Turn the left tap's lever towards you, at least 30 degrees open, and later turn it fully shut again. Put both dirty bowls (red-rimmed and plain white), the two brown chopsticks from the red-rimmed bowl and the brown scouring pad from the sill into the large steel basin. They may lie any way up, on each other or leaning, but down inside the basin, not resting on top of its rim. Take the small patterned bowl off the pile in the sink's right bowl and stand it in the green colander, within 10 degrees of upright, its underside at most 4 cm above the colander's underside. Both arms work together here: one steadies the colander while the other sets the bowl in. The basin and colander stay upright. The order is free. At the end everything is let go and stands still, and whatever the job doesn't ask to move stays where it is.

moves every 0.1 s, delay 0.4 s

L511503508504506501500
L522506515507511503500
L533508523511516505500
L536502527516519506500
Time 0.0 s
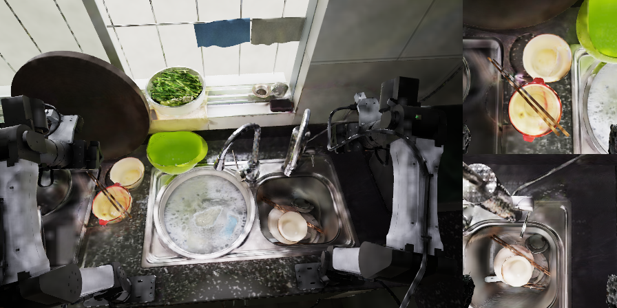C557 R585647353496587549600501506094 L410648342499588547600500503094

L526494523517515505500
L524492525518515506500
L528493528519516506500
L526494524517514505500
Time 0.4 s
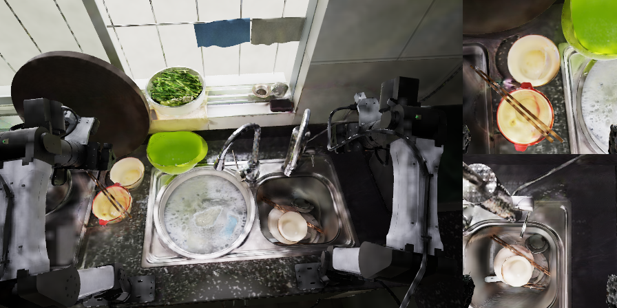C557 R585647353496587549600501506094 L417654346504588547600501492094

L527494525518515505500
L529492528520516506500
L526490524518515505500
L529490526519516505500
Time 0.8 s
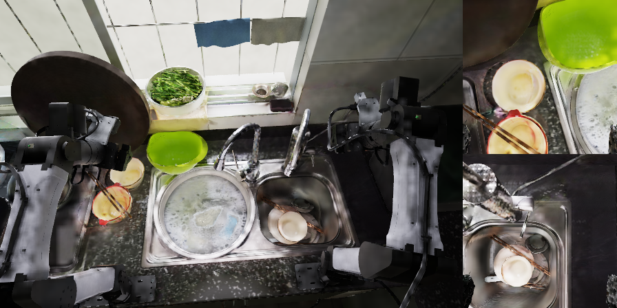C557 R585647353496587549600501506094 L428658353509583555596507474094

L531490528520516505500
L529493525518515504500
L531494526518516505488
L533495530519516505488
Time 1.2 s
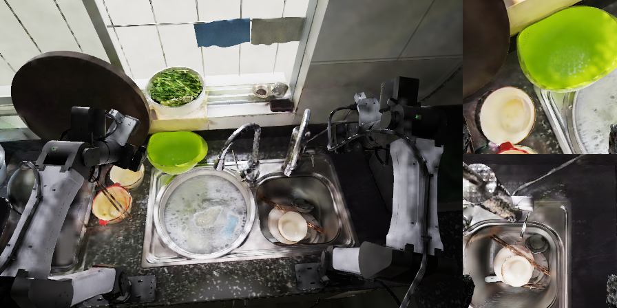C557 R585647353496587549600501506094 L435660358514578561592513462094

L531496527516515504493
L533499528517516504485
L534498529518516505485
L533497525517515504492
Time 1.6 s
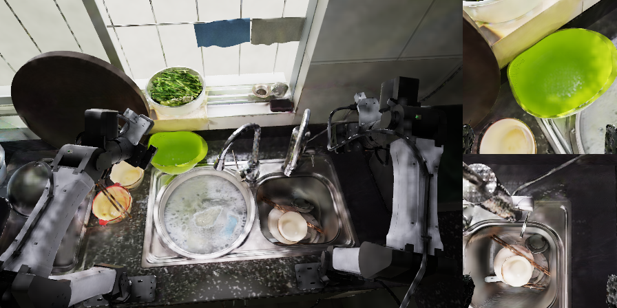C557 R585647353496587549600501506094 L444661365521570569583524450083

L537497526517517504486
L539497527519518503486
L535496524517517502492
L540498523517518502485
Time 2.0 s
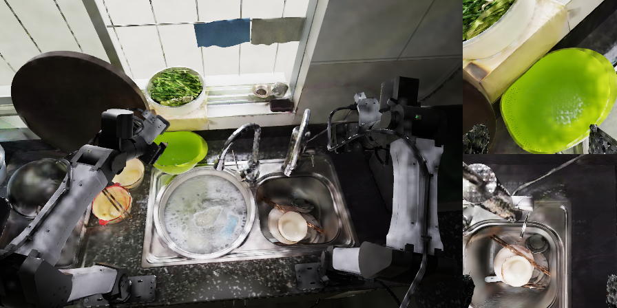C557 R585647353496587549600501506094 L452664370527565571575533443068

L543496523518520502486
L540495520517518501493
L541497520518519502485
L543497520519520502485
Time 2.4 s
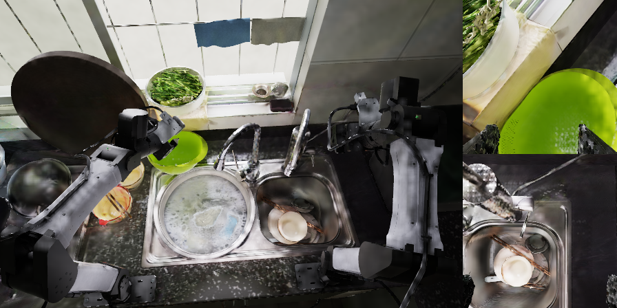C557 R585647353496587549600501506094 L460667377533559574565543437051

L539495517517518501492
L542496518518519502486
L545492519520520501486
L541488518519518500492
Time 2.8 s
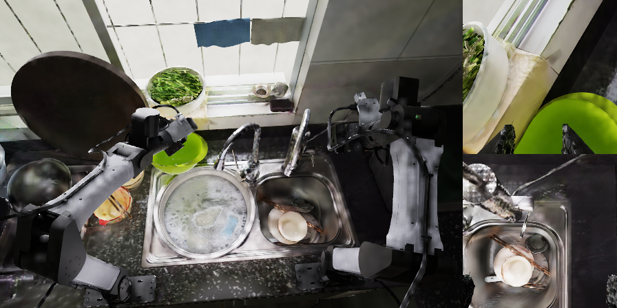C557 R585647353496587549600501506094 L471671385543551575552554434026

L544486519521519500487
L546482520523520500487
L542480519521519499500
L544485517521519500500
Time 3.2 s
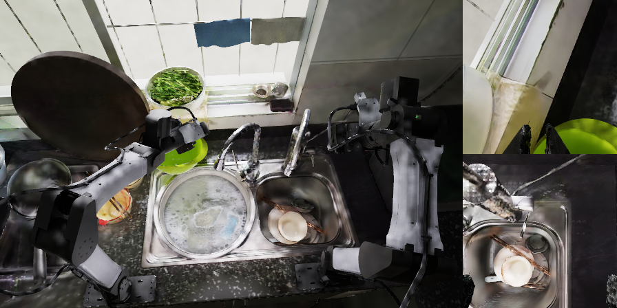C557 R585647353496587549600501506094 L481678390551548572538562432013

L546487517522520501500
L543486514520518500500
L545489514521518500500
L546491513521519501500
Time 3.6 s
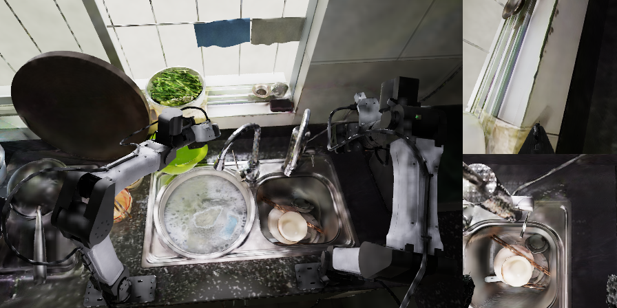C557 R585647353496587549600501506094 L490679396560540569526572435000

L542489513520517500500
L544492511521517501500
L546494510522518501500
L543493510521516500500
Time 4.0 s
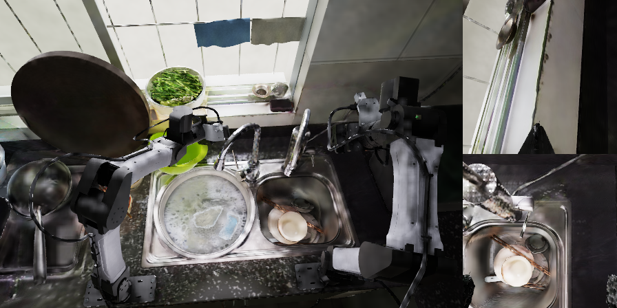C557 R585647353496587549600501506094 L501681401568534565515581443000

L542495507519515500500
L537495504518514501500
L535493504517513500500
L531493502516511500500
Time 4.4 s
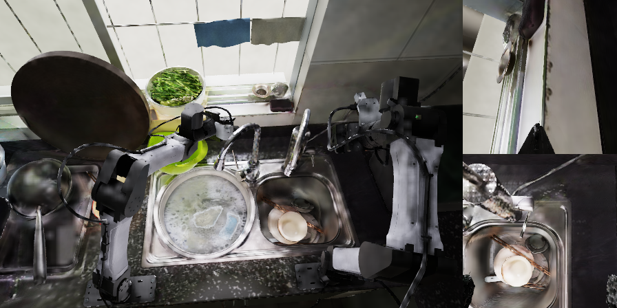C557 R585647353496587549600501506094 L512684407575527560505589455000

L524495500512509499500
L521495499511508499500
L520495499510508499500
L519494499510507499500
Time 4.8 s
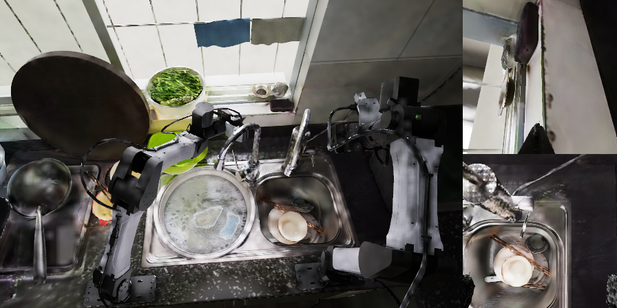C557 R585647353496587549600501506094 L520685410579523557499593464000

L519495498509507499500
L519496497508507498500
L519496497508507498500
L517497497507506498500
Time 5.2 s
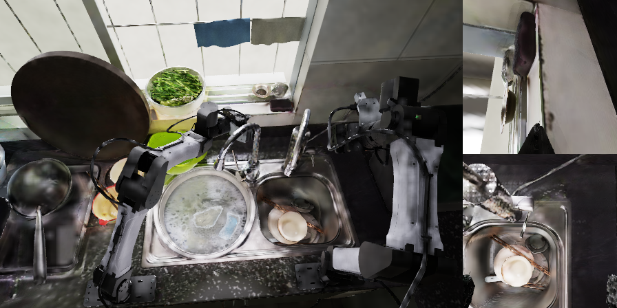C557 R585647353496587549600501506094 L524686411581520555495596471000

L513496497506506498500
L511495496506505498500
L509494497505505498500
L509494497505505498500
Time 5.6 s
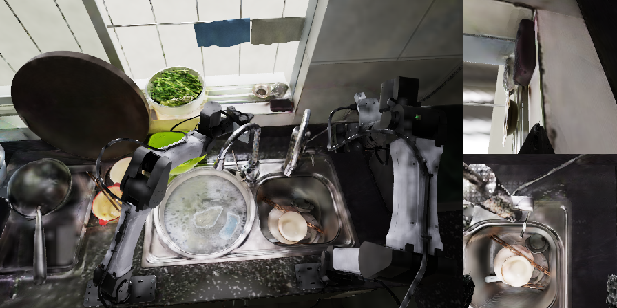C557 R585647353496587549600501506094 L527686412582519554494597475000

L509494497504504498500
L507495497504504498500
L506497497502503498500
L503499498
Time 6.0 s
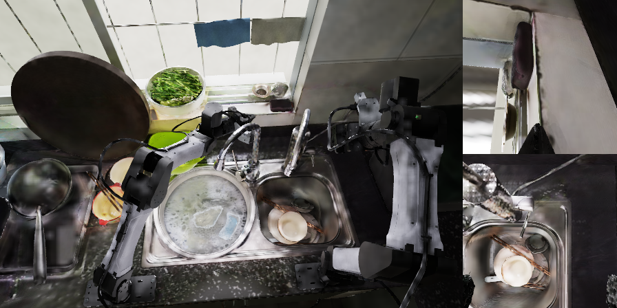C557 R585647353496587549600501506094 L528686412583519553493597476000

hold
hold
hold
hold
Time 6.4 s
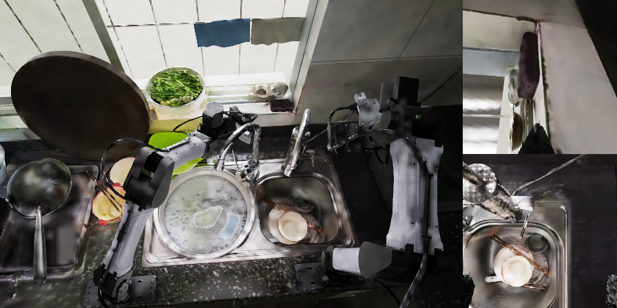C557 R585647353496587549600501506094 L530685411585515551494598480000

hold
L505495505498495502500
L511490508497492504500
L515489513496488505500
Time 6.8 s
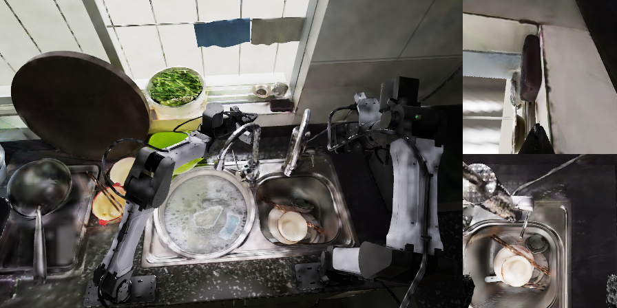C557 R585647353496587549600501506094 L530685411585514550495598481000

L514497516494485506500
L505512515492487507500
L499526518490486507500
L496530520489486507500
L497525520491485506500
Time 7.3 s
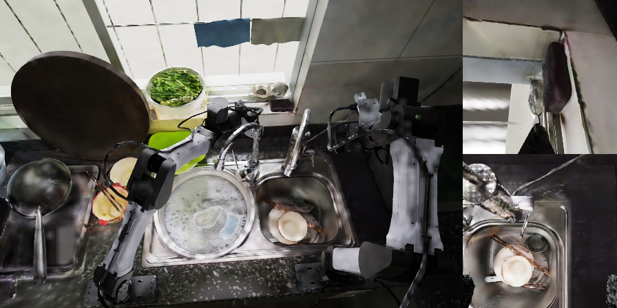C557 R585647353496587549600501506094 L537675412584511554497599485000

L497519516492487505500
L498516512492488504500
L497515511493489504500
L496517512493489503500
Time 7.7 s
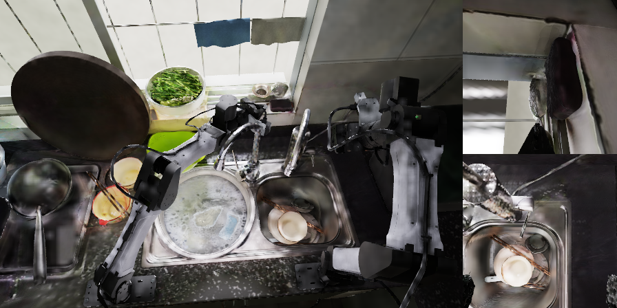C557 R585647353496587549600501506094 L538679417578516560494598481000

L496519512493489503500
L495519511493490503500
L495516508494492503500
L494513505494493503500
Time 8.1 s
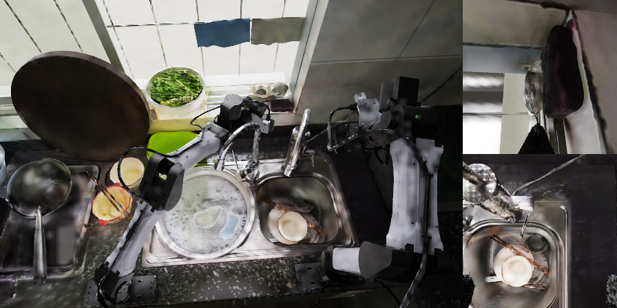C557 R585647353496587549600501506094 L540679419574518564494598480000

L494509504495494502500
L494508504495495502500
L495508503495495502500
L496506503496496501500
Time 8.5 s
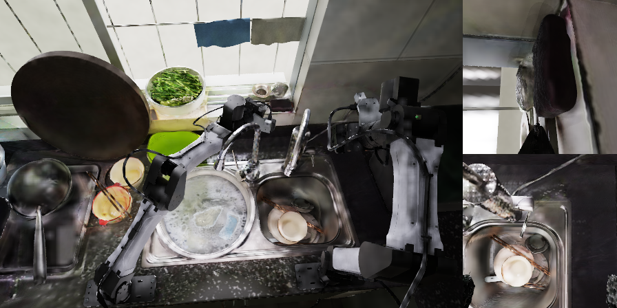C557 R585647353496587549600501506094 L540682421571520567494597478000

L497505502497497501500
L499504501
hold
hold
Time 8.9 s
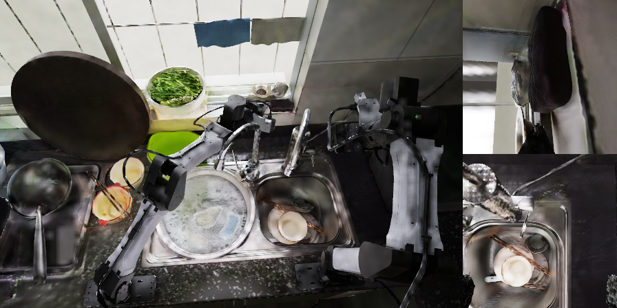C557 R585647353496587549600501506094 L539683421569523569494596474000

hold
L505500499
L509499500
L511499499
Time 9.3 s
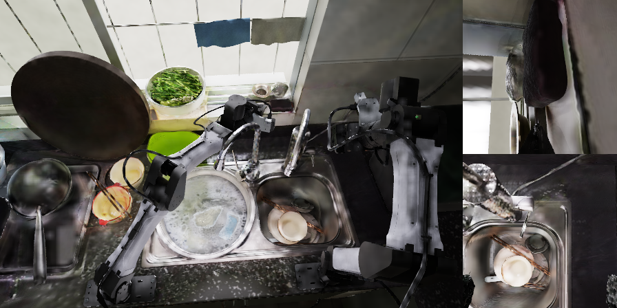C557 R585647353496587549600501506094 L538684422567524570494596473000

L512501499
L511503497
L510503497
L509504495
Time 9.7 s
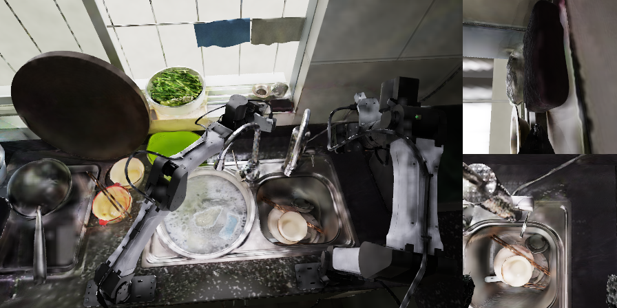C557 R585647353496587549600501506094 L540683422567524570494596473000

L509503494
L508503493500502500500
L506503492501504500500
L503503491501506499500
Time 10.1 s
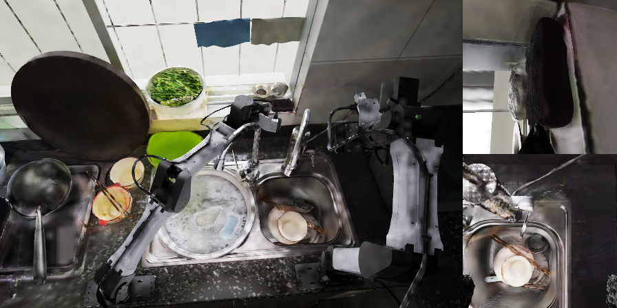C557 R585647353496587549600501506094 L544683421568523570494596474000

L502502490502507498500
L503496486503510497500
L503496483502512498500
L503496481501513499500
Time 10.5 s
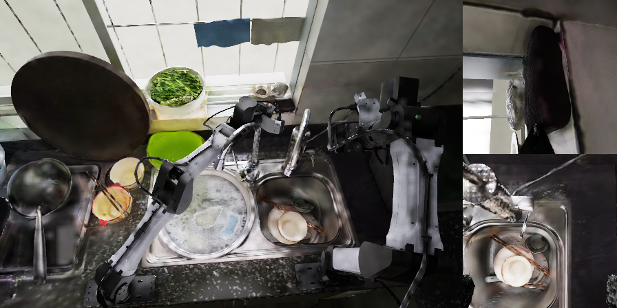C557 R585647353496587549600501506094 L546684420568524569494596473000

L503496481501514499500
L502496484501512500500
L501495487501510500500
L497495488501509501500
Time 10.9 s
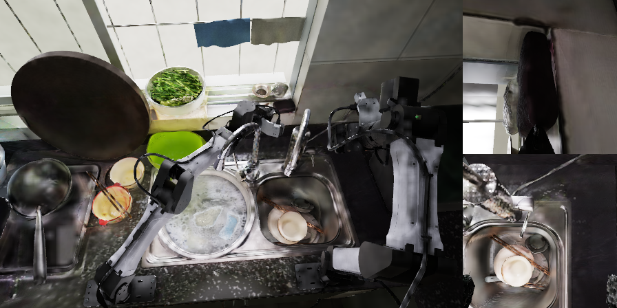C557 R585647353496587549600501506094 L547685418571520568496597476000

L493496489501509501500
L490496489501509501514
L490494490501509500513
L487494493501508500511
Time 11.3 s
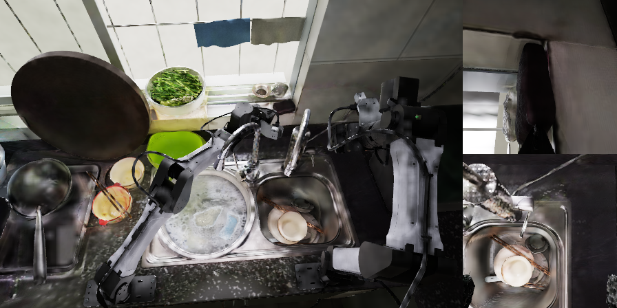C557 R585647353496587549600501506094 L548685416575517564496597478000

L486499494501508501539
L484495496502507500539
L486480498504506498521
L490469498507506497500
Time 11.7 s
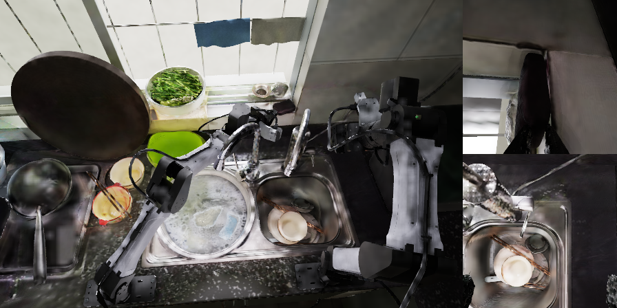C557 R585647353496587549600501506094 L547686413579516559496597478012

L493465497507505497500
L494465496507504497500
L495465496508504497500
L495466497508504497500
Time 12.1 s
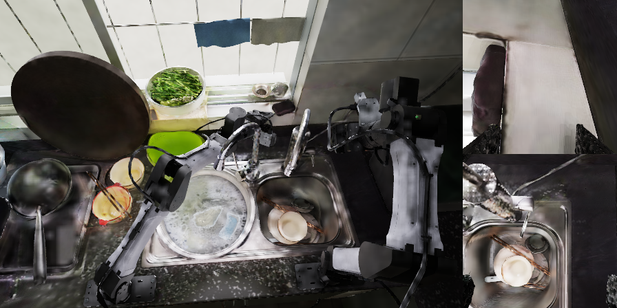C557 R585647353496587549600501506094 L544693413580522556493596473052

L495466498507503497500
L496467500507502496500
L498474500505501497500
L500487499503501498500
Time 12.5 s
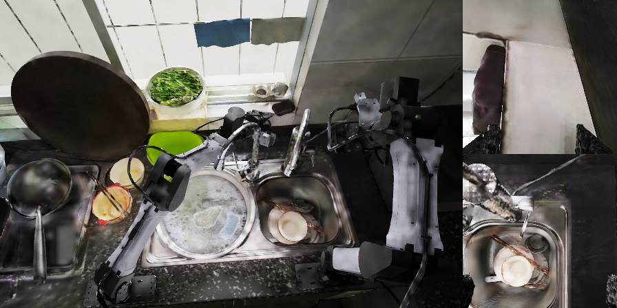C557 R585647353496587549600501506094 L544693412581522555492596473052

hold
L501509500
L501509500
L501509500
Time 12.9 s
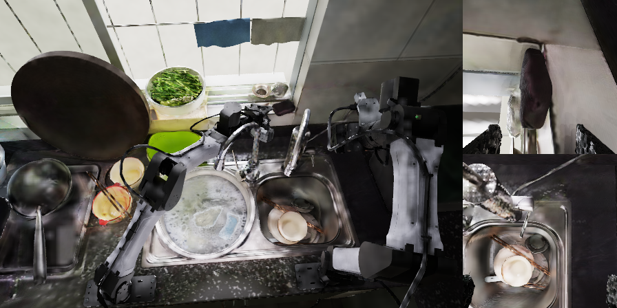C557 R585647353496587549600501506094 L543684412583515554495598480052

L501509500
L501509500
L501509500
L501508500
L501508500
L501508500
L500508501
L500508501
L500508501
L500508501
L500507501
L500507501
L506509501
L511512502498498501500
L515512504498497501500
L517508503499497501500
L514501501
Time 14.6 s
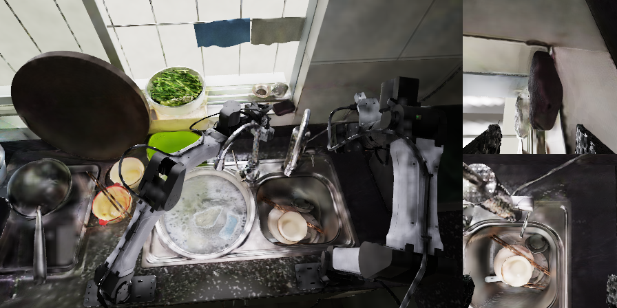C557 R585647353496587549600501506094 L543683412583514553495598481052

L512498501
L509497503
L507497504
L508499503499497500500
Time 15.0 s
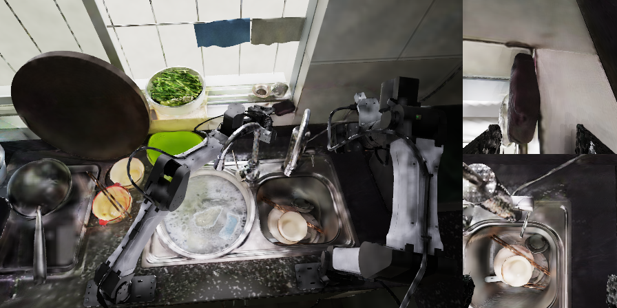C557 R585647353496587549600501506094 L546687413583516554494598479052

L510500502499497500500
L511498502
L510499502
L507499502
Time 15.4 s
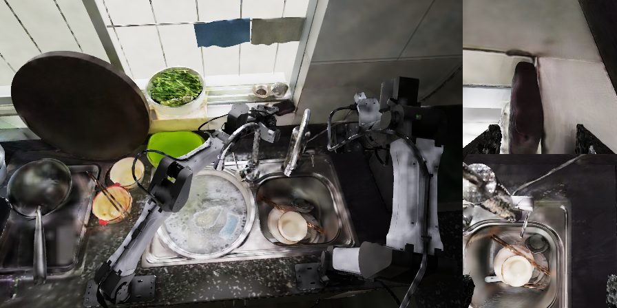C557 R585647353496587549600501506094 L549687414582516554494598480052

L503500502
L501499501498498499495
L501498501498498499495
L501498501499498499495
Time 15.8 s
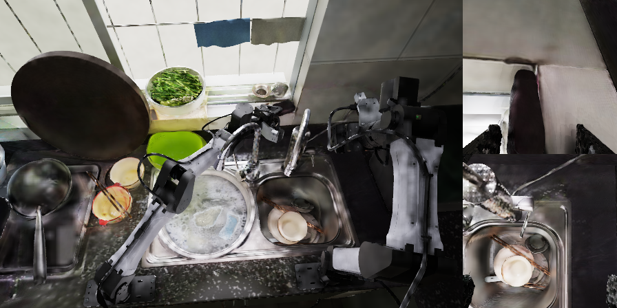C557 R585647353496587549600501506094 L552687414582516555494598480052

L501497501499498499495
L501497501500498499495
L501496502500499499495
L500497502500499499495
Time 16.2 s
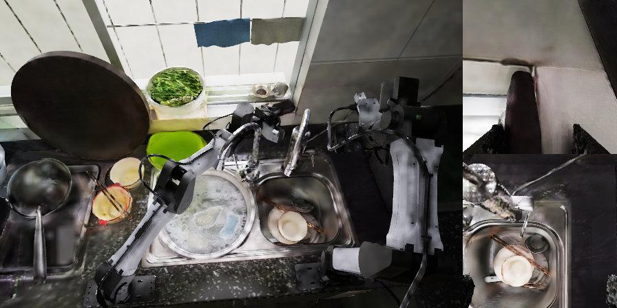C557 R585647353496587549600501506094 L552688414582517555494598479047

L499498502500499499495
L498499502500499500495
L498499502501500500495
L498499501501500500495
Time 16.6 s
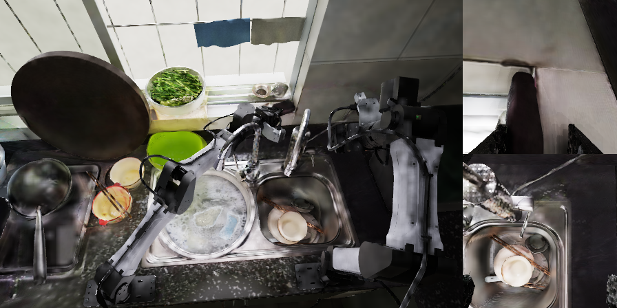C557 R585647353496587549600501506094 L553687414581517556495598479040

L499499501501500500495
L500499500501500500495
L500499500501500500495
L500499500501500500495
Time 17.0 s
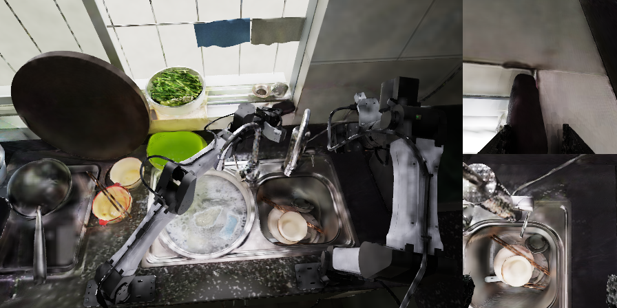C557 R585647353496587549600501506094 L553687414581517556495597478033

L500499500501500500495
L499499500501500500495
L499500500501500500495
L499501501500500500495
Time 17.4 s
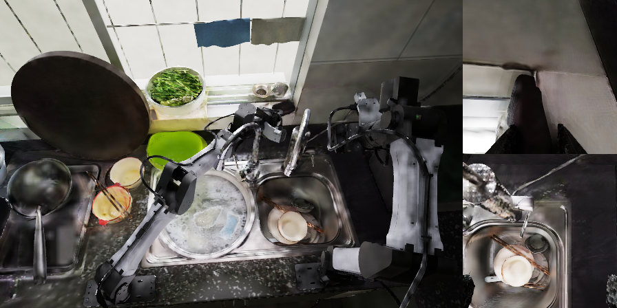C557 R585647353496587549600501506094 L553687414581517556495597478026

L498501501500500501495
L498502501500500501495
L498503501499500501495
L498503501499500501495
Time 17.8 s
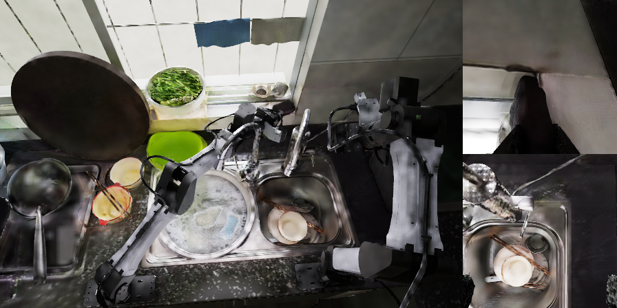C557 R585647353496587549600501506094 L553686414582515556496598479020

L498503501499500501495
L498503501499500501508
L498503501
L498503501
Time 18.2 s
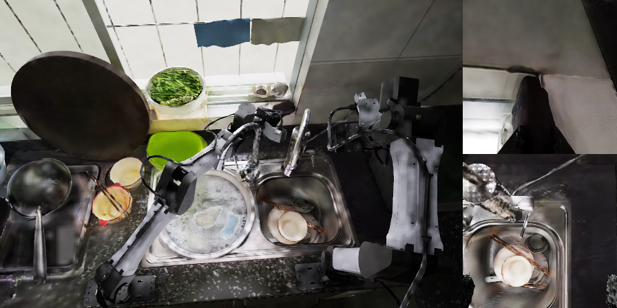C557 R585647353496587549600501506094 L554686414582515555496598479017

L498503501
L498503501
L498503501
L499503501
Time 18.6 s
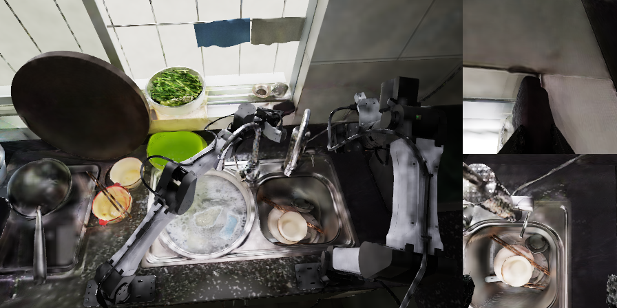C557 R585647353496587549600501506094 L554686414582515555496598480017

L499503501
L499502501
L499503501
L498502501
L499502500
L499502501
L499502500
L499502500
L499502500
L499502500
L499502500
hold
L497497499
L495493497
L491487495
L489483492
L486478492497502499500
L484472491495504498500
L479469493489508496500
L475466493483510495500
L471465491478511494500
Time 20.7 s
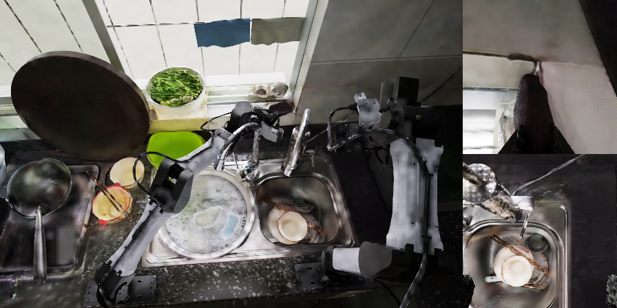C557 R585647353496587549600501506094 L549686413581520556493597476017

L469465489476510494500
L469464479476509494500
L473465468477508495500
L482467464481507495500
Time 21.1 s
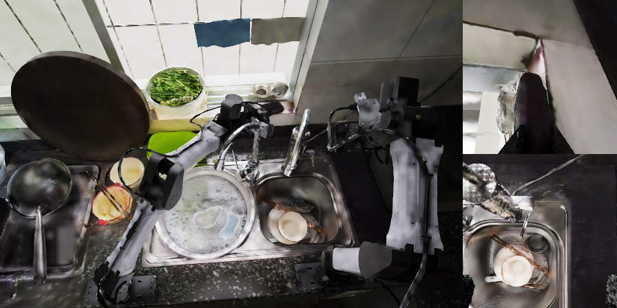C557 R585647353496587549600501506094 L540684414582527550491593464017

L486470459484506495500
L487473457487505496500
L483474455488503496500
L491474465492503496500
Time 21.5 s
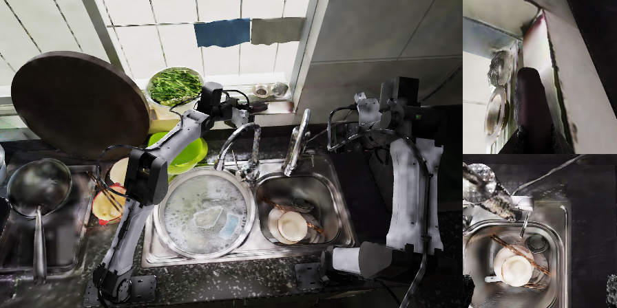C557 R585647353496587549600501506094 L524681413583538541491581443017

L489478466492502496500
L488481466492501496500
L483478461492501496508
L492465471498502494500
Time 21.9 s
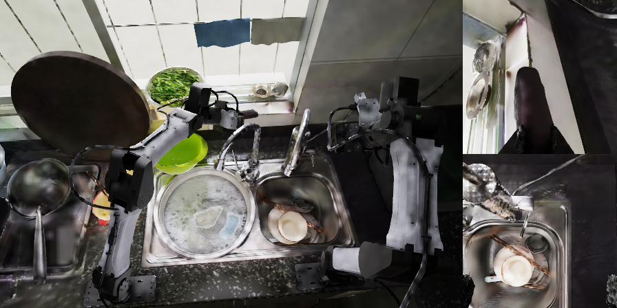C557 R585647353496587549600501506094 L514680402581547535491570429016

L493460473500501493500
L491464470499500493508
L485474464495499495500
L492472473498500494500
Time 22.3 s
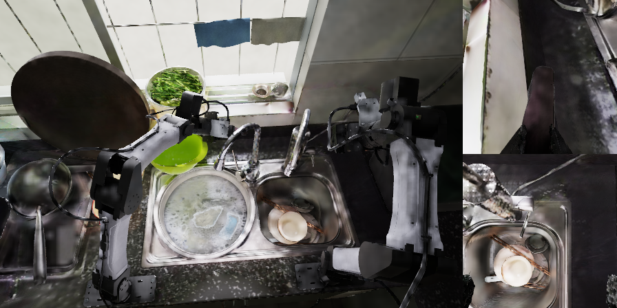C557 R585647353496587549600501506094 L505686393577556531491557418015

L493472475498499495508
L491476472498499495500
L486482466495498497500
L492478474498499496500
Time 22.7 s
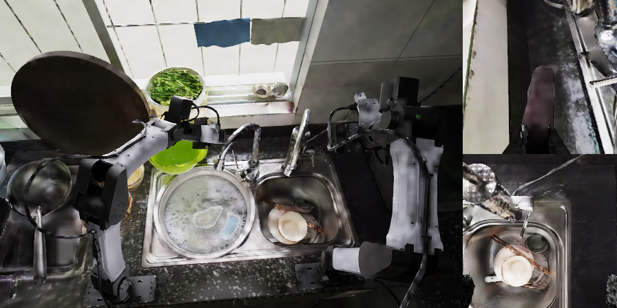C557 R585647353496587549600501506094 L496686384574560529493550414013

L492479476499498496500
L491484473498497498500
L486490467496496499500
L492485477499497498500
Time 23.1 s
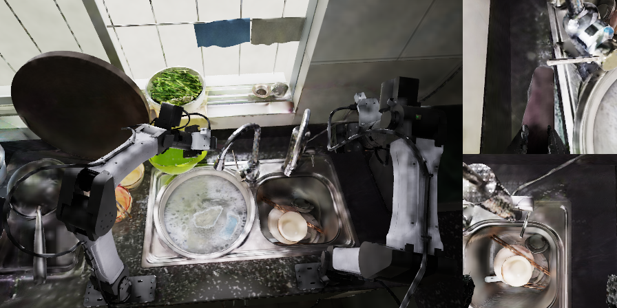C557 R585647353496587549600501506094 L489687375571565526496541409013

L493487477499496499500
L493491475499495501500
L490496467497494502500
L495492477499496501500
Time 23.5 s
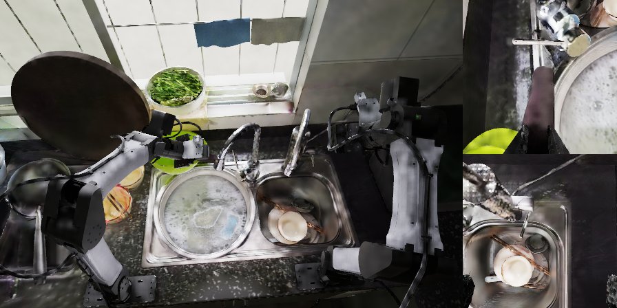C557 R585647353496587549600501506094 L482689366568569523499533406013

L497493477499495501500
L497498475499494503500
L494504466497493504500
L499497476500495502500
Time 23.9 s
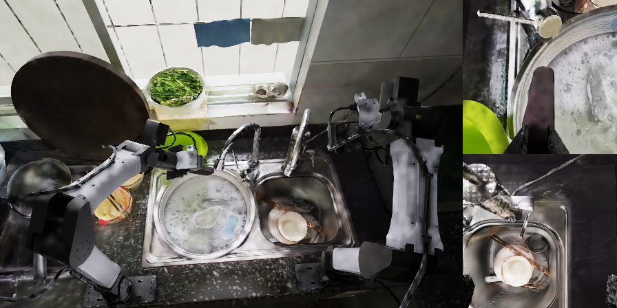C557 R585647353496587549600501506094 L477692357563574522502526404013

L503498477500495503500
L504503476500495504500
L501509468498494506500
L503503478500495503500
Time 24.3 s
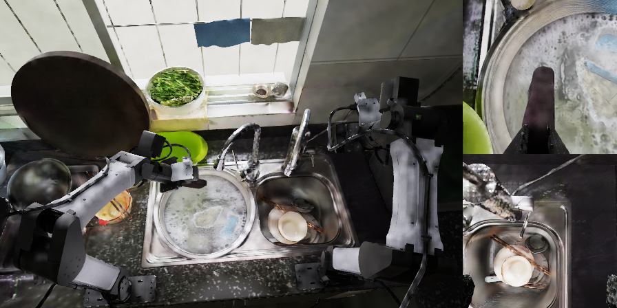C557 R585647353496587549600501506094 L471696346555581520508518402013

L503504480501494504500
L504508479501494504500
L503513472499493505500
L505507482501494503500
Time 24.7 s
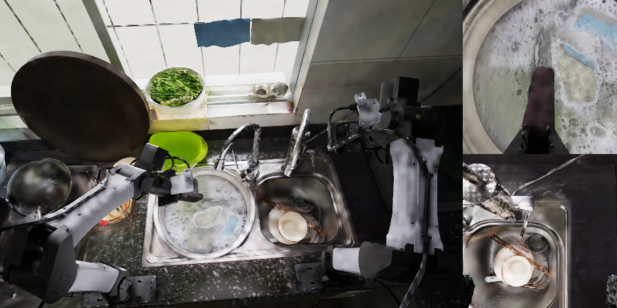C557 R585647353496587549600501506094 L469702336546587516512512401013

L506510487502494502500
L507516488502494502500
L508521486502495502500
L512520496505496499500
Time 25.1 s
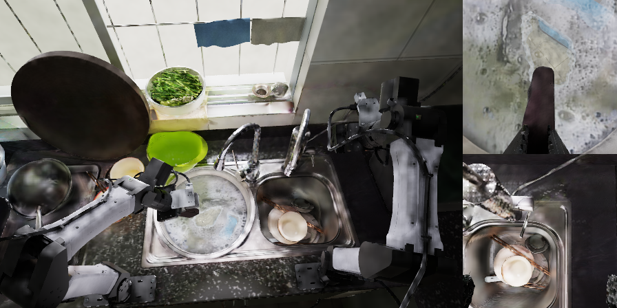C557 R585647353496587549600501506094 L466709326537592513516507402013

L516516507508497496500
L519514513509498494500
L520512514508499493500
L521506515509500493500
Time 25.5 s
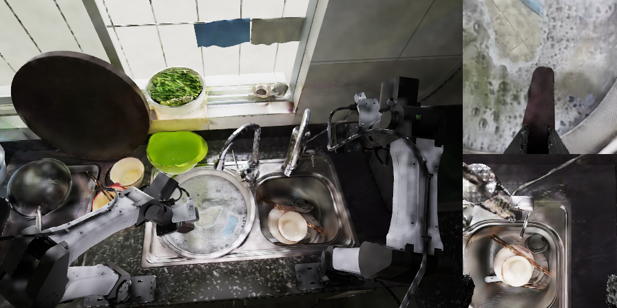C557 R585647353496587549600501506094 L463718317527596507520501402013

L521503515509500492500
L521502515509501492500
L520503513508501493500
L520503512507501493500
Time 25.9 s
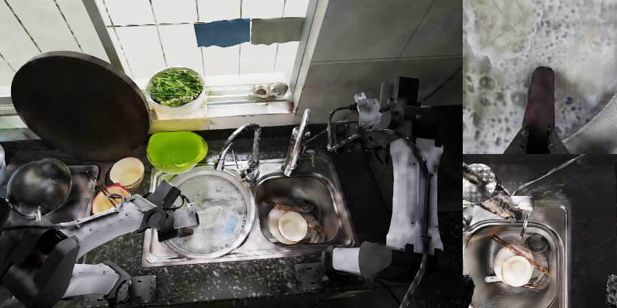C557 R585647353496587549600501506094 L462724317526596508522502402013

L520502512507501493500
L520503512507501493500
L519501512507501493500
L519498512507501493500
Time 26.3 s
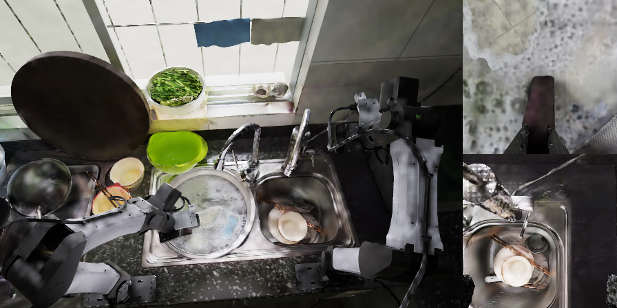C557 R585647353496587549600501506094 L463727317526596509523503403013

L519495512507501493500
L519494511507501493522
L518494510507501494522
L516495509506501494512
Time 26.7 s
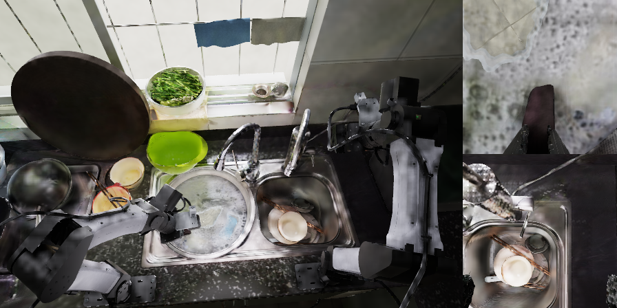C557 R585647353496587549600501506094 L463729318526596509523503403013

L512495508505501495500
L508496507504500497500
L506497504502500498500
L503498502
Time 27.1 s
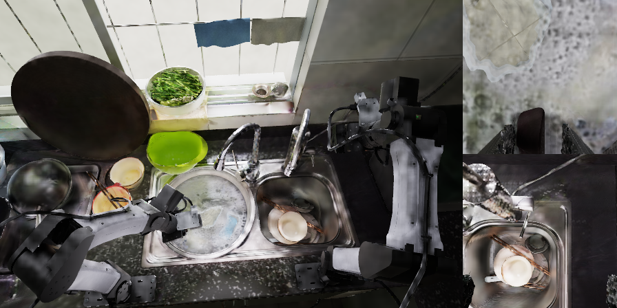C557 R585647353496587549600501506094 L465729319528595511522505403034

hold
hold
hold
hold
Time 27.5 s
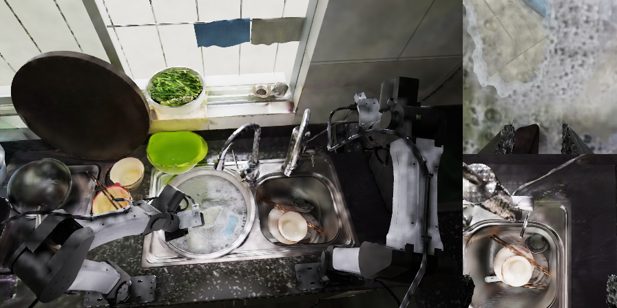C557 R585647353496587549600501506094 L467728320531594515522508403034

hold
hold
hold
hold
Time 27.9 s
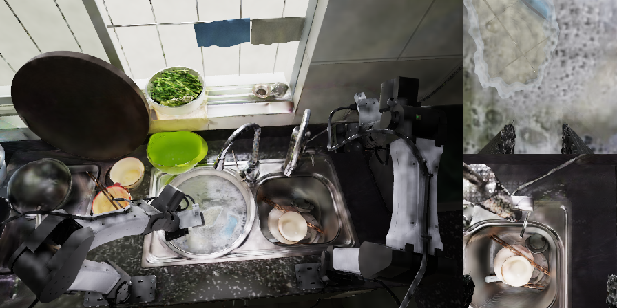C557 R585647353496587549600501506094 L468728321531594515522508403034

hold
L499487499
L497475499
L499460498
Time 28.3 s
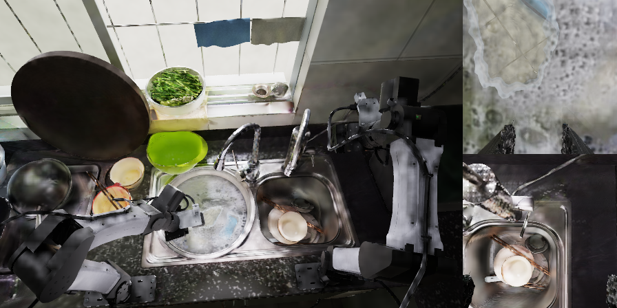C557 R585647353496587549600501506094 L468728321531594515522508403034

L501452495
L511457491498497501500
L519466486495494502500
L528479485494492503500
L531487490494489503500
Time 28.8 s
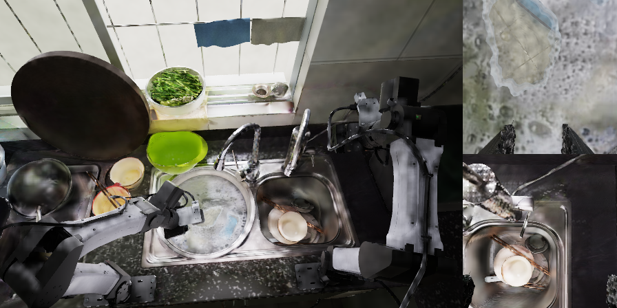C557 R585647353496587549600501506094 L469718323533593518522511403034

L532494495494487504500
L519499498496488504500
L521499500498488503500
L526499501498487502500
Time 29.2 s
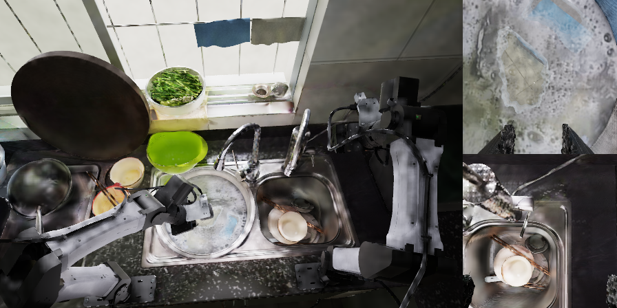C557 R585647353496587549600501506094 L478709320535592517523509403034

L537499501499487502500
L527499502499489502500
L527500503500489501500
L530500505500488501500
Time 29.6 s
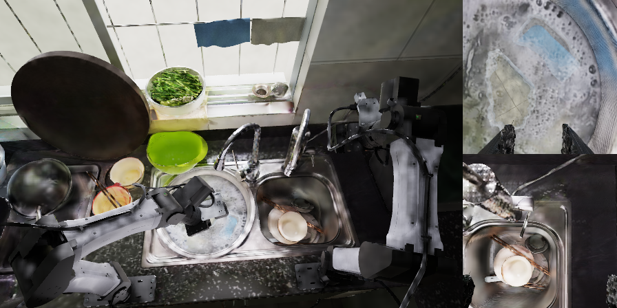C557 R585647353496587549600501506094 L490708319533593516532505405034

L539501504500488500500
L529502502501490501500
L528503503501489501500
L531504505501488500500
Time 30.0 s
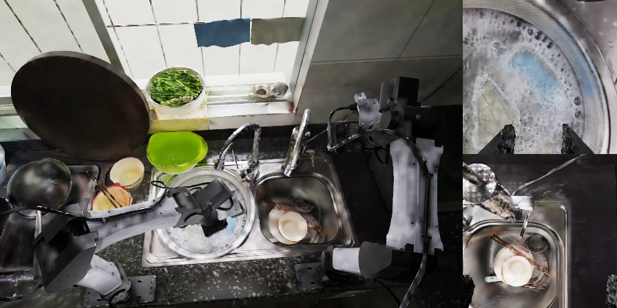C557 R585647353496587549600501506094 L501708319532594516540502408034

L540505505501488500500
L528506503500490501500
L528507504500490501500
L529509505500489501500
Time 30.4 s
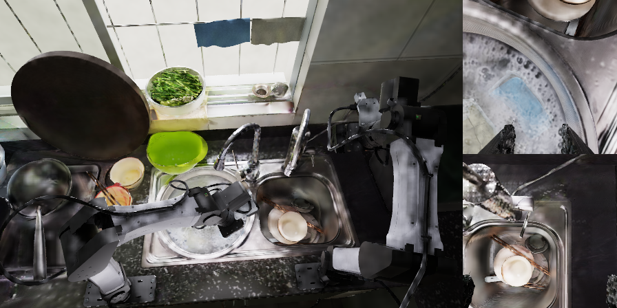C557 R585647353496587549600501506094 L512709319531593517546501411034

L537511505500488501500
L525511502500490502500
L523514503499490502500
L524516506498489503500
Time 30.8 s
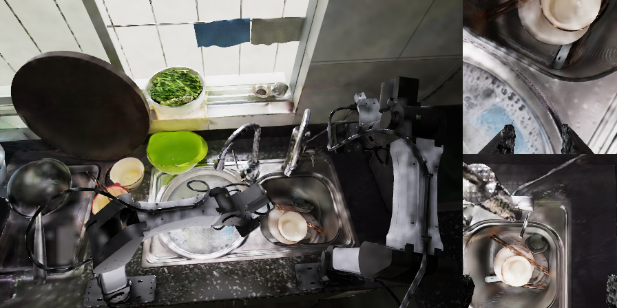C557 R585647353496587549600501506094 L524710320532593519553499415034

L533519508497488502500
L522518505497491503500
L518521505495491503495
L519523509493490502495
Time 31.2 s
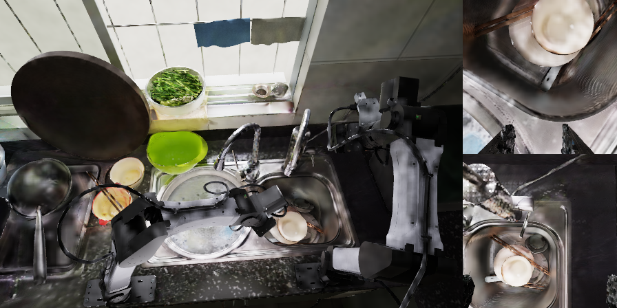C557 R585647353496587549600501506094 L536713321532593519560496420034

L524524511492490501500
L520531514488491501500
L515535517484492501500
L510531519484493501500
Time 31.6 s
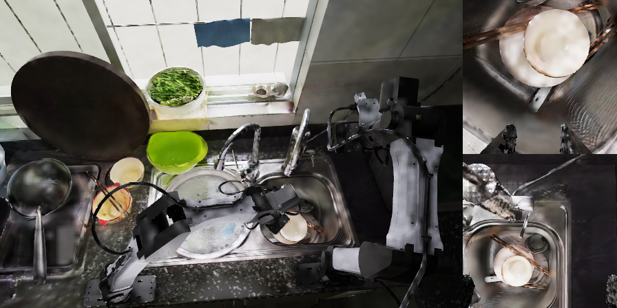C557 R585647353496587549600501506094 L546718324532593519566492426030

L504534521482494501500
L500537517481495501500
L499534511483497501500
L495537506484498502500
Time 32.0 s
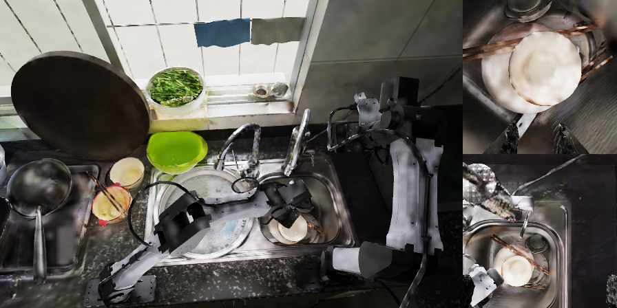C557 R585647353496587549600501506094 L554724329534593514571484431030

L493534501487499502500
L495531499489499501500
L495523498491500501500
L497520499494500501500
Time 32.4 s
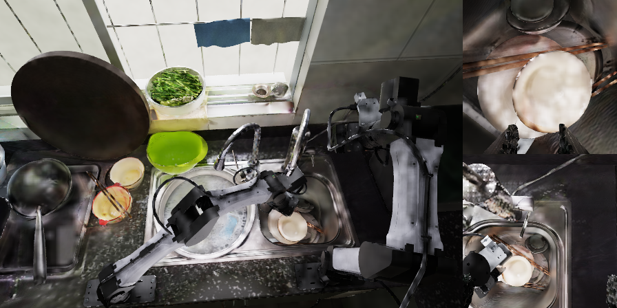C557 R585647353496587549600501506094 L556734338536593502574472439030

L497518499495500501500
L497519499496500501500
L497520499496500501500
L497520500497500501500
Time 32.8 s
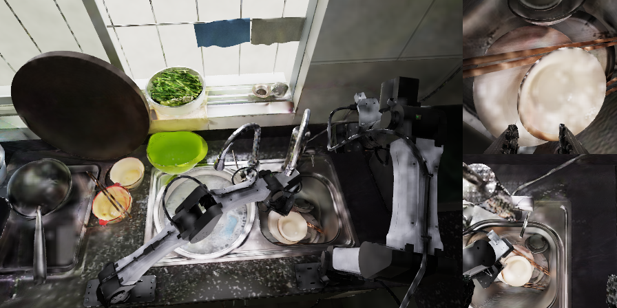C557 R585647353496587549600501506094 L556740339536593496575469441030

L498519501
L499517502
L500516503
L500514503
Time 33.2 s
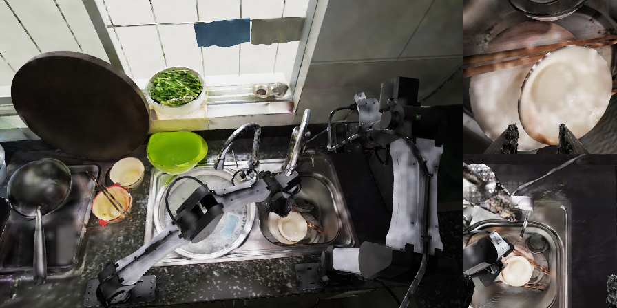C557 R585647353496587549600501506094 L555743338535593494575468442030

L500513503
L500511502
L500510502
L500509502
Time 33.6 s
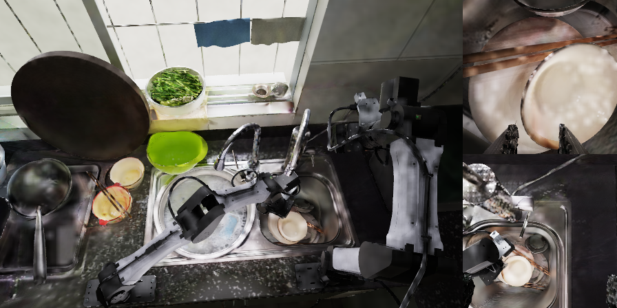C557 R585647353496587549600501506094 L555746338535594494575468442030

L500509502
L500508502
L500506501
hold
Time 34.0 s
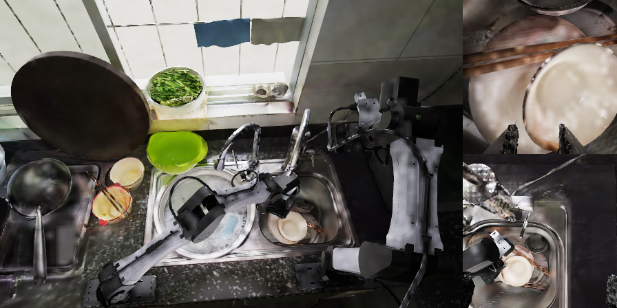C557 R585647353496587549600501506094 L555747338535593493575468442030

L502498500
L502496500
L501497500
L501497500
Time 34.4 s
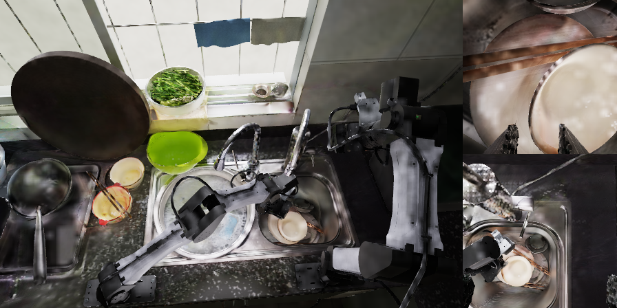C557 R585647353496587549600501506094 L554749338535593492575467443030

L501497500
L501498500
hold
hold
hold
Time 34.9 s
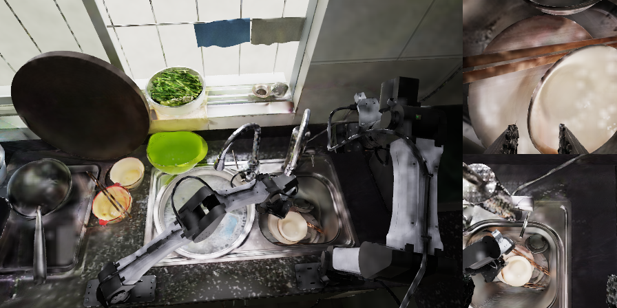C557 R585647353496587549600501506094 L555749339536593492575467443030

L501505496
L503512492500500499500
L503521492
L501529493
L499534493
L497538492
L496531491498499503500
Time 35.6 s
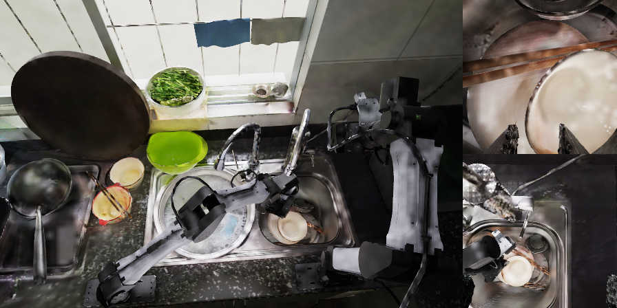C557 R585647353496587549600501506094 L556750339537593493575466443030

L497521492
L499512493
L501507494
L501506494500500500495
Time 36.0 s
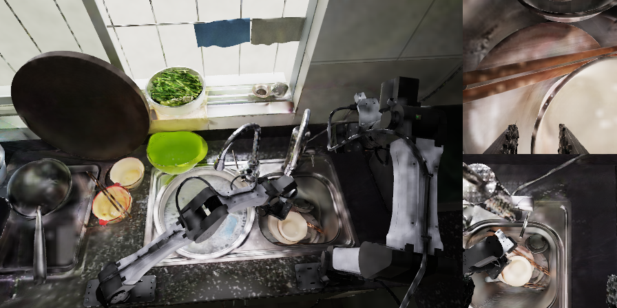C557 R585647353496587549600501506094 L556756339538592494574466443030

L501506494500500500495
L500506494500500501490
L497507495499500502490
L495507497499500502490
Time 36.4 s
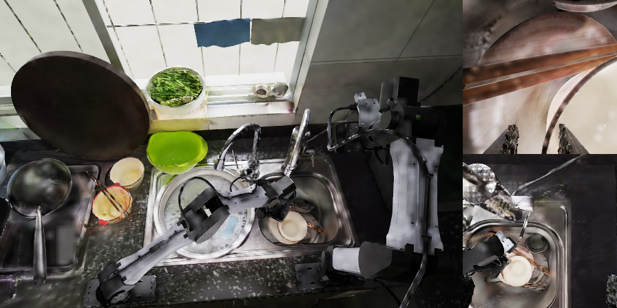C557 R585647353496587549600501506094 L555758339537593493575466443028

L494507499499499502492
L495506500499499502493
L497503501500500501495
L498501502500500501495
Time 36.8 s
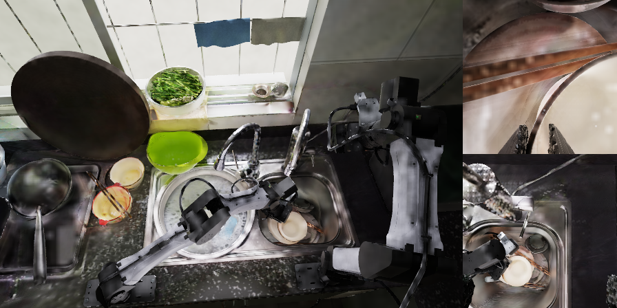C557 R585647353496587549600501506094 L557758337538592493574465443014

L497502503501499501495
L496502503501499502495
L496503502501499502495
L496503502501500502495
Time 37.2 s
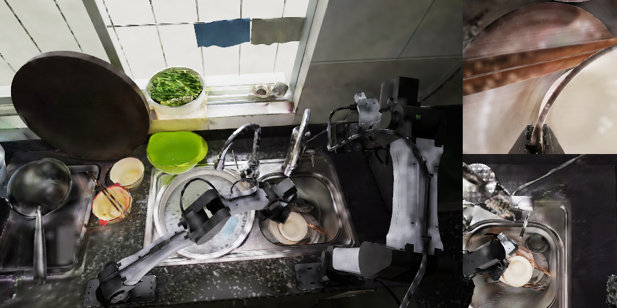C557 R585647353496587549600501506094 L557759336538592491574464443007

L496492502501500502505
L496482502
L497473501
L498463501502499501500
R492506494505495497500 L500450499503497500500
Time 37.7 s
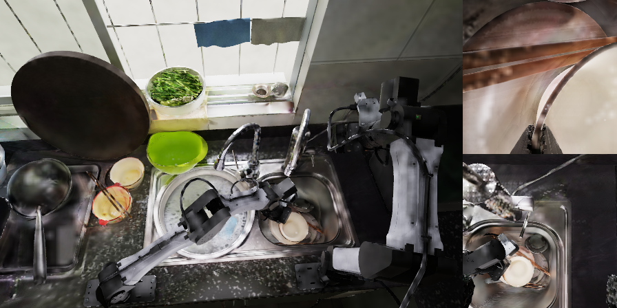C557 R585647353496587549600501506094 L557759336539592491574463443007

R484512488511490494500 L503438498503495499500
R479515483516487491500 L509426496504490495500
R485502491516489492500 L515431497504492492500
R488498498518490491500 L523422494505490487500
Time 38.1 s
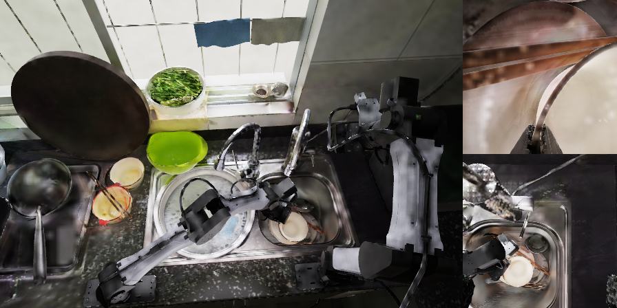C557 R585648353496587549600500507094 L556758336538592491575464444007

R496497507513494493500 L525430500505492487500
R495503505509494494500 L526433503505493486500
R492503501513492492495 L523428503505490483500
R484509495518488490495 L518422501505486481500
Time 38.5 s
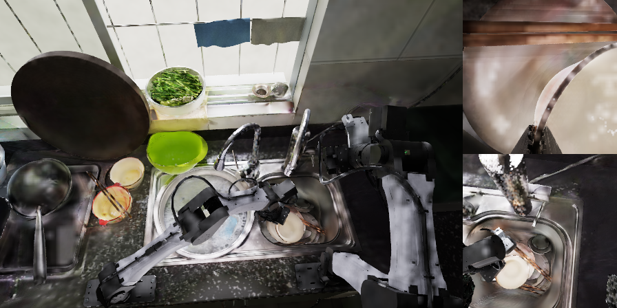C557 R578653345494581559598495518094 L552752333531595496582471450006

R487506494515490491490 L520424502505488481500
R496494501513495493490 L520432503504492484500
R496493506514495493493 L510434506504490484500
R489505502515491491500 L498432505503486483500
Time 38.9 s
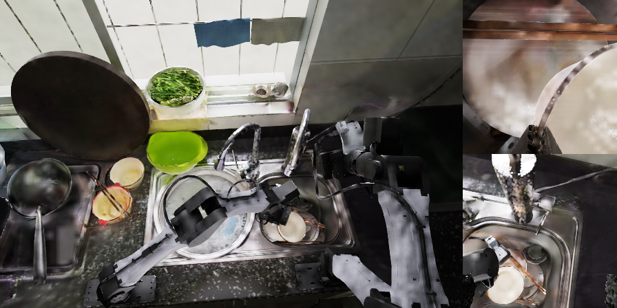C557 R574658343491577564596489526090 L553747332535593502585469457006

R488509498514490492500 L498429505504486482500
R489502497517491492495 L493424507503485482500
R490498502518492492495 L488430507503484483500
R487503502517491492500 L485430508504483481500
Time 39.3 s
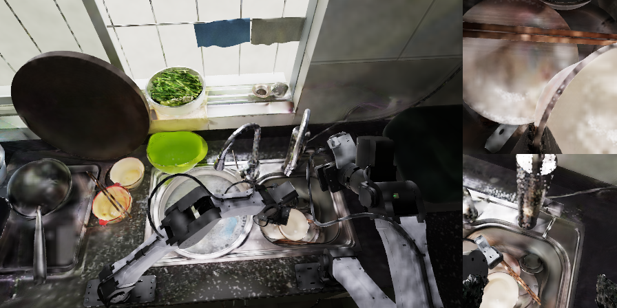C557 R572659341490571570593482532080 L551741331538592506587466464006

R493501504513494493500 L496433513505486481500
R494498505514495494495 L497432516506486480500
R492498505516494494495 L494432517506485480500
R487504503517492493494 L484432514505484480500
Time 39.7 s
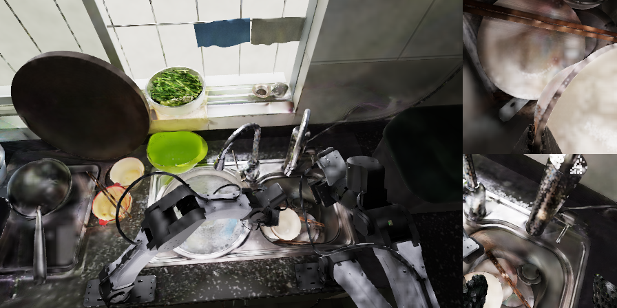C557 R566665336483562577586471542075 L539732327539592511591464479006

R491500504514494494500 L493435514505487481500
R491499506515495494491 L489437516505486482500
R490499507516495494493 L483443515505485484500
R485504505517492493500 L476442513505483484500
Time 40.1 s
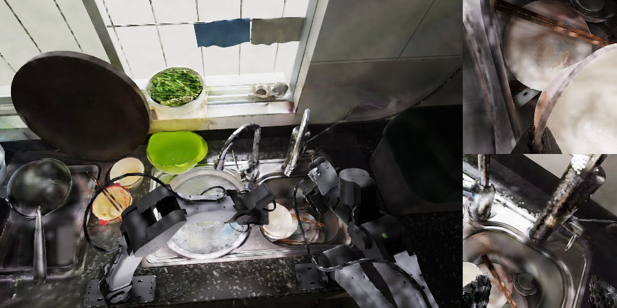C557 R563668335480556580582464546070 L532726327541590517591460489006

R491499506514495495500 L483447513505486486500
R491497509515496495495 L477452516504485488500
R487497510516495495495 L473456516503485489500
R481502508517492494495 L466454513503484489500
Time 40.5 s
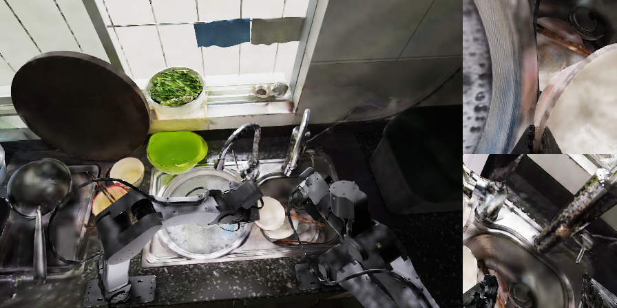C557 R558673334474550583574455550061 L524718328545586523589454500006

R487498508515495495500 L477453512504488489500
R486494510516496496492 L478452514504488489500
R483493511516495495494 L474455514503487490500
R478498511516493494500 L464457515502485492500
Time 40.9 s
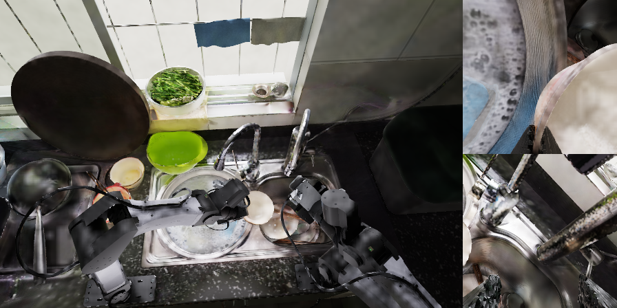C557 R552679335468544584564445553055 L512712330542585530586452515006

R483498510514495495500 L472460512502487492500
R481497511514495495495 L474458514502487493500
R477494512515494495495 L472459515501487494500
R472496513515493493495 L466456519501485496500
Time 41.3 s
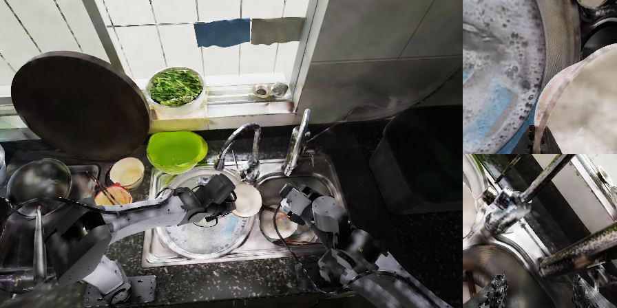C557 R548682335464539585557437553048 L504707333540585535583450525006

R480493511513496496500 L476456517503488494500
R480490512515496497500 L481450520503489494500
R478487513516495497500 L482447522503489494500
R472491514516493495500 L476443527502486495500
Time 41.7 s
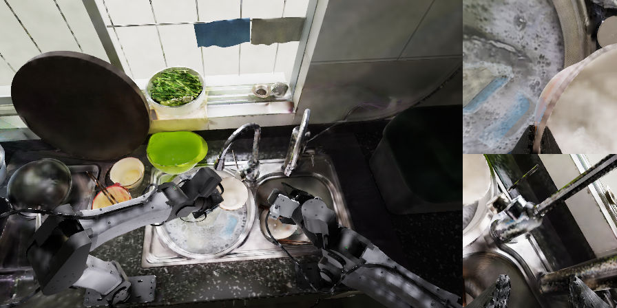C557 R540687337459536584544427553043 L491703337532587537579454540006

R478491511513494496500 L481449521503489495500
R476487512515494497500 L479453519501489497500
R473484513517493498500 L477456519500489498500
R467487514517491497500 L472454525499487499500
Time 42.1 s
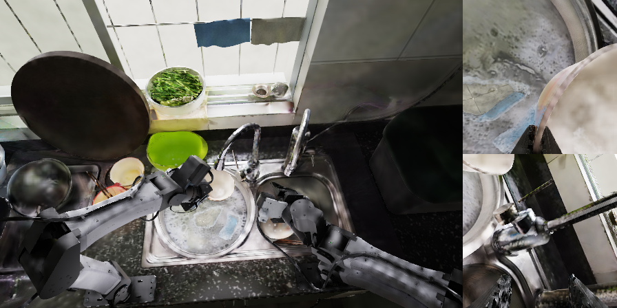C557 R534689339457534583535421550042 L484698341526589538575457550006

R474488510514493498500 L479463520499490499500
R471483511516492499500 L478469519497489501500
R464476515519490501500 L476472519495488502500
R459483517518489498500 L472470525495487503500
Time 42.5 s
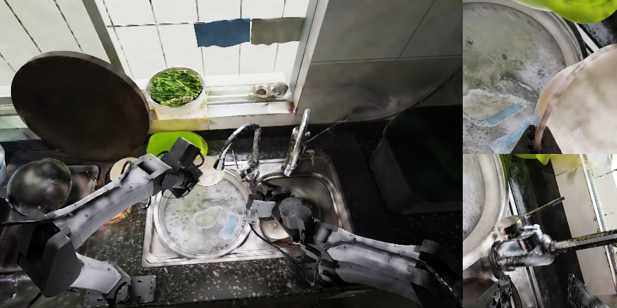C557 R526695343454534582520414546042 L475687350519590539567459562006

R453481520519487498500 L468470528496485504500
R449473522522487501500 L467473526495485505500
R450475522522487501500 L469476523494486505500
R452479522521488500500 L468482521494487505500
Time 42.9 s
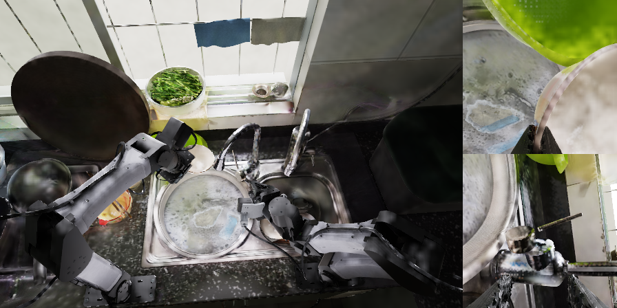C557 R520701346453534581506409542042 L467683358511593534560467572006

R453480523521488501500 L468486519494487505500
R452482525520489500500 L468488518494487506500
R464482518516491502500 L476487510496490504500
R467483520514493502500 L480491507498492503500
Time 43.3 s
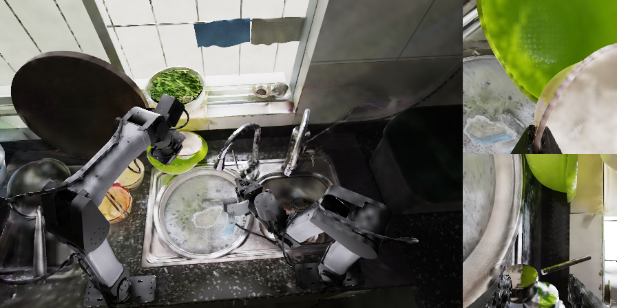C557 R507703352445527579495405529042 L459680368501596528551475583006

R468485524512494503500 L482494504498493503500
R468490529510495502500 L483495508499493502500
R473492528507497502500 L486502510500494502500
R478492524505498502500 L488505507501495501500
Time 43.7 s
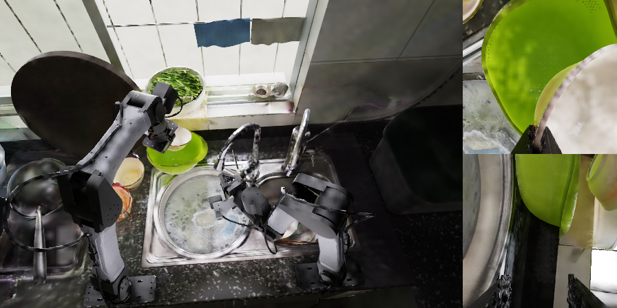C557 R495703357439519577490402517042 L451682375493598521543484589006

R482495520504498502500 L492503505502497501500
R489500513 L495503504504498500500
R495504508 L496503506504498499500
R497503504 L497502507505498499500
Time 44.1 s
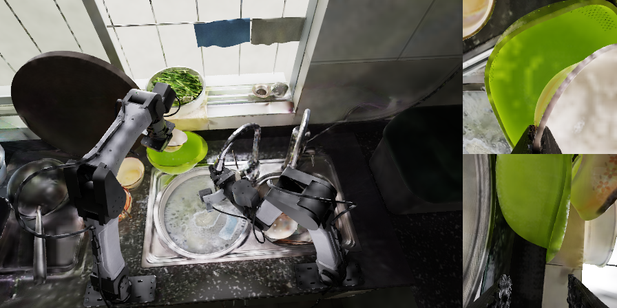C557 R487702365437514576491401511042 L448686377490598516539489591006

R497501504 L498498509506498499500
R497501504 L498498508506498499500
R497501504 L498498507506498499500
R498501503 L498498507506498499500
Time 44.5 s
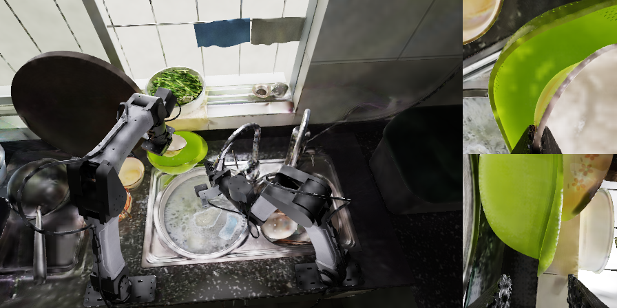C557 R484701368436512576492401509042 L447691376488599513538493592006

R499499502 L498496507506498499500
R500498501 L498491508506499498500
R500498501 L498489507506499498500
R500498501 L498488506505499499500
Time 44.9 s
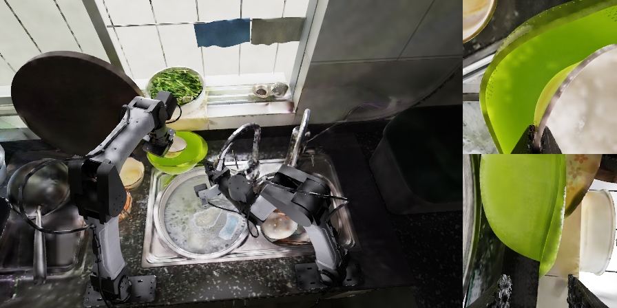C557 R483701369435512575491401509042 L447695376488598513538493592006

R500498500 L498488505505499499500
L498487505505499499500
L498487504505499499500
L498488504504499499500
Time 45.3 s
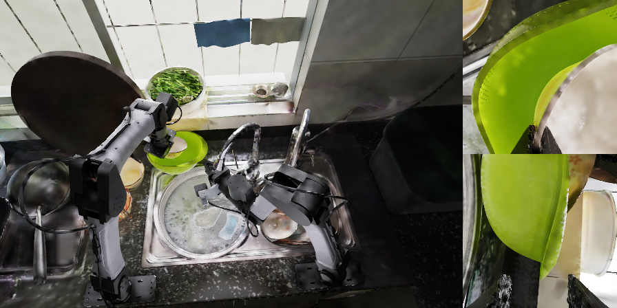C557 R483702369435512575491401508042 L447696377488598514538492592006

L498488503504499499500
L498488502504499499500
L499489502504500499500
L500489501503500499500
L500490500
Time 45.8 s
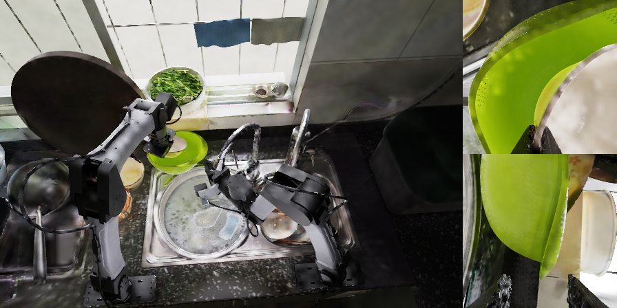C557 R483702369435512575491401508042 L446696378489598514537491592006

L500494500
L500497499
hold
hold
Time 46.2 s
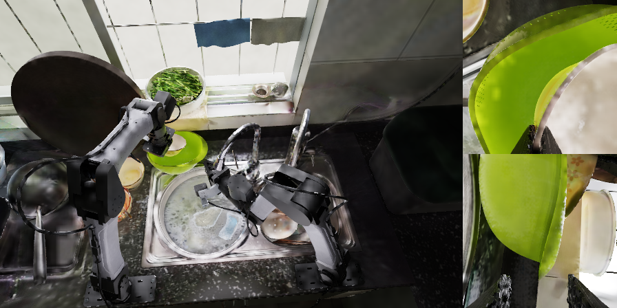C557 R483701369435512575492401508042 L446695378489598517537488592006

R497499503
R494497507
R491497511
R490500513498500498500
R494507509497500497500
R496511508496500496500
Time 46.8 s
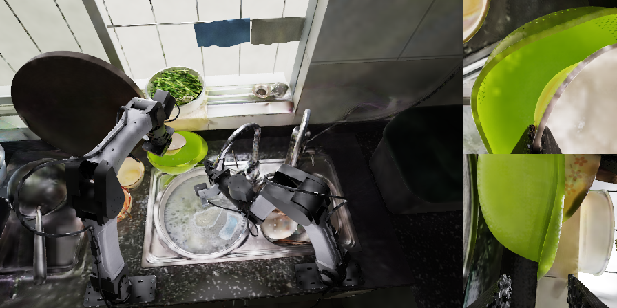C557 R482700369435510575493401507042 L446694378489598518537487592006

R497513508496500496500
R495513509496500496500
R495511510497500496500
R495511509497500497500
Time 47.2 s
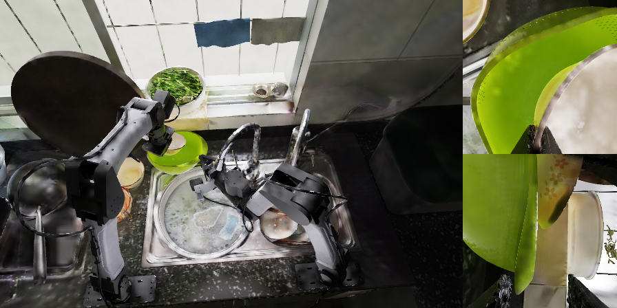C557 R479697372435507576495400505042 L446694378489598518537487592006

R495511509497500497500
R497511507497499497500
R498510505497499497500
R500509503497499497500
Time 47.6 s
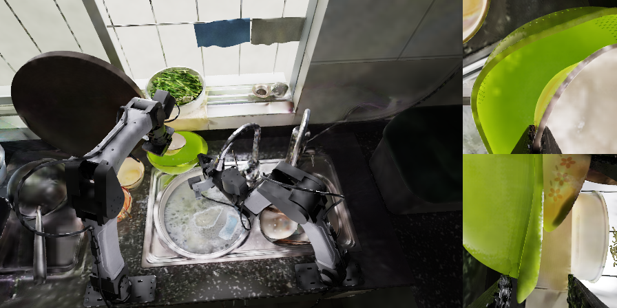C557 R478698374435508576495400506042 L446694378489598518537487592006

R499508502497499497495
R499508502497500497495
R499508502497500497495
R500507502498500497495
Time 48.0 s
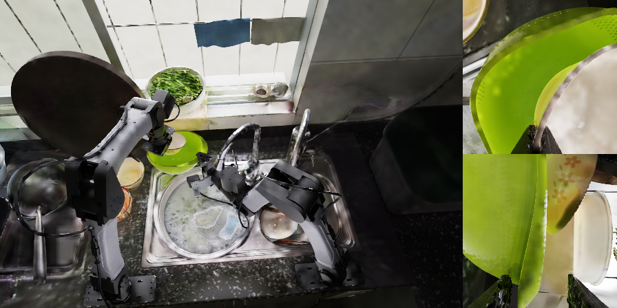C557 R477698376435508576494400506042 L446693379489598518537487592006

R501505501498500498495
R501504500499500499495
R500502500500500499495
R499500499500500500495
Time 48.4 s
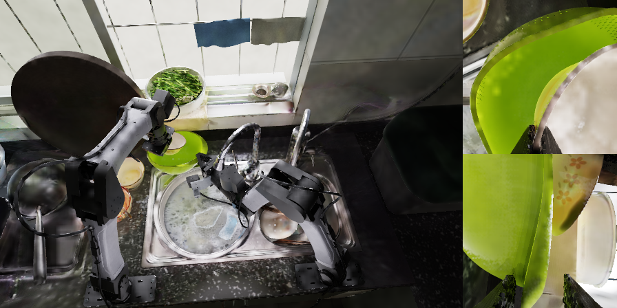C557 R477700376435511575493401508034 L446693379489598518537487592006

R500499500500500500495
R499499500500500500495
R499499500500500500495
R500498500500500500495
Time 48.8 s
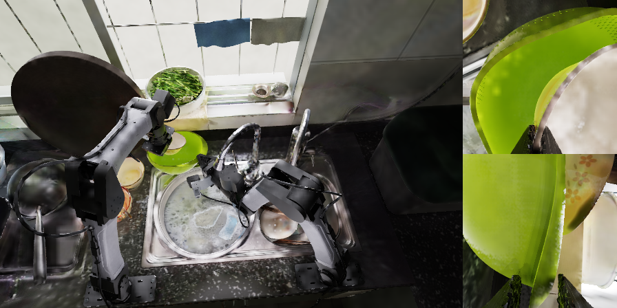C557 R477701376436512575491401509027 L446693379489598518537487592006

R500499499500500500495
R500499499500500500495
R500499499500500500495
R500499499500500500495
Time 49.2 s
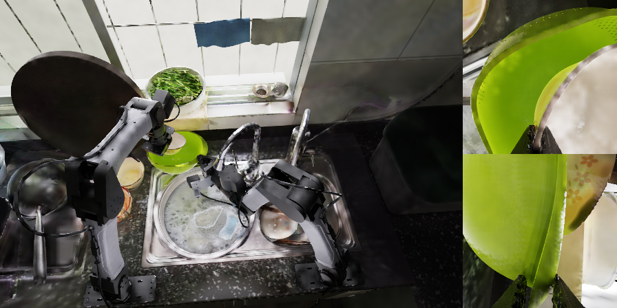C557 R477701376436513575491401509020 L446693379489598518537487592006

R500499499500500500495
R500499499500500500509
hold
hold
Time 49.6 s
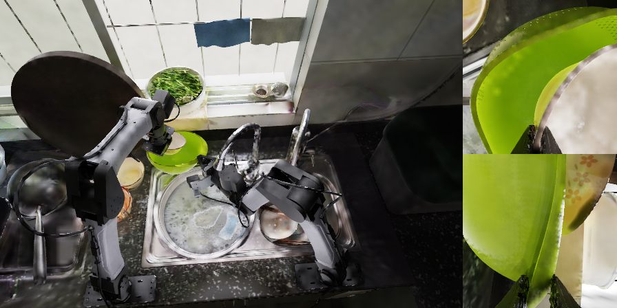C557 R477701376436513575491401509018 L446693379489598518537487592006

hold
L501504500
L501507501
L501508500
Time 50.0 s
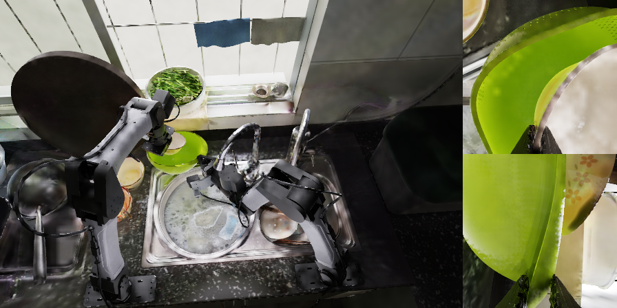C557 R477701376436513575491401509018 L446693379489598518537487592006

L501511499
L502514499
L502516499
L502517499
L502517499
L502517499500500500500
L502519499
L502518499
L503515500
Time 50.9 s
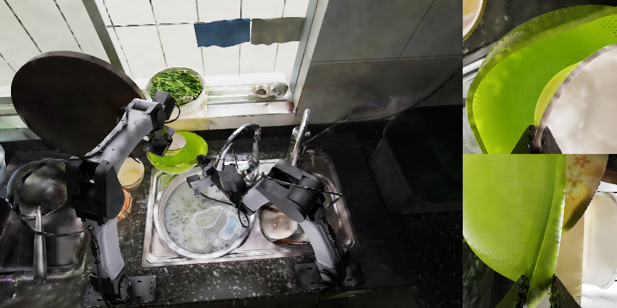C557 R477701376436513575491401509018 L446695379489598518537487592006

L503515501
L502516500
L502516499
L501518498
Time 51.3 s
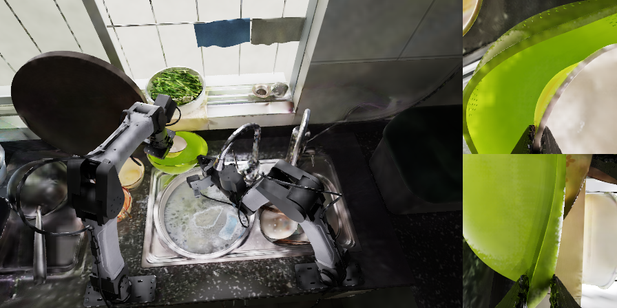C557 R477701376436513575491401509018 L446698379489598518537487592006

L501518499
L501518499
L502518499
L502520499
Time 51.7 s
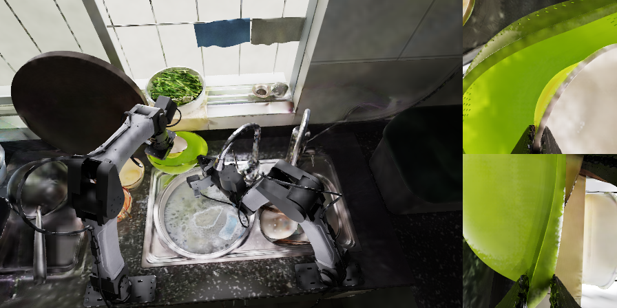C557 R477701376436513575491401509018 L446700379490598519537486592006

L501520498
L501521498
L501522498
L501521498
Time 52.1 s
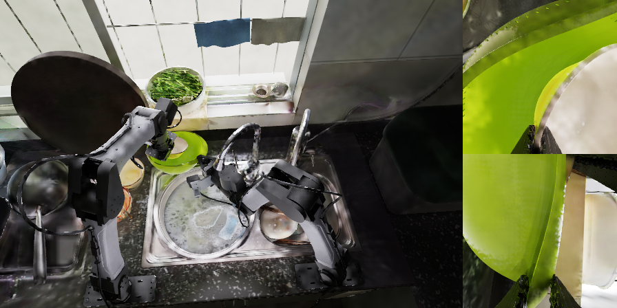C557 R477701376436513575491401509018 L447702380490598520537485592006

L501522498
L501524498
L501524498
L501525498
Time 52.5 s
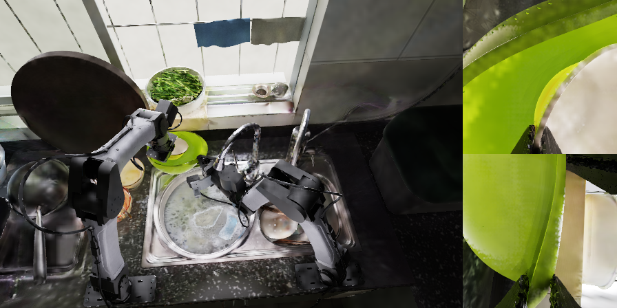C557 R477701376436513575491401509018 L447704380490597520537485592006

L501527498
L501528497497500502500
L500529497497500502500
L500530497496500502500
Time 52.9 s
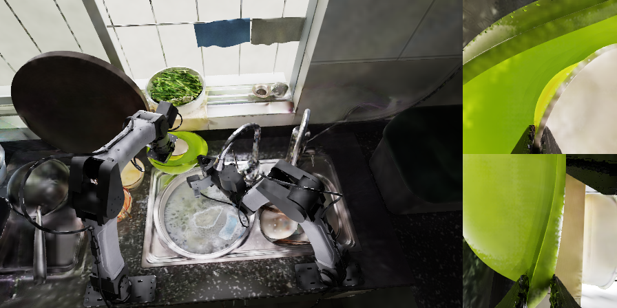C557 R477701376436513575491401509018 L447705380490597521537484592006

L499530497496500502500
L500532497496500502500
L500535496496500502500
L500535495495500502500
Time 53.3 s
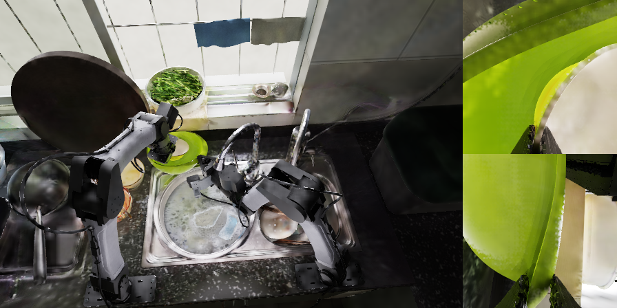C557 R477701376436513575491401509018 L447707380491597522536483592006

L500532495495500502520
L500530496495500502520
L499530495495500502513
L499530493494500503500
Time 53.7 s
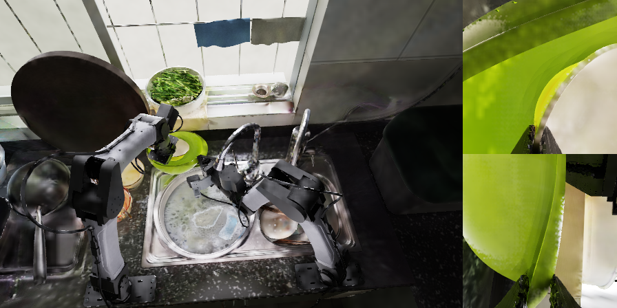C557 R477701376436513575491401509018 L447708381491597523536482591006

L499530493494500503500
L499528493494500503500
L498517494495500502500
L498504494497500501500
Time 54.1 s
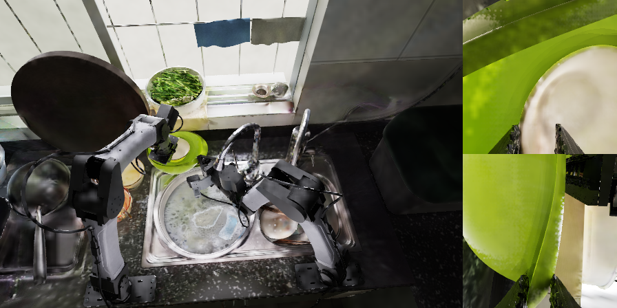C557 R477701376436513575491401509018 L447708381491597524536481591025

L500500500500500500500
hold
hold
L500500498
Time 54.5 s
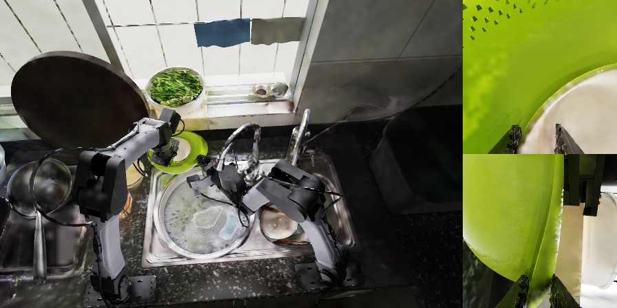C557 R477700376435513575491401509018 L447714382489597522536483592025

L499500498
L499500498
L499501498
L500501497
L500500498
L500500498
L499494498
L499488499
L499477497
L499467496
L498454495
L497444492
L497439490
L496436488
L497447489
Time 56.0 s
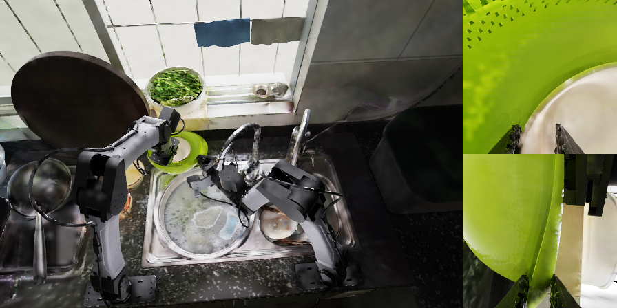C557 R477700376435513575491401509018 L446711381489597521536485592025

L497462489
L498474491
L498478493
L499478496
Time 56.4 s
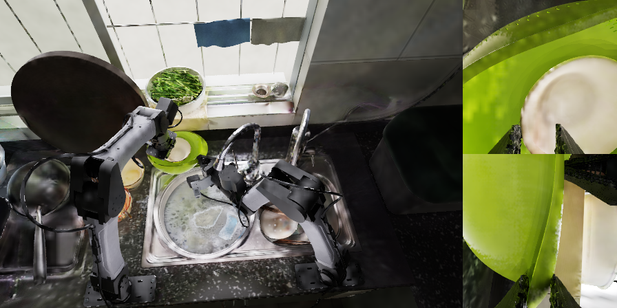C557 R477700376435513575491401509018 L446699381489597521536484592025

L500478497503500499500
L501479498503500499500
L501483499503500499500
L500491500
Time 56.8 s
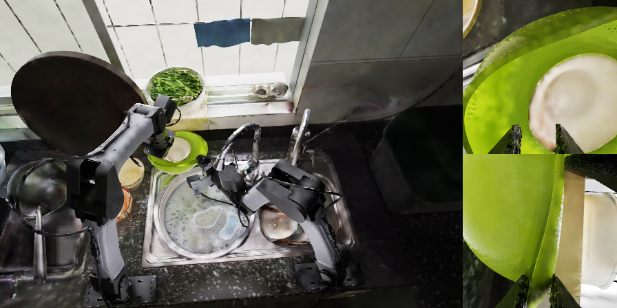C557 R477700376435513575491401509018 L445698379488597519536486592025

hold
L500503500
L500503501
L500503501
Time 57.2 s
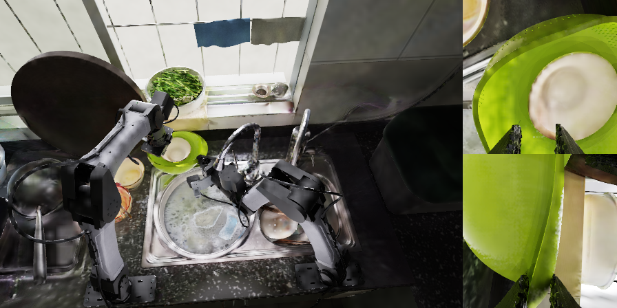C557 R477700376435513575491401509018 L445692379489597523536483592025

L501503501
L501503501
L501503501
L500503501
L500503501
L500503501
L501503501
L500503501
L500503501
L500503501
L501503501
L501503501
R500501500500500500522 L494496493499503501500
R500501500500500500522 L487490484499505502500
R500501500500500500512 L479486474499508504500
L471481464499510505500
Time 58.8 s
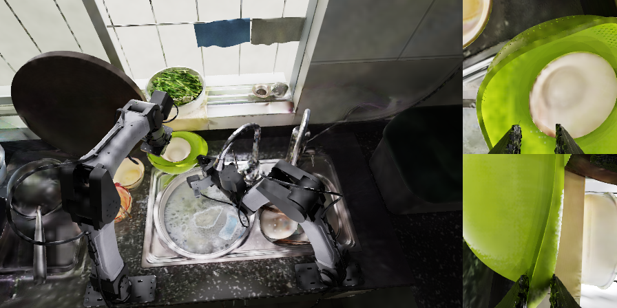C557 R477700376435513575491401509018 L445692378489597522536483592025

L470476466501510505500
R503500496 L468478467502512506505
R507500492 L466486465500513507505
R509498489 L464492463499514508500
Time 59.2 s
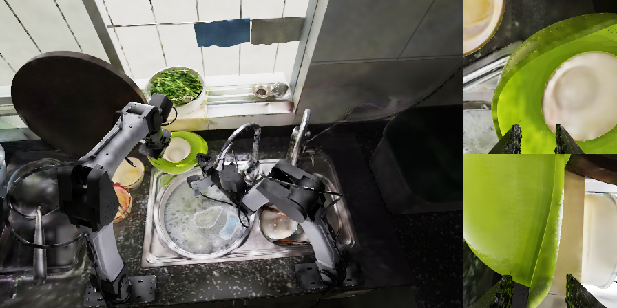C557 R477701376435513575491401509039 L443693374488597520539486591025

R510489489502500503500 L464493464500514508500
R510482488503501505500 L464493466502514508500
R510476488504501506500 L465494467502514508500
R510471489503504510500 L465496469503514508506
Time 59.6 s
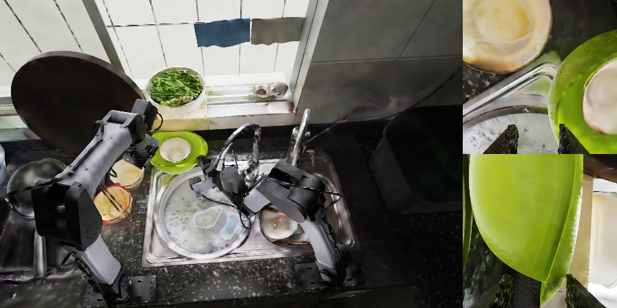C557 R479705374436517575488401512039 L433689362486597519547490587030

R510470489501506514500 L465499471503515508506
R511471490500508516500 L466501473503515508500
R514473492498511520500 L466506476503515508500
R516474495496514523500 L466511479503515508500
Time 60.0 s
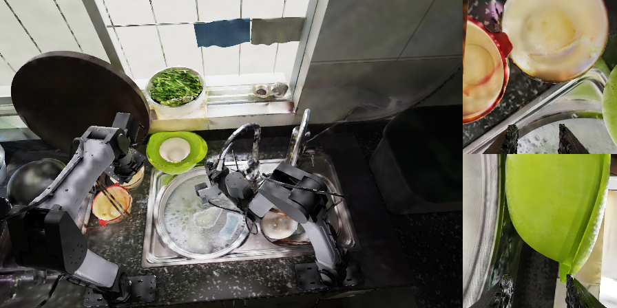C557 R484707370436519575487402514039 L423689349482597517556495583032

R511474498498512519500 L476509488504512507500
R512473499498513521500 L482513499504510506500
R513473500497514523500 L486519509505508505500
R516475498495516525500 L489516509505506504500
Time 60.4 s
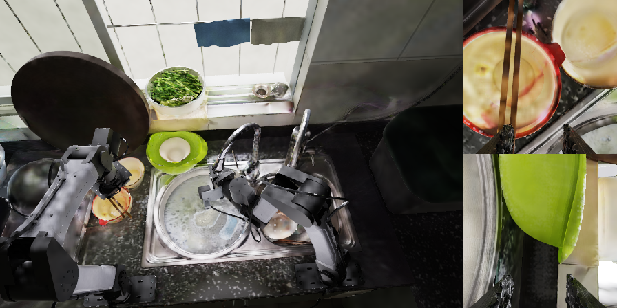C557 R488706366440517579500402521039 L413692338480596517564500577035

R517476498494517527500 L492509508505505503500
R518477498494518528500 L495501508505504503500
R519478498494518528500 L496500506504503502500
R520480499494518528500 L496501503503503502500
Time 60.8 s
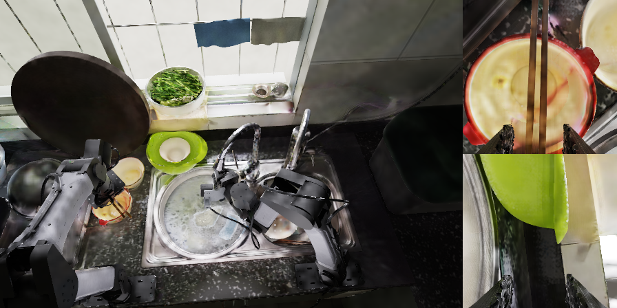C557 R491705365447514583514404526039 L409697336478596518568501574035

R521480499494518528500 L496501502502502502500
R521482499494518527500 L497500501502502502500
R521485498494518527500 L498498502
R520489498493518525500 L498497501
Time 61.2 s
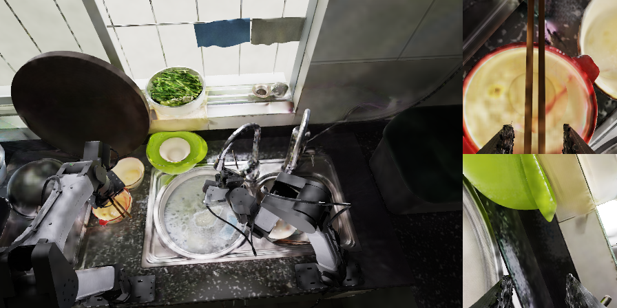C557 R496703364458512590541414531039 L408698338478595521569500572035

R520492498492518524500 L499497500
R519492499492518524495 L499497500
R519492500492518523495
R517491501492518523495
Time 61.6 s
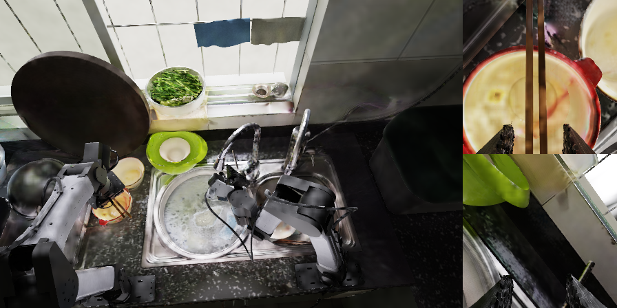C557 R501700364470510595565430528039 L408699338477595522571501571035

R515489503492518523500
R510487507493517521500
R507486510495515518500
R506489508497511511500
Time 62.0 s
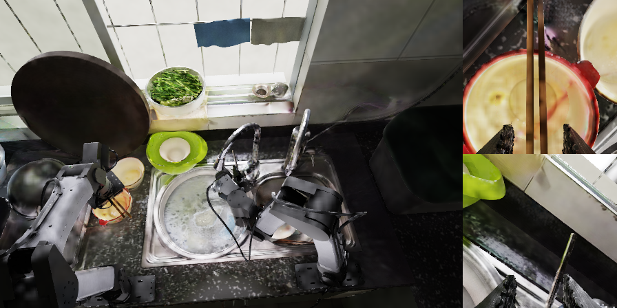C557 R505699364481513597581446523035 L407698338476594523571500571035

R506492508498508506500
R505492509499506503500
R503489512500505503500
R503487515501505503500
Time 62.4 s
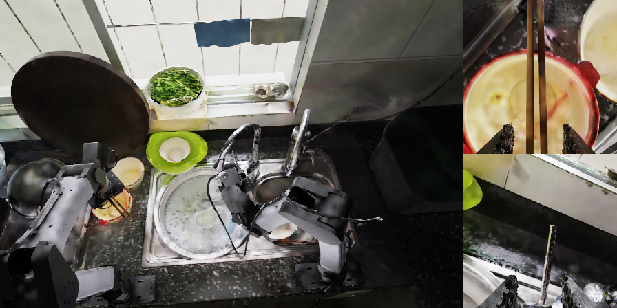C557 R507698365490518598592465516033 L407698338476594523571500571035

R503488515501505502500
R501490512501504502500
R500492509
R500494507
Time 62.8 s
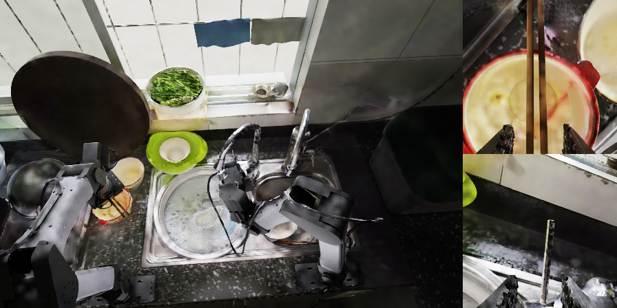C557 R508698367493520598594469513033 L407698338476594523571500571035

R500494506
R500494506
R499494506
R500495505
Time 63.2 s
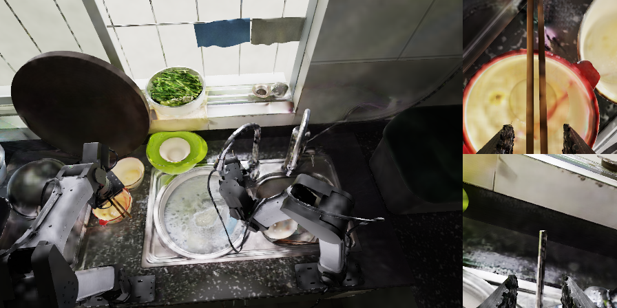C557 R508697368494520598595471511033 L407698338476594523571500571035

R501498503
R502500501
hold
hold
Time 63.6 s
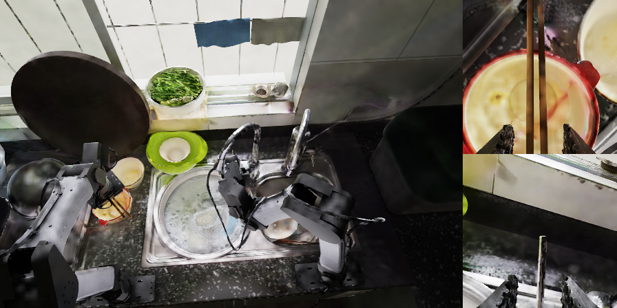C557 R508696369495519598595472510033 L407698338476594523571500571035

hold
hold
hold
hold
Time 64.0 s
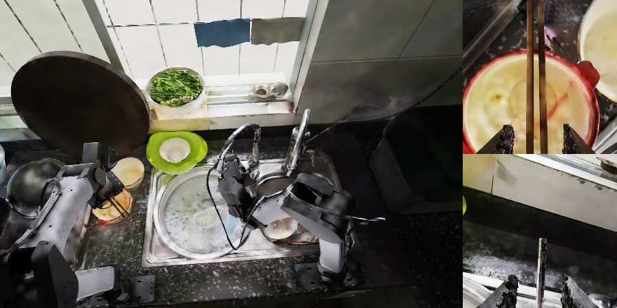C557 R508696370496520598595471510033 L407698338476594523571500571035

hold
hold
R500501510 L499507501
R499502520 L497515502
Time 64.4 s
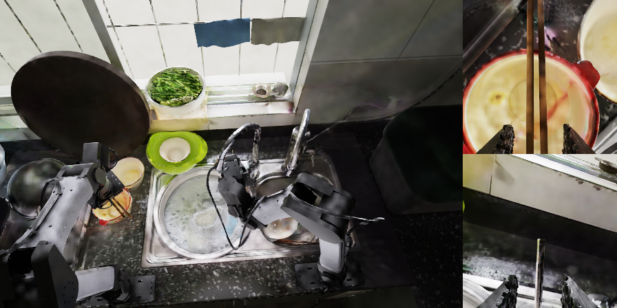C557 R508696370496520598595471509033 L407698338476594523571500571035

R499505526501499499500 L495523504500499500500
R495509525500497499500 L494527507
R492508514500494499500 L495525510501500500500
R489504506500494500500 L495522511
R489501501501494501500 L497513511
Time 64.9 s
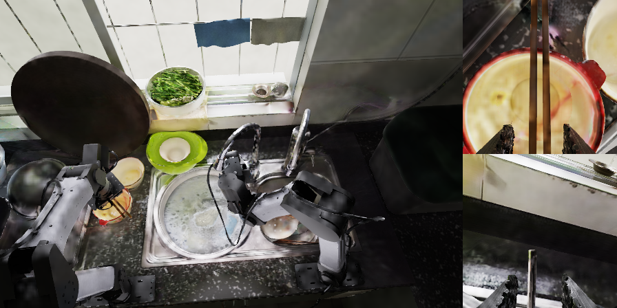C557 R510695375501518598596471505033 L407701337476595522570501572035

R490501500501494501500 L499508509
R490501500500494501495 L501505508501502500495
R490502500500495501495 L501505505500501500495
R493503499500496501493 L501505504500501500493
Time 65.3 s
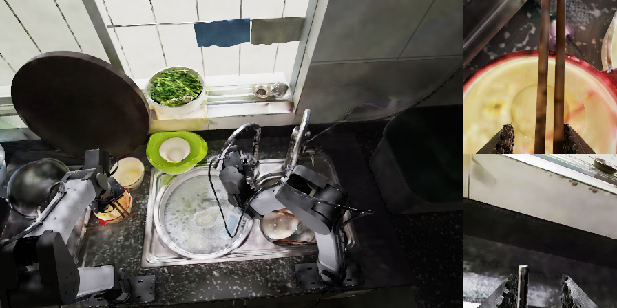C557 R510697378501519598595469505033 L405707338476595521568501573035

R495503499500497501493 L501505504500502500493
R497501499500498500493 L501504503500501500493
R498500499500499500493 L501503502500501500493
R500501499500500500493 L501502501500501499493
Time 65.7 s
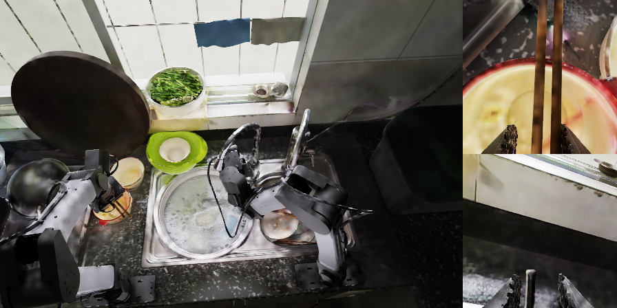C557 R509697379498519598595470508026 L405708339476594522568501573029

R500501499500500500493 L501501500500501499493
R501501499500500500494 L502501500500501499493
R501502499499500499495 L502501499499500499493
R501502499499500499495 L501501499500500499495
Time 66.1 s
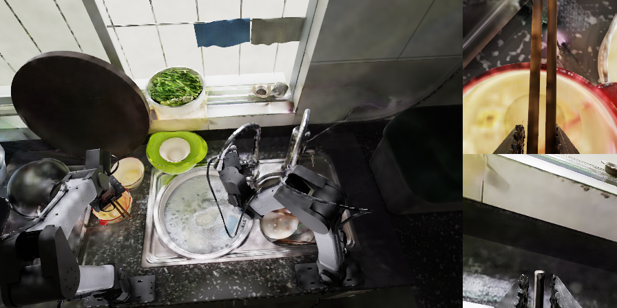C557 R508697379496518598595471510016 L404708340476594523569500573019

R501502499499500499495 L501500499500500499495
R501502499499500499495 L501500499500500499495
R501502499499500498495 L501500499500500499495
R501502499499500497495 L501500499500500499506
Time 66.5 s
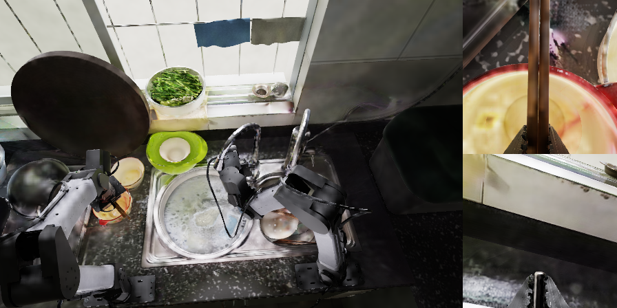C557 R507697379496518598595471510007 L404708340476594523569500572012

R503500497499501500506 L502490498
R505497494499501504500 L503480497
R508495491499502507500 L507471495499501500500
R511493489499503510500 L511462495500502500500
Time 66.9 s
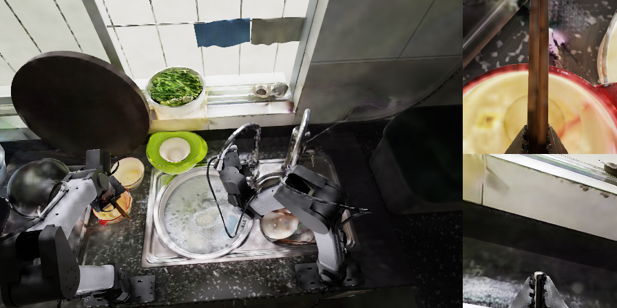C557 R507697379496518598596473509007 L404708340476594523569501572011

R513491485499504512500 L522463491501505500500
R515490483499504513500 L531470484500508499500
R515491483499505512500 L538480479498509499500
R515493483499505510500 L540486477498509498500
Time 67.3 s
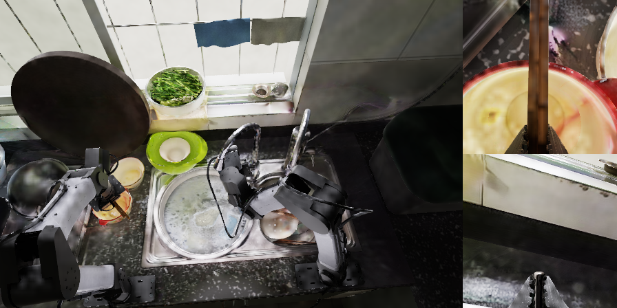C557 R508696378495518598597477509007 L406705340477595522570501571011

R515494483499505509500 L541490477498509498500
R514495483499505508500 L540495477498509498500
R514496483499506508500 L539500475497509498500
R514497483499506507500 L538504474496508498500
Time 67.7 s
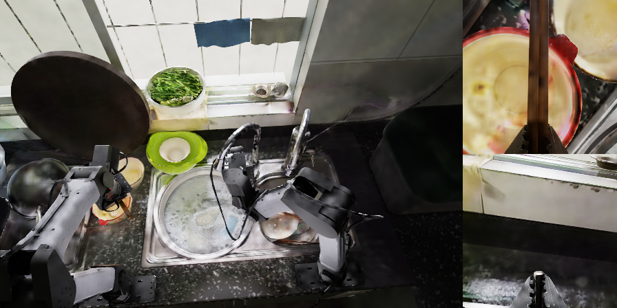C557 R510694376493518598599489509007 L417699337481595525579500561012

R513498484499505505500 L527501479497504498500
R513499484498505505500 L526503480497504498500
R513499483498505506500 L529505481497505498500
R513500482498505506500 L535509478497509498500
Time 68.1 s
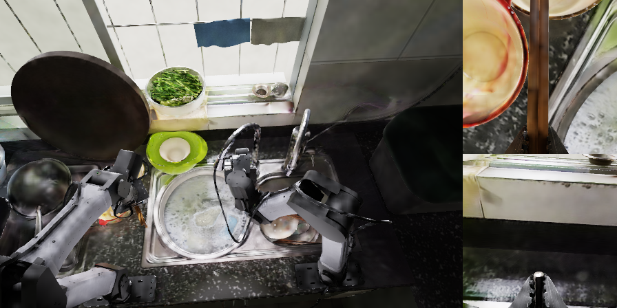C557 R511693373493518598600497507007 L432699333486596526588500547012

R512500484499505505500 L527507483497506498500
R511501485499504504500 L526510486497505498500
R511501485499504504500 L529513488497505498500
R511502484498504505500 L537517487497508498500
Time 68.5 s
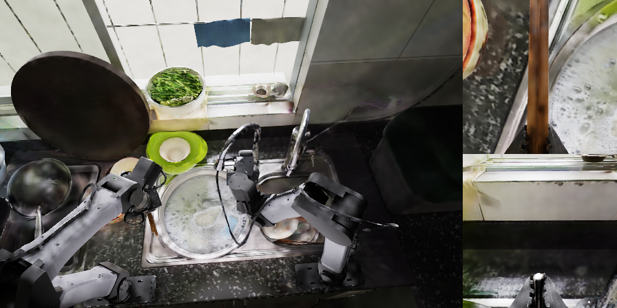C557 R513692371494518598600504506007 L443701328491596525593499537012

R511502485498504504500 L530513492498505498500
R509502488499504502500 L530514496499504497500
R508502489499504500500 L533516498500505497500
R508502490499503500500 L531514498501505497500
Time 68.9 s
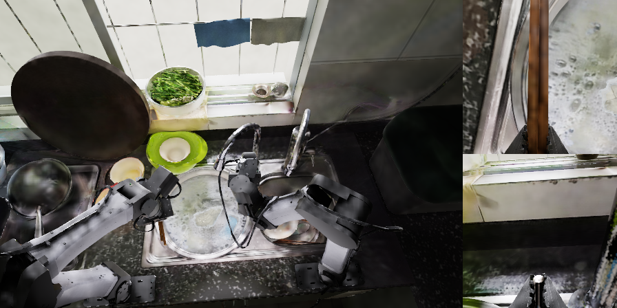C557 R514692369494518598600508505007 L452706323494597521597500526012

R508502491499503500500 L529516504503504498500
R508502491499503500500 L525516512506503498500
R507502492499503499500 L523520521509503500500
R506502493499503498500 L520522527512503501500
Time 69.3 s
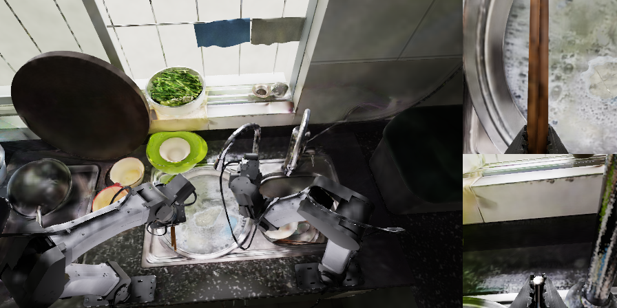C557 R515692368494518598599510504007 L461712321496598520599500517012

R506502493499502498500 L514522528512502502500
R506502494499502498500 L510521525512501502500
R506502494498502498500 L506521520510501502500
R506502494498502498500 L504520515509501502500
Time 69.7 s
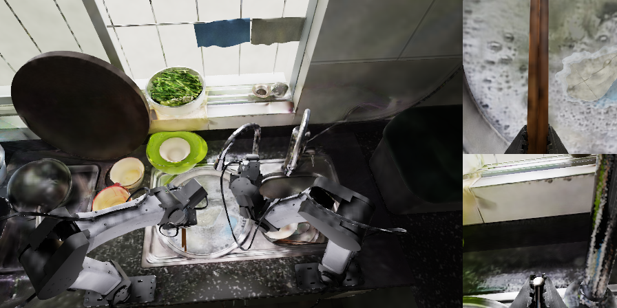C557 R515692367495518598599512503007 L468719325498598522599499513012

R506502494499502498500 L503517512507501501500
R506502494499502498500 L503513510507500501500
R506502494499502498500 L503510509506500501500
R505502495499502497500 L501508508506500501500
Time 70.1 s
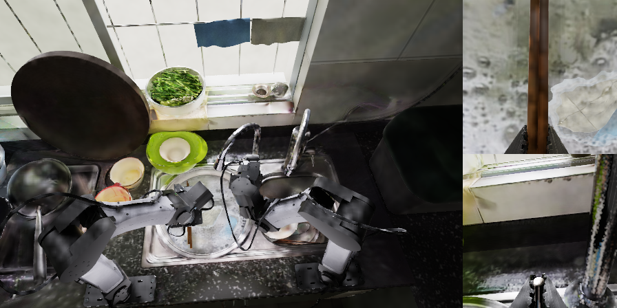C557 R515692367495518598599512503007 L469726328497596527599500512012

R505502495499502497500 L501507507505500502500
R505502495499502497500 L500507506505500502500
R505502495499502497500 L500507506504500502500
R505502496499502497500 L499507505504500502500
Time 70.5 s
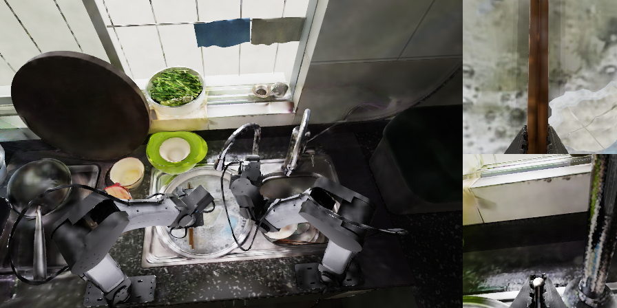C557 R515692367495518598599513503007 L470732330498596529599499512012

R505502496499502497500 L499505505504500503500
R505502496499502497500 L499502505504500503500
R505502496499502497500 L499500505504500503519
R505502496499502497500 L499499505504500503519
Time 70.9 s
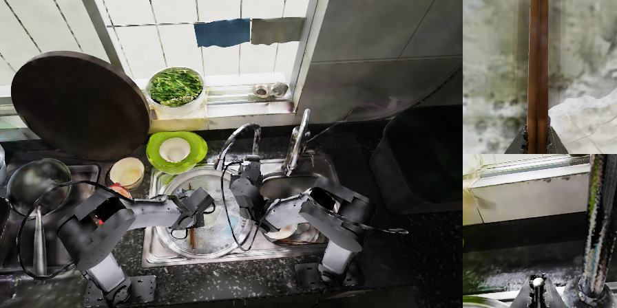C557 R515692367495518598599513503007 L470735330498596529599498512012

R505502496499502497500 L499499504503500503512
R505502496499502497500 L498499504503500503500
R505502496499502497500 L499499504503500502500
R505502496499502497500 L499499503
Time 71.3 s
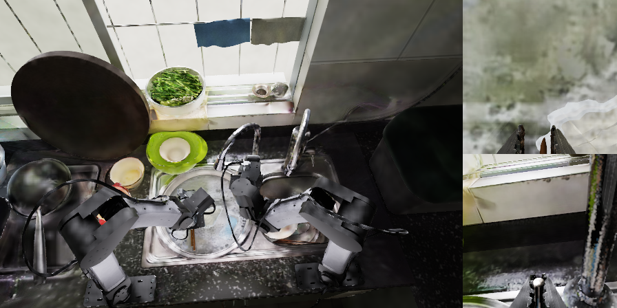C557 R515692367495518598599513503007 L471735330498595530599498512030

R505502496499502497500 L500499502
R505502496499502497500
R505502496499502497500
R505502496499502497500
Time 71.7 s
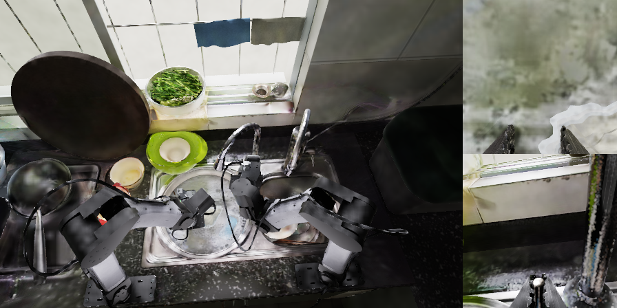C557 R515692367495518598599513503007 L470735331496595532599500512030

R505502496499502497500
R505502496499502497500
R505502496499502497500
R505502496499502497500
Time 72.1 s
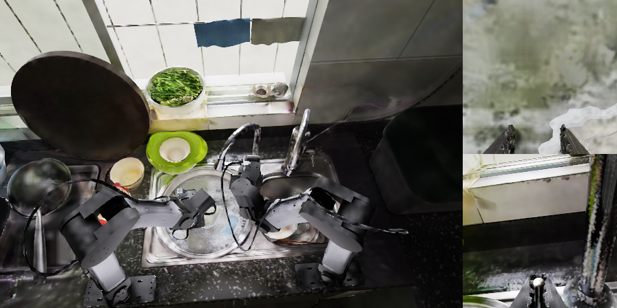C557 R515692367495518598599513503007 L470735331496594533599500512030

R503502500499501494500 L500487498
R500502505499500491500 L500474496
R498502509499500487500 L498464496
R495503514499499484500 L497456497
R493504518499499482500 L488455499500497500500
R490505521500498480500 L477460498498496501500
R488506520499497481500 L466462499497494503500
R488507518499496482500 L460463502497493503500
R489507517499495483500 L460464503497493503500
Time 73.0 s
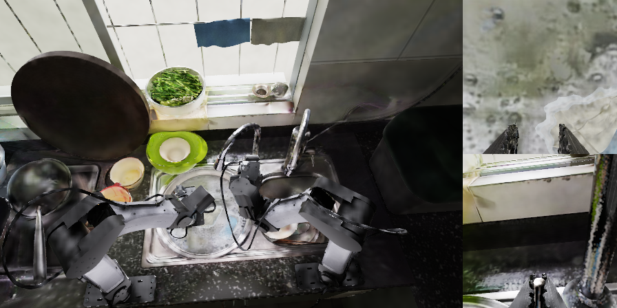C557 R515692368496518598600508502007 L471726331498594535599498511030

R489508516499495483500 L460465504497493504506
R489509516499495484506 L460467503496493504506
R489509516499495484500 L459467503496493504500
R490509514499495486500 L467473501497495503500
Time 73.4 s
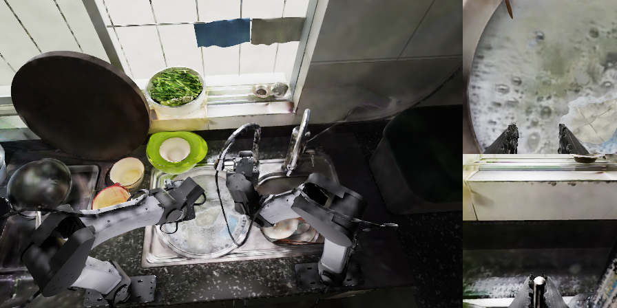C557 R513692371498518598600498502008 L461716333494594535598499518030

R489509513498495486500 L467473500497496503500
R489510513498494486500 L465472501497495503500
R489511514498494485500 L459469504497493503500
R489511512498494486500 L468472502498495502500
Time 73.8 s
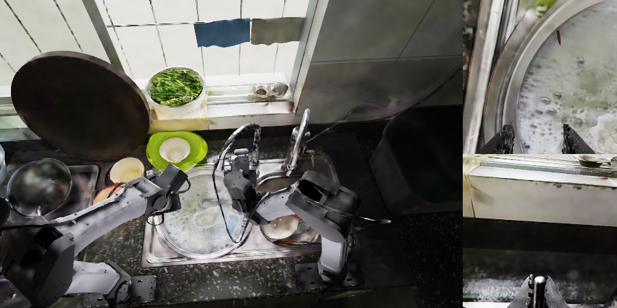C557 R512693374499517599599490503008 L449708336488594532596503528035

R489512512498494485500 L467474501498495503505
R488513513498494484500 L465476501498495503505
R488513513498494484500 L461475503498494503500
R489512511498494486500 L472479501499496502500
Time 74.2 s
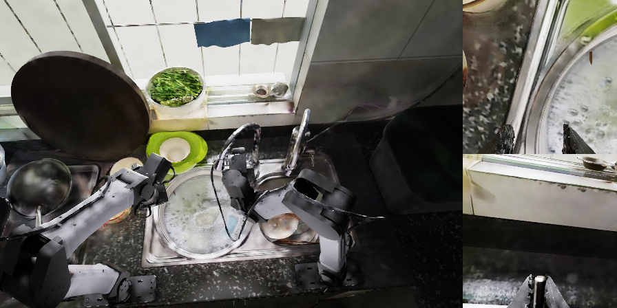C557 R511694375500517599599485503008 L440703338483594530594506534035

R489513510498493485500 L477485500499498502500
R489514510498493484500 L479491499499498502500
R488515511498493483500 L477492501499496502500
R489515510497493484500 L483496501500497501500
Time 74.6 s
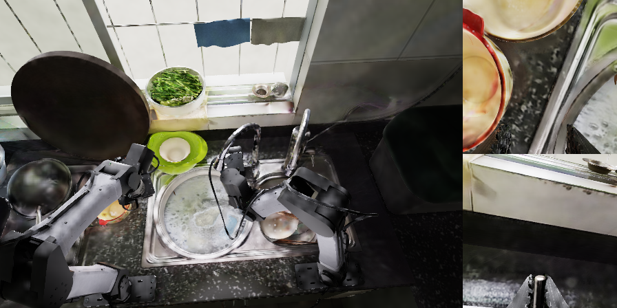C557 R510695377500517599598478504008 L428698341478594527591509541039

R489514509497493485500 L489500501
R490514508497493486500 L493503501
R490514508497493486500 L494506500
R490514508497493486500 L494508501
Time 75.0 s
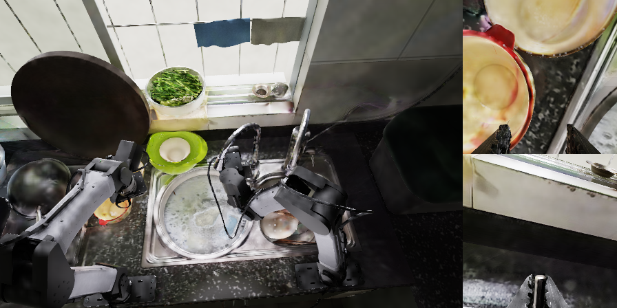C557 R509696378500516599596473504008 L423698341476594525589511544039

R490514508497493486500 L494509501
R490514508497493487500 L495507502
R490513507497493488500 L496504502
R490513507497493488500 L497501502
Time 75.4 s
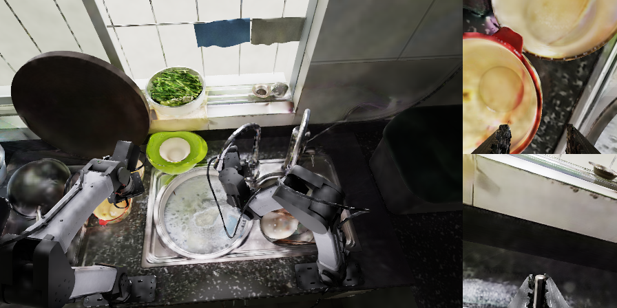C557 R509696379500516599595470504009 L422700341476594524589512543039

R491512506497493490500 L497500501
R492511505497494491500 L496501500
R493510504497494492500 L497501499
R494507502498495493500
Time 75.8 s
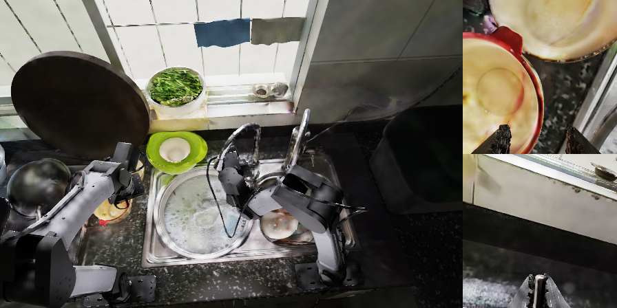C557 R509697379501516599595469505009 L421701341476594524589512543039

R495507501498496494500
R495507501498496494500
R495506501498496494500
R495506501498496494500
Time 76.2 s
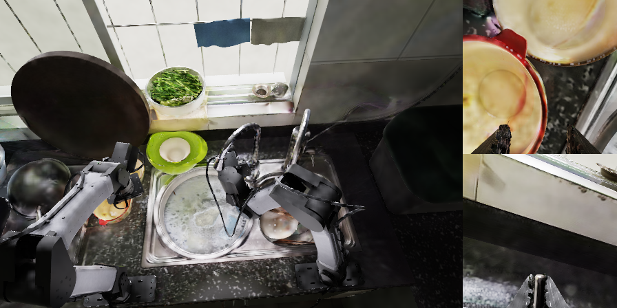C557 R508698380499517599594466506008 L420702341475594524589512544039

R495506501498496495500
R495506501498496495500
R495506501498496495524 L500506501
R495506501498496495524 L499514502
R497504501499498499515 L499522503
R501495502502502505500 L499526506
R502492502502503507500 L500524507501500500500
R501492502502503507500 L500521508
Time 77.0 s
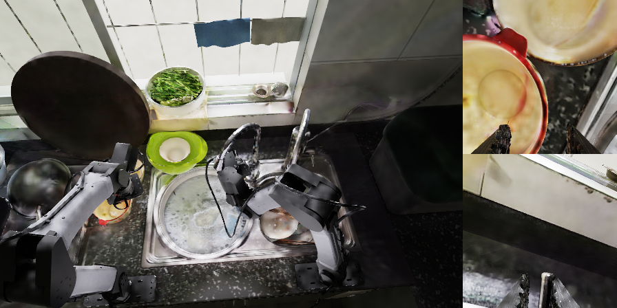C557 R506701380495520598590458513031 L420703341475594524589512544039

R501492502502502506500 L501512508
R501492502502502506500 L501506507
R501492502502502505500 L501502505501500500494
R501492502502502504500 L500502503500500501494
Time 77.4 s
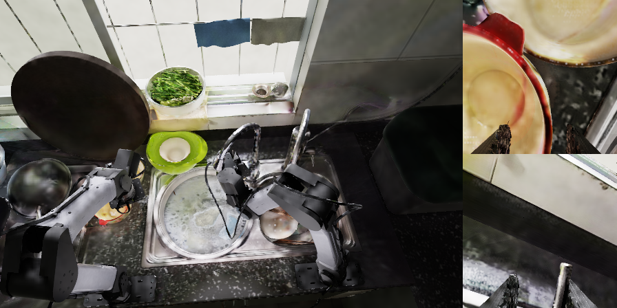C557 R506702380495521598589456514032 L419711341475594523589513544039

R501493502502501503500 L500503501499500501489
R501494501 L500503501499500501489
R502495501 L500502501499500501489
R502495501 L500501501500500501489
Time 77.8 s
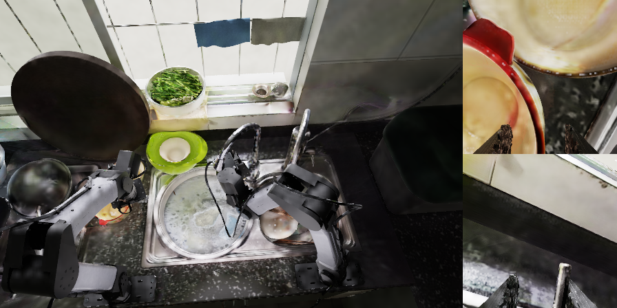C557 R506701380495520598591460513032 L419712342475594525589511544034

R502495501 L500499501500500500489
R501496500 L500499501500500500491
R501497500 L500499501500500500493
R501498499 L501499501500500500494
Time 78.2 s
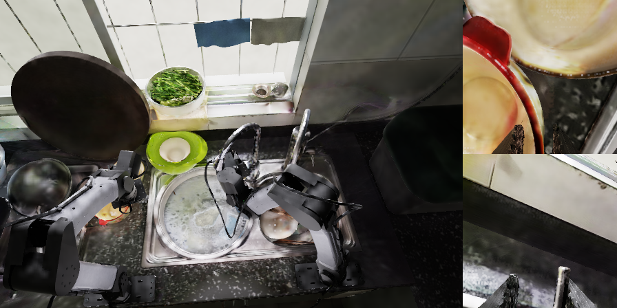C557 R506701380495520598591460513032 L419713342475594524589512544020

R501498499 L501499501500500500495
L500499501500500500495
L500498500500500500495
R501498491 L500489500500500500504
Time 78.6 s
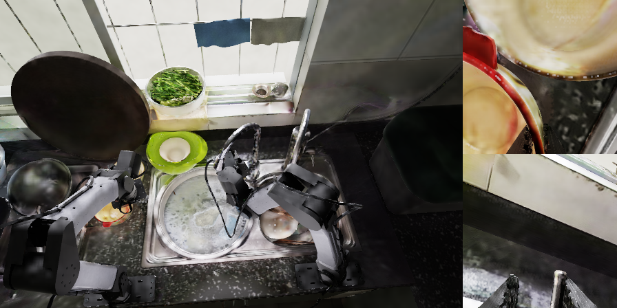C557 R506700380495519598591461512032 L419713342475594524589512544010

R501496483 L500479500
R502497475 L502471499
R502500470 L504466497501502500500
R502505466 L509467490500503501500
R505509466 L513468485500505501500
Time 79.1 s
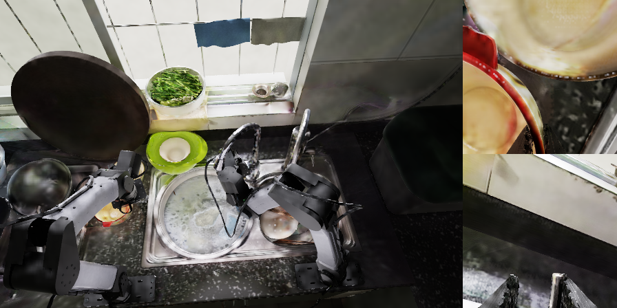C557 R506699380495518598592462511032 L419712342475594524589512544010

R512512464498500499500 L523471480501509502500
R517512463499499500500 L529473478501511502500
R514510472 L521478482501508502500
R515504478500499502500 L522482485502509502500
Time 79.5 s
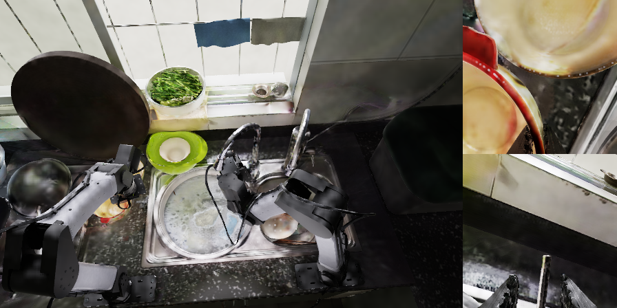C557 R507696371495517598592462512032 L422705342475594524590513541010

R517499480 L525485487502510502500
R519499479499499502500 L529485488503512502500
R524500479498498503500 L533487489504513502500
R530503481497498502500 L533488491504513502500
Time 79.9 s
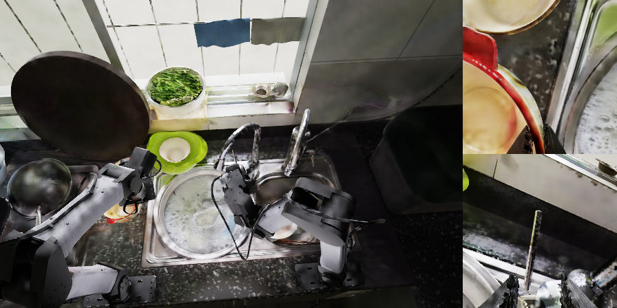C557 R512699363494518598591461513032 L432702338479594526595514528010

R531506482497498501500 L529489493505512502500
R527507486497497501500 L530492494504512502500
R525508489496496501500 L531496495504513502500
R522509491496496501500 L531497497504512502500
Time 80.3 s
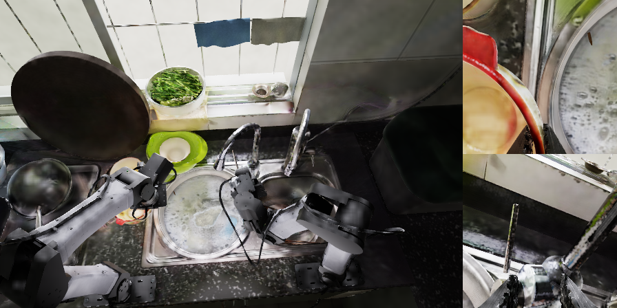C557 R519696358493517598593465513032 L443702334483594528598514512010

R512509493496496501500 L534499499505513501500
R503512495496496499500 L538499502506514500500
R498514496496496498500 L538499504506514499500
R499515496496496497500 L541500505506515499500
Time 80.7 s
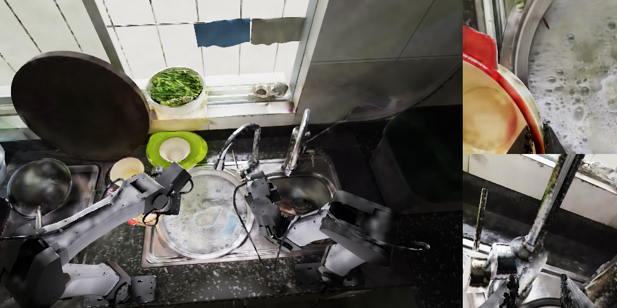C557 R530694354493517598594468513032 L456703329488595530598515492010

R500515496496497497500 L543502505506516498500
R500514496496497497500 L544503504506516498500
R500512497497498498500 L546503505505517497500
R499510498497498498500 L548501507505517496500
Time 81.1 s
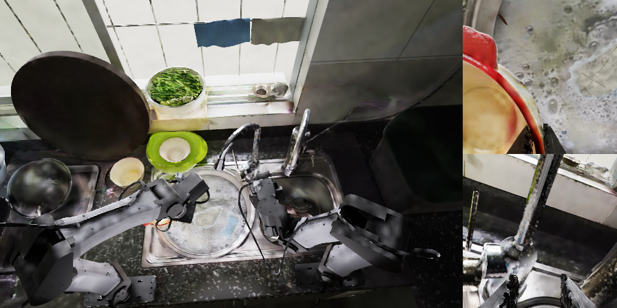C557 R531693354491517598594469514032 L467706327492595531596516477010

R500508499498499498500 L546499508504516495500
R500504499 L546500508503515494500
R501503500 L542501508502514494500
L534499507502511495500
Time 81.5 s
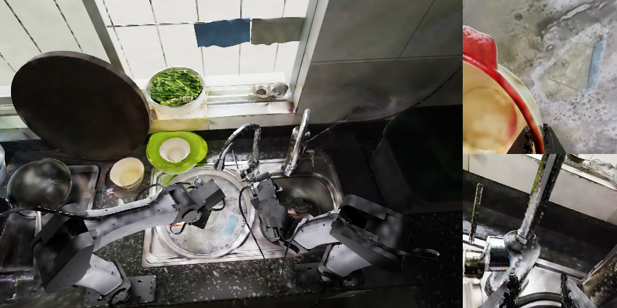C557 R531696353489519598593468516032 L479710327496595532591517462010

L527502505502509495500
L521504504502507495500
L519506504502506495500
L515507504502504496500
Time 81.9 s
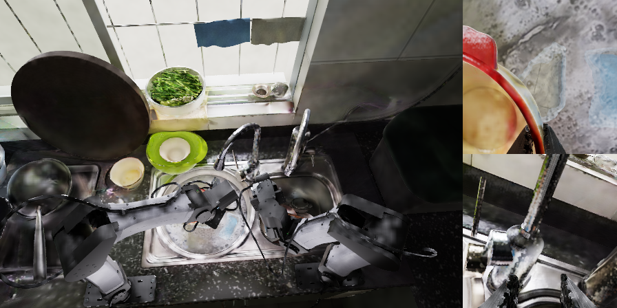C557 R531697353489520597593468517032 L488713328501594533586515452010

L512507502502503496500
L509507501501503497500
L507507500501503497500
L505509499501503498500
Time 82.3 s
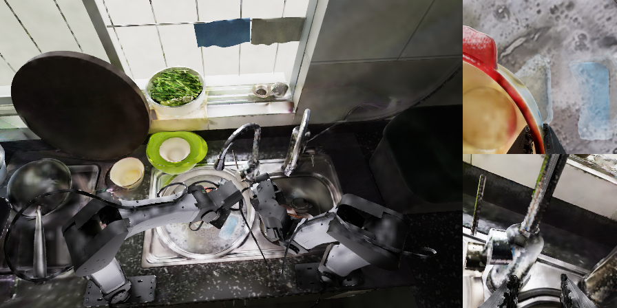C557 R531697353489520597593468517032 L492716330505594533584514448010

L504510498501502498500
L504507499501502498500
L505503499501502498500
L505500500501502498500
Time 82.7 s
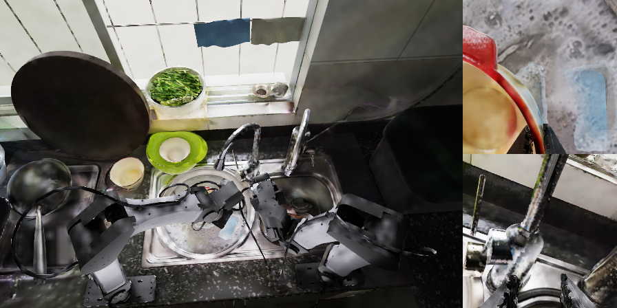C557 R531697353489520597593468517032 L494718330506594533584513447010

L505500499501502498500
L504500499501502498500
L504500499
L504500499
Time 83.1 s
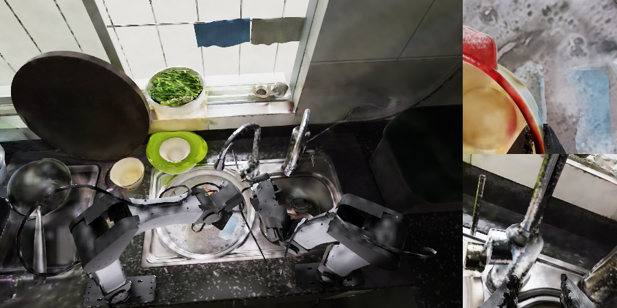C557 R531697353489520597593468517032 L494720330506594533584513447010

L503499499
L502499500
hold
hold
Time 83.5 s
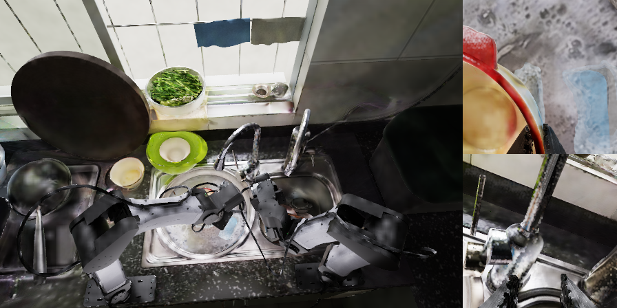C557 R531697353489520597593468517032 L494720330507594534584513447010

hold
hold
hold
L500502500
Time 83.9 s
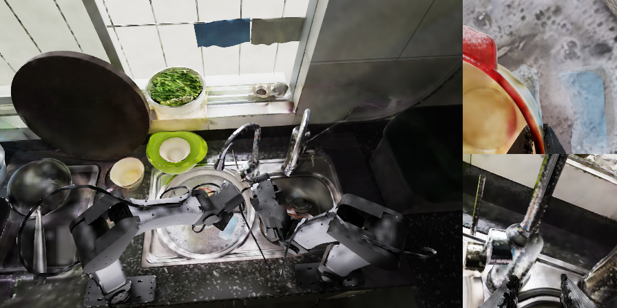C557 R531697353489520597593468517032 L495721330508594534583512446010

L500504500
L500505500
L500507500
L501509500
L500510500
L500512500
L500512500
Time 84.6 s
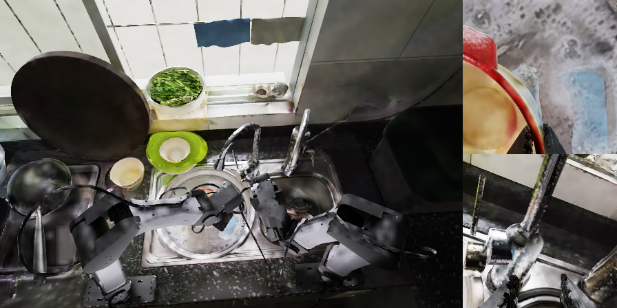C557 R531697353489520597593468517032 L495721330509594534583512446010

L500511501
L501511501
L501512501
L500511501
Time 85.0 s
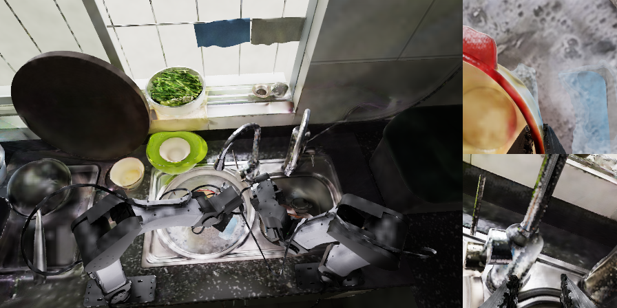C557 R531697353489520597593468517032 L495724330509594534583512446010

L499512500
L499512500
L499513500
L499515500
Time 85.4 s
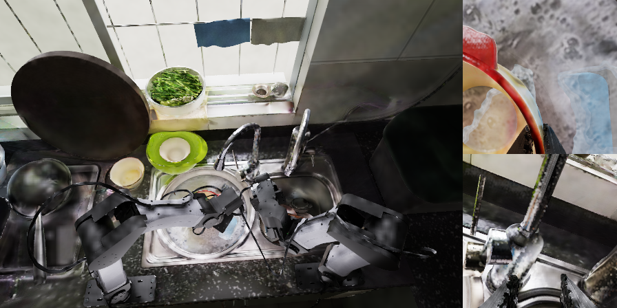C557 R531697353489520597593468517032 L495725330509593534583512446010

L499518500
L500500500500500500500
L500500500
hold
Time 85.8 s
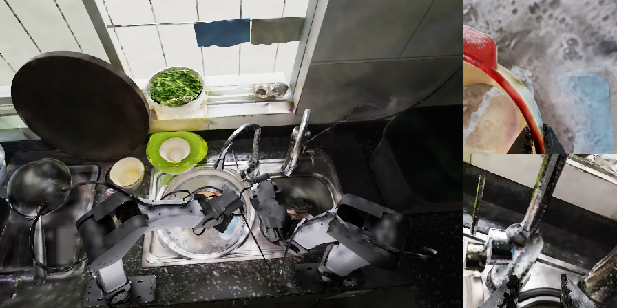C557 R531697353489520597593468517032 L496726330510593535583512445010

hold
L500500500500500500523
L500500500500500500523
L499500500500500500515
hold
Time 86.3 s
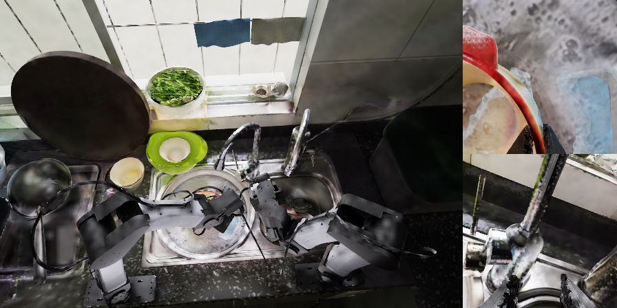C557 R531697353489520597593468517032 L496727330510593535583512445010

hold
hold
L499493498
L498486497
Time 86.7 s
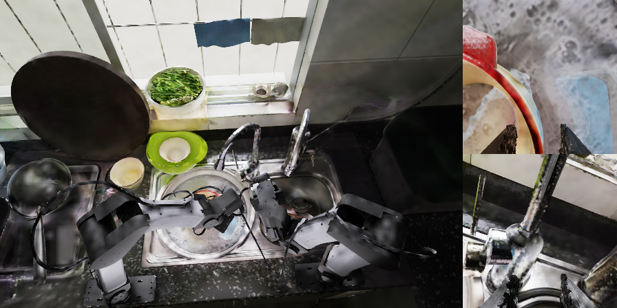C557 R531697353489520597593468517032 L496726330510593535583512445032

L498475496
L497464494
L498458493
L497457493
L495471493498499502500
L492484494498498503500
L492494494497498503500
L493496495498498503500
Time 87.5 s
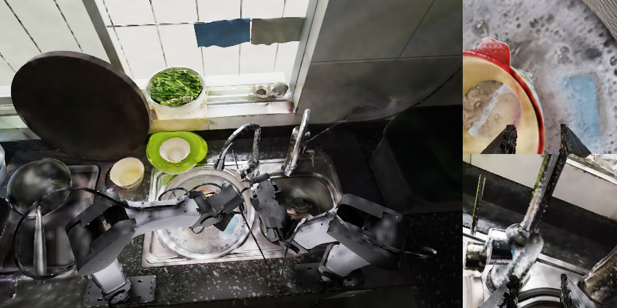C557 R531697353489520597593468517032 L497717330513592536582511444032

L496495496498498502500
L497494497
L498494498
L499495499
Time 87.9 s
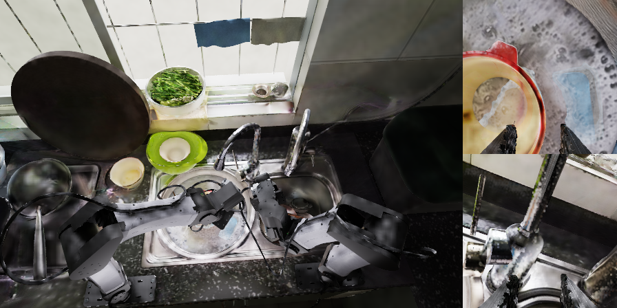C557 R531697353489520597593468517032 L496713329512593536582511444032

L500497499
L501497500
L502498501
L501499501
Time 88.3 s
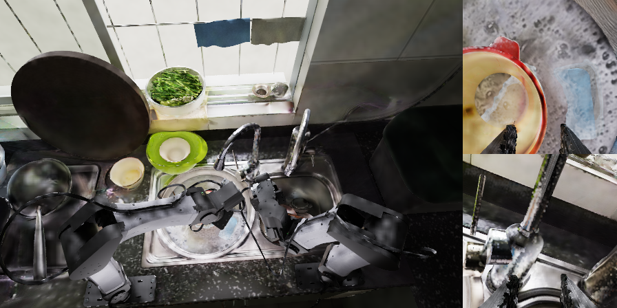C557 R531697353489520597593468517032 L496713329510593535582512444032

hold
hold
L499489499
L497479496502500500500
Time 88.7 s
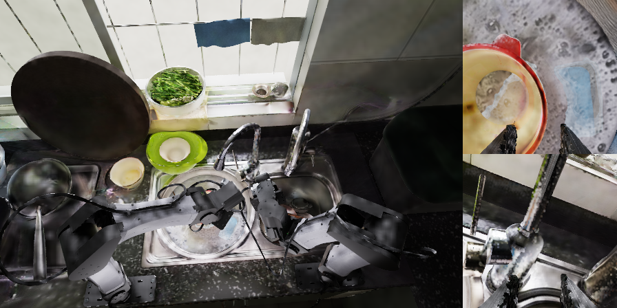C557 R531697353489520597593468517032 L495712328510593535583512445032

L491475493504500501500
L486477491505500503500
L473487493507498506500
L462495496508497508500
L452500503508495509500
L447501509507495508500
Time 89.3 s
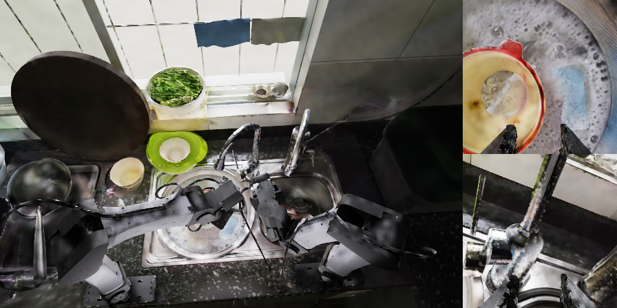C557 R531697353489520597593468517032 L496705327512592537583511445032

L454501513506495507500
L454501519505495507500
L455501521504496508500
L452502522504496508500
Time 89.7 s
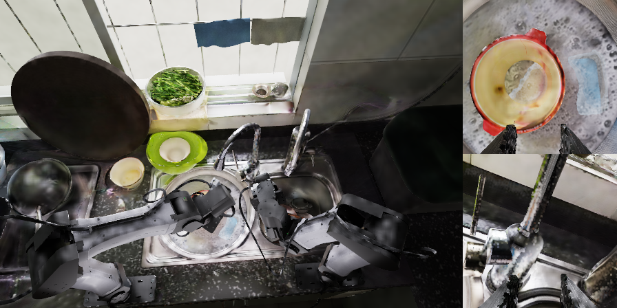C557 R531697353489520597593468517032 L486700325509589544584517448032

L464504515502499508500
L466504515502499508505
L466504518501499508505
L457503523501497507500
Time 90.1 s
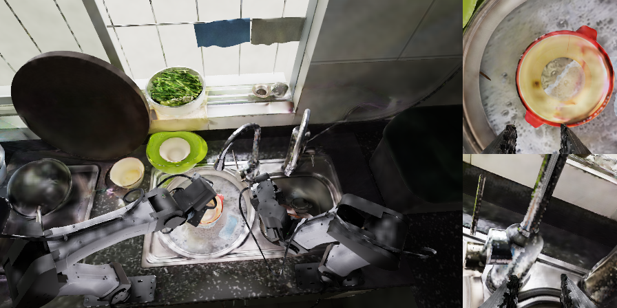C557 R531697353489520597593468517032 L474697330505587549587520456032

L468504516501499506500
L471505516501500505500
L471505518500501505500
L465504524500499504500
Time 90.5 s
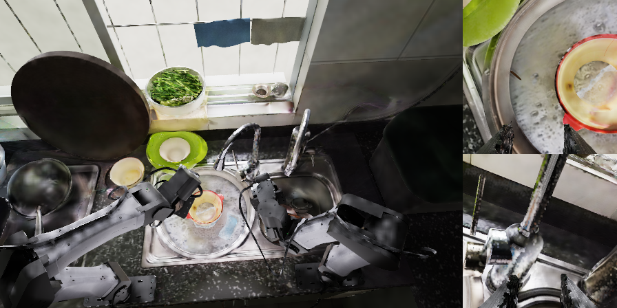C557 R531697353489520597593468517032 L464695336499586551589524462036

L476504518
L481503520502502501500
L480502524503502500500
L472501529503500500500
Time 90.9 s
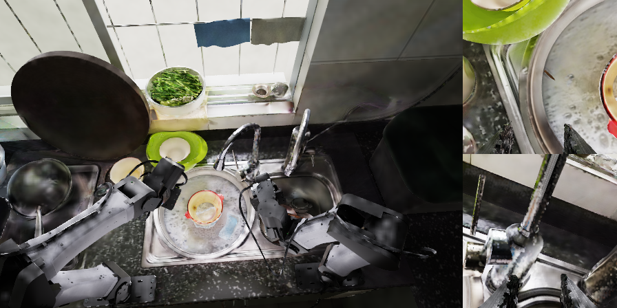C557 R531697353489520597593468517032 L450694342490585551591529469036

L481502524
L484504525503502500500
L483506529503502499500
L480508531503501499500
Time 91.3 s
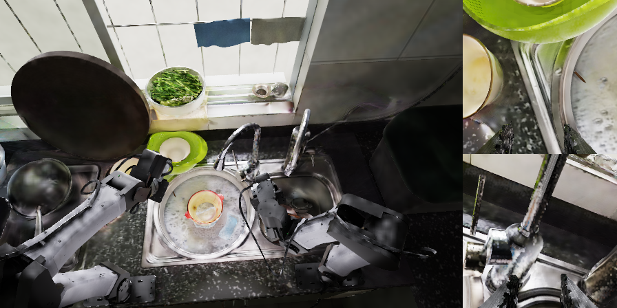C557 R531697353489520597593468517032 L442693347487585551591531473036

L482513531
L491515528503503499500
L495516526503504499500
L499513520503504499500
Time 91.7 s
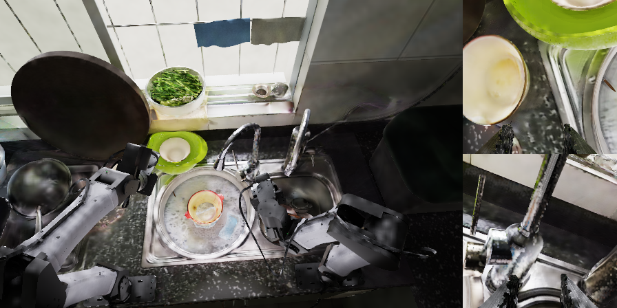C557 R531697353489520597593468517032 L431693352483584552592532479036

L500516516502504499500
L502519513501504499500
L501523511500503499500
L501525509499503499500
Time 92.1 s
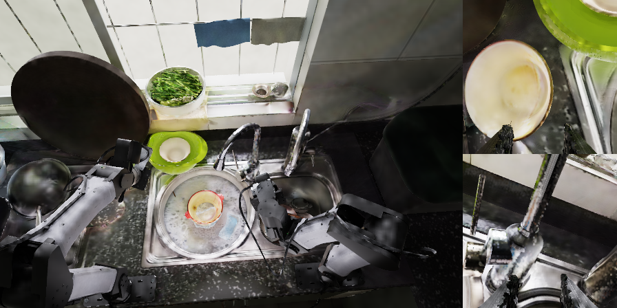C557 R531697353489520597593468517032 L427695357482583553592533480036

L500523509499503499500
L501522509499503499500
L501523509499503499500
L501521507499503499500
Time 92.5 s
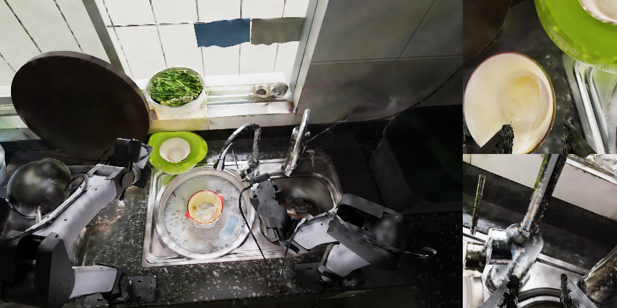C557 R531697353489520597593468517032 L427697359482582555592533480036

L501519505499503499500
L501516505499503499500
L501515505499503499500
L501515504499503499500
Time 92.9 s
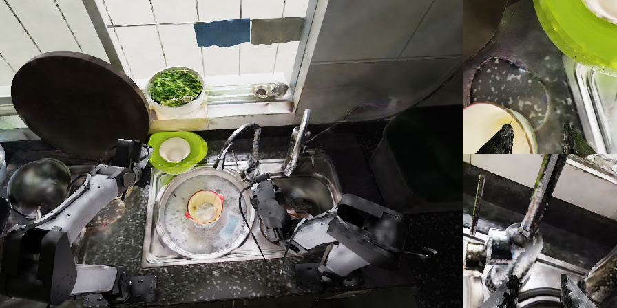C557 R531697353489520597593468517032 L426699360482582554592533480036

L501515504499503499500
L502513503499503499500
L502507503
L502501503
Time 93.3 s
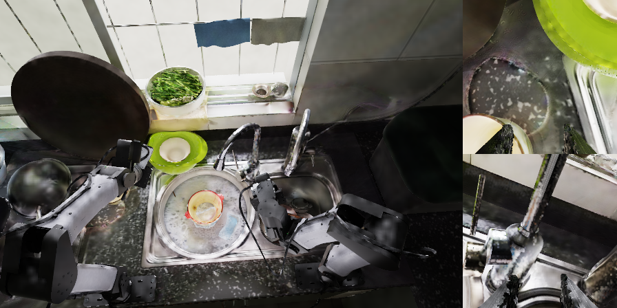C557 R531697353489520597593468517032 L426700361482582555592533480036

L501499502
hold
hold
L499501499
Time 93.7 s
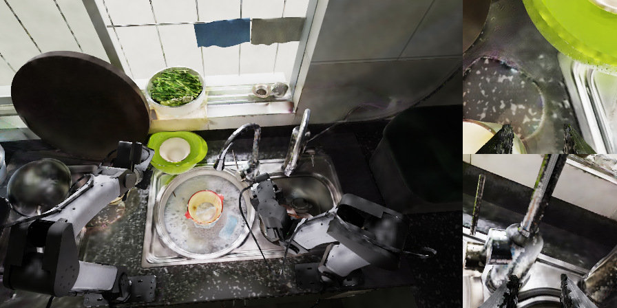C557 R531697353489520597593468517032 L427703362485583554592532478036

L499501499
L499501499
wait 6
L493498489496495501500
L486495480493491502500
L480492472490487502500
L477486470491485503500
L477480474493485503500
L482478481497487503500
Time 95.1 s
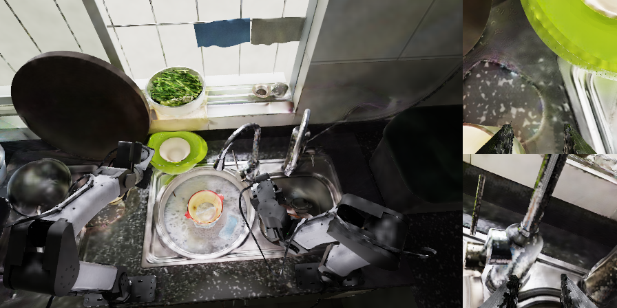C557 R531697353489520597593468517032 L426704361485583553592532477036

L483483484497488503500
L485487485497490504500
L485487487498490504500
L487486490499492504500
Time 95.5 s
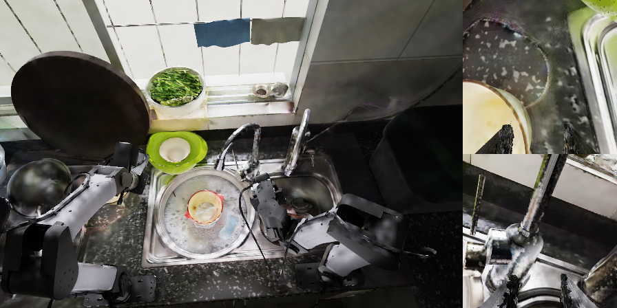C557 R531697353489520597593468517032 L422704353479589541594529484036

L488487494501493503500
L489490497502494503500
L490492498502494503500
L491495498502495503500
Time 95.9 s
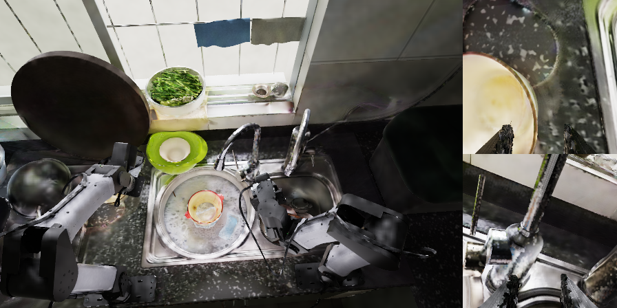C557 R531697353489520597593468517032 L420705349476591535595530487036

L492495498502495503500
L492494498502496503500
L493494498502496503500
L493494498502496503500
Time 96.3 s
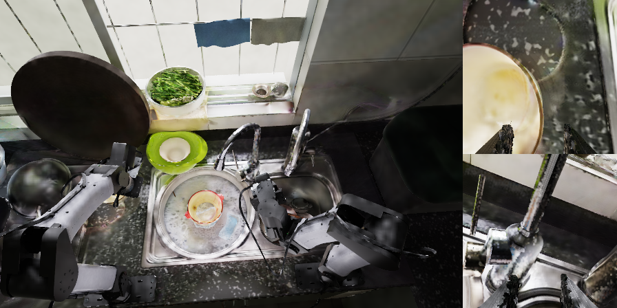C557 R531697353489520597593468517032 L418705348475591534595530489036

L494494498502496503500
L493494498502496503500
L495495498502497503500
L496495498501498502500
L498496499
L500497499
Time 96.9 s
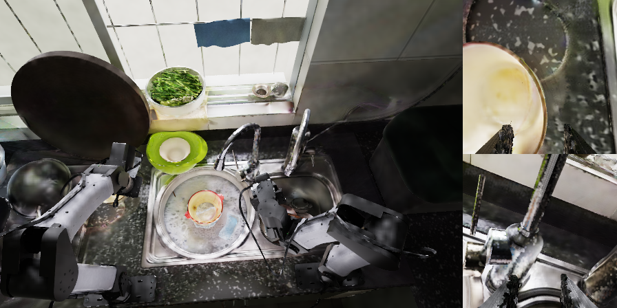C557 R531697353489520597593467517032 L418705348474590534595531491036

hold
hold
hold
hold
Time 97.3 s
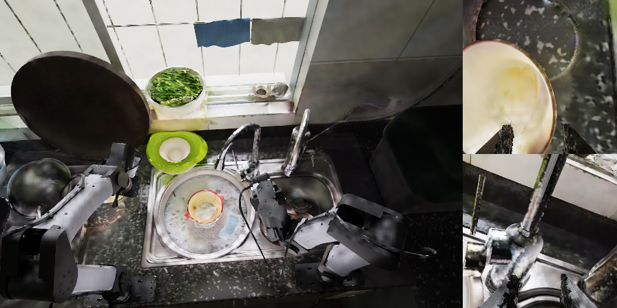C557 R531697353489520597593467517032 L416704348471589534594533494036

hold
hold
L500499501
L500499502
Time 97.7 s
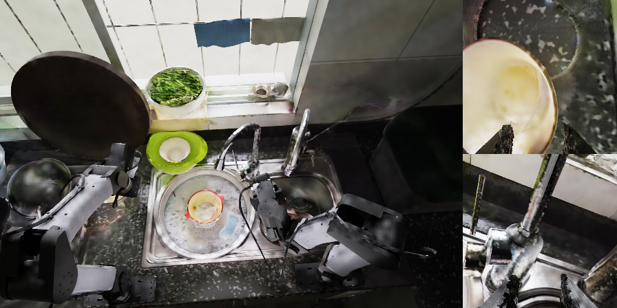C557 R531697353489520597593467517032 L416704348471589534594533494036

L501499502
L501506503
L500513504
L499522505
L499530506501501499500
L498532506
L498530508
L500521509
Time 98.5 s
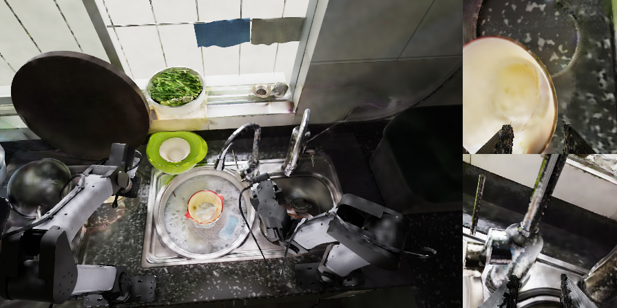C557 R531697353489520597593467517032 L416704348471589534594533494036

L501515508
L501512505500502499495
L501511503499502499495
L501512501499502499490
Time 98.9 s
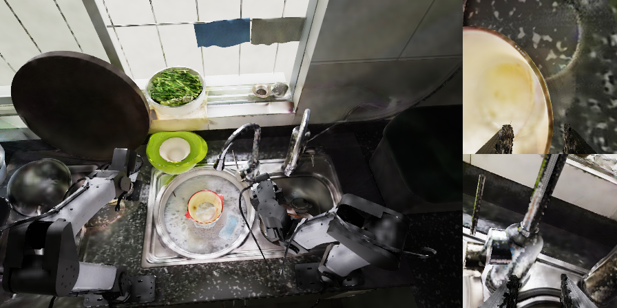C557 R531697353489520597593467517032 L415710348471590534594533495036

L501511500499502499490
L501507500499502499490
L502502502500502499490
L502500502500501499490
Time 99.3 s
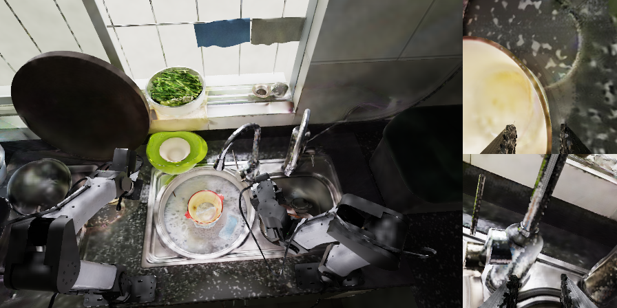C557 R531697353489520597593467517032 L415712349471589535594533495030

L502500501500500499492
L501500500500500499494
L500500500500500500495
L500500499499500500495
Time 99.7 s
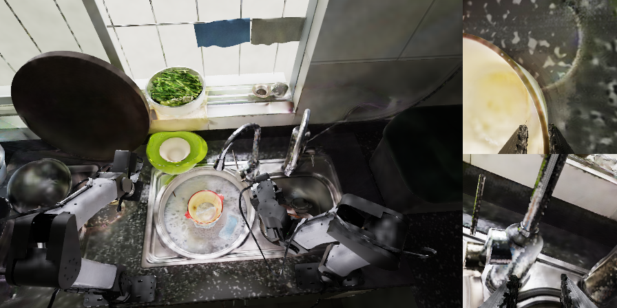C557 R531697353489520597593467517032 L415714349471589535594533494015

L499500499499500500495
L499500499499500500495
L499489499499500500505
L500479499
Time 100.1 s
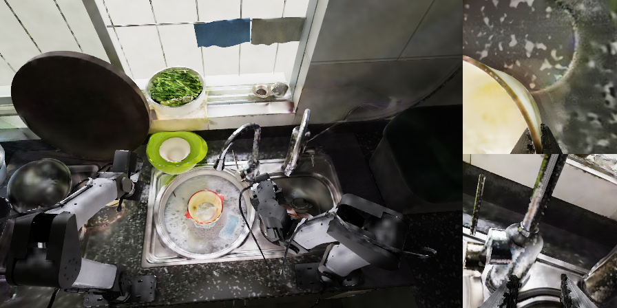C557 R531697353489520597593467517032 L415714350472589535594532493007

L503470497
L506463497501502501500
L517461494503506501500
L528461490504509501500
L538467487504513501500
L540472485503513501500
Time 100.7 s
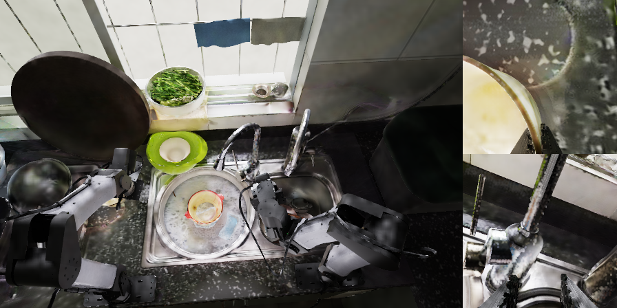C557 R531697353489520597593467517032 L416711349474591532595530491007

L539476484503512501500
L525479490504506501500
L524480491505506501500
L527480491506507500500
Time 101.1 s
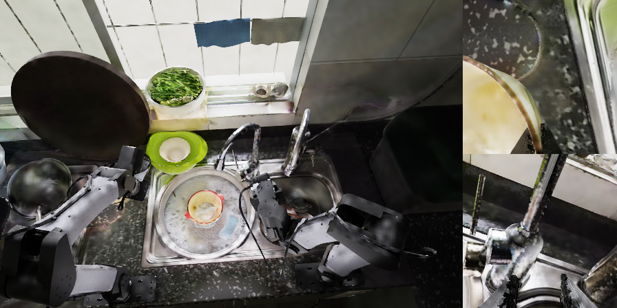C557 R531697353489520597593467517032 L426705346478591535593530479007

L535480488507510500500
L527480491507507500500
L526482491507506501500
L527484490506507501500
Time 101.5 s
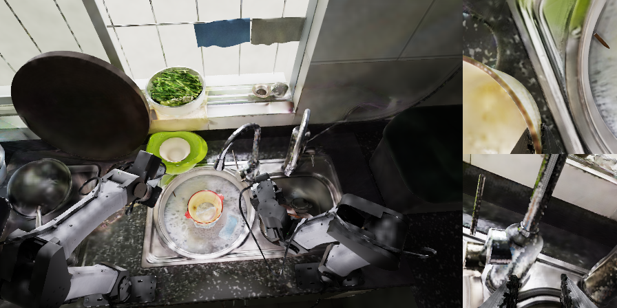C557 R531697353489520597593467517032 L437704341483592536589530466007

L534484488507509501500
L526483493507507501500
L525484495507506501500
L528485496507506501500
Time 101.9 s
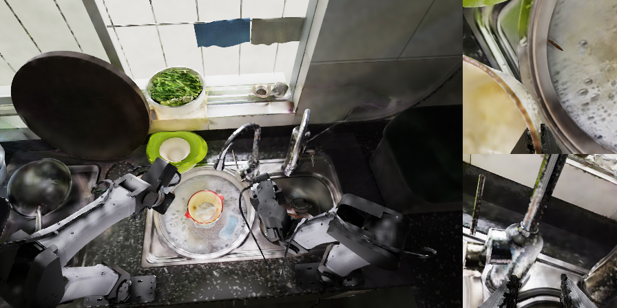C557 R531697353489520597593467517032 L450703337490592539583529453007

L535487493507509501500
L528488495506507501500
L528489497506506501500
L532489499507506500500
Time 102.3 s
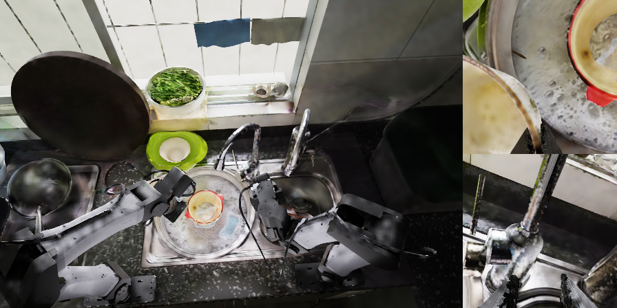C557 R531697353489520597593467517032 L461702332496591541576529442007

L541490497507508500500
L533490499507506499500
L534491503507506497500
L537492504507506497500
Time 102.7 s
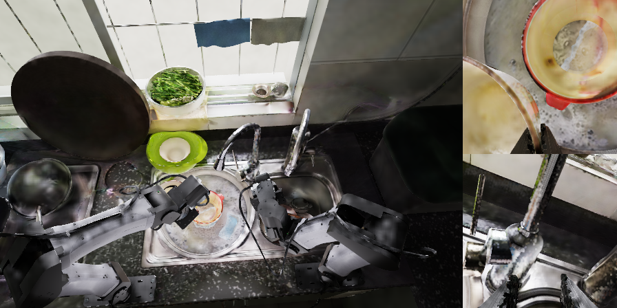C557 R531697353489520597593467517032 L471703328500592540568529433007

L537492505507506496500
L536498504507506496500
L529503506507504496500
L522509507507503496500
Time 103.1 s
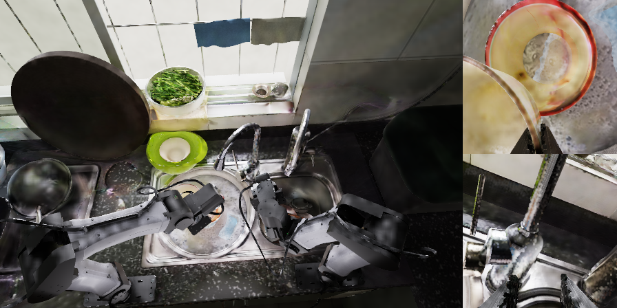C557 R531697353489520597593467517032 L479705325503592539561529426007

L518511508507502496500
L512511507507501496500
L508509506506501498500
L506508505505501498500
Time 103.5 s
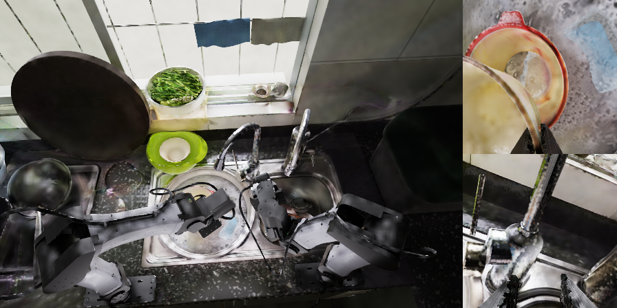C557 R531697353489520597593467517032 L487709324505592538556529423007

L504507504505500499500
L503507503505500500500
L502507503504500500500
L501507503504500501500
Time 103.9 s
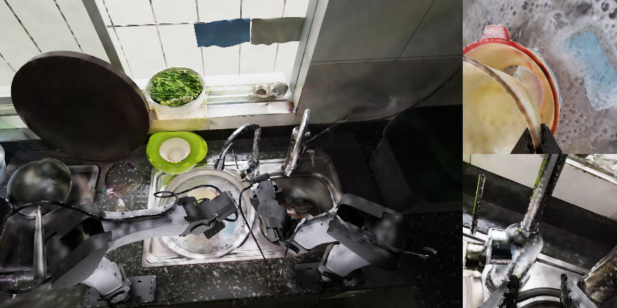C557 R531697353489520597593467517032 L490713325508591540556529423007

L500507502504500501500
L500506502504500501500
L500503502504500501500
L499501502504500501500
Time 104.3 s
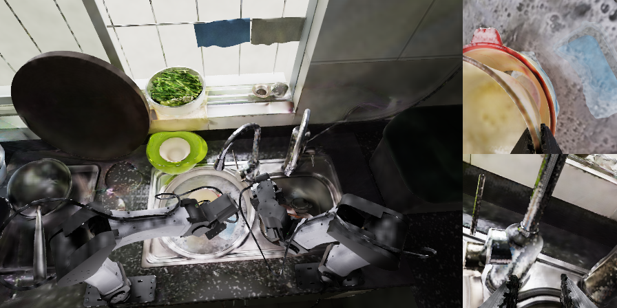C557 R531697353489520597593467517032 L491717325509591540557528423007

L499499502504500501520
L499499502504500501520
L499499502504500501513
L498499502504500501500
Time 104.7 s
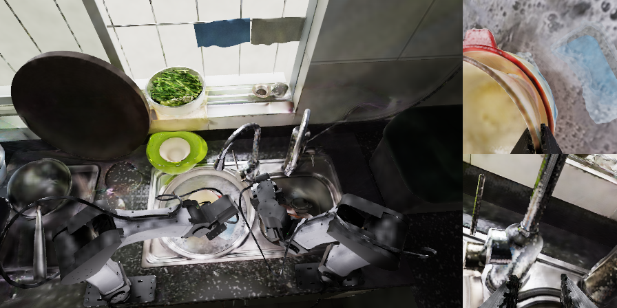C557 R531697353489520597593467517032 L491719325510591540557528423007

L498499501503500501500
hold
L501498501
L501498501
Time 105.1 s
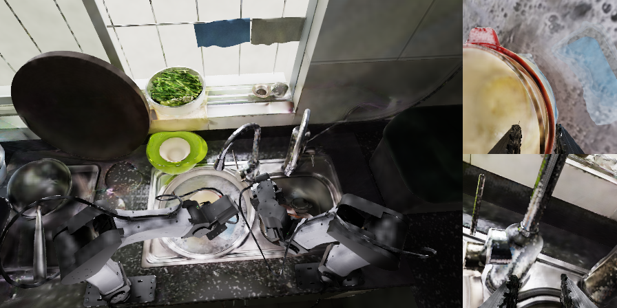C557 R531697353489520597593467517032 L491719326510591541557529423025

hold
hold
hold
L500491498
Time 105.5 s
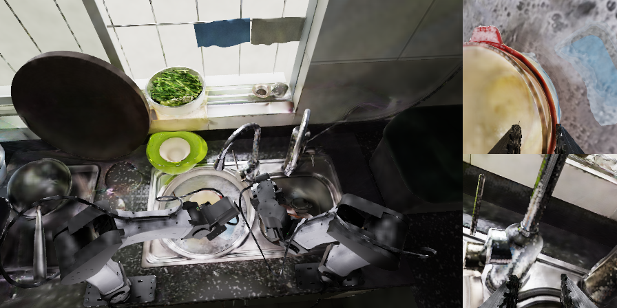C557 R531697353489520597593467517032 L491719326509590543556531424025

L500483497
L498472495
L497461494
L494456494
L489458493
L482462492
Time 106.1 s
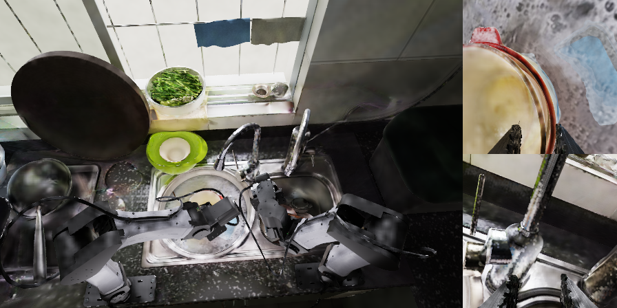C557 R531697353489520597593467517032 L491717325509590543556532423025

L478463490498498503500
L482473492499498503500
L487482495499498502500
L491491496498498502500
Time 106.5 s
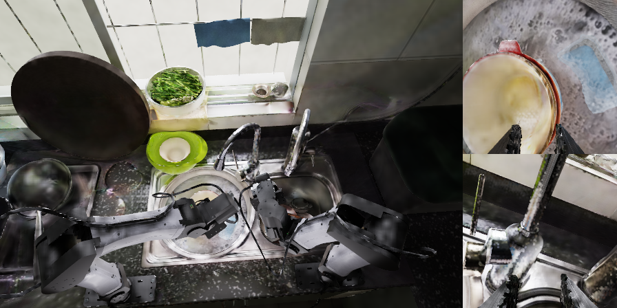C557 R531697353489520597593467517032 L491706324512589545556532423025

L494493497
L495492498
L497492499
L498493499
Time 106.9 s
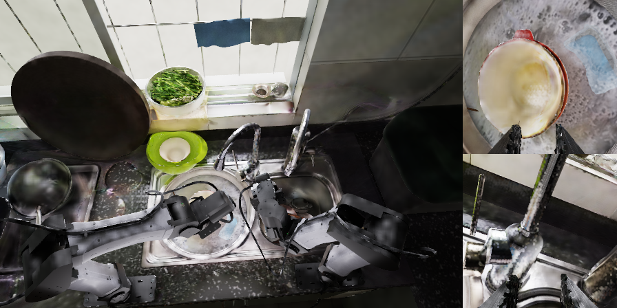C557 R531697353489520597593467517032 L487701323510589544555532423025

L498494500
L499496500
L500498500
hold
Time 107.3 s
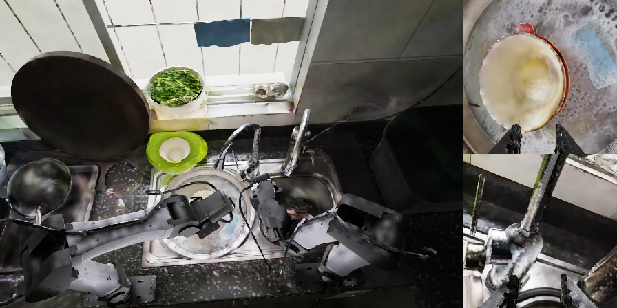C557 R531697353489520597593467517032 L487700322509589544555532423025

hold
hold
hold
hold
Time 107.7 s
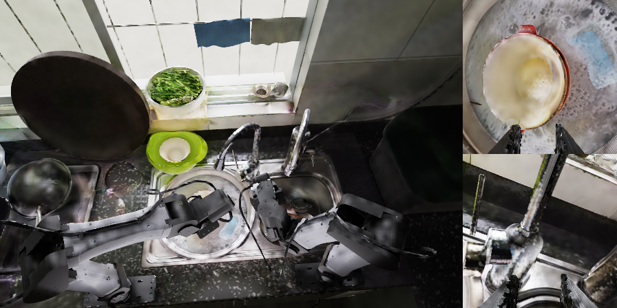C557 R531697353489520597593467517032 L486698322509589544556532424025

hold
hold
hold
hold
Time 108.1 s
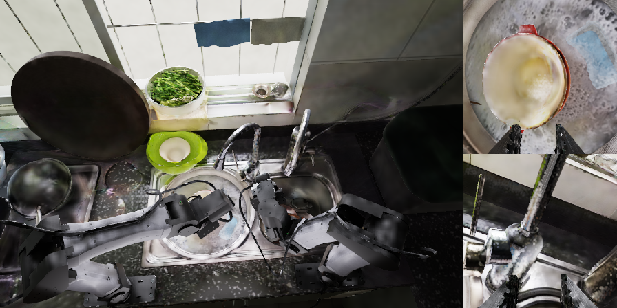C557 R531697353489520597593467517032 L486698322509589544556532424025

hold
hold
hold
hold
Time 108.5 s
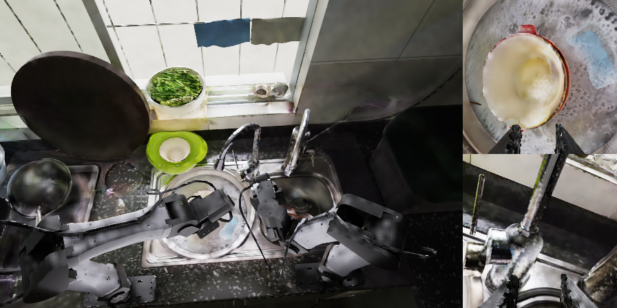C557 R531697353489520597593467517032 L487698322509589544556532424025

done
